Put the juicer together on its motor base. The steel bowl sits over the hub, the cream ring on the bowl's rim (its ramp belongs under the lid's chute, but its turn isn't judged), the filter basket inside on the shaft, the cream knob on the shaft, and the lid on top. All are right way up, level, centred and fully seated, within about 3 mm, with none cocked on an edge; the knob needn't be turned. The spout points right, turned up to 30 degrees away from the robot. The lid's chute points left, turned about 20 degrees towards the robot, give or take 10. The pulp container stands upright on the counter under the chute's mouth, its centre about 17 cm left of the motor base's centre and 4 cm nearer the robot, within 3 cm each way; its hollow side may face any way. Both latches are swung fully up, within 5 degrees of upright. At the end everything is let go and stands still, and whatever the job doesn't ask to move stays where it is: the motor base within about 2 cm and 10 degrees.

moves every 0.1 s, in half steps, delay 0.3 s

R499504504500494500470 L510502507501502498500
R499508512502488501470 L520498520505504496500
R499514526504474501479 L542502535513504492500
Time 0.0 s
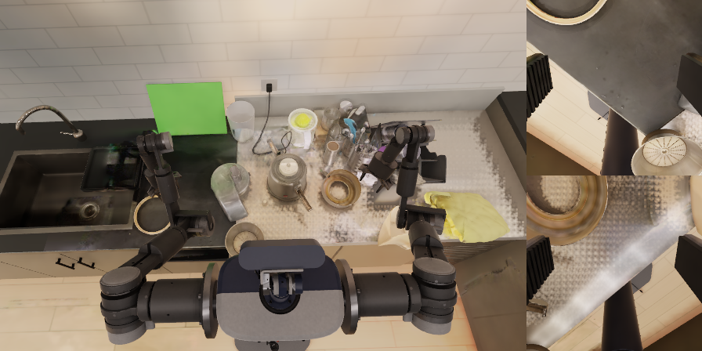C562 R606786388497600496573500431074e625763343 L396789382498600494573506568074e420764339

R497522535504460501500e536486498 L564506548518508488500
R498530548506444499500e544480497 L589510561520512485500
R501536560508432499500 L604512572523512482500e530510485
R499542570510424500500 L611514575524512480500e520516480
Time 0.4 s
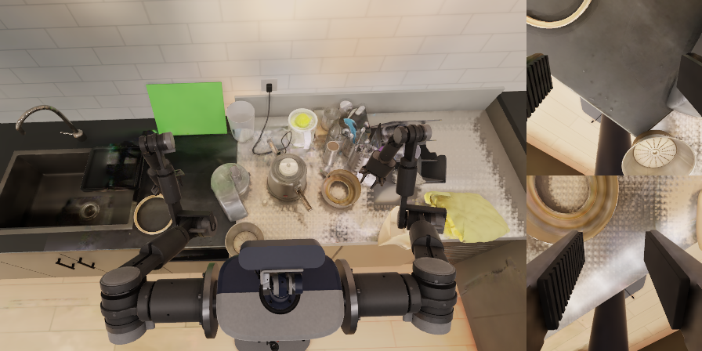C562 R604789393497600499585502448042e627762343 L403790388503600501575497566074e424765338

R498546575510418500500 L604514575526514481500
R500546576510418500500 L608514575526514481500
R498546578510416500500 L612514573524512480500
R496546574510418500500 L611516572524512480500e495526477
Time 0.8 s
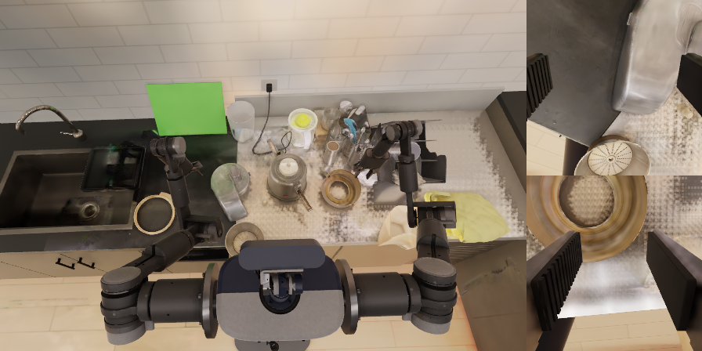C562 R602798408496600506600503506043e634757343 L424794403517597518578475558074e430768334

R495544573510422500500 L606516571526514481500e489526477
R498548555509434501500 L602518571524514483500
R498552538507446500500 L604516572523512482500
R500560517506460499500 L608516573524512480500e483518486
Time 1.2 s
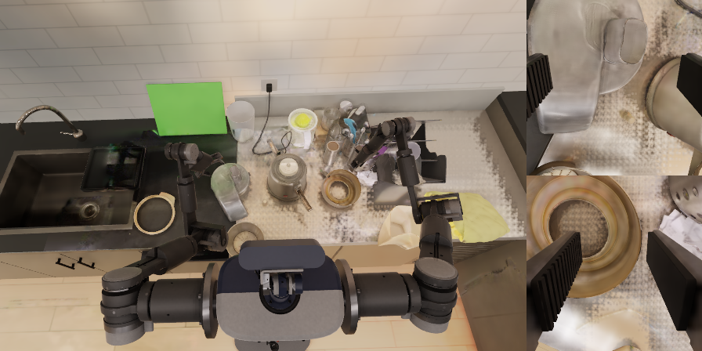C562 R601807425492599511575499566043e636753345 L448797420534588534577453544074e432772329

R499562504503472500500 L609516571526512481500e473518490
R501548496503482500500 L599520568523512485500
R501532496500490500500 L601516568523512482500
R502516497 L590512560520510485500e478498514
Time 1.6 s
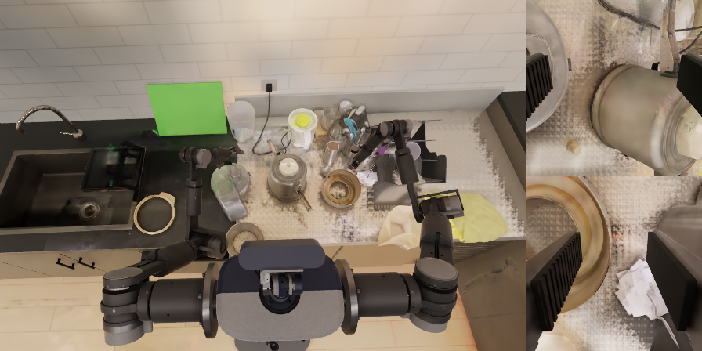C562 R601818431489599513549494587043e636752346 L470800436549574546571436528074e431775326

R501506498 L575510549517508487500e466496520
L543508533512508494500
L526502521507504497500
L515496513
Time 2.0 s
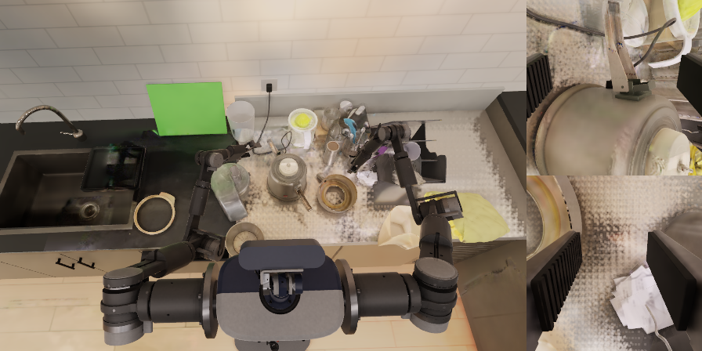C562 R601822430489599512545494589043e636754344 L489805449560560552564424513074e428776326

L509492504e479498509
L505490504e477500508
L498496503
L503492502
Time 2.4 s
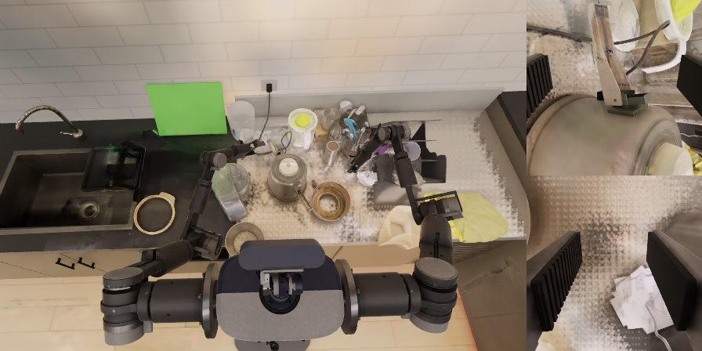C562 R601822430489599512545494589043e636754344 L493806451562558552563423510074e426775328

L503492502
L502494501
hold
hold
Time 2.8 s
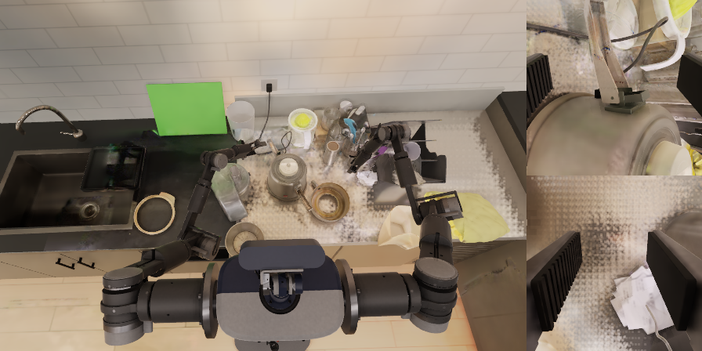C562 R601822430489599512545494589043e636754344 L492806451562559553564424510074e424775328

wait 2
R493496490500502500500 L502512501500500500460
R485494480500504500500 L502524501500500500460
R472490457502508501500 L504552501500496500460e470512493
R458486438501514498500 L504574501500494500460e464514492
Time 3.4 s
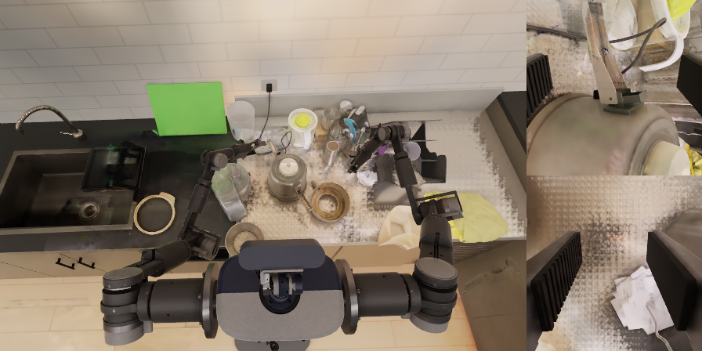C562 R600822430488599513546494589043e637755343 L493805452562558553563423510065e423776328

R454496427501514498500 L500600497499496502474
R451504428502512501500 L503600500499494502489
R467508447500508500500 L515580506
R480506466500504500500 L524556515498498499500e490482527
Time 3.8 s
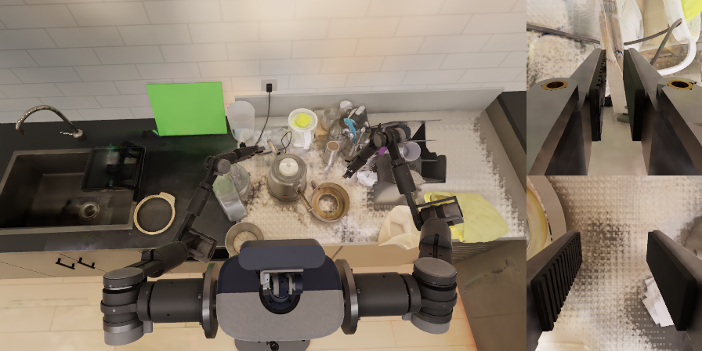C562 R592819419489598515554493584043e638759339 L494818453560557556563423511000e420777328

R489504485 L535526530e492462549
R496504495 L537512541
L530480544
L521454540
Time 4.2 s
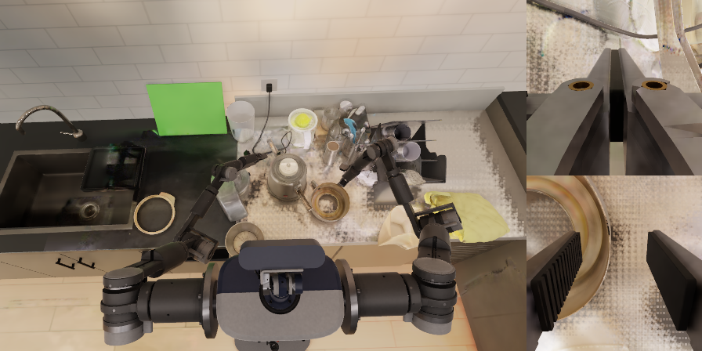C562 R587820411490598515558494581043e639764335 L499831456559557557562423513000e421774331

L502440538e484458543
L492432536e471460541
L485424528503506502500
L500500500500500500500
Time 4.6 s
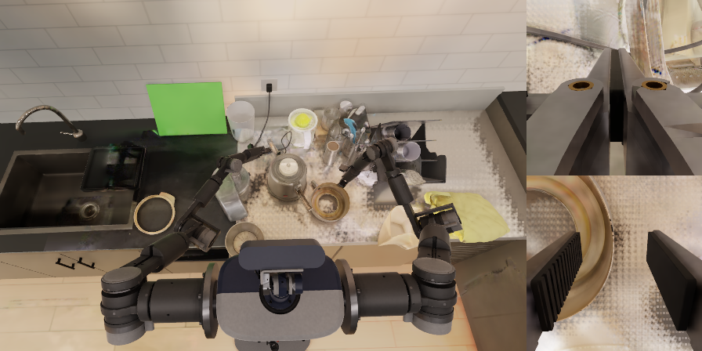C562 R587820411490598515558494581043e639764335 L502827463559559556563423515000e422766339

L500500500500500500500
L507520497
L504512498
L501504498
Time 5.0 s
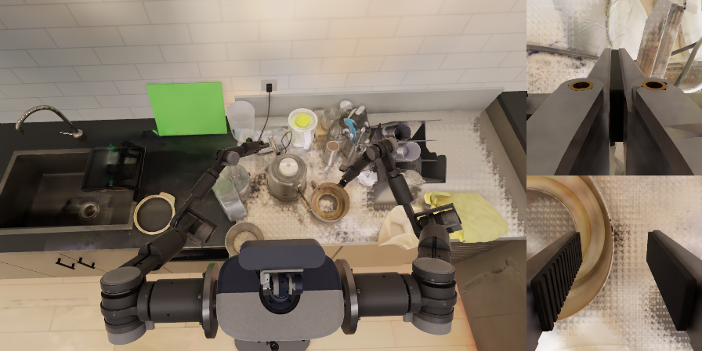C562 R587821411490598515558494581043e639764335 L500823464560559554564424513000e420763342

hold
hold
R503510500501502498500 L509504504
R504522498 L516508509503500500500
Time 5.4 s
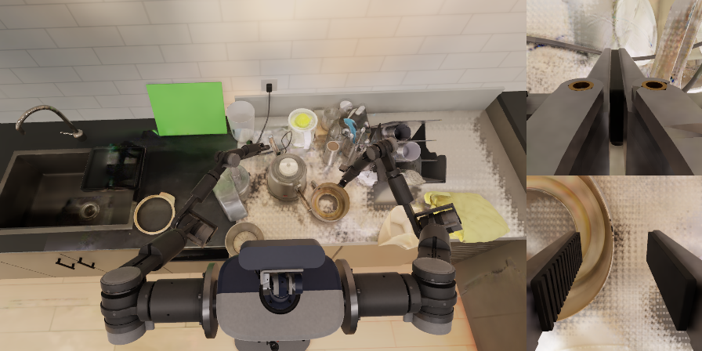C562 R587821411490598515558494581043e639764334 L501824463560559554563424514000e421763342

R505538496501504496483 L519502511
R508552496500508493483 L516500509503500502500
R505554496501504496488 L506486512e484482518
R500550497 L500478510e473482520
R500540497 L486472512502502501500
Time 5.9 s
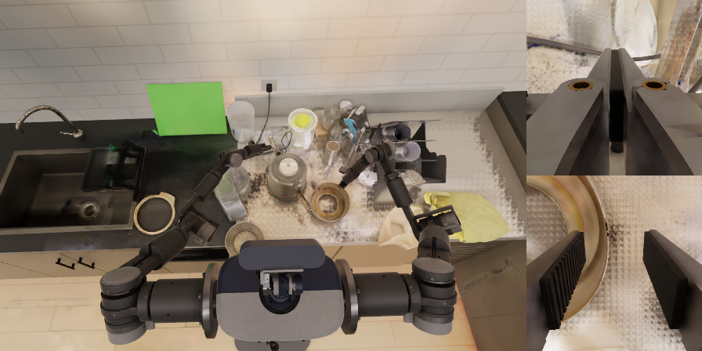C562 R589827411494598517561490579024e638766332 L504825465559558555564424512000e422761344

R500530497 L490466510500504500500
R498516499497500500475 L493454510500506500500
R498506499499500502475 L497444508502508501500
R497500500500500500486 L502438497503510500500
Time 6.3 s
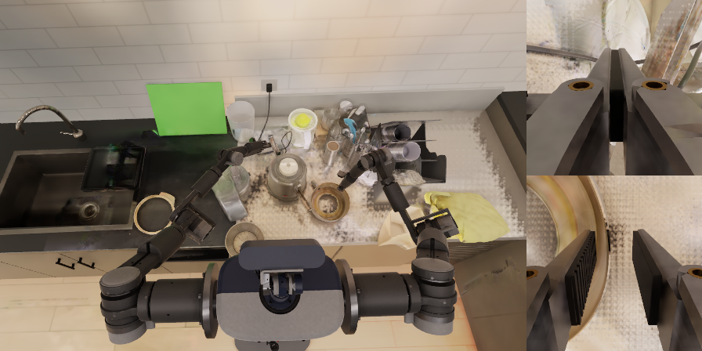C562 R589835411494598517561490579024e637769330 L504821466560559554563424512000e419758346

R501500498500500500494 L508436489501512498500e467480515
R500498500500500500494 L511450481500512500500e467482515
R500500500500500500494 L508460479502512501500
L491460481502508501500
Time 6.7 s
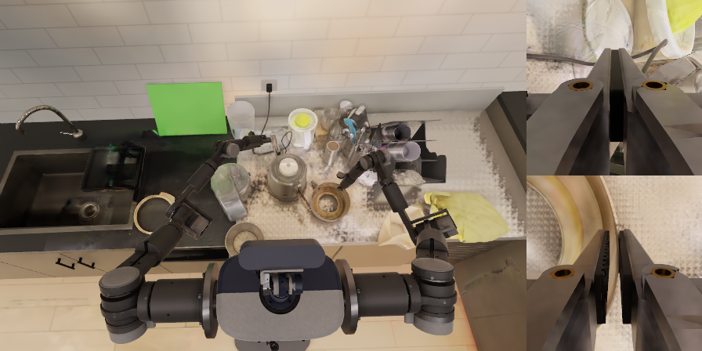C562 R588836411494598516561491578006e637769330 L505809465565558549563423507000e415755349

L471456489
L463448483506506505540
L464440474510510510540
L482434450522524521540
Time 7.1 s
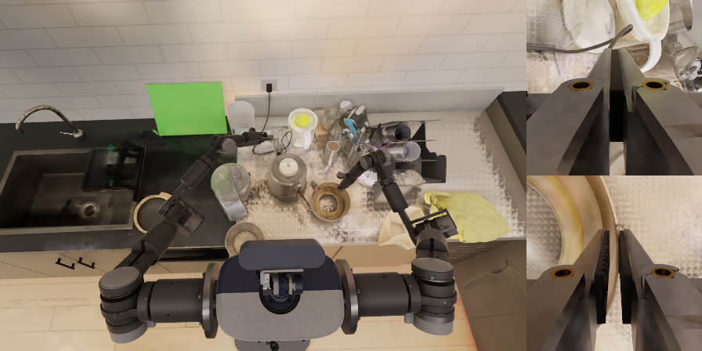C562 R588836411494598516561491578006e637769330 L504798462567558546564423502000e408753350

L501428430533538529540
L513422416538544532535
L517418411539546535524
L517414411539546535509
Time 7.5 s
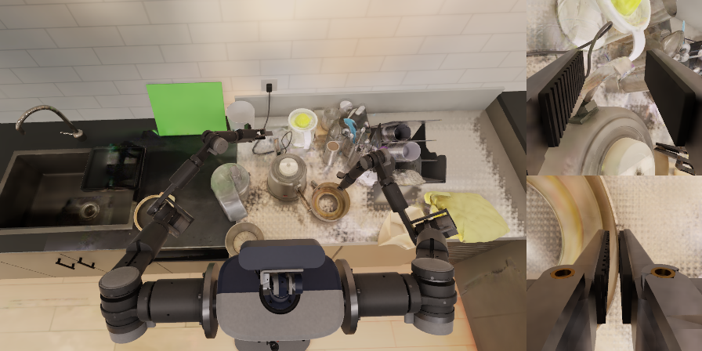C562 R588836411494598516561491578006e637769330 L501785452567560543572434479050e398751351

L517414411539546535500
L516418416538544532500e499464519
L516420420537542531500e513470517
L519432432528534523500
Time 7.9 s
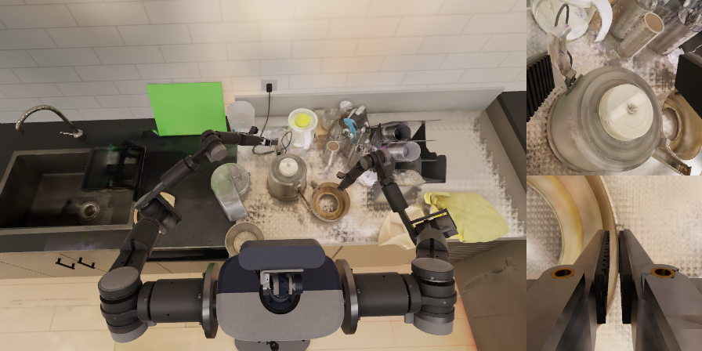C562 R588836411494598516561491578006e637769330 L505768432565566538571465439073e392745353

L517442446524526518500
L508464464515518513500
L508478479509512509500e528506503
L503488492505504504500e527520497
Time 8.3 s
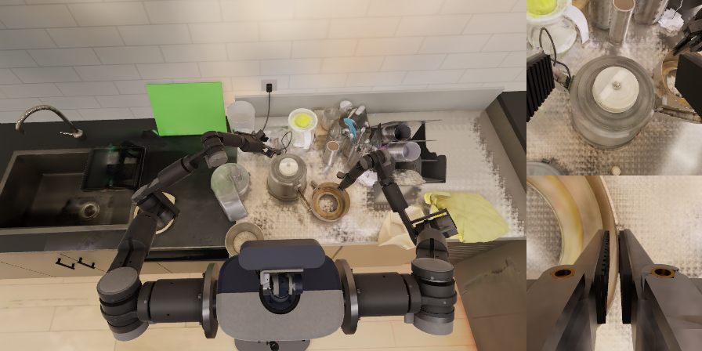C562 R588836411494598516561491578006e637769330 L507755418561570537557494418073e393738357

L507496493
hold
hold
hold
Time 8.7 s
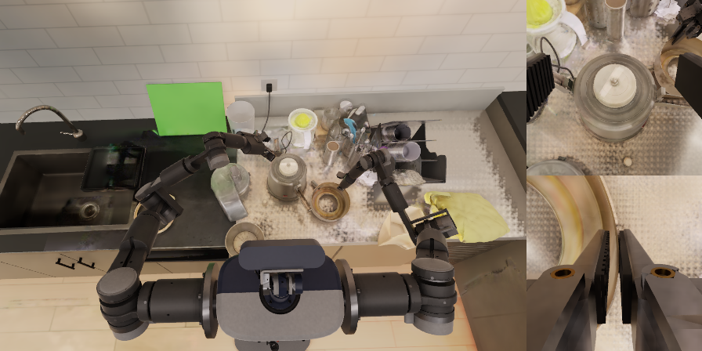C562 R588836411494598516561491578006e637769330 L508752415560571537553500415073e396737357

R504490501
R509480501
R515462503
R521446505500504500495
R527430500498522503495
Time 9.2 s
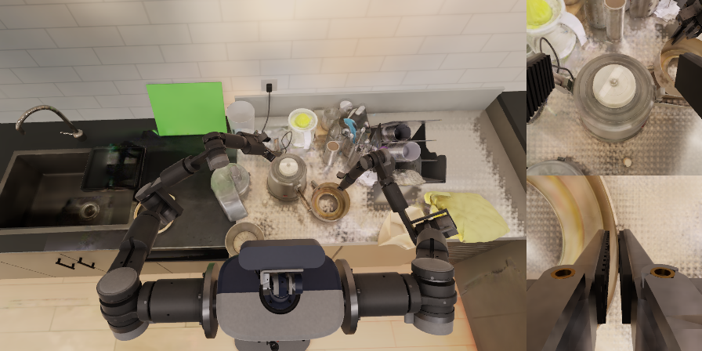C562 R589835410494599516561491579005e637768330 L508752415560571537553500415073e396737357

R527420493498538506495
R528402488497548508495
R528390481496552509495
R520388480495554511495
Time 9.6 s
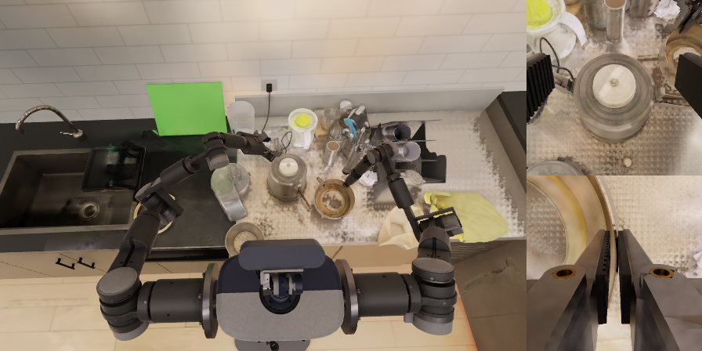C562 R594822409494599515573494569005e640765333 L508752415560571537553500415073e396737357

R512392479495556511495
R492406484496556509495
R472418487496556509495
R444434492496556509495
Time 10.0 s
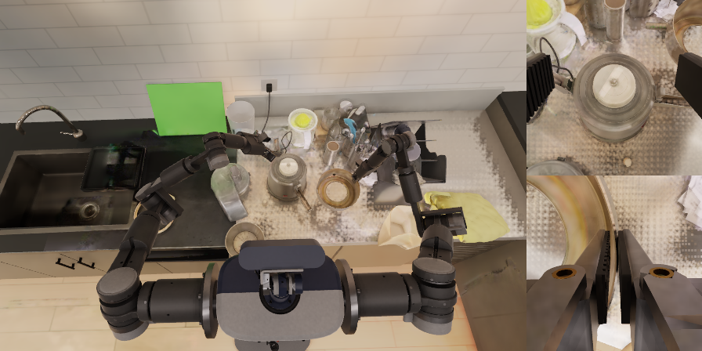C562 R600800403493599511595503532005e639761337 L508752415560571537553500415073e396737357

R426446496495554506495e430486543
R401464500496554505495e411488542
R387474507495554504495
R367484510494552505495
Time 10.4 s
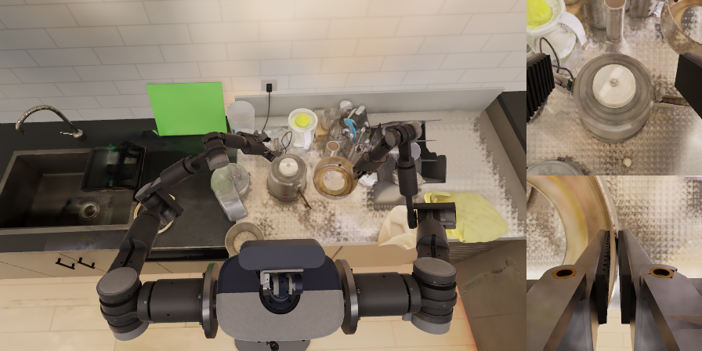C562 R591787400493599510599508488005e628759344 L508752415560571537553500415073e396737357

R359488512494554505495
R356488512494552505495
R353486515494550505495
R376492512496540505495
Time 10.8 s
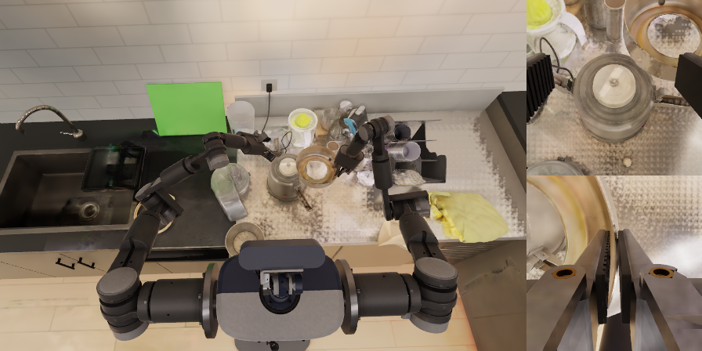C562 R567784402495600509584509446005e605756350 L508752415560571537553500415073e396737357

R397496507496532505495
R444518506496512502495
R477536508499492502495
R500538507500492500495
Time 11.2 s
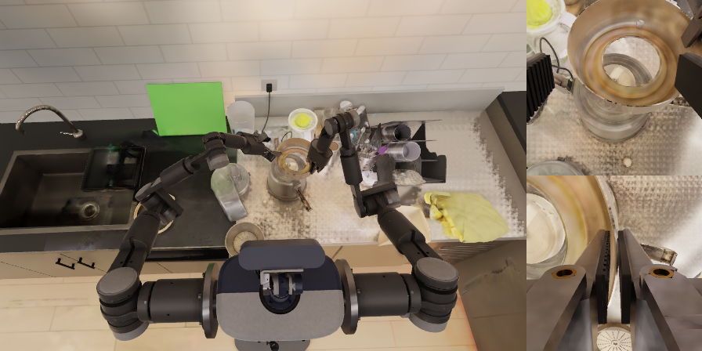C562 R543783405496600507561508421005e585753351 L508752415560571537553500415073e396737357

R503532502e524510498
R502516501e519504501
R506504502
hold
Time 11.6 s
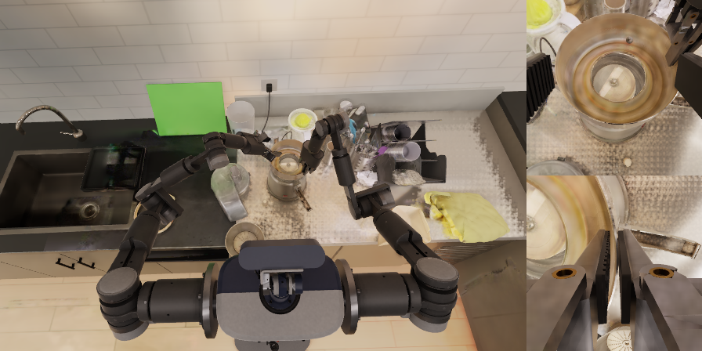C562 R539789406494600506565509424005e582754350 L508752415560571537553500415073e396737357

hold
hold
R498510506501496498495
R497520510504494498495
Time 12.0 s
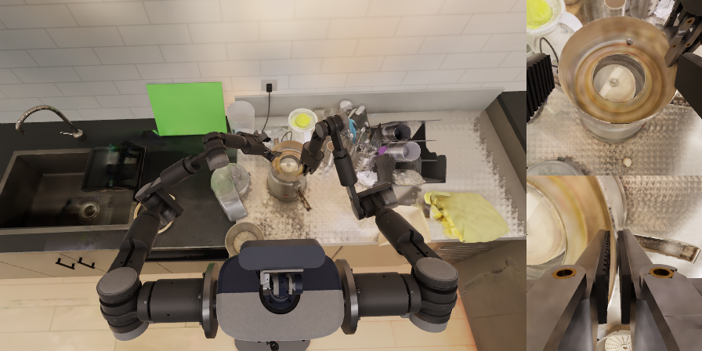C562 R541790406495600506565508424005e584754350 L508752415560571537553500415073e396737357

R497526510504496498495
R499530509502496497495
R501528506501494498495
R502526501
R504524501500496500495
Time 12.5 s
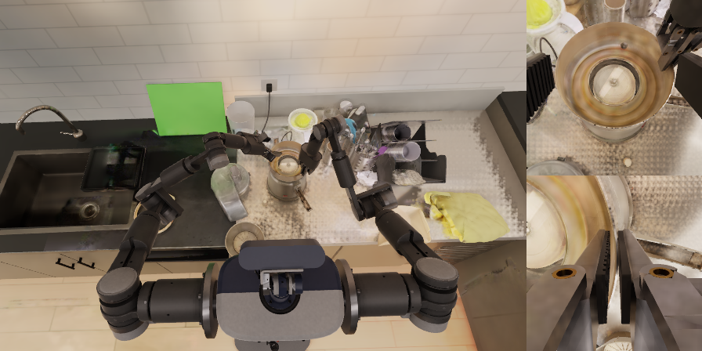C562 R539795408496600508568509427005e584756349 L508752415560571537553500415073e396737357

R503522500
R503512500
R500504500e509496504
Re508494506
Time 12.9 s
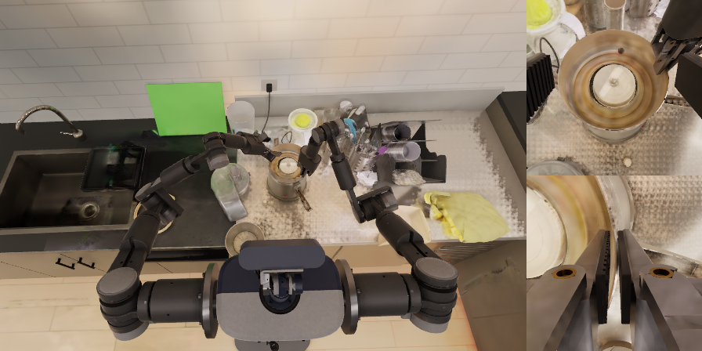C562 R540800409496600509570509430005e585758348 L508752415560571537553500415073e396737357

hold
hold
hold
R506502499
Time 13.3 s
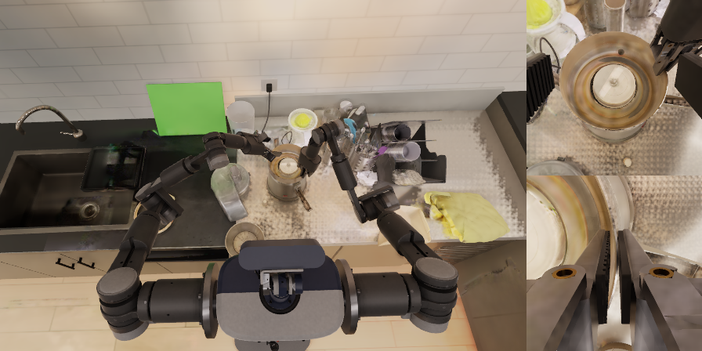C562 R540800409496600509570509429005e587758348 L508752415560571537553500415073e396737357

R508502499
R506502499
hold
hold
hold
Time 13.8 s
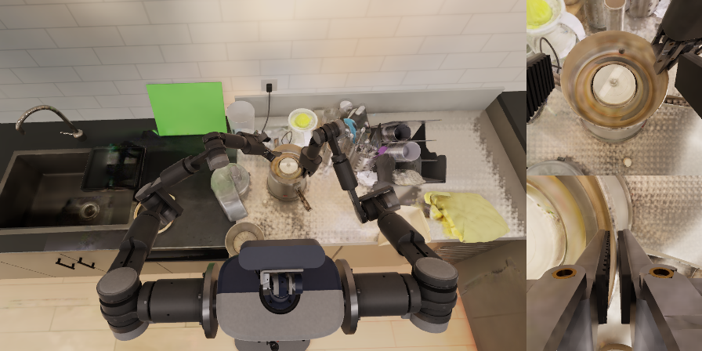C562 R541800409496600509570509430005e587758348 L508752415560571537553500415073e396737357

R500500500500500500525 L490504500499500502472
R500500500500500500525 L480508498498498503472
R500500500500500500521 L456516496495496506479
R500500500498500499505 L435522495491496509500e478516489
R500488500500496500500 L404532493489494512500e464518484
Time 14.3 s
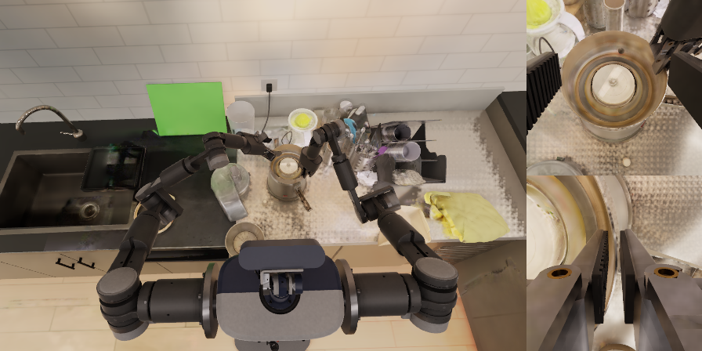C562 R541800409496600509570509430024e587758348 L507752415559572537553500415046e394738357

R501476498500494500500 L389540489486492512500
R501450498500490500500 L374544491484490516500
R500428500502484501500 L368544492484490518500
R490422510508460503540 L367544490486490517500
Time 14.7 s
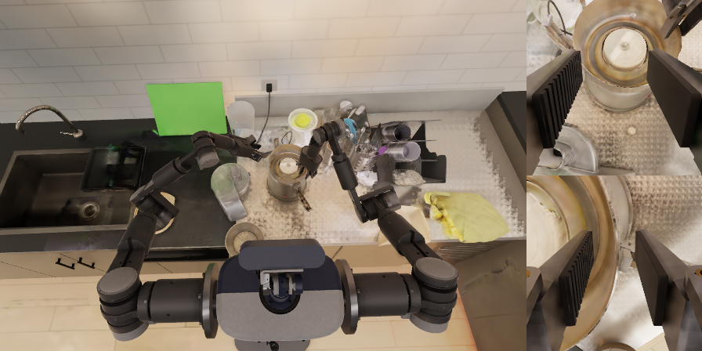C562 R541798409496600509572509431028e587756350 L489759413552579533556497418042e387739355

R482426519509438504540 L367546490486490517500e440506474
R476422527512422504535 L364546491484488518500e445508473
R471416533515412503517 L368546489484488516500
R469414537516410504507 L368546489484490516500
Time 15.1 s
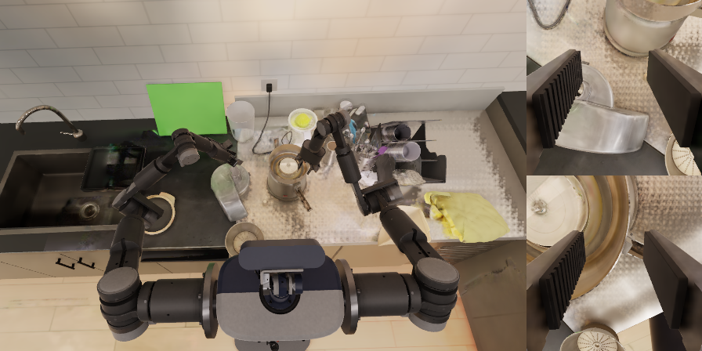C562 R538783410491599510589513456058e589748355 L461768410539588526562496422042e373738350

R467414535516410504500 L366548488484490518500
R468414534522410504500 L366546488484490518500
R467412535528412503500 L366546488483490517500
R471418533528418503500 L364546486483488517500e464502472
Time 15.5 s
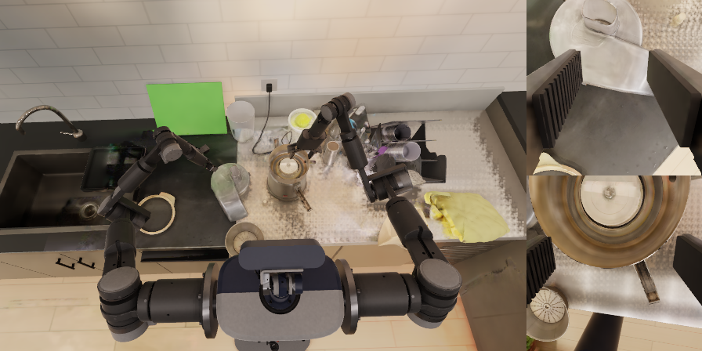C562 R531767416480597510595517527072e592734361 L434778407526595518568495427042e362738345

R471422531525420503500 L364546486484488518500e468506472
R477436525520436502500 L370546485484490516500
R480446520516450502500 L367546486483490517500
R486464512512466501500 L367546486484488518500
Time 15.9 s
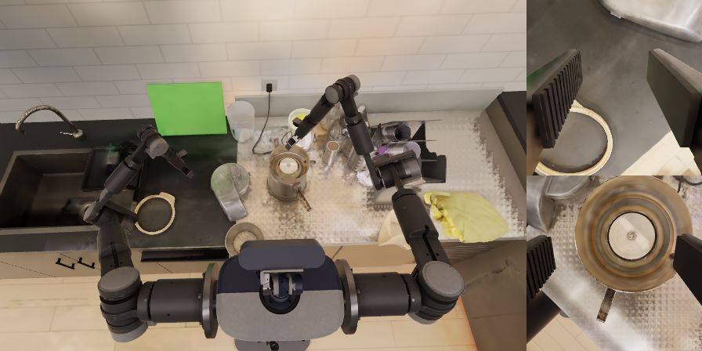C562 R524750422469594512556507582072e593721365 L407787404512599508573496432042e354737339

R491476509506482502500 L373546485484490518500
R496490505503492500500 L383548485483490517500e493504493
L392550486483488517500e503508500
L399564486487490515500
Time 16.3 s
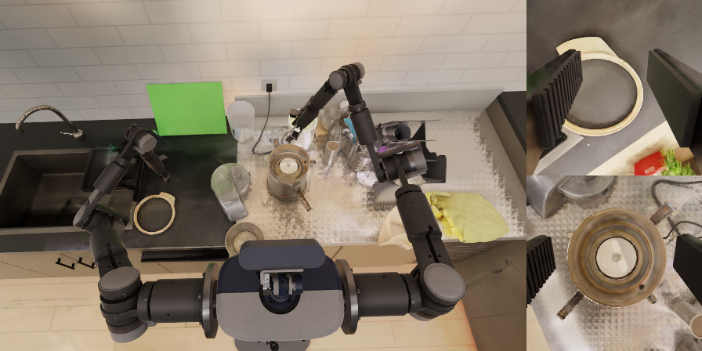C562 R521742426465593512532500595072e593712366 L380797402500600497578498438042e348736336

L395576489489492515500
L407590485489494512500
L422596486491494513500
L439586488492494511500
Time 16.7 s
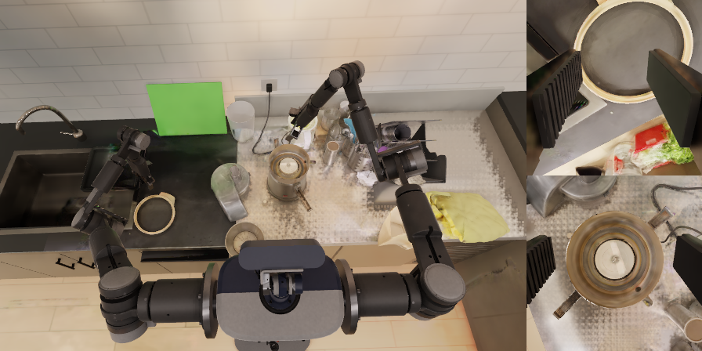C562 R521742426465593512531499595072e593711367 L357810399489598486582502443042e348737334

L455574490494496508500
L473548493495496506500e521522505
L483530493495498504500e518518506
L498516499
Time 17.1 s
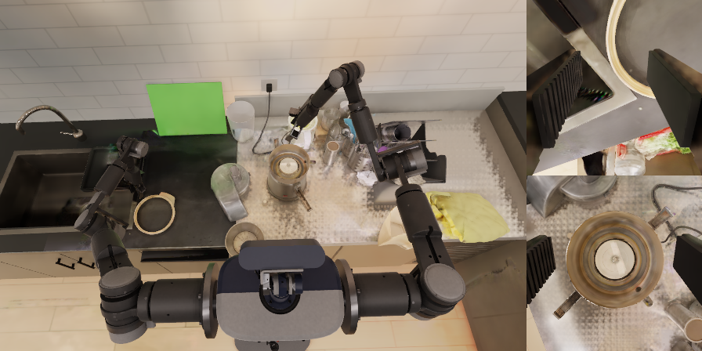C562 R521742426465593512531499595072e593711367 L342827398481596481584506446042e349740334

L500504500
hold
hold
hold
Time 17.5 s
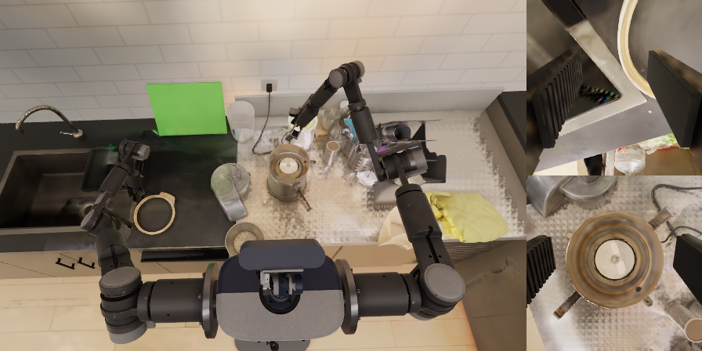C562 R521742426465593512531499595072e593711367 L340831396480595478585506447042e352743335

L501512498
L502524497
L503542492500500500487
L503556490500500500487
L500556490500498500491
L499550492
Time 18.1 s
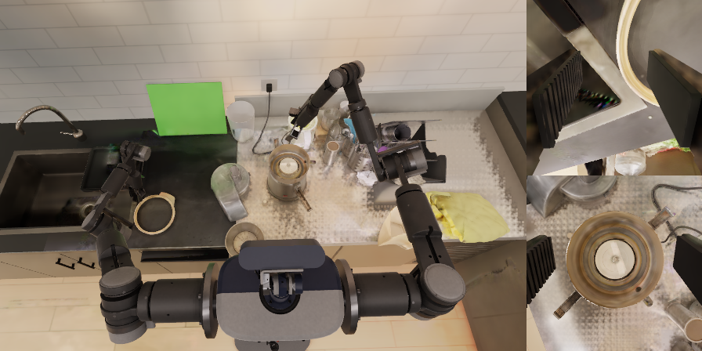C562 R521742426465593512531499595072e593711367 L340836397480596479584506447040e353744335

L497540493
L499532494
L501516496500500500471
L500504497500500500471
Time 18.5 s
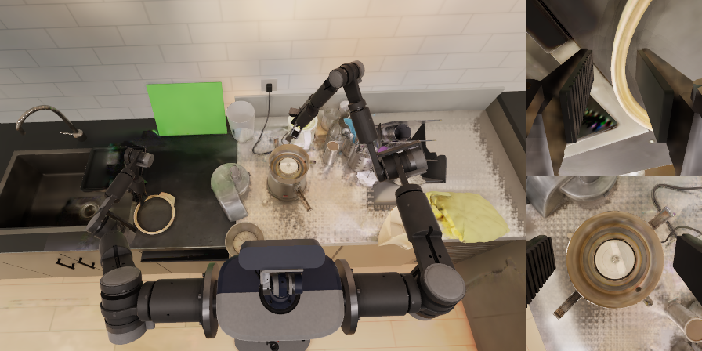C562 R521742426465593512531499595072e593711367 L340846395480596479585506448028e354748334

L498500499500500500482
L500500500500500500490
L500500500500500500490
L500500500500500500490
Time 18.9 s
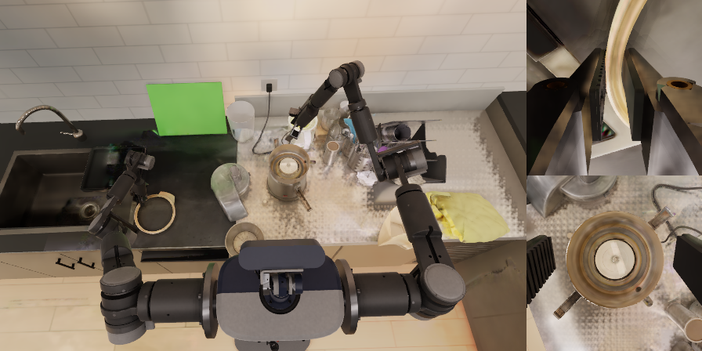C562 R521742426465593512531499595072e593711367 L340848395480596479585506447011e355749334

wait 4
L500488500
L498478499
L497452498500496500490
L496430495498492499490
L490404493498484499490
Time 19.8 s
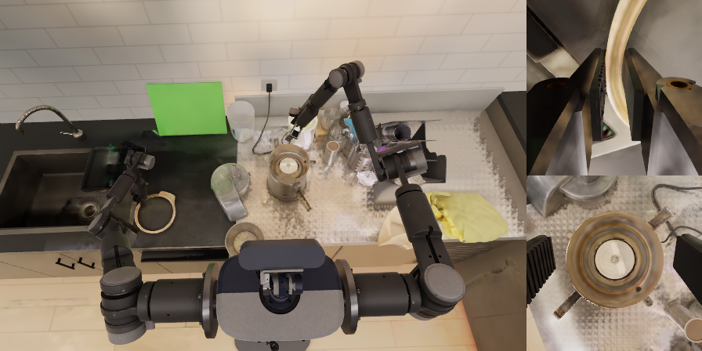C562 R521742426465593512531499595072e593711367 L341846395480596479584506447010e354748334

L488386489498478499490
L512384494501476498490
L536388498501474498490e502480511
L557412499500472497490e520494520
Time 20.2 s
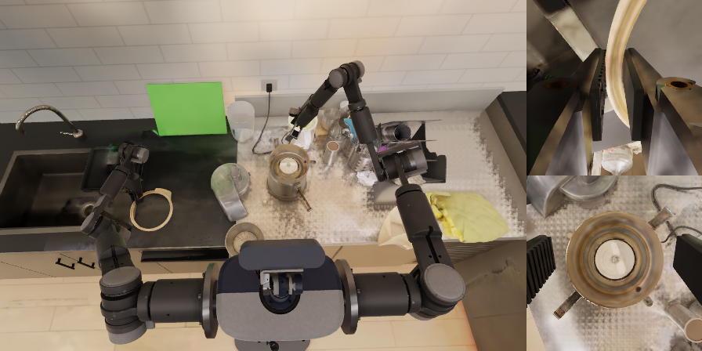C562 R521742426465593512531499595072e593711367 L340828391484595474590504456010e351743333

L578438502500468497490
L599452502498466496490
L615454504498466496490
L630458507500466497490
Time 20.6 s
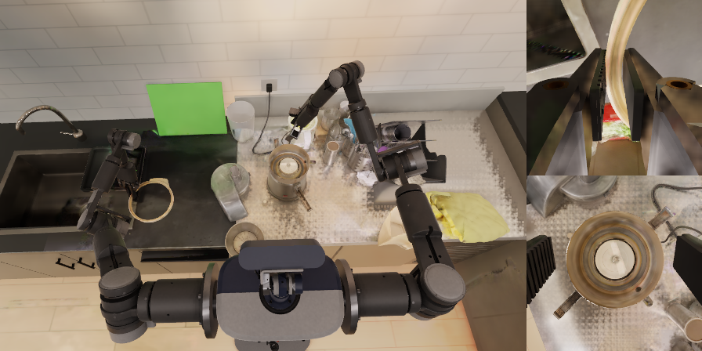C562 R521742426465593512531499595072e593711367 L350810389490595470598504479010e352740336

L637460508500466497490
L643462507498468496490
L645460508498468496490e593524535
L645460508498468496490e603526532
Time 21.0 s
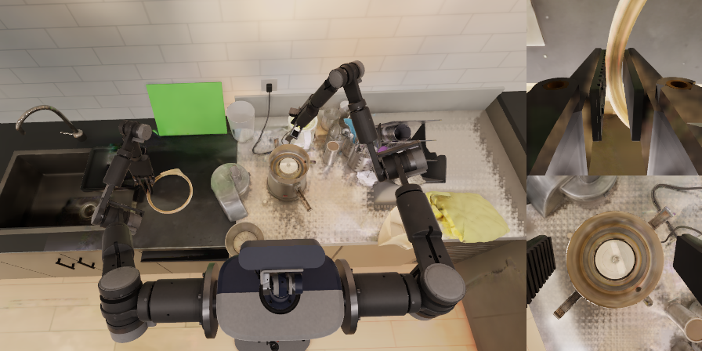C562 R521742426465593512531499595072e593711367 L375801390500594467600503508010e363743342

L650464507499468494490
L649466506498468496490
L647468505498468496490
L649468506498466496490
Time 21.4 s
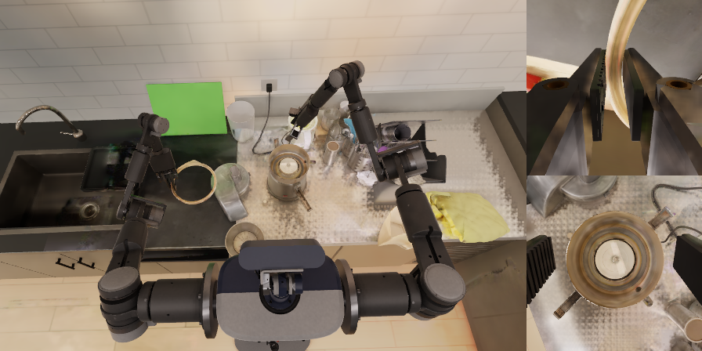C562 R521742426465593512531499595072e593711367 L404793391510594467594502534010e381747348

L650470507498466496490
L663472509500468497490
L676470513498468499490
L678474512498468499490
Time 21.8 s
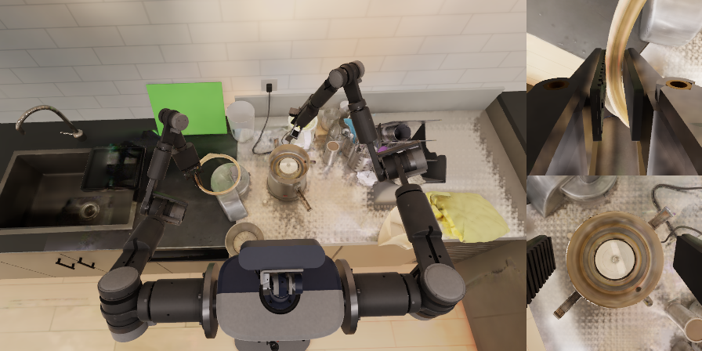C562 R521742426465593512531499595072e593711367 L433787392519593469581503559010e401748352

L677476511498468499490
L674482512497468500490
L673484513497468500490e573452505
L667484514497468500490e533436519
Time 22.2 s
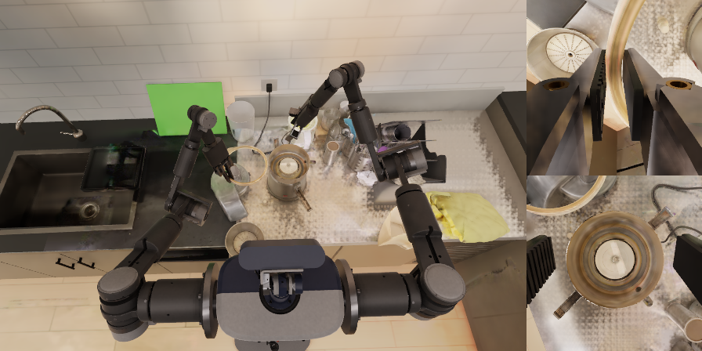C562 R521742426465593512531499595072e593711367 L469782396527593475562503579010e421744353

L652486518498470503490
L620494518499474504490
L593498515500478503490
L557522509500480503490
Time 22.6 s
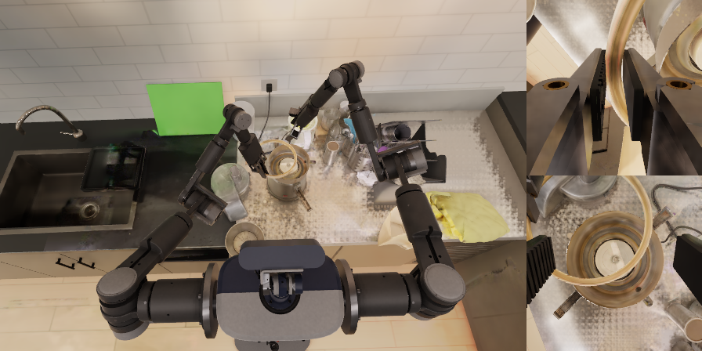C562 R521742426465593512531499595072e593711367 L505779400534592479539506592010e433733355

L528542505502482504490e497506500
L517542497502488501490
L505534496500492500490
L502518497
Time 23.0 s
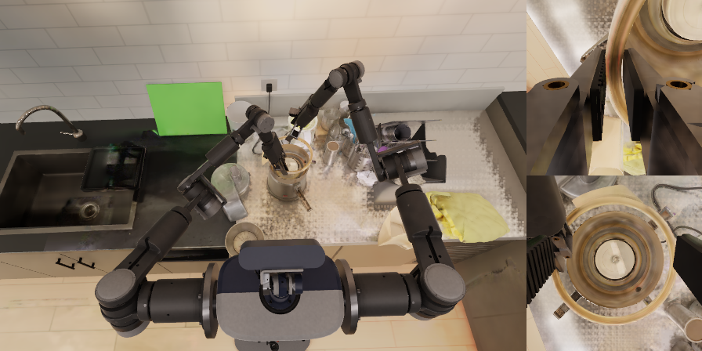C562 R521742426465593512531499595072e593711367 L520782402535592485524506597010e435724358

L500506500e495494504
Le496488505
L496500502
hold
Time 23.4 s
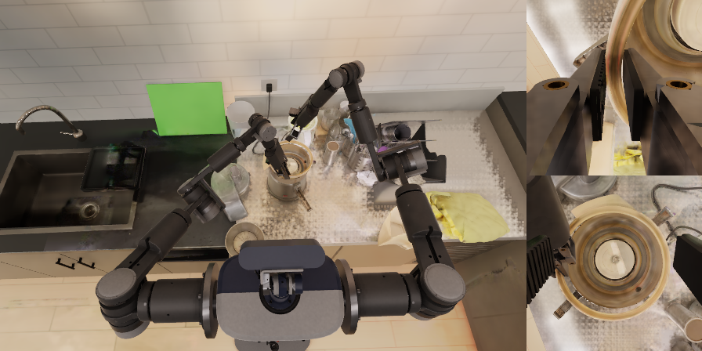C562 R521742426465593512531499595072e593711367 L522787400536592486521507598010e434727358

hold
hold
L499510504500498500490
L497518508499494502490
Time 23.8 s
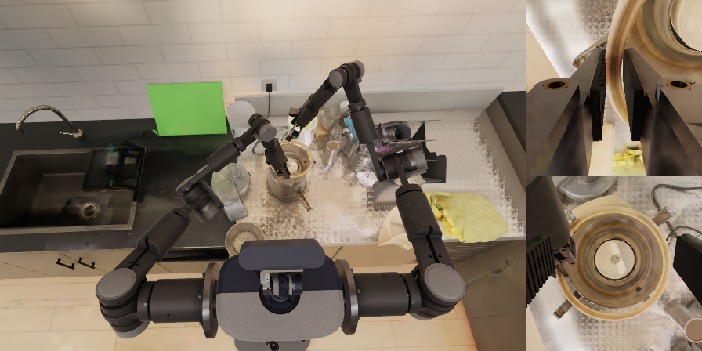C562 R521742426465593512531499595073e593711367 L521787401536592486521506598010e433727358

L498522503499494502490
L500522497500494500490
L502524494506494499490e476526500
L503526492508494499490e470534498
L498530496507494500490
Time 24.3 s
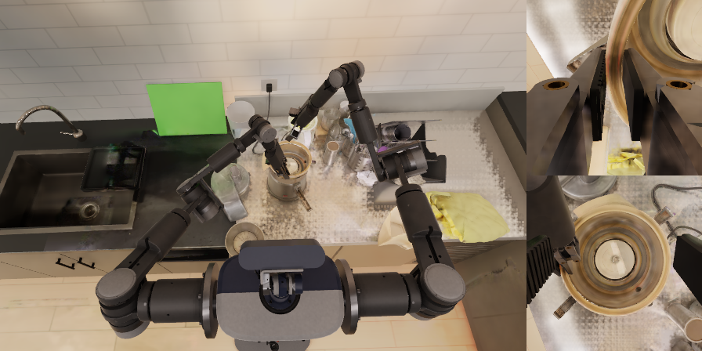C562 R521742426465593512531499595073e593711367 L521790402536593488516507598010e432729358

L503528500508494499490
L503516500506496499490
L500508497
hold
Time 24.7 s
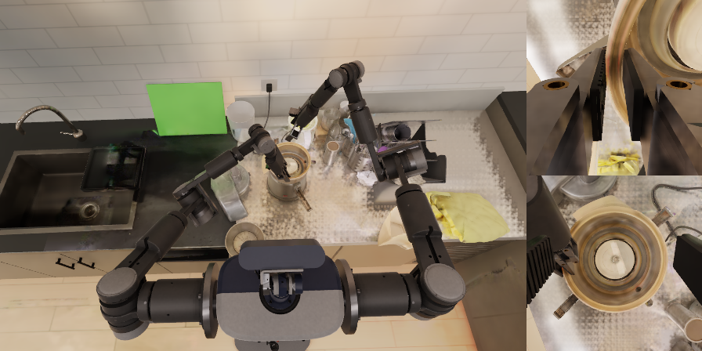C562 R521742426465593512531499595073e593711367 L522795402537593496511500599010e429735357

hold
L500500500500500500517
L500500500500500500517
L500500500500500500515
L500500500500500500505
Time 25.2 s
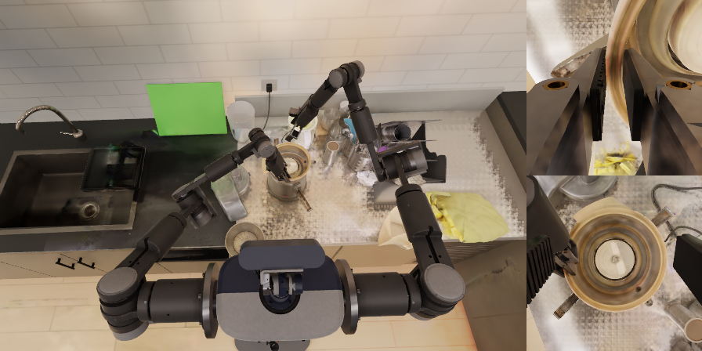C562 R521742426465593512531499595073e593711367 L522796401537593497511499599011e428737356

hold
hold
hold
hold
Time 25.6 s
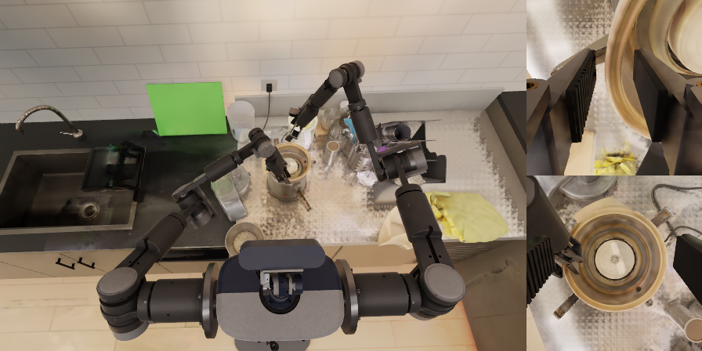C562 R521742426465593512531499595073e593711367 L522796401537593497511499599025e427736357

hold
L496490499500504500500
L493480500502506501500
L481460499503512500500
L472440497504520498500
L466448485507532497500
L463462469510544497500
L447482447512560494516
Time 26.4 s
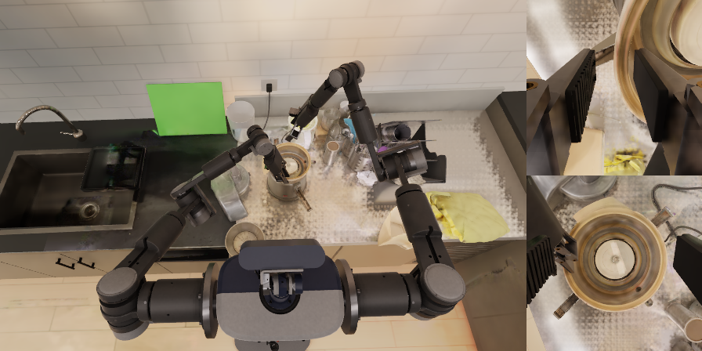C562 R521742426465593512531499595073e593711367 L519789400537593494520498598025e425734358

L433496435513572492516
L416522445514578488511e434550485
L410538457516582482500e429558479
L405552461514582478500
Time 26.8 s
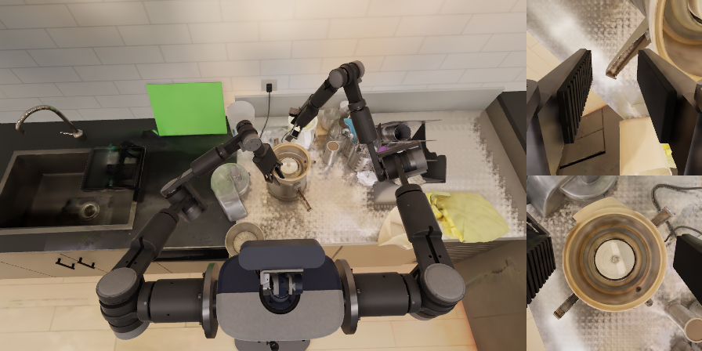C562 R521742426465593512531499595073e593711367 L509783390537592486561488578038e415735358

L395558464514584478500
L397564468512584479500
L405566471512584479500e459534478
L411578473513578475500e459546468
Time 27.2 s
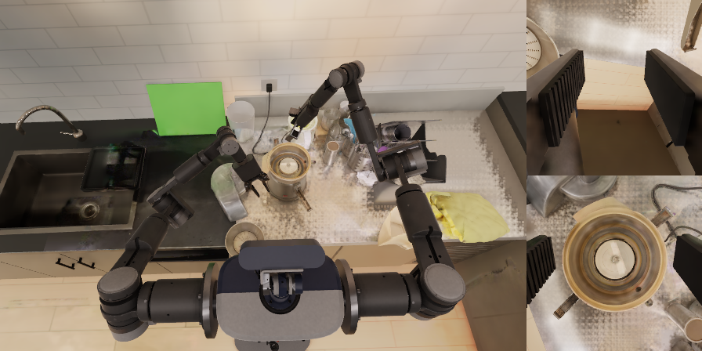C562 R521742426465593512531499595073e593711367 L489793381537589472592468521039e401744355

L416590469511570468500
L424594472507562470500
L435592478506558475500
L451576482505546479500
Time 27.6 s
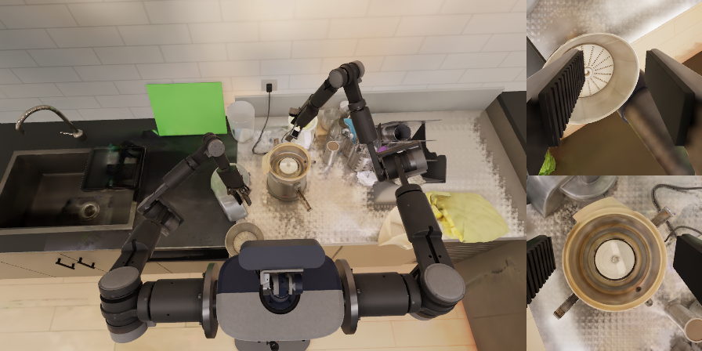C562 R521742426465593512531499595073e593711367 L471808374533585460577451460039e392751350

L462560485503536482500
L475538490503524490500
L485524494501512496500e507512493
L495510496500506497500e506510495
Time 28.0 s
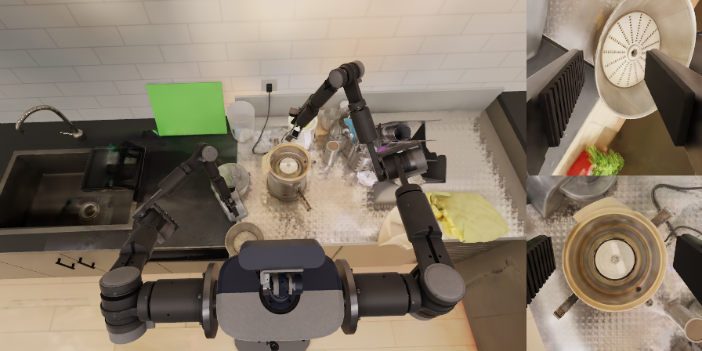C562 R521742426465593512531499595073e593711367 L460824371532582452547442433039e388756346

hold
hold
hold
hold
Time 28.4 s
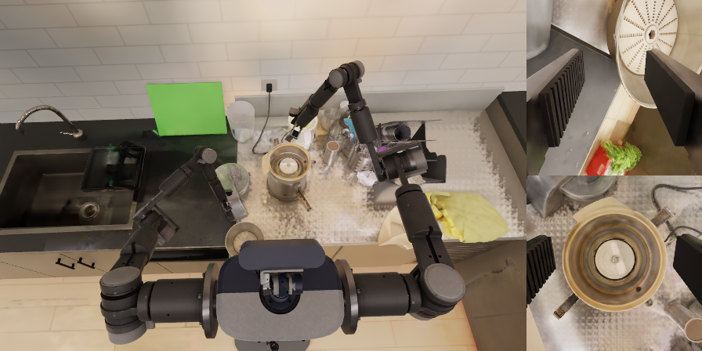C562 R521742426465593512531499595073e593711367 L457827370530581450543442431039e388757345

L504508495
L509516491
L516528482500500500483
L521538474500500500483
L520540472500500500488
L516538474
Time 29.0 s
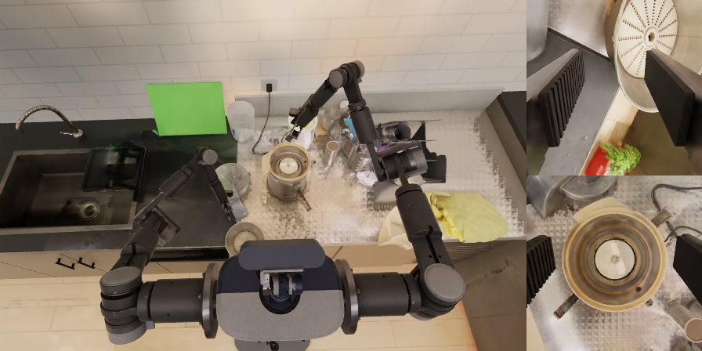C562 R521742426465593512531499595073e593711367 L459830368531581450543442431035e388759344

L511530478
L507524483
L504512491498500499479
L502504497498500499479
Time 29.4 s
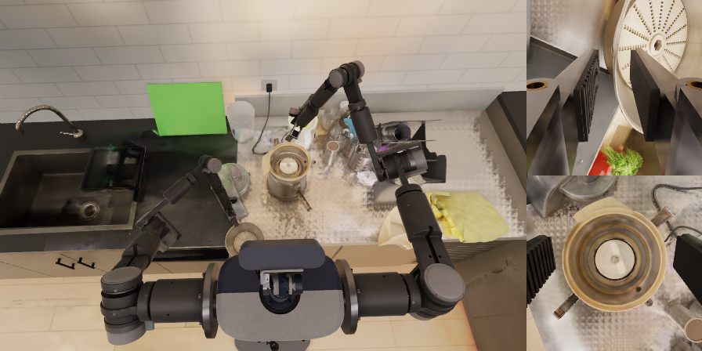C562 R521742426465593512531499595073e593711367 L462838364531581451543442431020e389763341

L500500500500500500489
hold
hold
hold
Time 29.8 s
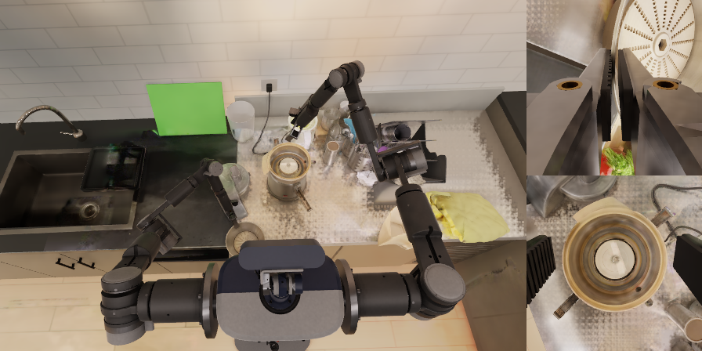C562 R521742426465593512531499595073e593711367 L463839363531581450542442431004e390764340

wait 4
L500488500
L500476500
L500452503500496500497
L499434504500492500497
L499408509502486501497
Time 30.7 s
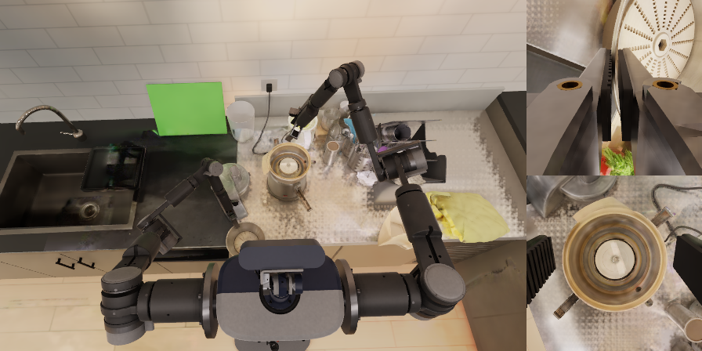C562 R521742426465593512531499595073e593711367 L464837362531581450542441431004e389764340

L496390509502480501497
L496378512503478500497e477492498
L496376512503476500497e484490501
L506380516504476498497
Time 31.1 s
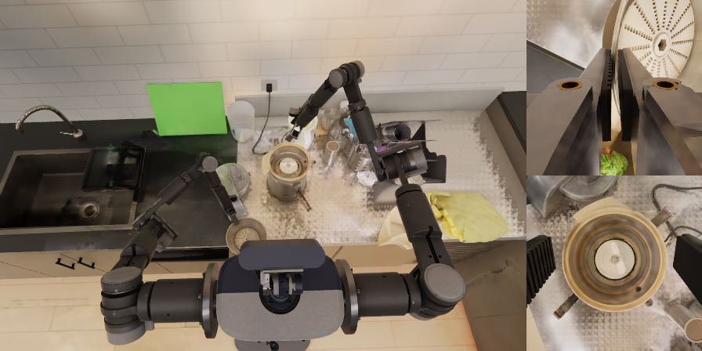C562 R521742426465593512531499595073e593711367 L464819362535581453551441437004e385762341

L505386521503476500497
L512398528502476501497
L519408536503476500497
L526424546504476501497
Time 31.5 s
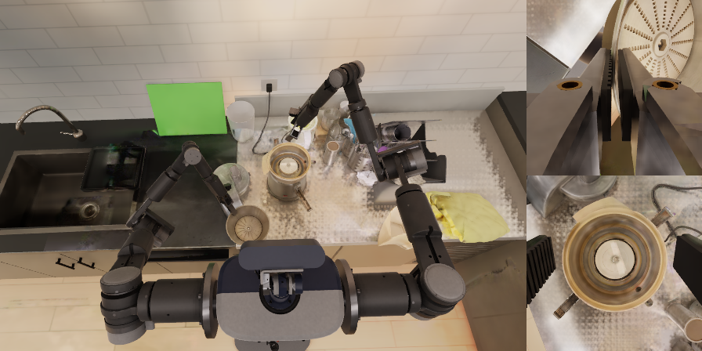C562 R521742426465593512531499595073e593711367 L464794365542582460563442448004e381757343

L533436553504476501497e530474527
L543452560503474500497e540478524
L549462565503474500497
L555478574502476501497
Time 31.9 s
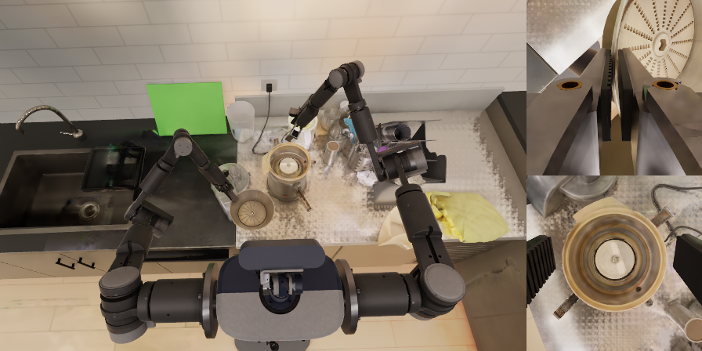C562 R521742426465593512531499595073e593711367 L468779374547583471573444460004e383751348

L560486580502476501497
L564492583502474501497
L564494585502474501497
L570494585502476501497e569472520
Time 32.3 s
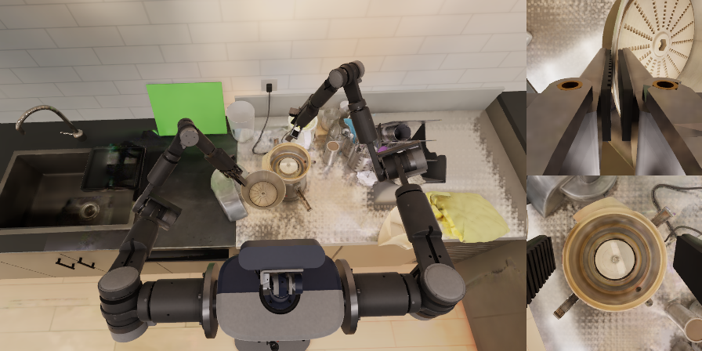C562 R521742426465593512531499595073e593711367 L478774391552583482580445475004e392746353

L571494583502476501497e570468519
L573492580500476500497
L570492580502476501497
L556502560502480501497
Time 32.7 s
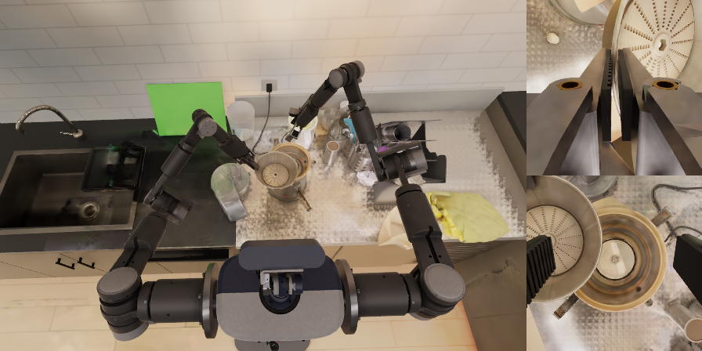C562 R521742426465593512531499595073e593711367 L492774409553584493584446491004e404739357

L542514538502484501497
L523536519500490500497
L512552504500494500497
L504546498e482522494
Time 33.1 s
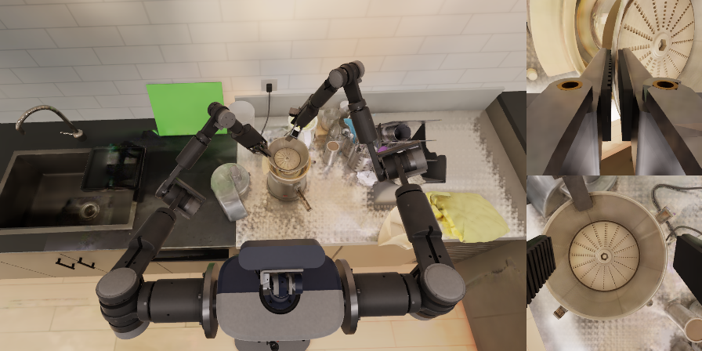C562 R521742426465593512531499595073e593711367 L503776423553585503585447505004e414734359

L502536494e478514496
L496516499
L497506500
hold
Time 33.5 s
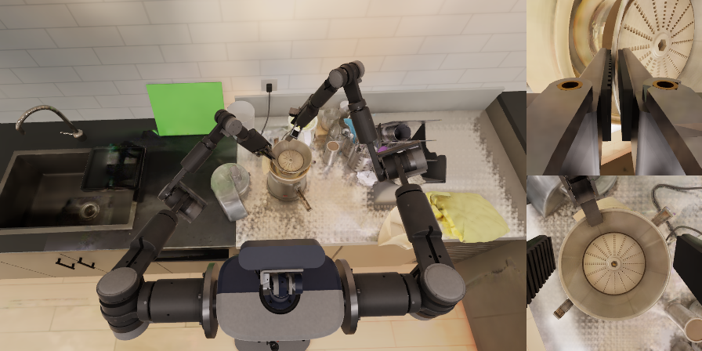C562 R521742426465593512531499595073e593711367 L505784422553585504585447506004e414737358

hold
L499508502501498498497
L496520505
L496524502500498500497
L498524499
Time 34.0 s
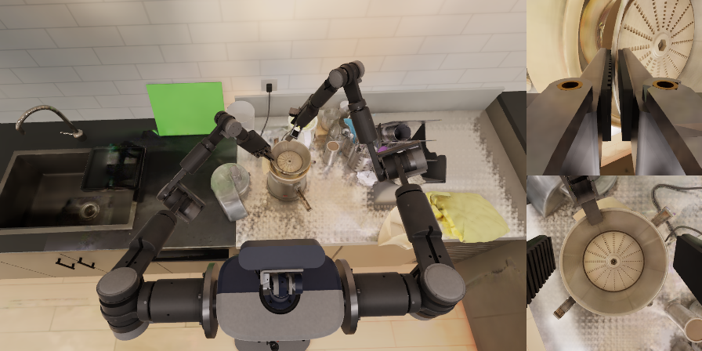C562 R521742426465593512531499595073e593711367 L505785423553585504584447507004e413738358

L500520497500498500497e486502499
L500516497e483498503
L494510501
hold
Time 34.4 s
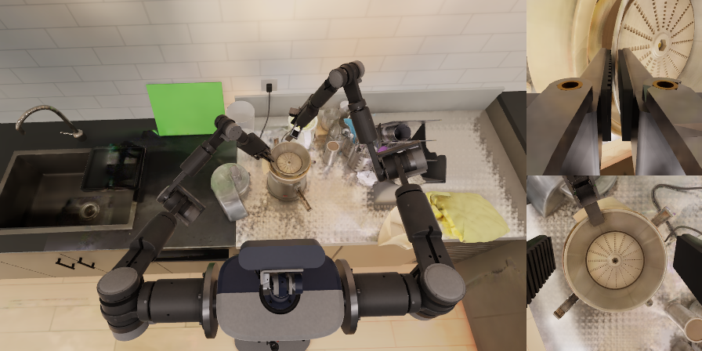C562 R521742426465593512531499595073e593711367 L505790423554584505584446509004e412740357

hold
hold
L502500501500498500514
L500500500500498500512
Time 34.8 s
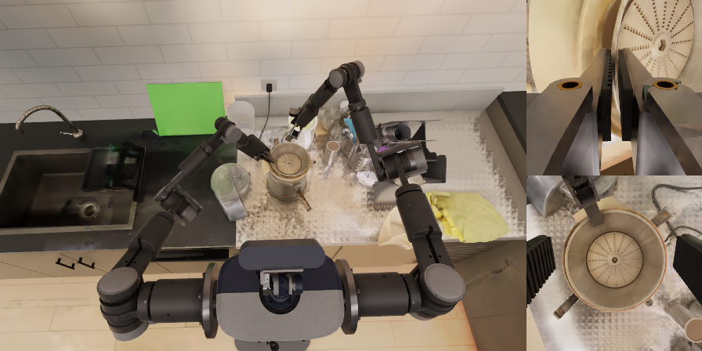C562 R521742426465593512531499595073e593711367 L504791423553585505584447508004e410740357

L500500500500500500510
hold
hold
hold
hold
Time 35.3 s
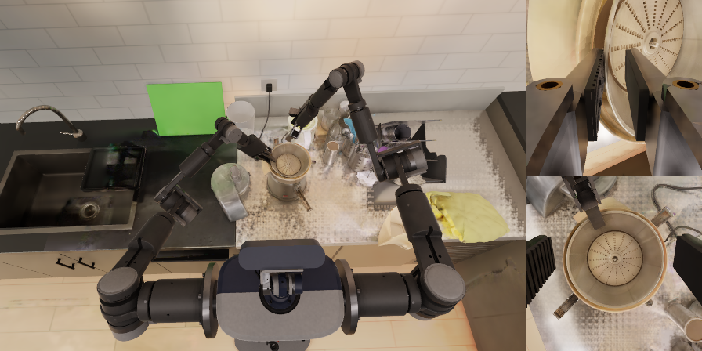C562 R521742426465593512531499595073e593711367 L505791423553585506584447509014e410740357

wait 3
L494490498500502500500
L488480499502504501500
L476466495504508501538
L467456488507510500538
L465474470513522502527
L468494452520536502509
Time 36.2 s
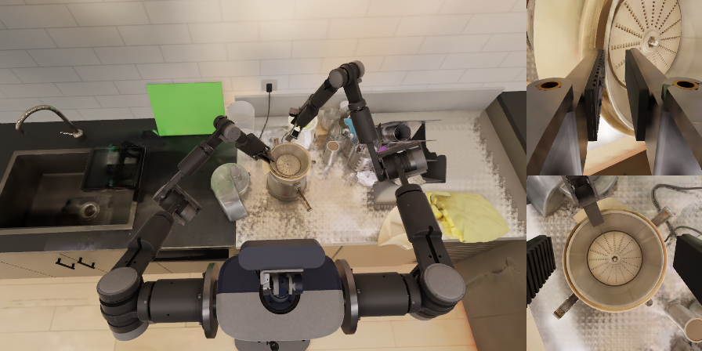C562 R521742426465593512531499595073e593711367 L502787422553585505584447506024e408740357

L464512427528548503500
L457524405531558505500
L459542409533560506500
L469552423534560505500
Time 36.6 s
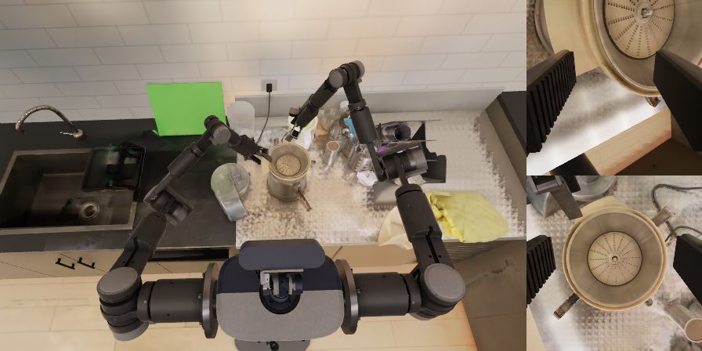C562 R521742426465593512531499595073e593711367 L496783413554584505582449475050e398742355

L481572447532558503500
L489588467530556502500e486550465
L499608487528558503500e509552467
L513620499528558503500
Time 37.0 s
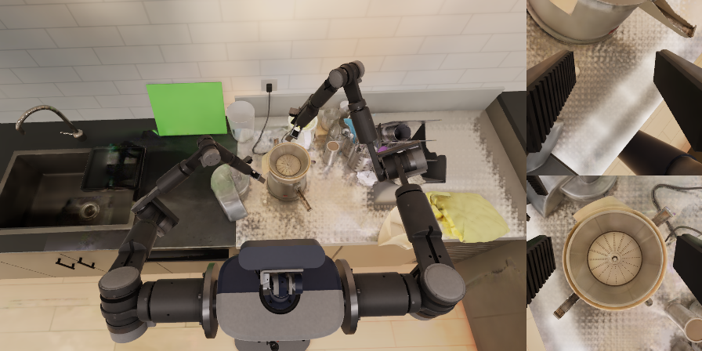C562 R521742426465593512531499595073e593711367 L491792397553585503561465429050e388751349

L518618506526554501500
L515614506526552501500
L511594505520542502500e538536481
L508576503516532502500e541536480
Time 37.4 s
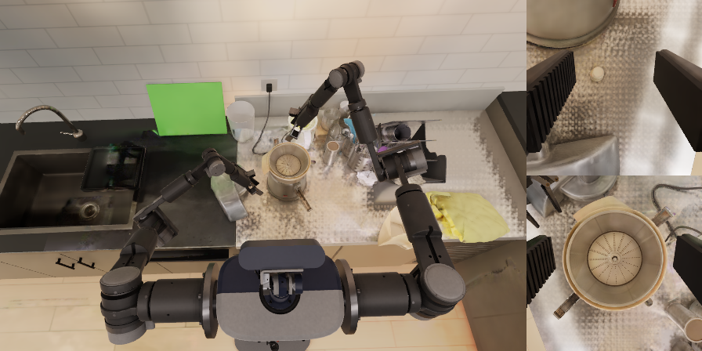C562 R521742426465593512531499595073e593711367 L491816397551586500523486404050e390759344

L514546501508520499500
L507530497504512501500
L503512500503506500500
Le506508495
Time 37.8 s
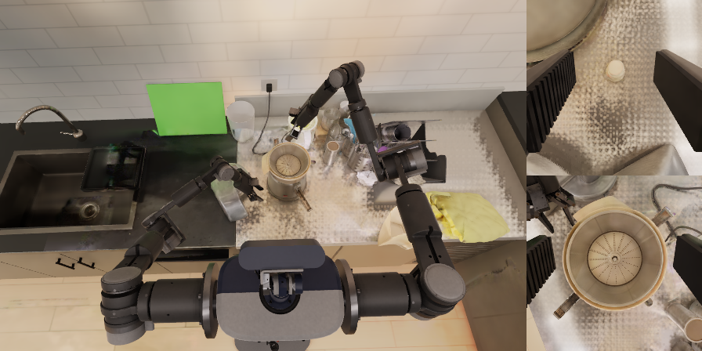C562 R521742426465593512531499595073e593711367 L493832397550587497498498400050e395764341

Le506508495
hold
hold
hold
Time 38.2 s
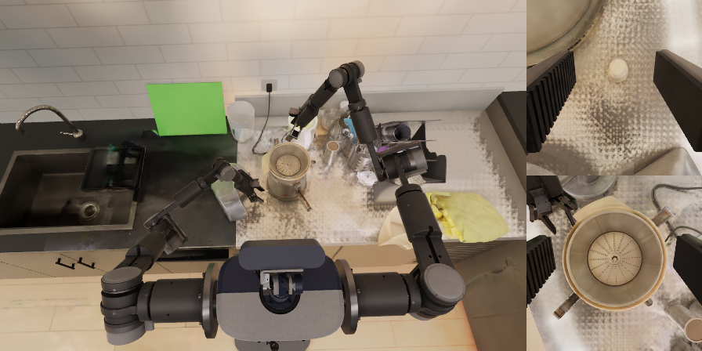C562 R521742426465593512531499595073e593711367 L493833398550587498495500400050e396765341

R508502496500502500500 L501508498
R517506493497504500500 L504518498
R540514485494510498500 L506532495500502500487
R562520478494516495500 L509542494500502500487
R587528471494522495500 L508544496500500500490e526524481
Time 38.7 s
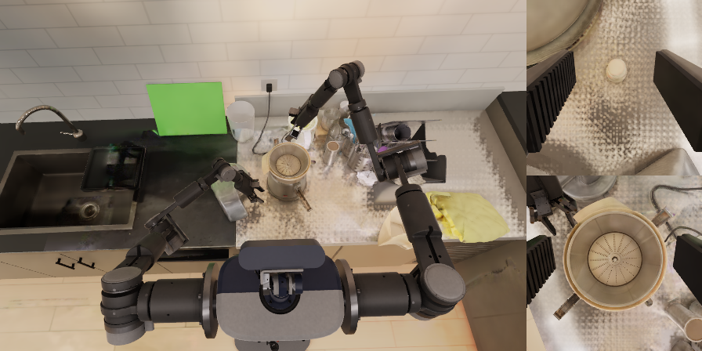C562 R522742425466593512532500595073e595713366 L494835398550587497495500400050e397766340

R606534463490528493500 L509542494e528524481
R621540459489530492500 L512532494
R624540458487532493500 L508526496
R626542458487532493500 L504514498500500500464
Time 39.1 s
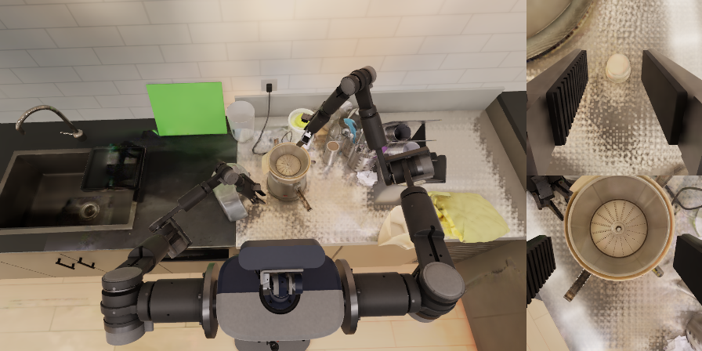C562 R539747418471595511548504588073e605720365 L495844397550587497494501400035e400769338

R628542456489532492500 L501504498500500500464
R626542455489532492500 L500500500500500500476
R624542454487532493500 L500500500500500500485
R623542453487532493500 L500500500500500500485
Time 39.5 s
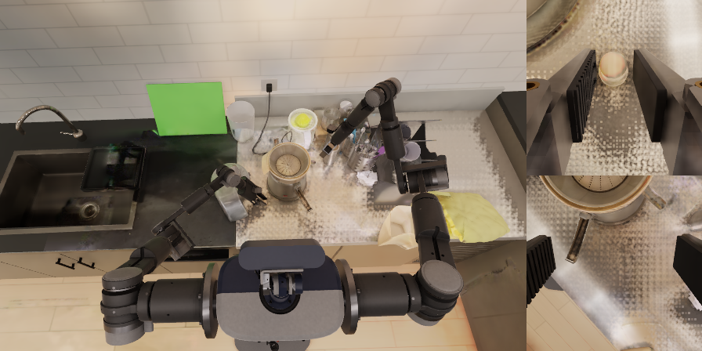C562 R564755409478597508567509573073e620730361 L496847397550587497494500400015e402770337

R620542453489532492500 L500500500500500500485
R619542455487534491500
R618542452487534491500
R623548445491534491500
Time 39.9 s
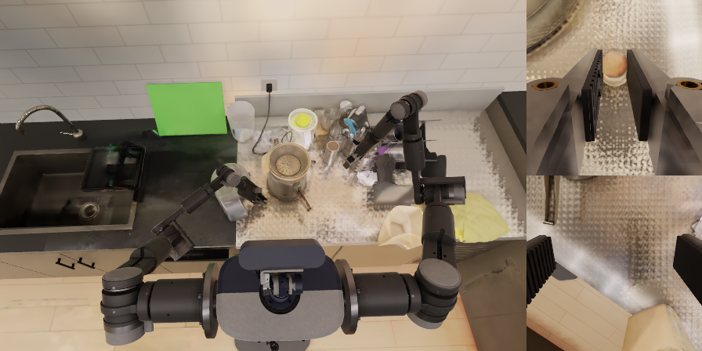C562 R589763399485599504583511555073e636738353 L496847397550587497494500400015e402771337

R629552440493534490500
R630554436492534487500
R624554437492534487500
R616552438493532490500
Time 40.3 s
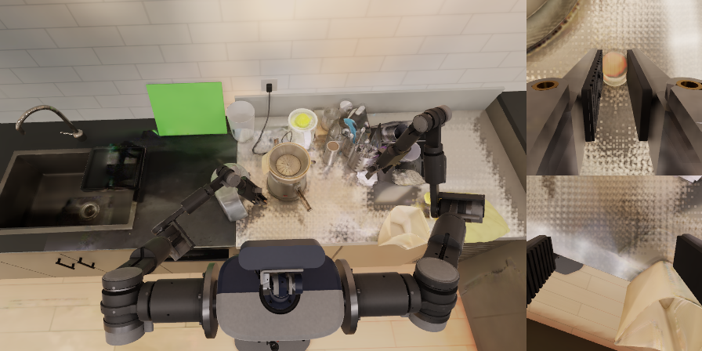C562 R614772388491600500595508532073e651744341 L496847397550587497494500400015e402771337

R609550441493530490500e578500408
R591540449494526491500e563494422
R576532456494520491500
R548522471496514495500
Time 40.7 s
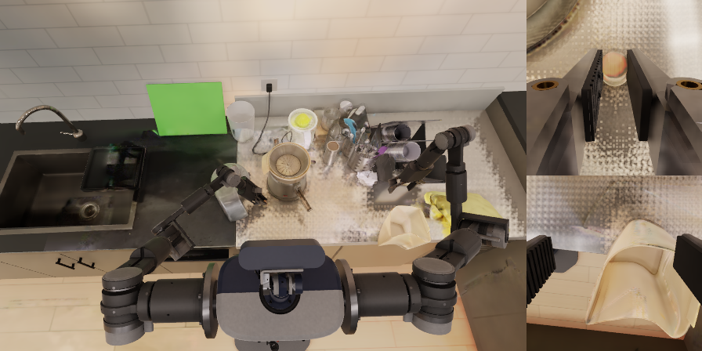C562 R637783376498600496600502508073e666748326 L496847397550587497494500400015e402771337

R530514482498508496500
R513508492
R505502496
hold
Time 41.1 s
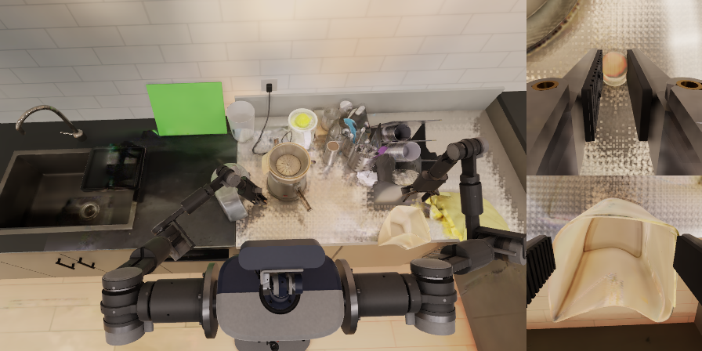C562 R648787370501600494600498497073e674747316 L496847397550587497494500400015e402771337

hold
hold
hold
R506502495496498502472 L500488500
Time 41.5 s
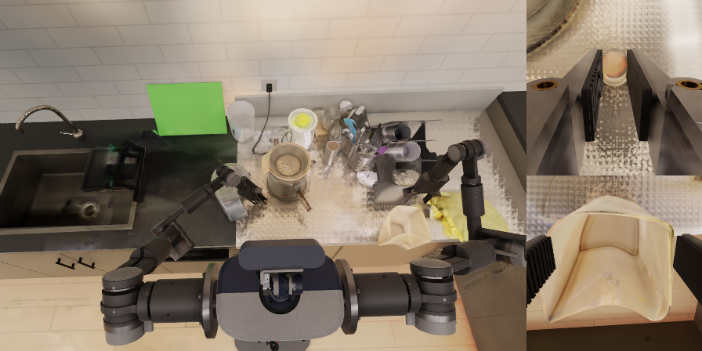C562 R648788370502600494600498497073e675747314 L496847397550587497494500400015e402771337

R513504489493496503472 L500476500
R530510475486494502479 L500452500500496500490
R544516463479490502500 L498434499500492500490
R555522451470486503500 L494408498502486501490
R560524447467484505500 L491388496502480501490
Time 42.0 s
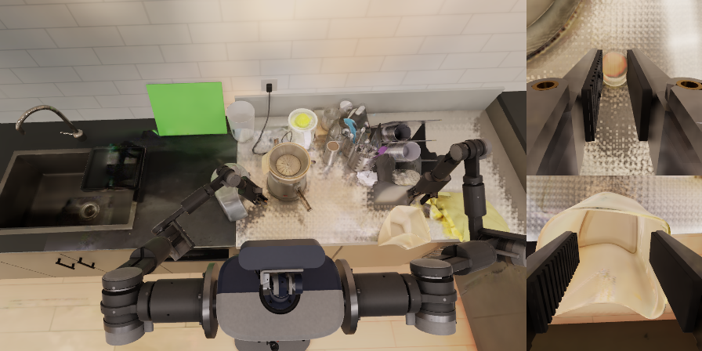C562 R651788368501599489600499501040e676746314 L497842396550586497495499400015e401770337

R550532455475488504500 L491378496503478500490e492500497
R538540464483494503500 L491376496503476500490e504500501
R521552474492496501487 L497372493502476497490
R506558485497500500487 L497370493502478497490
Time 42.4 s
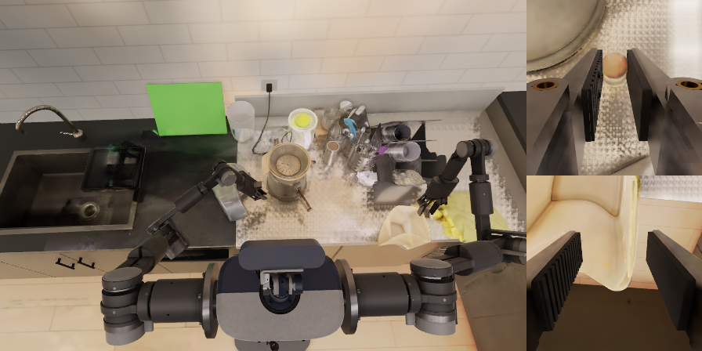C562 R662794358500595469599504512043e678743311 L494820395548587505510500400015e398769338

R502554487497500500490 L500376500501478498490
R501548488 L505384506503476500490
R499536492 L522404521503476500490
R499528492 L538424532503478500490
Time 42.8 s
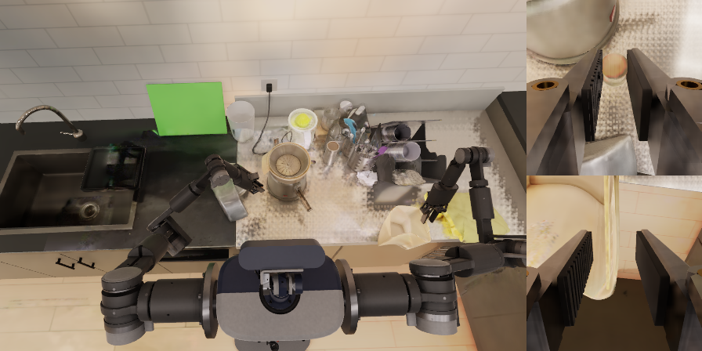C562 R665805354500594466599505513028e679745307 L493795394547587513528499404015e400765341

R498514496500500500471 L557448551503476500490
R500504497500500500471 L572466564501474498490
R500502500500500500483 L585486573500474500490
L593498579500474500490e569434530
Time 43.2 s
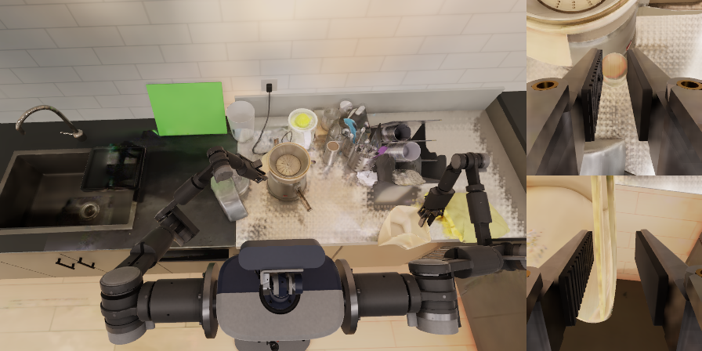C562 R665810353500594465599505513017e679746305 L499780401544587523547500412016e410757347

L590502574500476500490e562428530
L577500575502478501490
L555510550502488501490
L536524526
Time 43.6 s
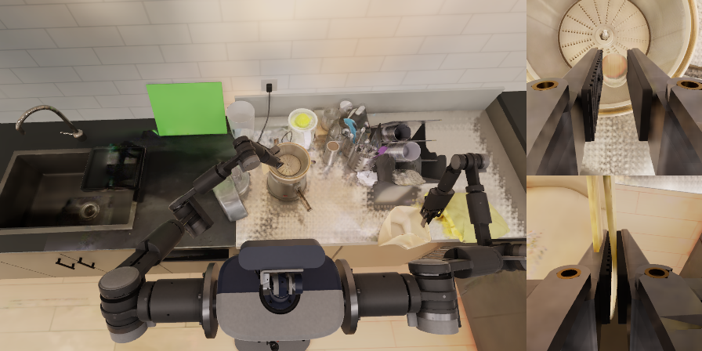C562 R665810353500594465599505513003e679747305 L517779417539587531563499423016e424747352

L513540512500504500490e493490507
L503552502500508500490e478502506
L491546506500506503490
L494534501499506502490
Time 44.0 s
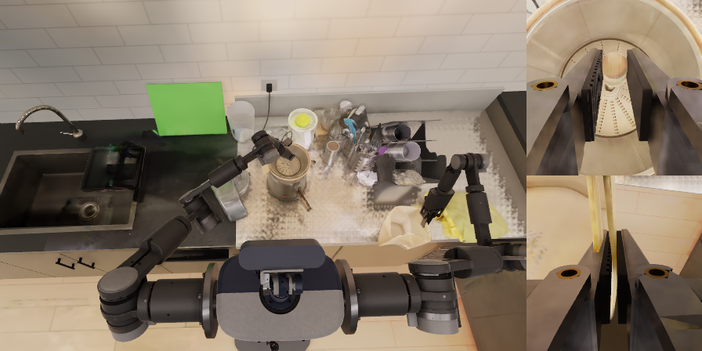C562 R665810353500594465599505513003e679747305 L527784424539586533566499425016e432741354

L497516500
L497506500
hold
hold
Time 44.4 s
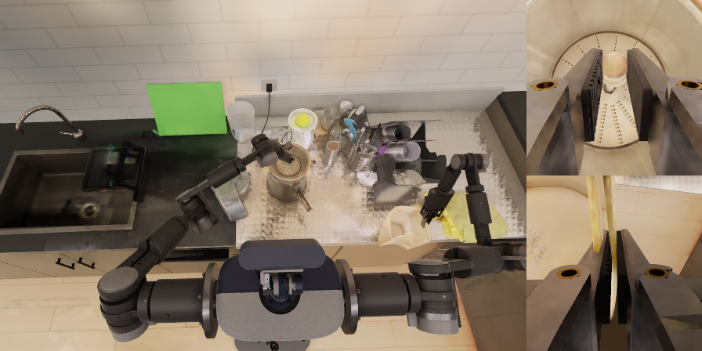C562 R665810353500594465599505513003e679747305 L526789425539586532563500422016e429742354

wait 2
R500490500 L497508500
R501480498500502500497 L494516498500502500490
R495476504500508500497 L491522499500504500490
R490476510500514500497 L488526499500504500490
R477484525502526501497 L493522500500504500490
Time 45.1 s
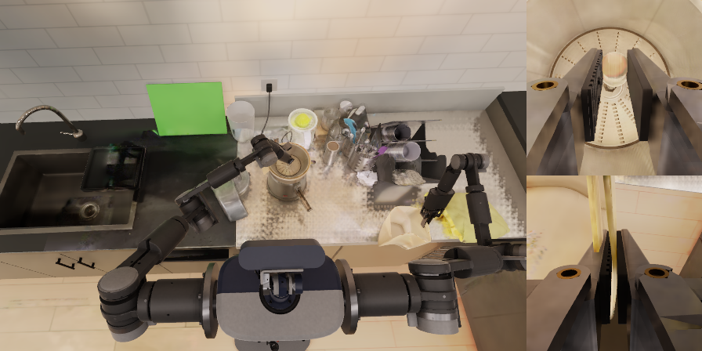C562 R665809352499594465599505512003e679747305 L525791425539586532563500422016e428743354

R464496536502536501497 L497518500
R449500547502544504497 L500514500500502500490
R440500553501550506497 L498514499
R445500546501542506497 L498508499
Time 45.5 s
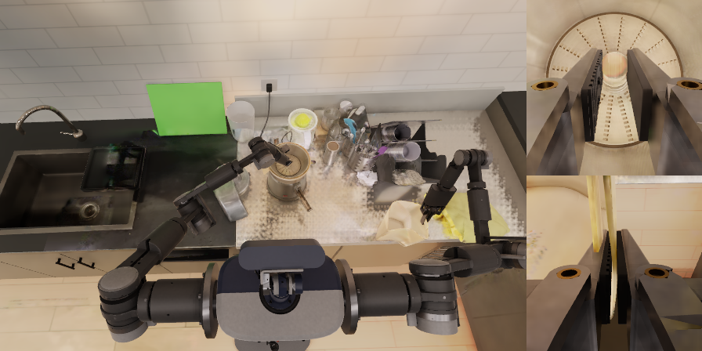C562 R661806356494594466600504493003e676748309 L524795425540586531560500420016e427745353

R452500539502534504497
R471508523502522501497
R483518513502510501497
R492522501
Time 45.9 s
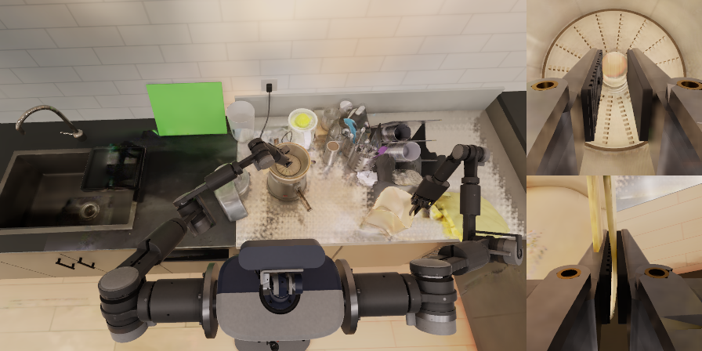C562 R651806365481594471592506461003e671753314 L524796425541586531560500420016e426746353

R496522499499502502497
R498514499499502502527
R498504499500500500527
R500500500500500500523
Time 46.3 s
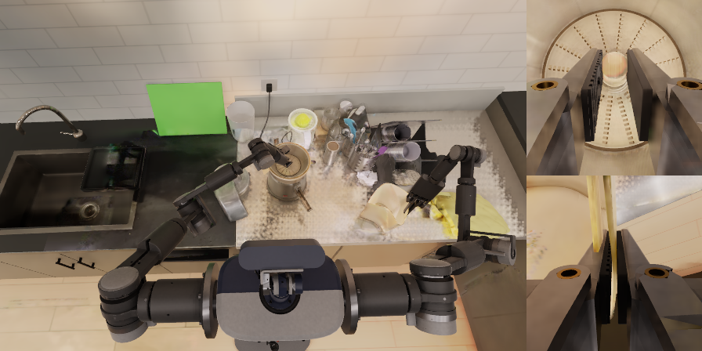C562 R649810367479594472590507456003e669755315 L524796425541586531560500420016e426746353

R500500500500500500506
hold
hold
hold
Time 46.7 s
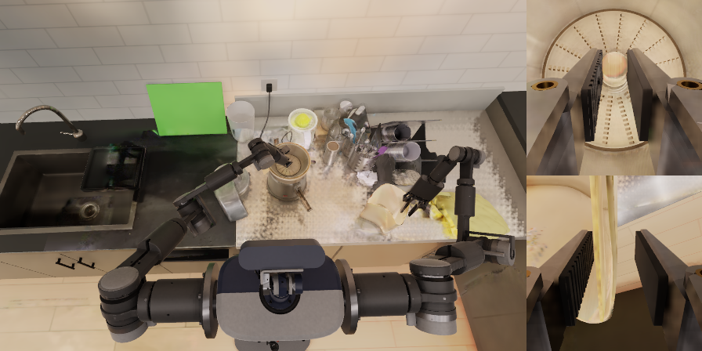C562 R649810367479594472589507456028e668756315 L524796425541586531560500420016e426746353

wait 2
R502490504
R504482505501500498500
R509460514505500496500
R512440521508500496500
R500434537516500492540
R488438548522500486540
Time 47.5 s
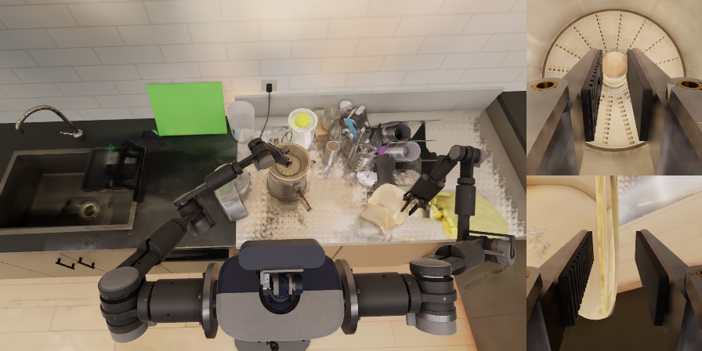C562 R649807368480594473590507456028e669754316 L524796425541586531560500420016e426746353

R469444564528498481535
R454448575535498478516
R452456567533496482507
R460464555526496484500
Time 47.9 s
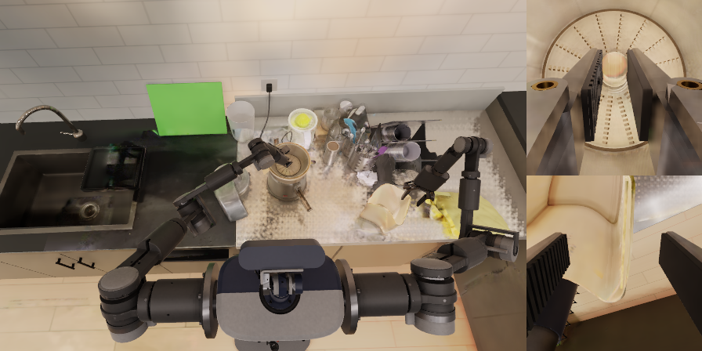C562 R647794377489599487590504456068e668751320 L524796425541586531560500420016e426746353

R473476537517498490500
R482484522511498495500
R493494510
R498498503
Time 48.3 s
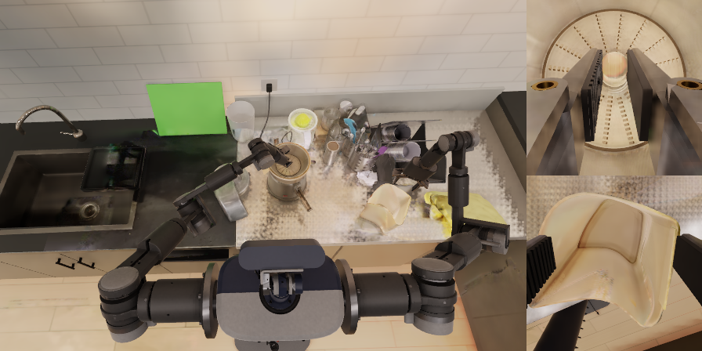C562 R640786389501600506591502458072e664751325 L524796425541586531560500420016e426746353

hold
hold
R492504501498506499472 L500502500499502502519
R484508501497510498472 L500502500499502502519
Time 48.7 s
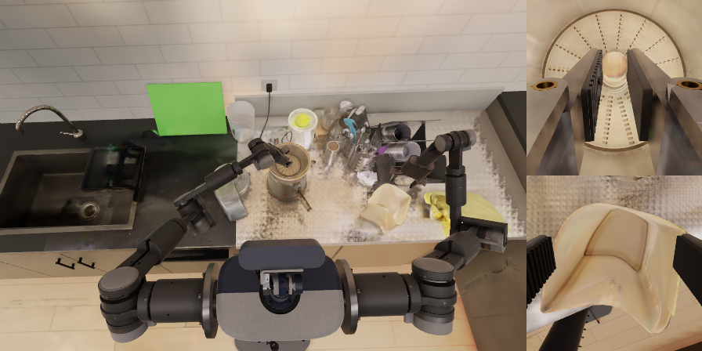C562 R639786390501600508591502458072e663751327 L524796425541586531560500420016e426746353

R465516504495518496479 L500500500500500500517
R451522507494526495500 L500500500500500500505
R434530507490534493500 L500490500500498500500
R427536506489540492500 L500478500
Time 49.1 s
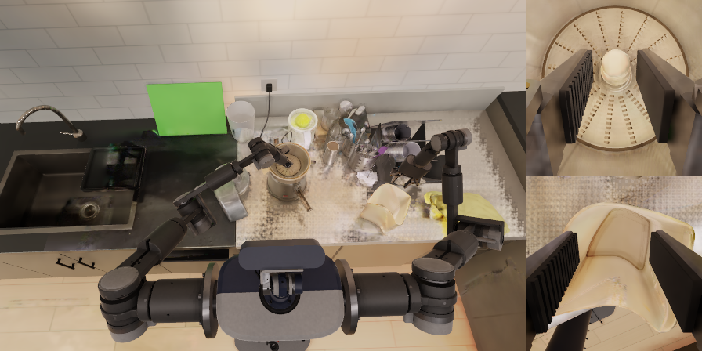C562 R636787390505600506587499450040e659753330 L524797425541586530559500419032e427745353

R434544507492528494500 L497454500499494502500
R449550505494516498500 L493436503497492500500
R474556501496508499487e486518492 L478442504500482500540
R491560499498502499487e505518479 L458462504499472502540
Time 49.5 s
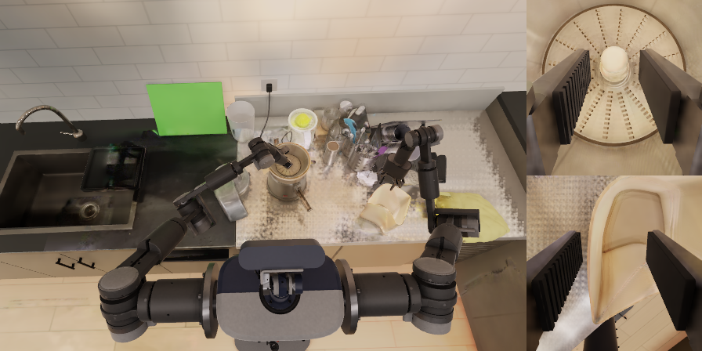C562 R623795392510599498571491430043e647757336 L522794425538587530561500421032e427744353

R502554494498500499490 L426480501498462503531
R505548494 L394490503499450504512
R504538495 L383500502499446504500
R502530497 L381504501498444503500
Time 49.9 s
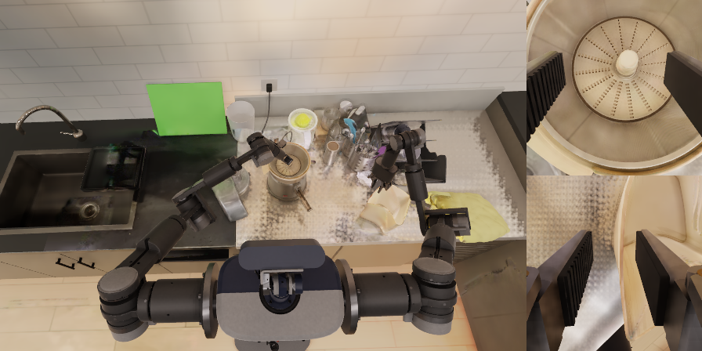C562 R620806392511599496568490427028e644761335 L513784425531588536577500436071e425743354

R501514498500500500472 L388522501499444502500
R500504497500500500472 L398536501502446501500
R501500498500500500483 L408562498506448502500
R500500500 L415578498510450500500
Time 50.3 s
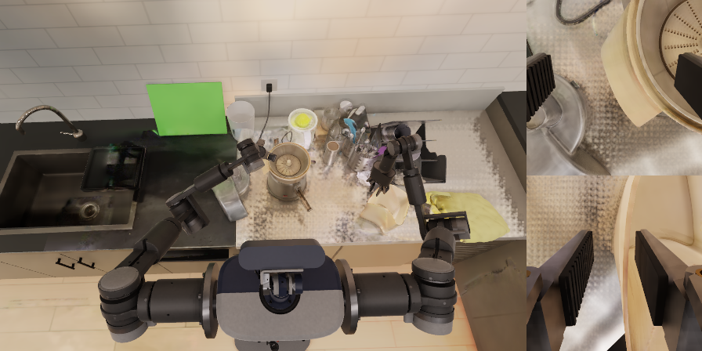C562 R620812392511599496568490427017e644763332 L489785426511589545597501474072e418749352

L426594494511454498500
L430598494510456500500e501578437
Re510492500 L443586494507464500500e512566442
Re512492501 L460574491504470498500
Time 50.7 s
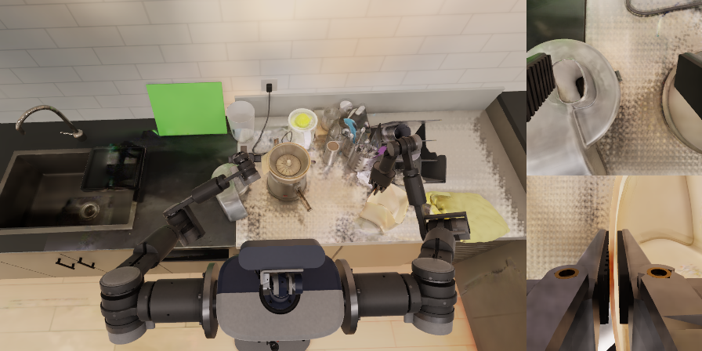C562 R620812392511599496568490427004e644763332 L470798427493585553599500514072e415761345

L473548493503480500500
L484530496501488498500
L494514498
L498504499
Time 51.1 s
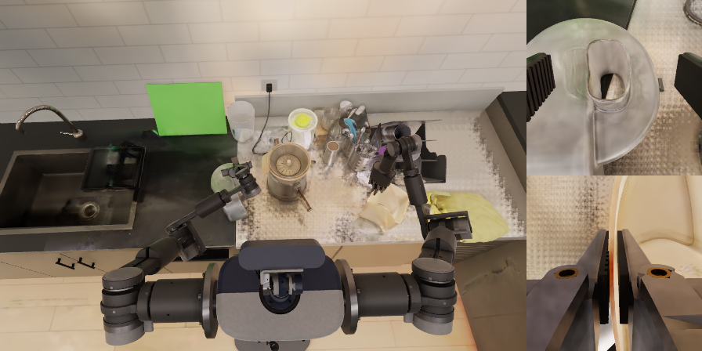C562 R620812392511599496568490427004e645763332 L460813426480582553593499536072e415771336

hold
hold
L500510503502502501500
L502522504
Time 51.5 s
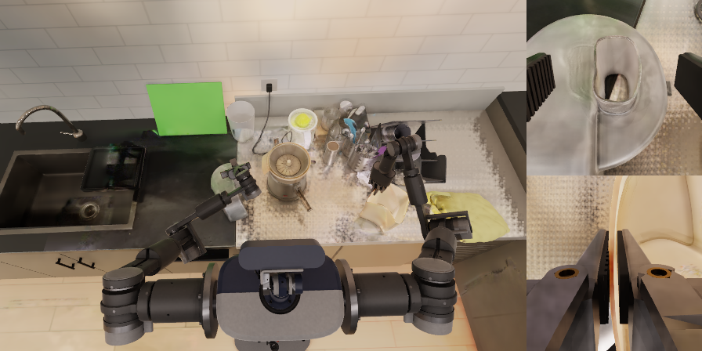C562 R620812392511599496568490427004e645763332 L459814426480582554593498538072e415772335

R500490500 L502540504499504502491
R500478500 L503554507497506500491
R498470503500498500496 L499554509500504500492e504520478
R494468505500496500496 L497548508e509520477
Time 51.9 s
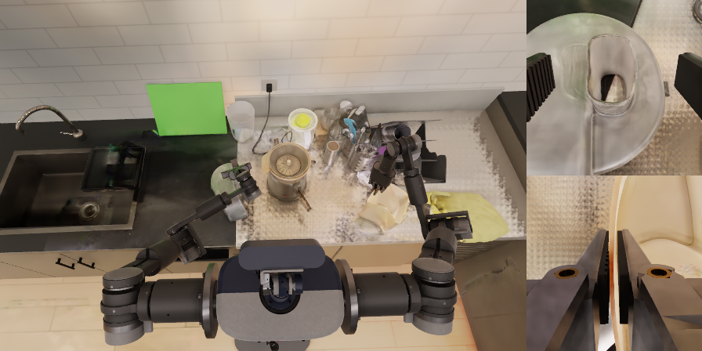C562 R620812392511599496568490427004e645762332 L461818427481582555593497536071e414773334

R478462514503486500496 L499542502
R463456520503478500496 L498530503
R445436529500468500496 L499516502497500500460
R432420537500458500496 L500504500500500500460
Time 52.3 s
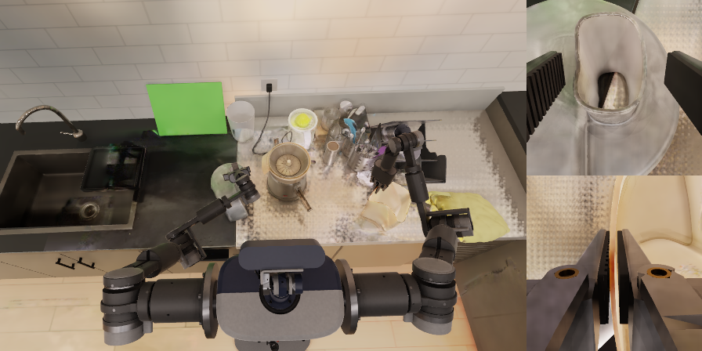C562 R619805392512599496571489430004e644759336 L460828429482582555594498534062e414776331

R419412533503454500496 L502498501500500500460
R414412524503452500496 L500500500500500500460
R401422500503446500496 L500500500500500500460
R392430479503442500496 L500500500500500500460
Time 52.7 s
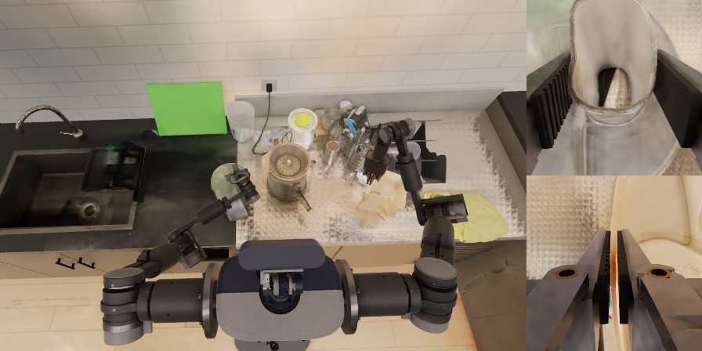C562 R606791398513599499588488453004e637751346 L460831429482582554594498534043e414776331

R380444448503438500496 L500488503500502500490
R372454425503434500496e437478526 L499480504500504500490e501500498
R365466413500432500496e428480525 L500464507500512500490e492500501
R365472410501432498496 L501450508501518498490
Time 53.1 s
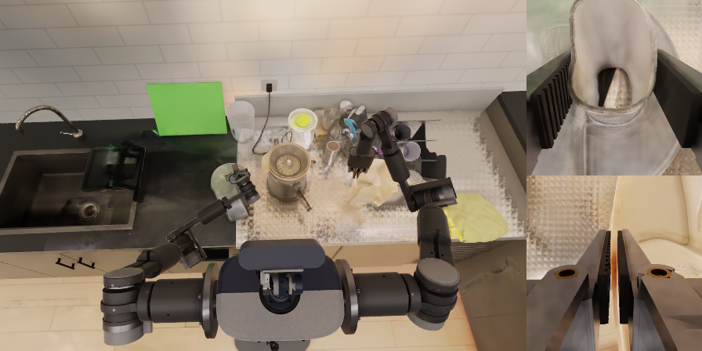C562 R585777393513599505599488493004e625744354 L460831429482582554594498534043e414776331

R371480412503430500496 L492440504503536500490
R378484412502430501496 L479438495504552501490
R387490417500432500496e429470513 L465436490504560501490
R391494422500432500496e435462512 L462436488503564502490e384486490
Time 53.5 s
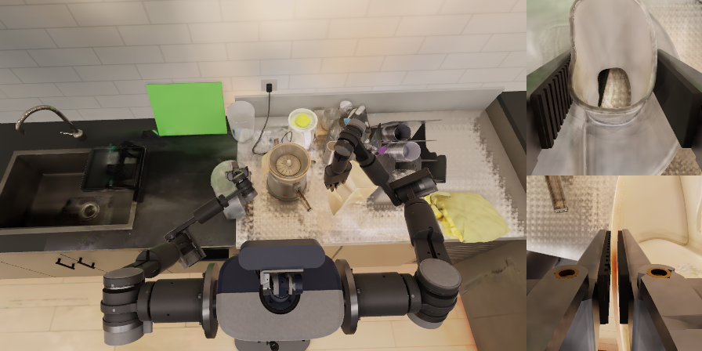C562 R558771374509599511590487542004e609740359 L461822429492583556599498517043e407775331

R399498432504432498496 L455430490504562501490e386472494
R396502433503432500496 L457430488503560500490
R399510445500434500496 L449426488502560501490
R402516459500434500496 L445418495504558501490
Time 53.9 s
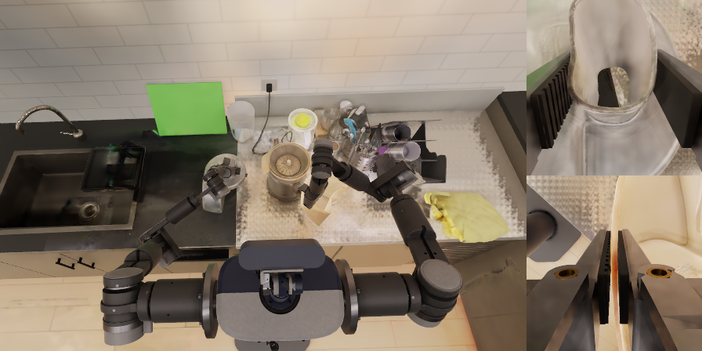C562 R535771358504599514558486580004e594736360 L457809425520582554595497469043e384771331

R402526479500448500496e453468501 L440402498504548501490
R399532494501462498496e452468498 L435390498503540502490
R403540512501466498496 L440384498504538501490
R398546518500468500496 L442382498504536501490
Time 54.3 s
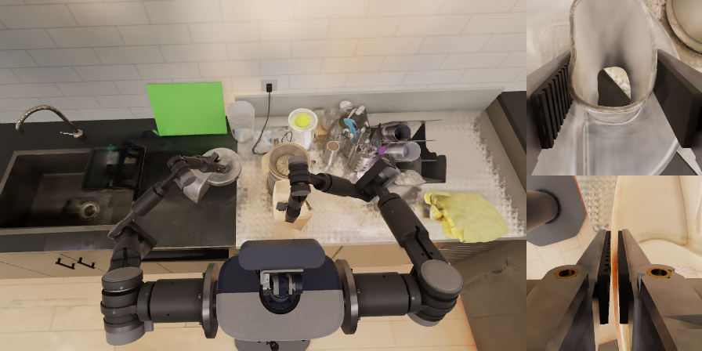C562 R514774349496599514516487598004e581733359 L448794421542582540572497430043e363757333

R403552529500468497496 L451400499504530501490
R403554532500468497496 L460416501503524500490e489448519
R421554544500474500496 L473444500500516500490e498468513
R436552555500476500496 L485462504503508500490
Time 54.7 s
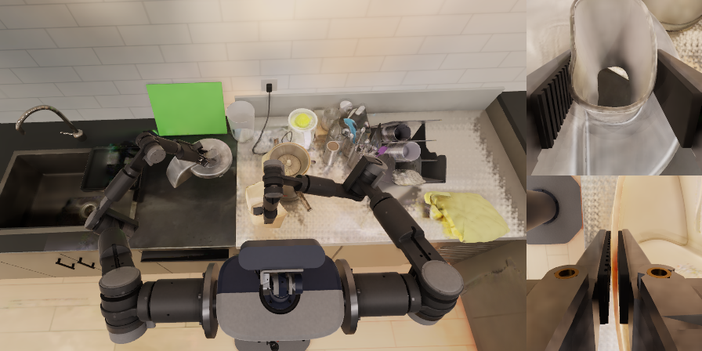C562 R493784354494599513489487599004e572730358 L438772419551581528549499413043e353742337

R458554576498488499496 L496482502
R469556591 L499494502
R487552594
R496548588
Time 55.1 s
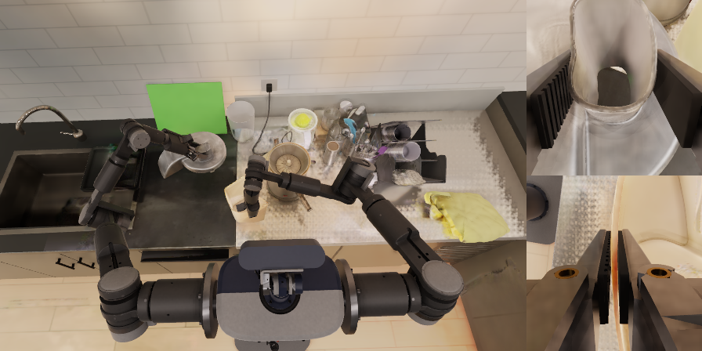C562 R479796366492599512472487595004e565729355 L433765419553581524542500409043e352736339

R508536577
R517528566
R516516546
R513510529
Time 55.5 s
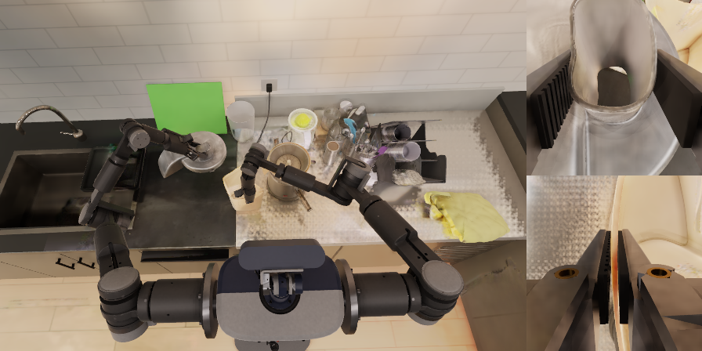C562 R478806385493599511473487595004e562728354 L434765419553581524542500409043e352736339

R507504515
R502500504
hold
hold
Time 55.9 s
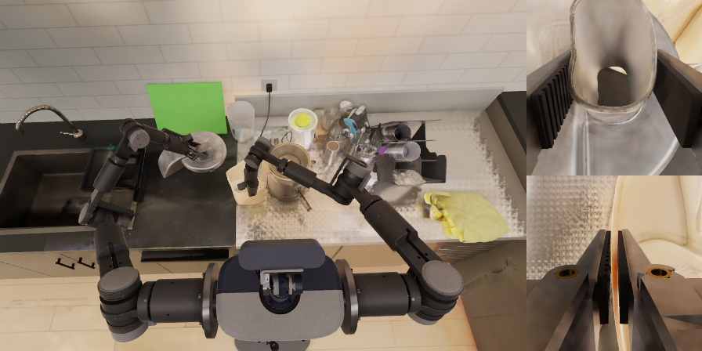C562 R480808392493599511473488596004e562728354 L434765419553581524542500409043e352736339

R505500504
R511504508
R516508512
R516510512
R511512508
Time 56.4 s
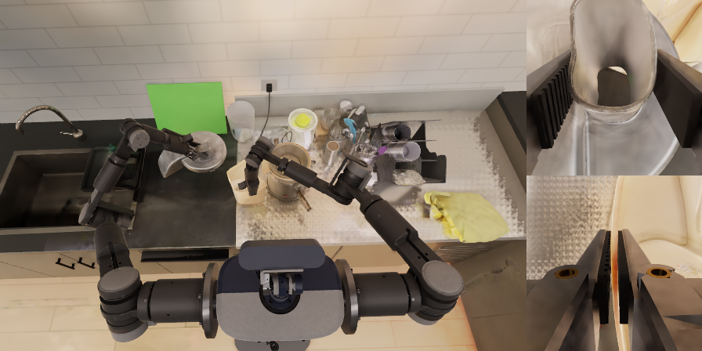C562 R481808393493599511473487595004e563728355 L434765419553581524542500409043e352736339

R506514502
R501510498502502501522
R500504500502502501522
R500502500500500500519
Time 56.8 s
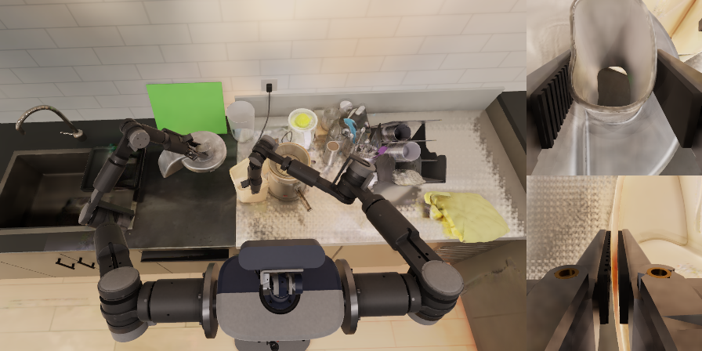C562 R483810394492599511473487595004e565729355 L434765419553581524542500409043e352736339

R500500500500500500505
hold
hold
hold
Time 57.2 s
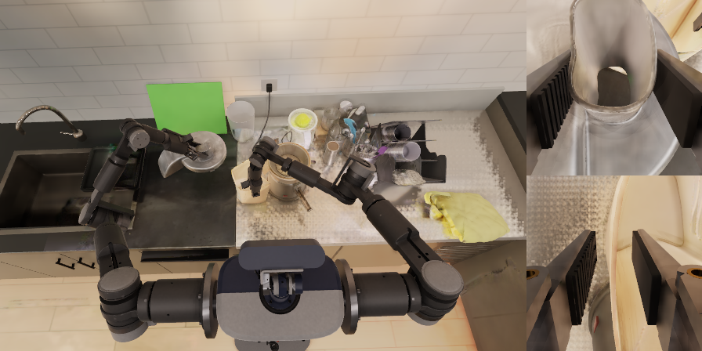C562 R483811394492599512474486596024e566729355 L434765419553581524542500409043e352736339

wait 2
R501488498
R502478497
R507454493
R513432489
R535436478497498510475 L510500500
R556450466493498520475 L523500499e506494509
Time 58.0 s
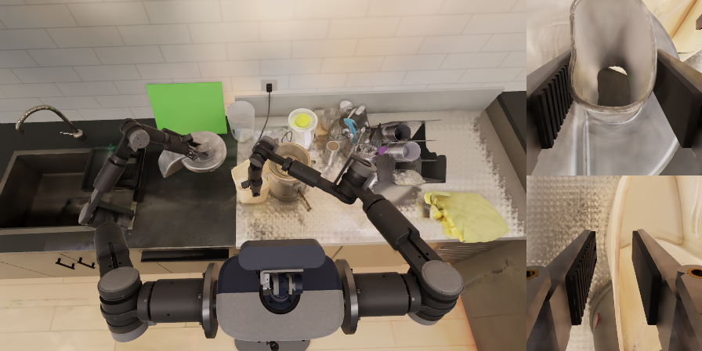C562 R484806393492599512474487596024e569729357 L434764419553581524542500409043e352735339

R591466459489500526486 L551500497
R605470447487500532500 L572502495499498502490
R615476450487500532500 L602502495
R616478455487502532500e674570457 L622500494
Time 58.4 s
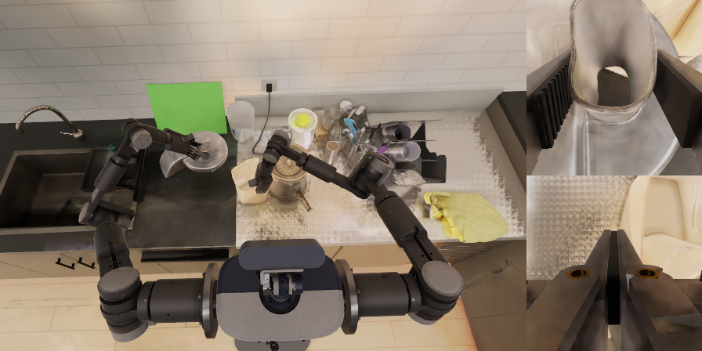C562 R493794385479597506474488596000e588732359 L438765419552581525543500409043e355735341

R613480473487502532500e662562442 L632500491500500500490
R609484485484502533500 L632500491e597518540
R613490510485502531500 L633500490e605518536
R617494530486502529500 L637500490500500497490
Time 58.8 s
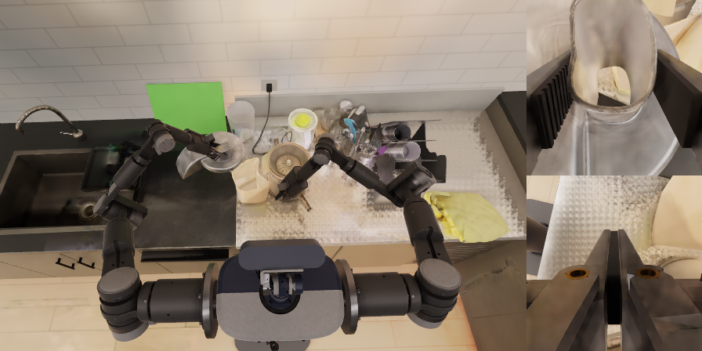C562 R514788374455589496474492596000e622743354 L460765418551582526545500411043e368737348

R616498554486504527500 L635500491
R611500572486504527500 L633500490500500500490
R592502574486504527500 L633500490
R577502568485504524500 L633500490500500500490e622500511
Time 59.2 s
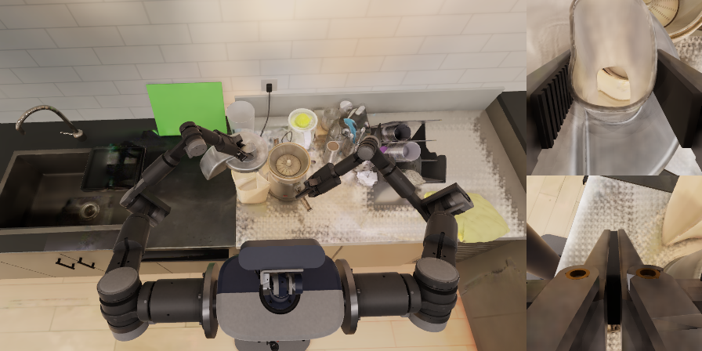C562 R536784379436575486474495596000e645749342 L486766418551582526546499411043e388738355

R542502565491504513500 L630500490e623498504
R514500567496502505500e459498532 L633500487498500499490
R495496548e458496531 L601506489
R487494535 L573512491
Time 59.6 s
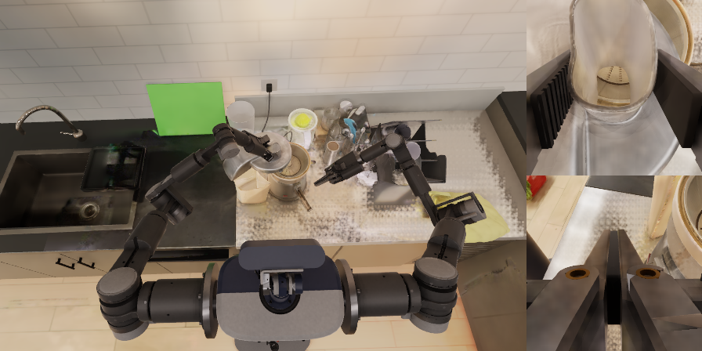C562 R552785393424563481476500597000e649750339 L512766417550582527548500412043e408737358

R493498517 L538532495500504500490
R496496505 L516544494500506500490
L502544497499506502490
L498534499
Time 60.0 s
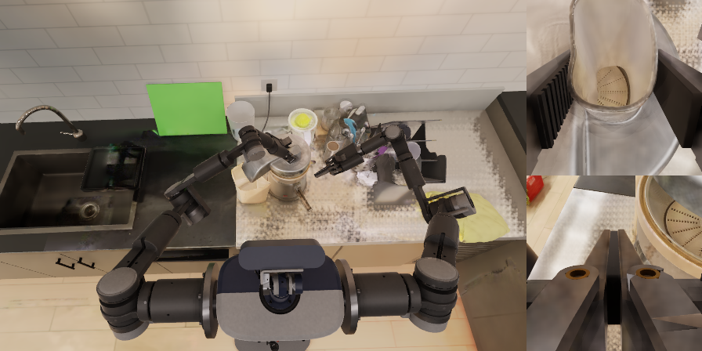C562 R551784401424562481476500597000e644749343 L528769416551582527547500412043e421736358

L498516499
L498506499
hold
hold
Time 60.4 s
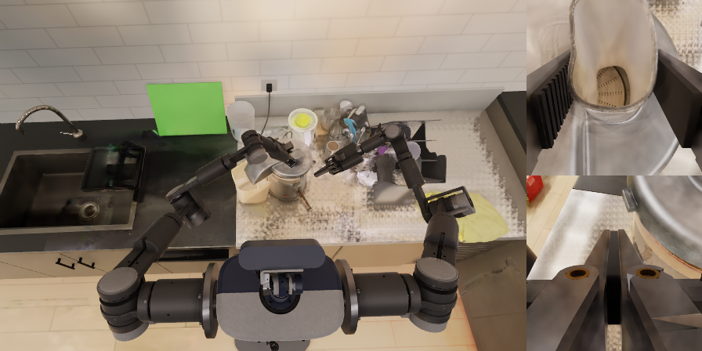C562 R551784401424562481476500597000e643749343 L528776416551582525544500410043e422739357

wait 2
L500508503500502500490
L501516506
L500520507500502500490
L499520504
L499516502500502500490
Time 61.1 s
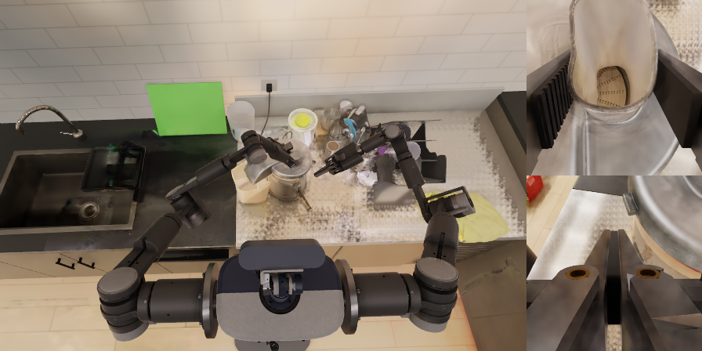C562 R551784401424562481476500597000e643749343 L528777416551582525544500410043e421740356

L498514499
L498510499
hold
hold
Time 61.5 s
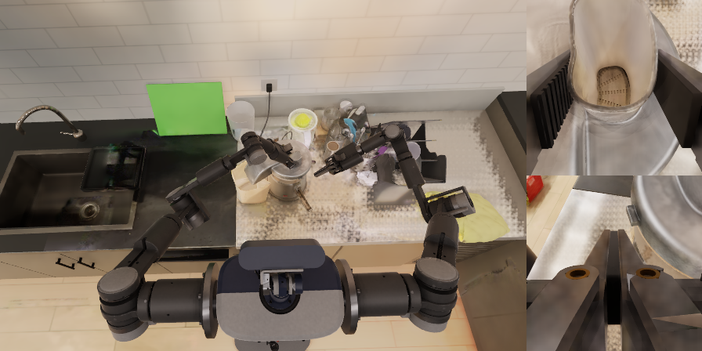C562 R551784401424562481476500597000e643749343 L528781417552582524542500409043e421741356

hold
L502500501
L503502502
L503500502500502500532
L502500501500502500532
L500500500500500500530
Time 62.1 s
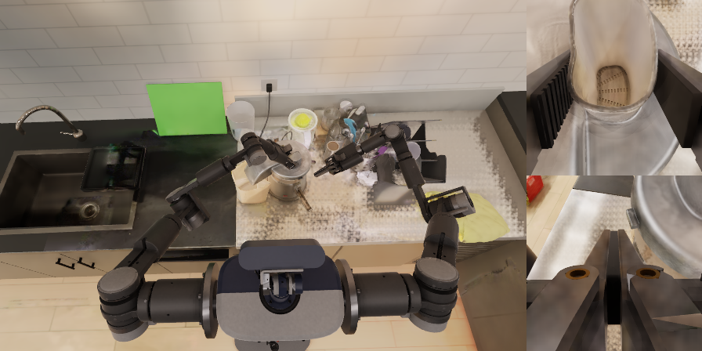C562 R551784401424562481476500597000e643749343 L528781417552582524542500409043e421741356

L501502498500500500512
hold
hold
hold
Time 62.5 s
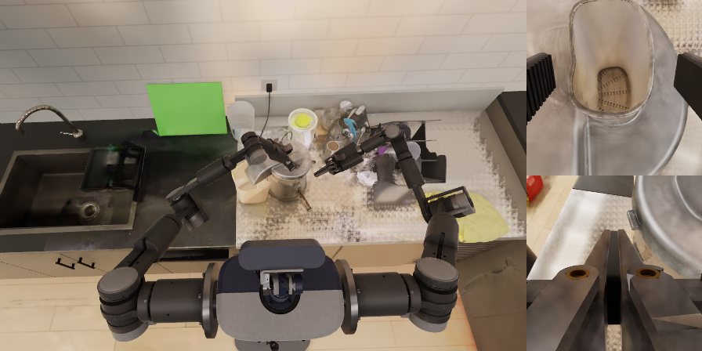C562 R551784401424562481476500597000e643749343 L529781417552582524541501409073e421741356

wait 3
R502512497 L492490497
R504524495 L486480495
R509552487 L474462491
R514574481 L461444489
R519592474 L458454504496490495460
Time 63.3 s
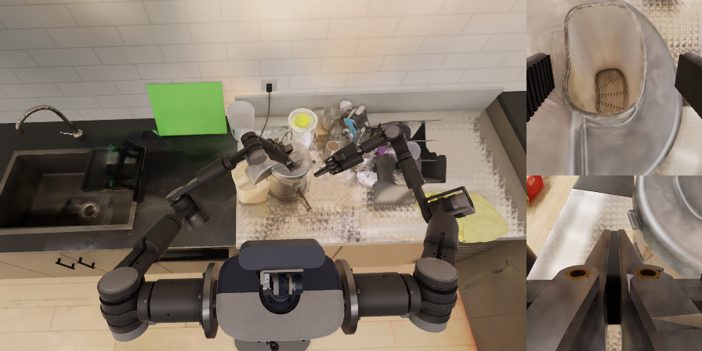C562 R551786400424562481475500597000e644751342 L529779416553581524540501408073e420741356

R520600472 L456472520493482490460
R521604471 L449500550482470480460
R519604470e494546461 L442524574475458472460
R519604470e490546463 L431538589469448468475
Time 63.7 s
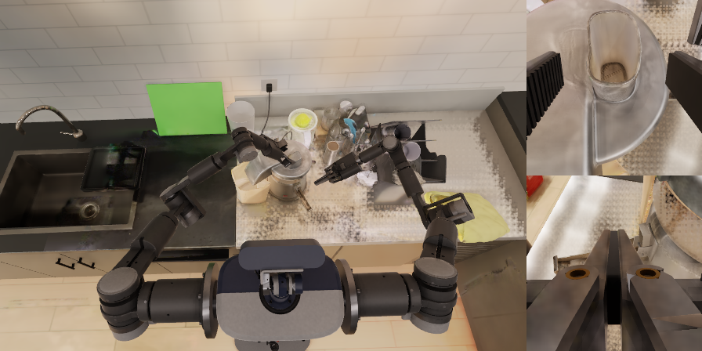C562 R553803396424562481475499597000e645757337 L521769417554580525546497411044e414741357

R517602473 L427542595467446464491
R504586474 L424544598467446464500
R491566474 L424544598467444464500
R469540478 L437542588467448467500
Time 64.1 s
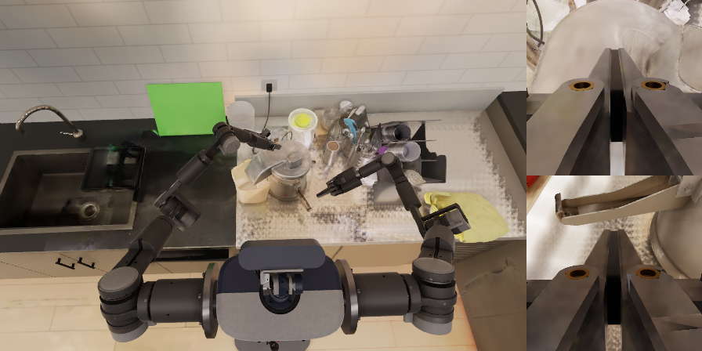C562 R558825391424562481475499597000e644765330 L508774434563571530569466436000e408748353

R450522481 L451544575471452469500e497518488
R450500481 L477552562477462474500
R457484481 L495566551481474479500
R476458482 L520570537482480480500
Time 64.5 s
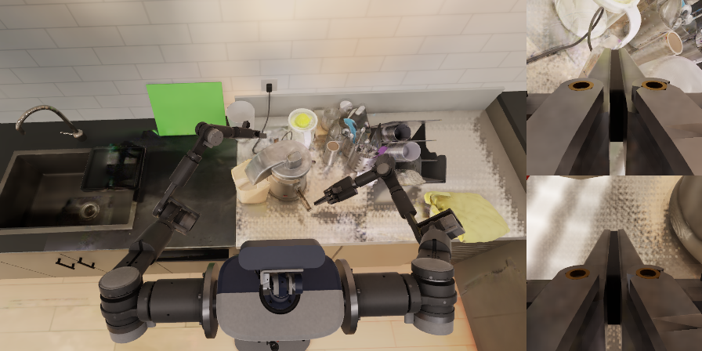C562 R553834387424562481476500597000e642769327 L495782454567563541574436477000e406754350

R490436483e518500486 L535570527484482481500
R497428493e516496494 L545558520490490490500
R496426502 L547548517495496496500e532468518
R488428516 L539516504498502499500e511474515
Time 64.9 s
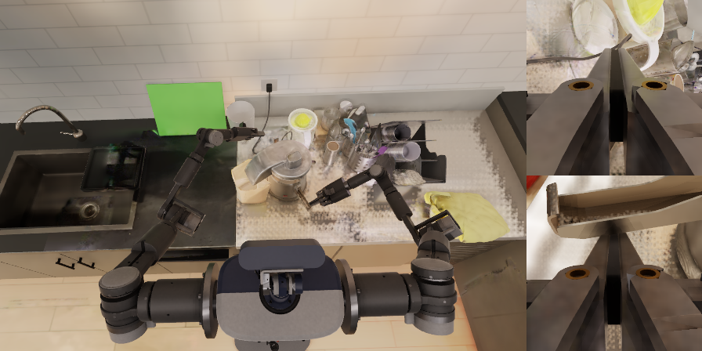C562 R547826383424562481476500597000e641770326 L497796463568558545566425498000e411754349

R483428527 L528498488
R476438537 L524486480502506501500
R472448542 L524482470502508501500
R473462537 L519486474
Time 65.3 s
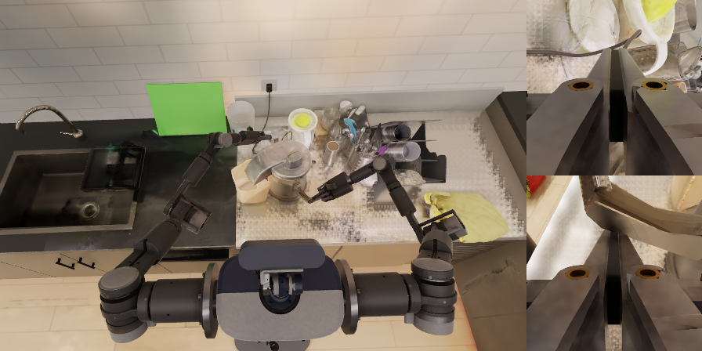C562 R545812385424562480476501597000e642767329 L504802464569558544564423501000e416752350

R478474531 L514490481500504500500e479502502
R486484519 L509492484e475494507
R492490514 L500496490502504501500
R495494511 L503498492
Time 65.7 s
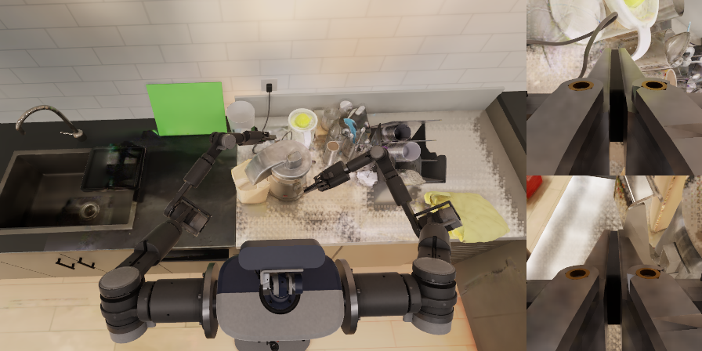C562 R540804392424562481476500597000e638763335 L510798458571558541564423497000e415753350

R493496510 L505498494
R495498506 L504498495
Le491492506
Le491490506
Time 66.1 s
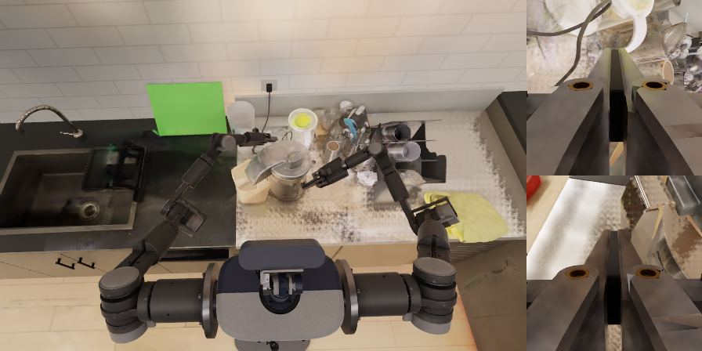C562 R539802395424562481476500597000e636762338 L511797457572557540564423496000e412753350

L496502499
hold
hold
hold
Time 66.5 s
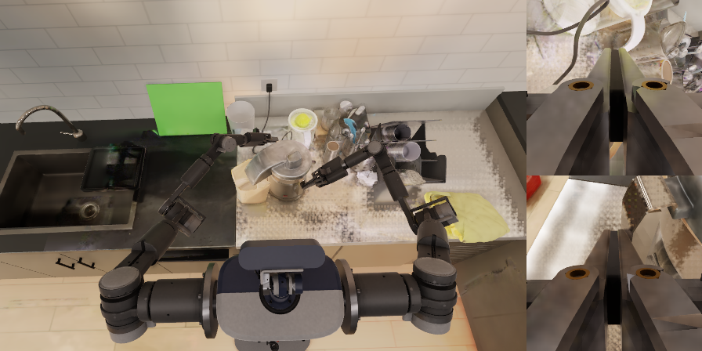C562 R539802395424562481476500597000e635762338 L511797456571557540564423496000e411753350

hold
R509494494 L490494507
R519490487 L479490512
R535476488 L462470505
R549464491 L448452497
R565438502500502500540 L436426486500500500540e431494500
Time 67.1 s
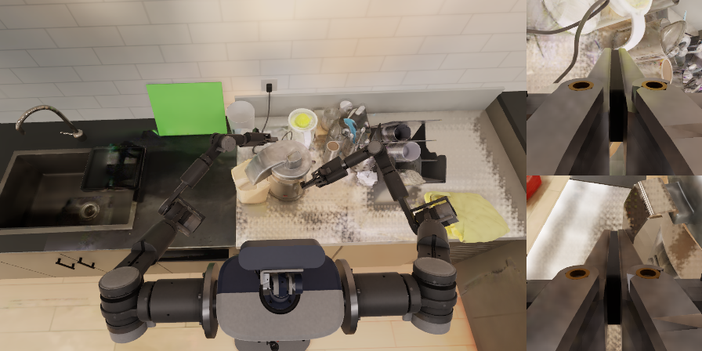C562 R540801394424562481475499597000e637761338 L509796457572557540564423496000e409752351

R576418510500502500540 L429406476500500500540
R582406520501502498540 L433408477502500501540
R580400523501500498540 L444418479502500501540
R568410522503500500535e518458520 L463444486502500501535
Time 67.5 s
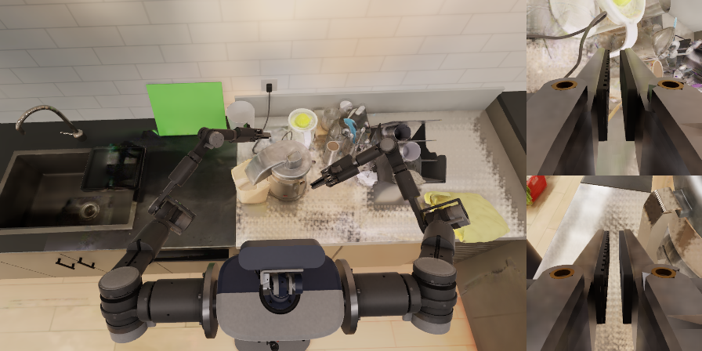C562 R552789393424561480475501597026e644756337 L497782454572558539564423497026e399751351

R556422521503502500524e511466515 L477464494503500500523e490500497
R537448514502502501510 L490484497502500501509e501506496
R525468510 L497494500
R512486504
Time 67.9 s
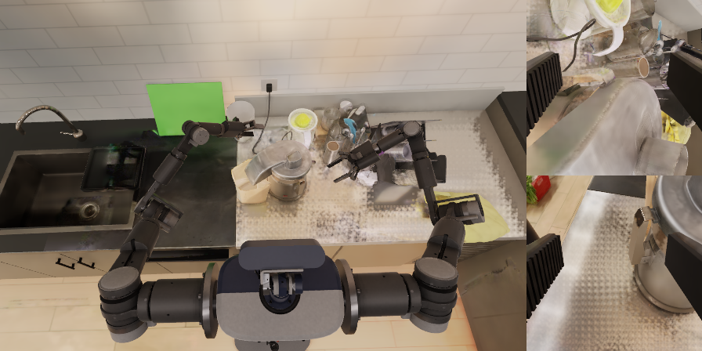C562 R566771396424562480475500597071e649748340 L489769450571558539564423496072e390749351

R503496502
hold
hold
hold
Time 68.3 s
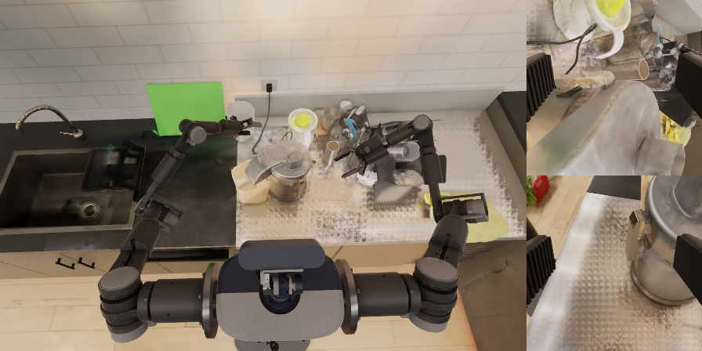C562 R569767397424562481476500597073e651745341 L488769451571558540565424496072e390749351

hold
hold
hold
hold
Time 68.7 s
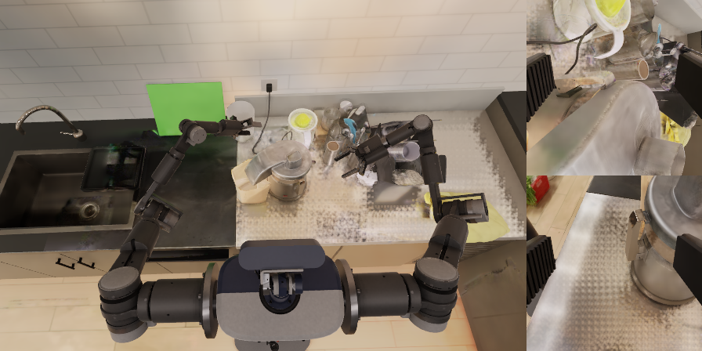C562 R569767398424562481476500597073e651745341 L488769451571558540565424496072e390749351

hold
hold
hold
hold
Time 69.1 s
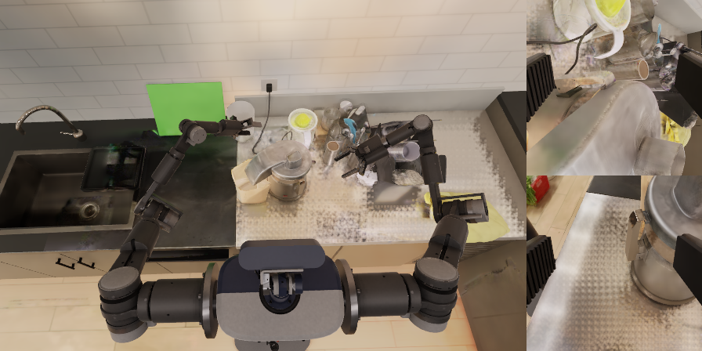C562 R569767398424562481476500597073e651745341 L488769451571558540565424496072e390749351

hold
hold
hold
hold
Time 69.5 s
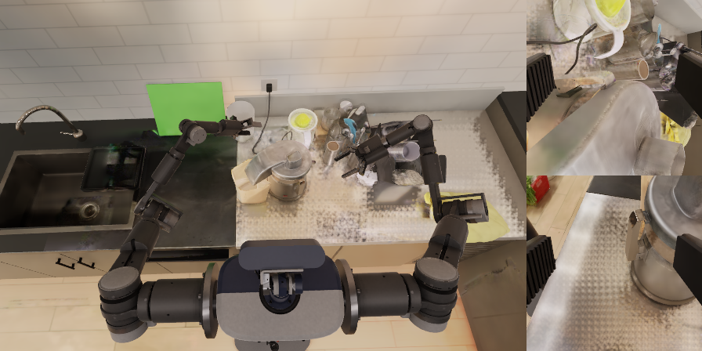C562 R569767398424562481476500597073e651745341 L488769451571558540565424496072e390749351

done
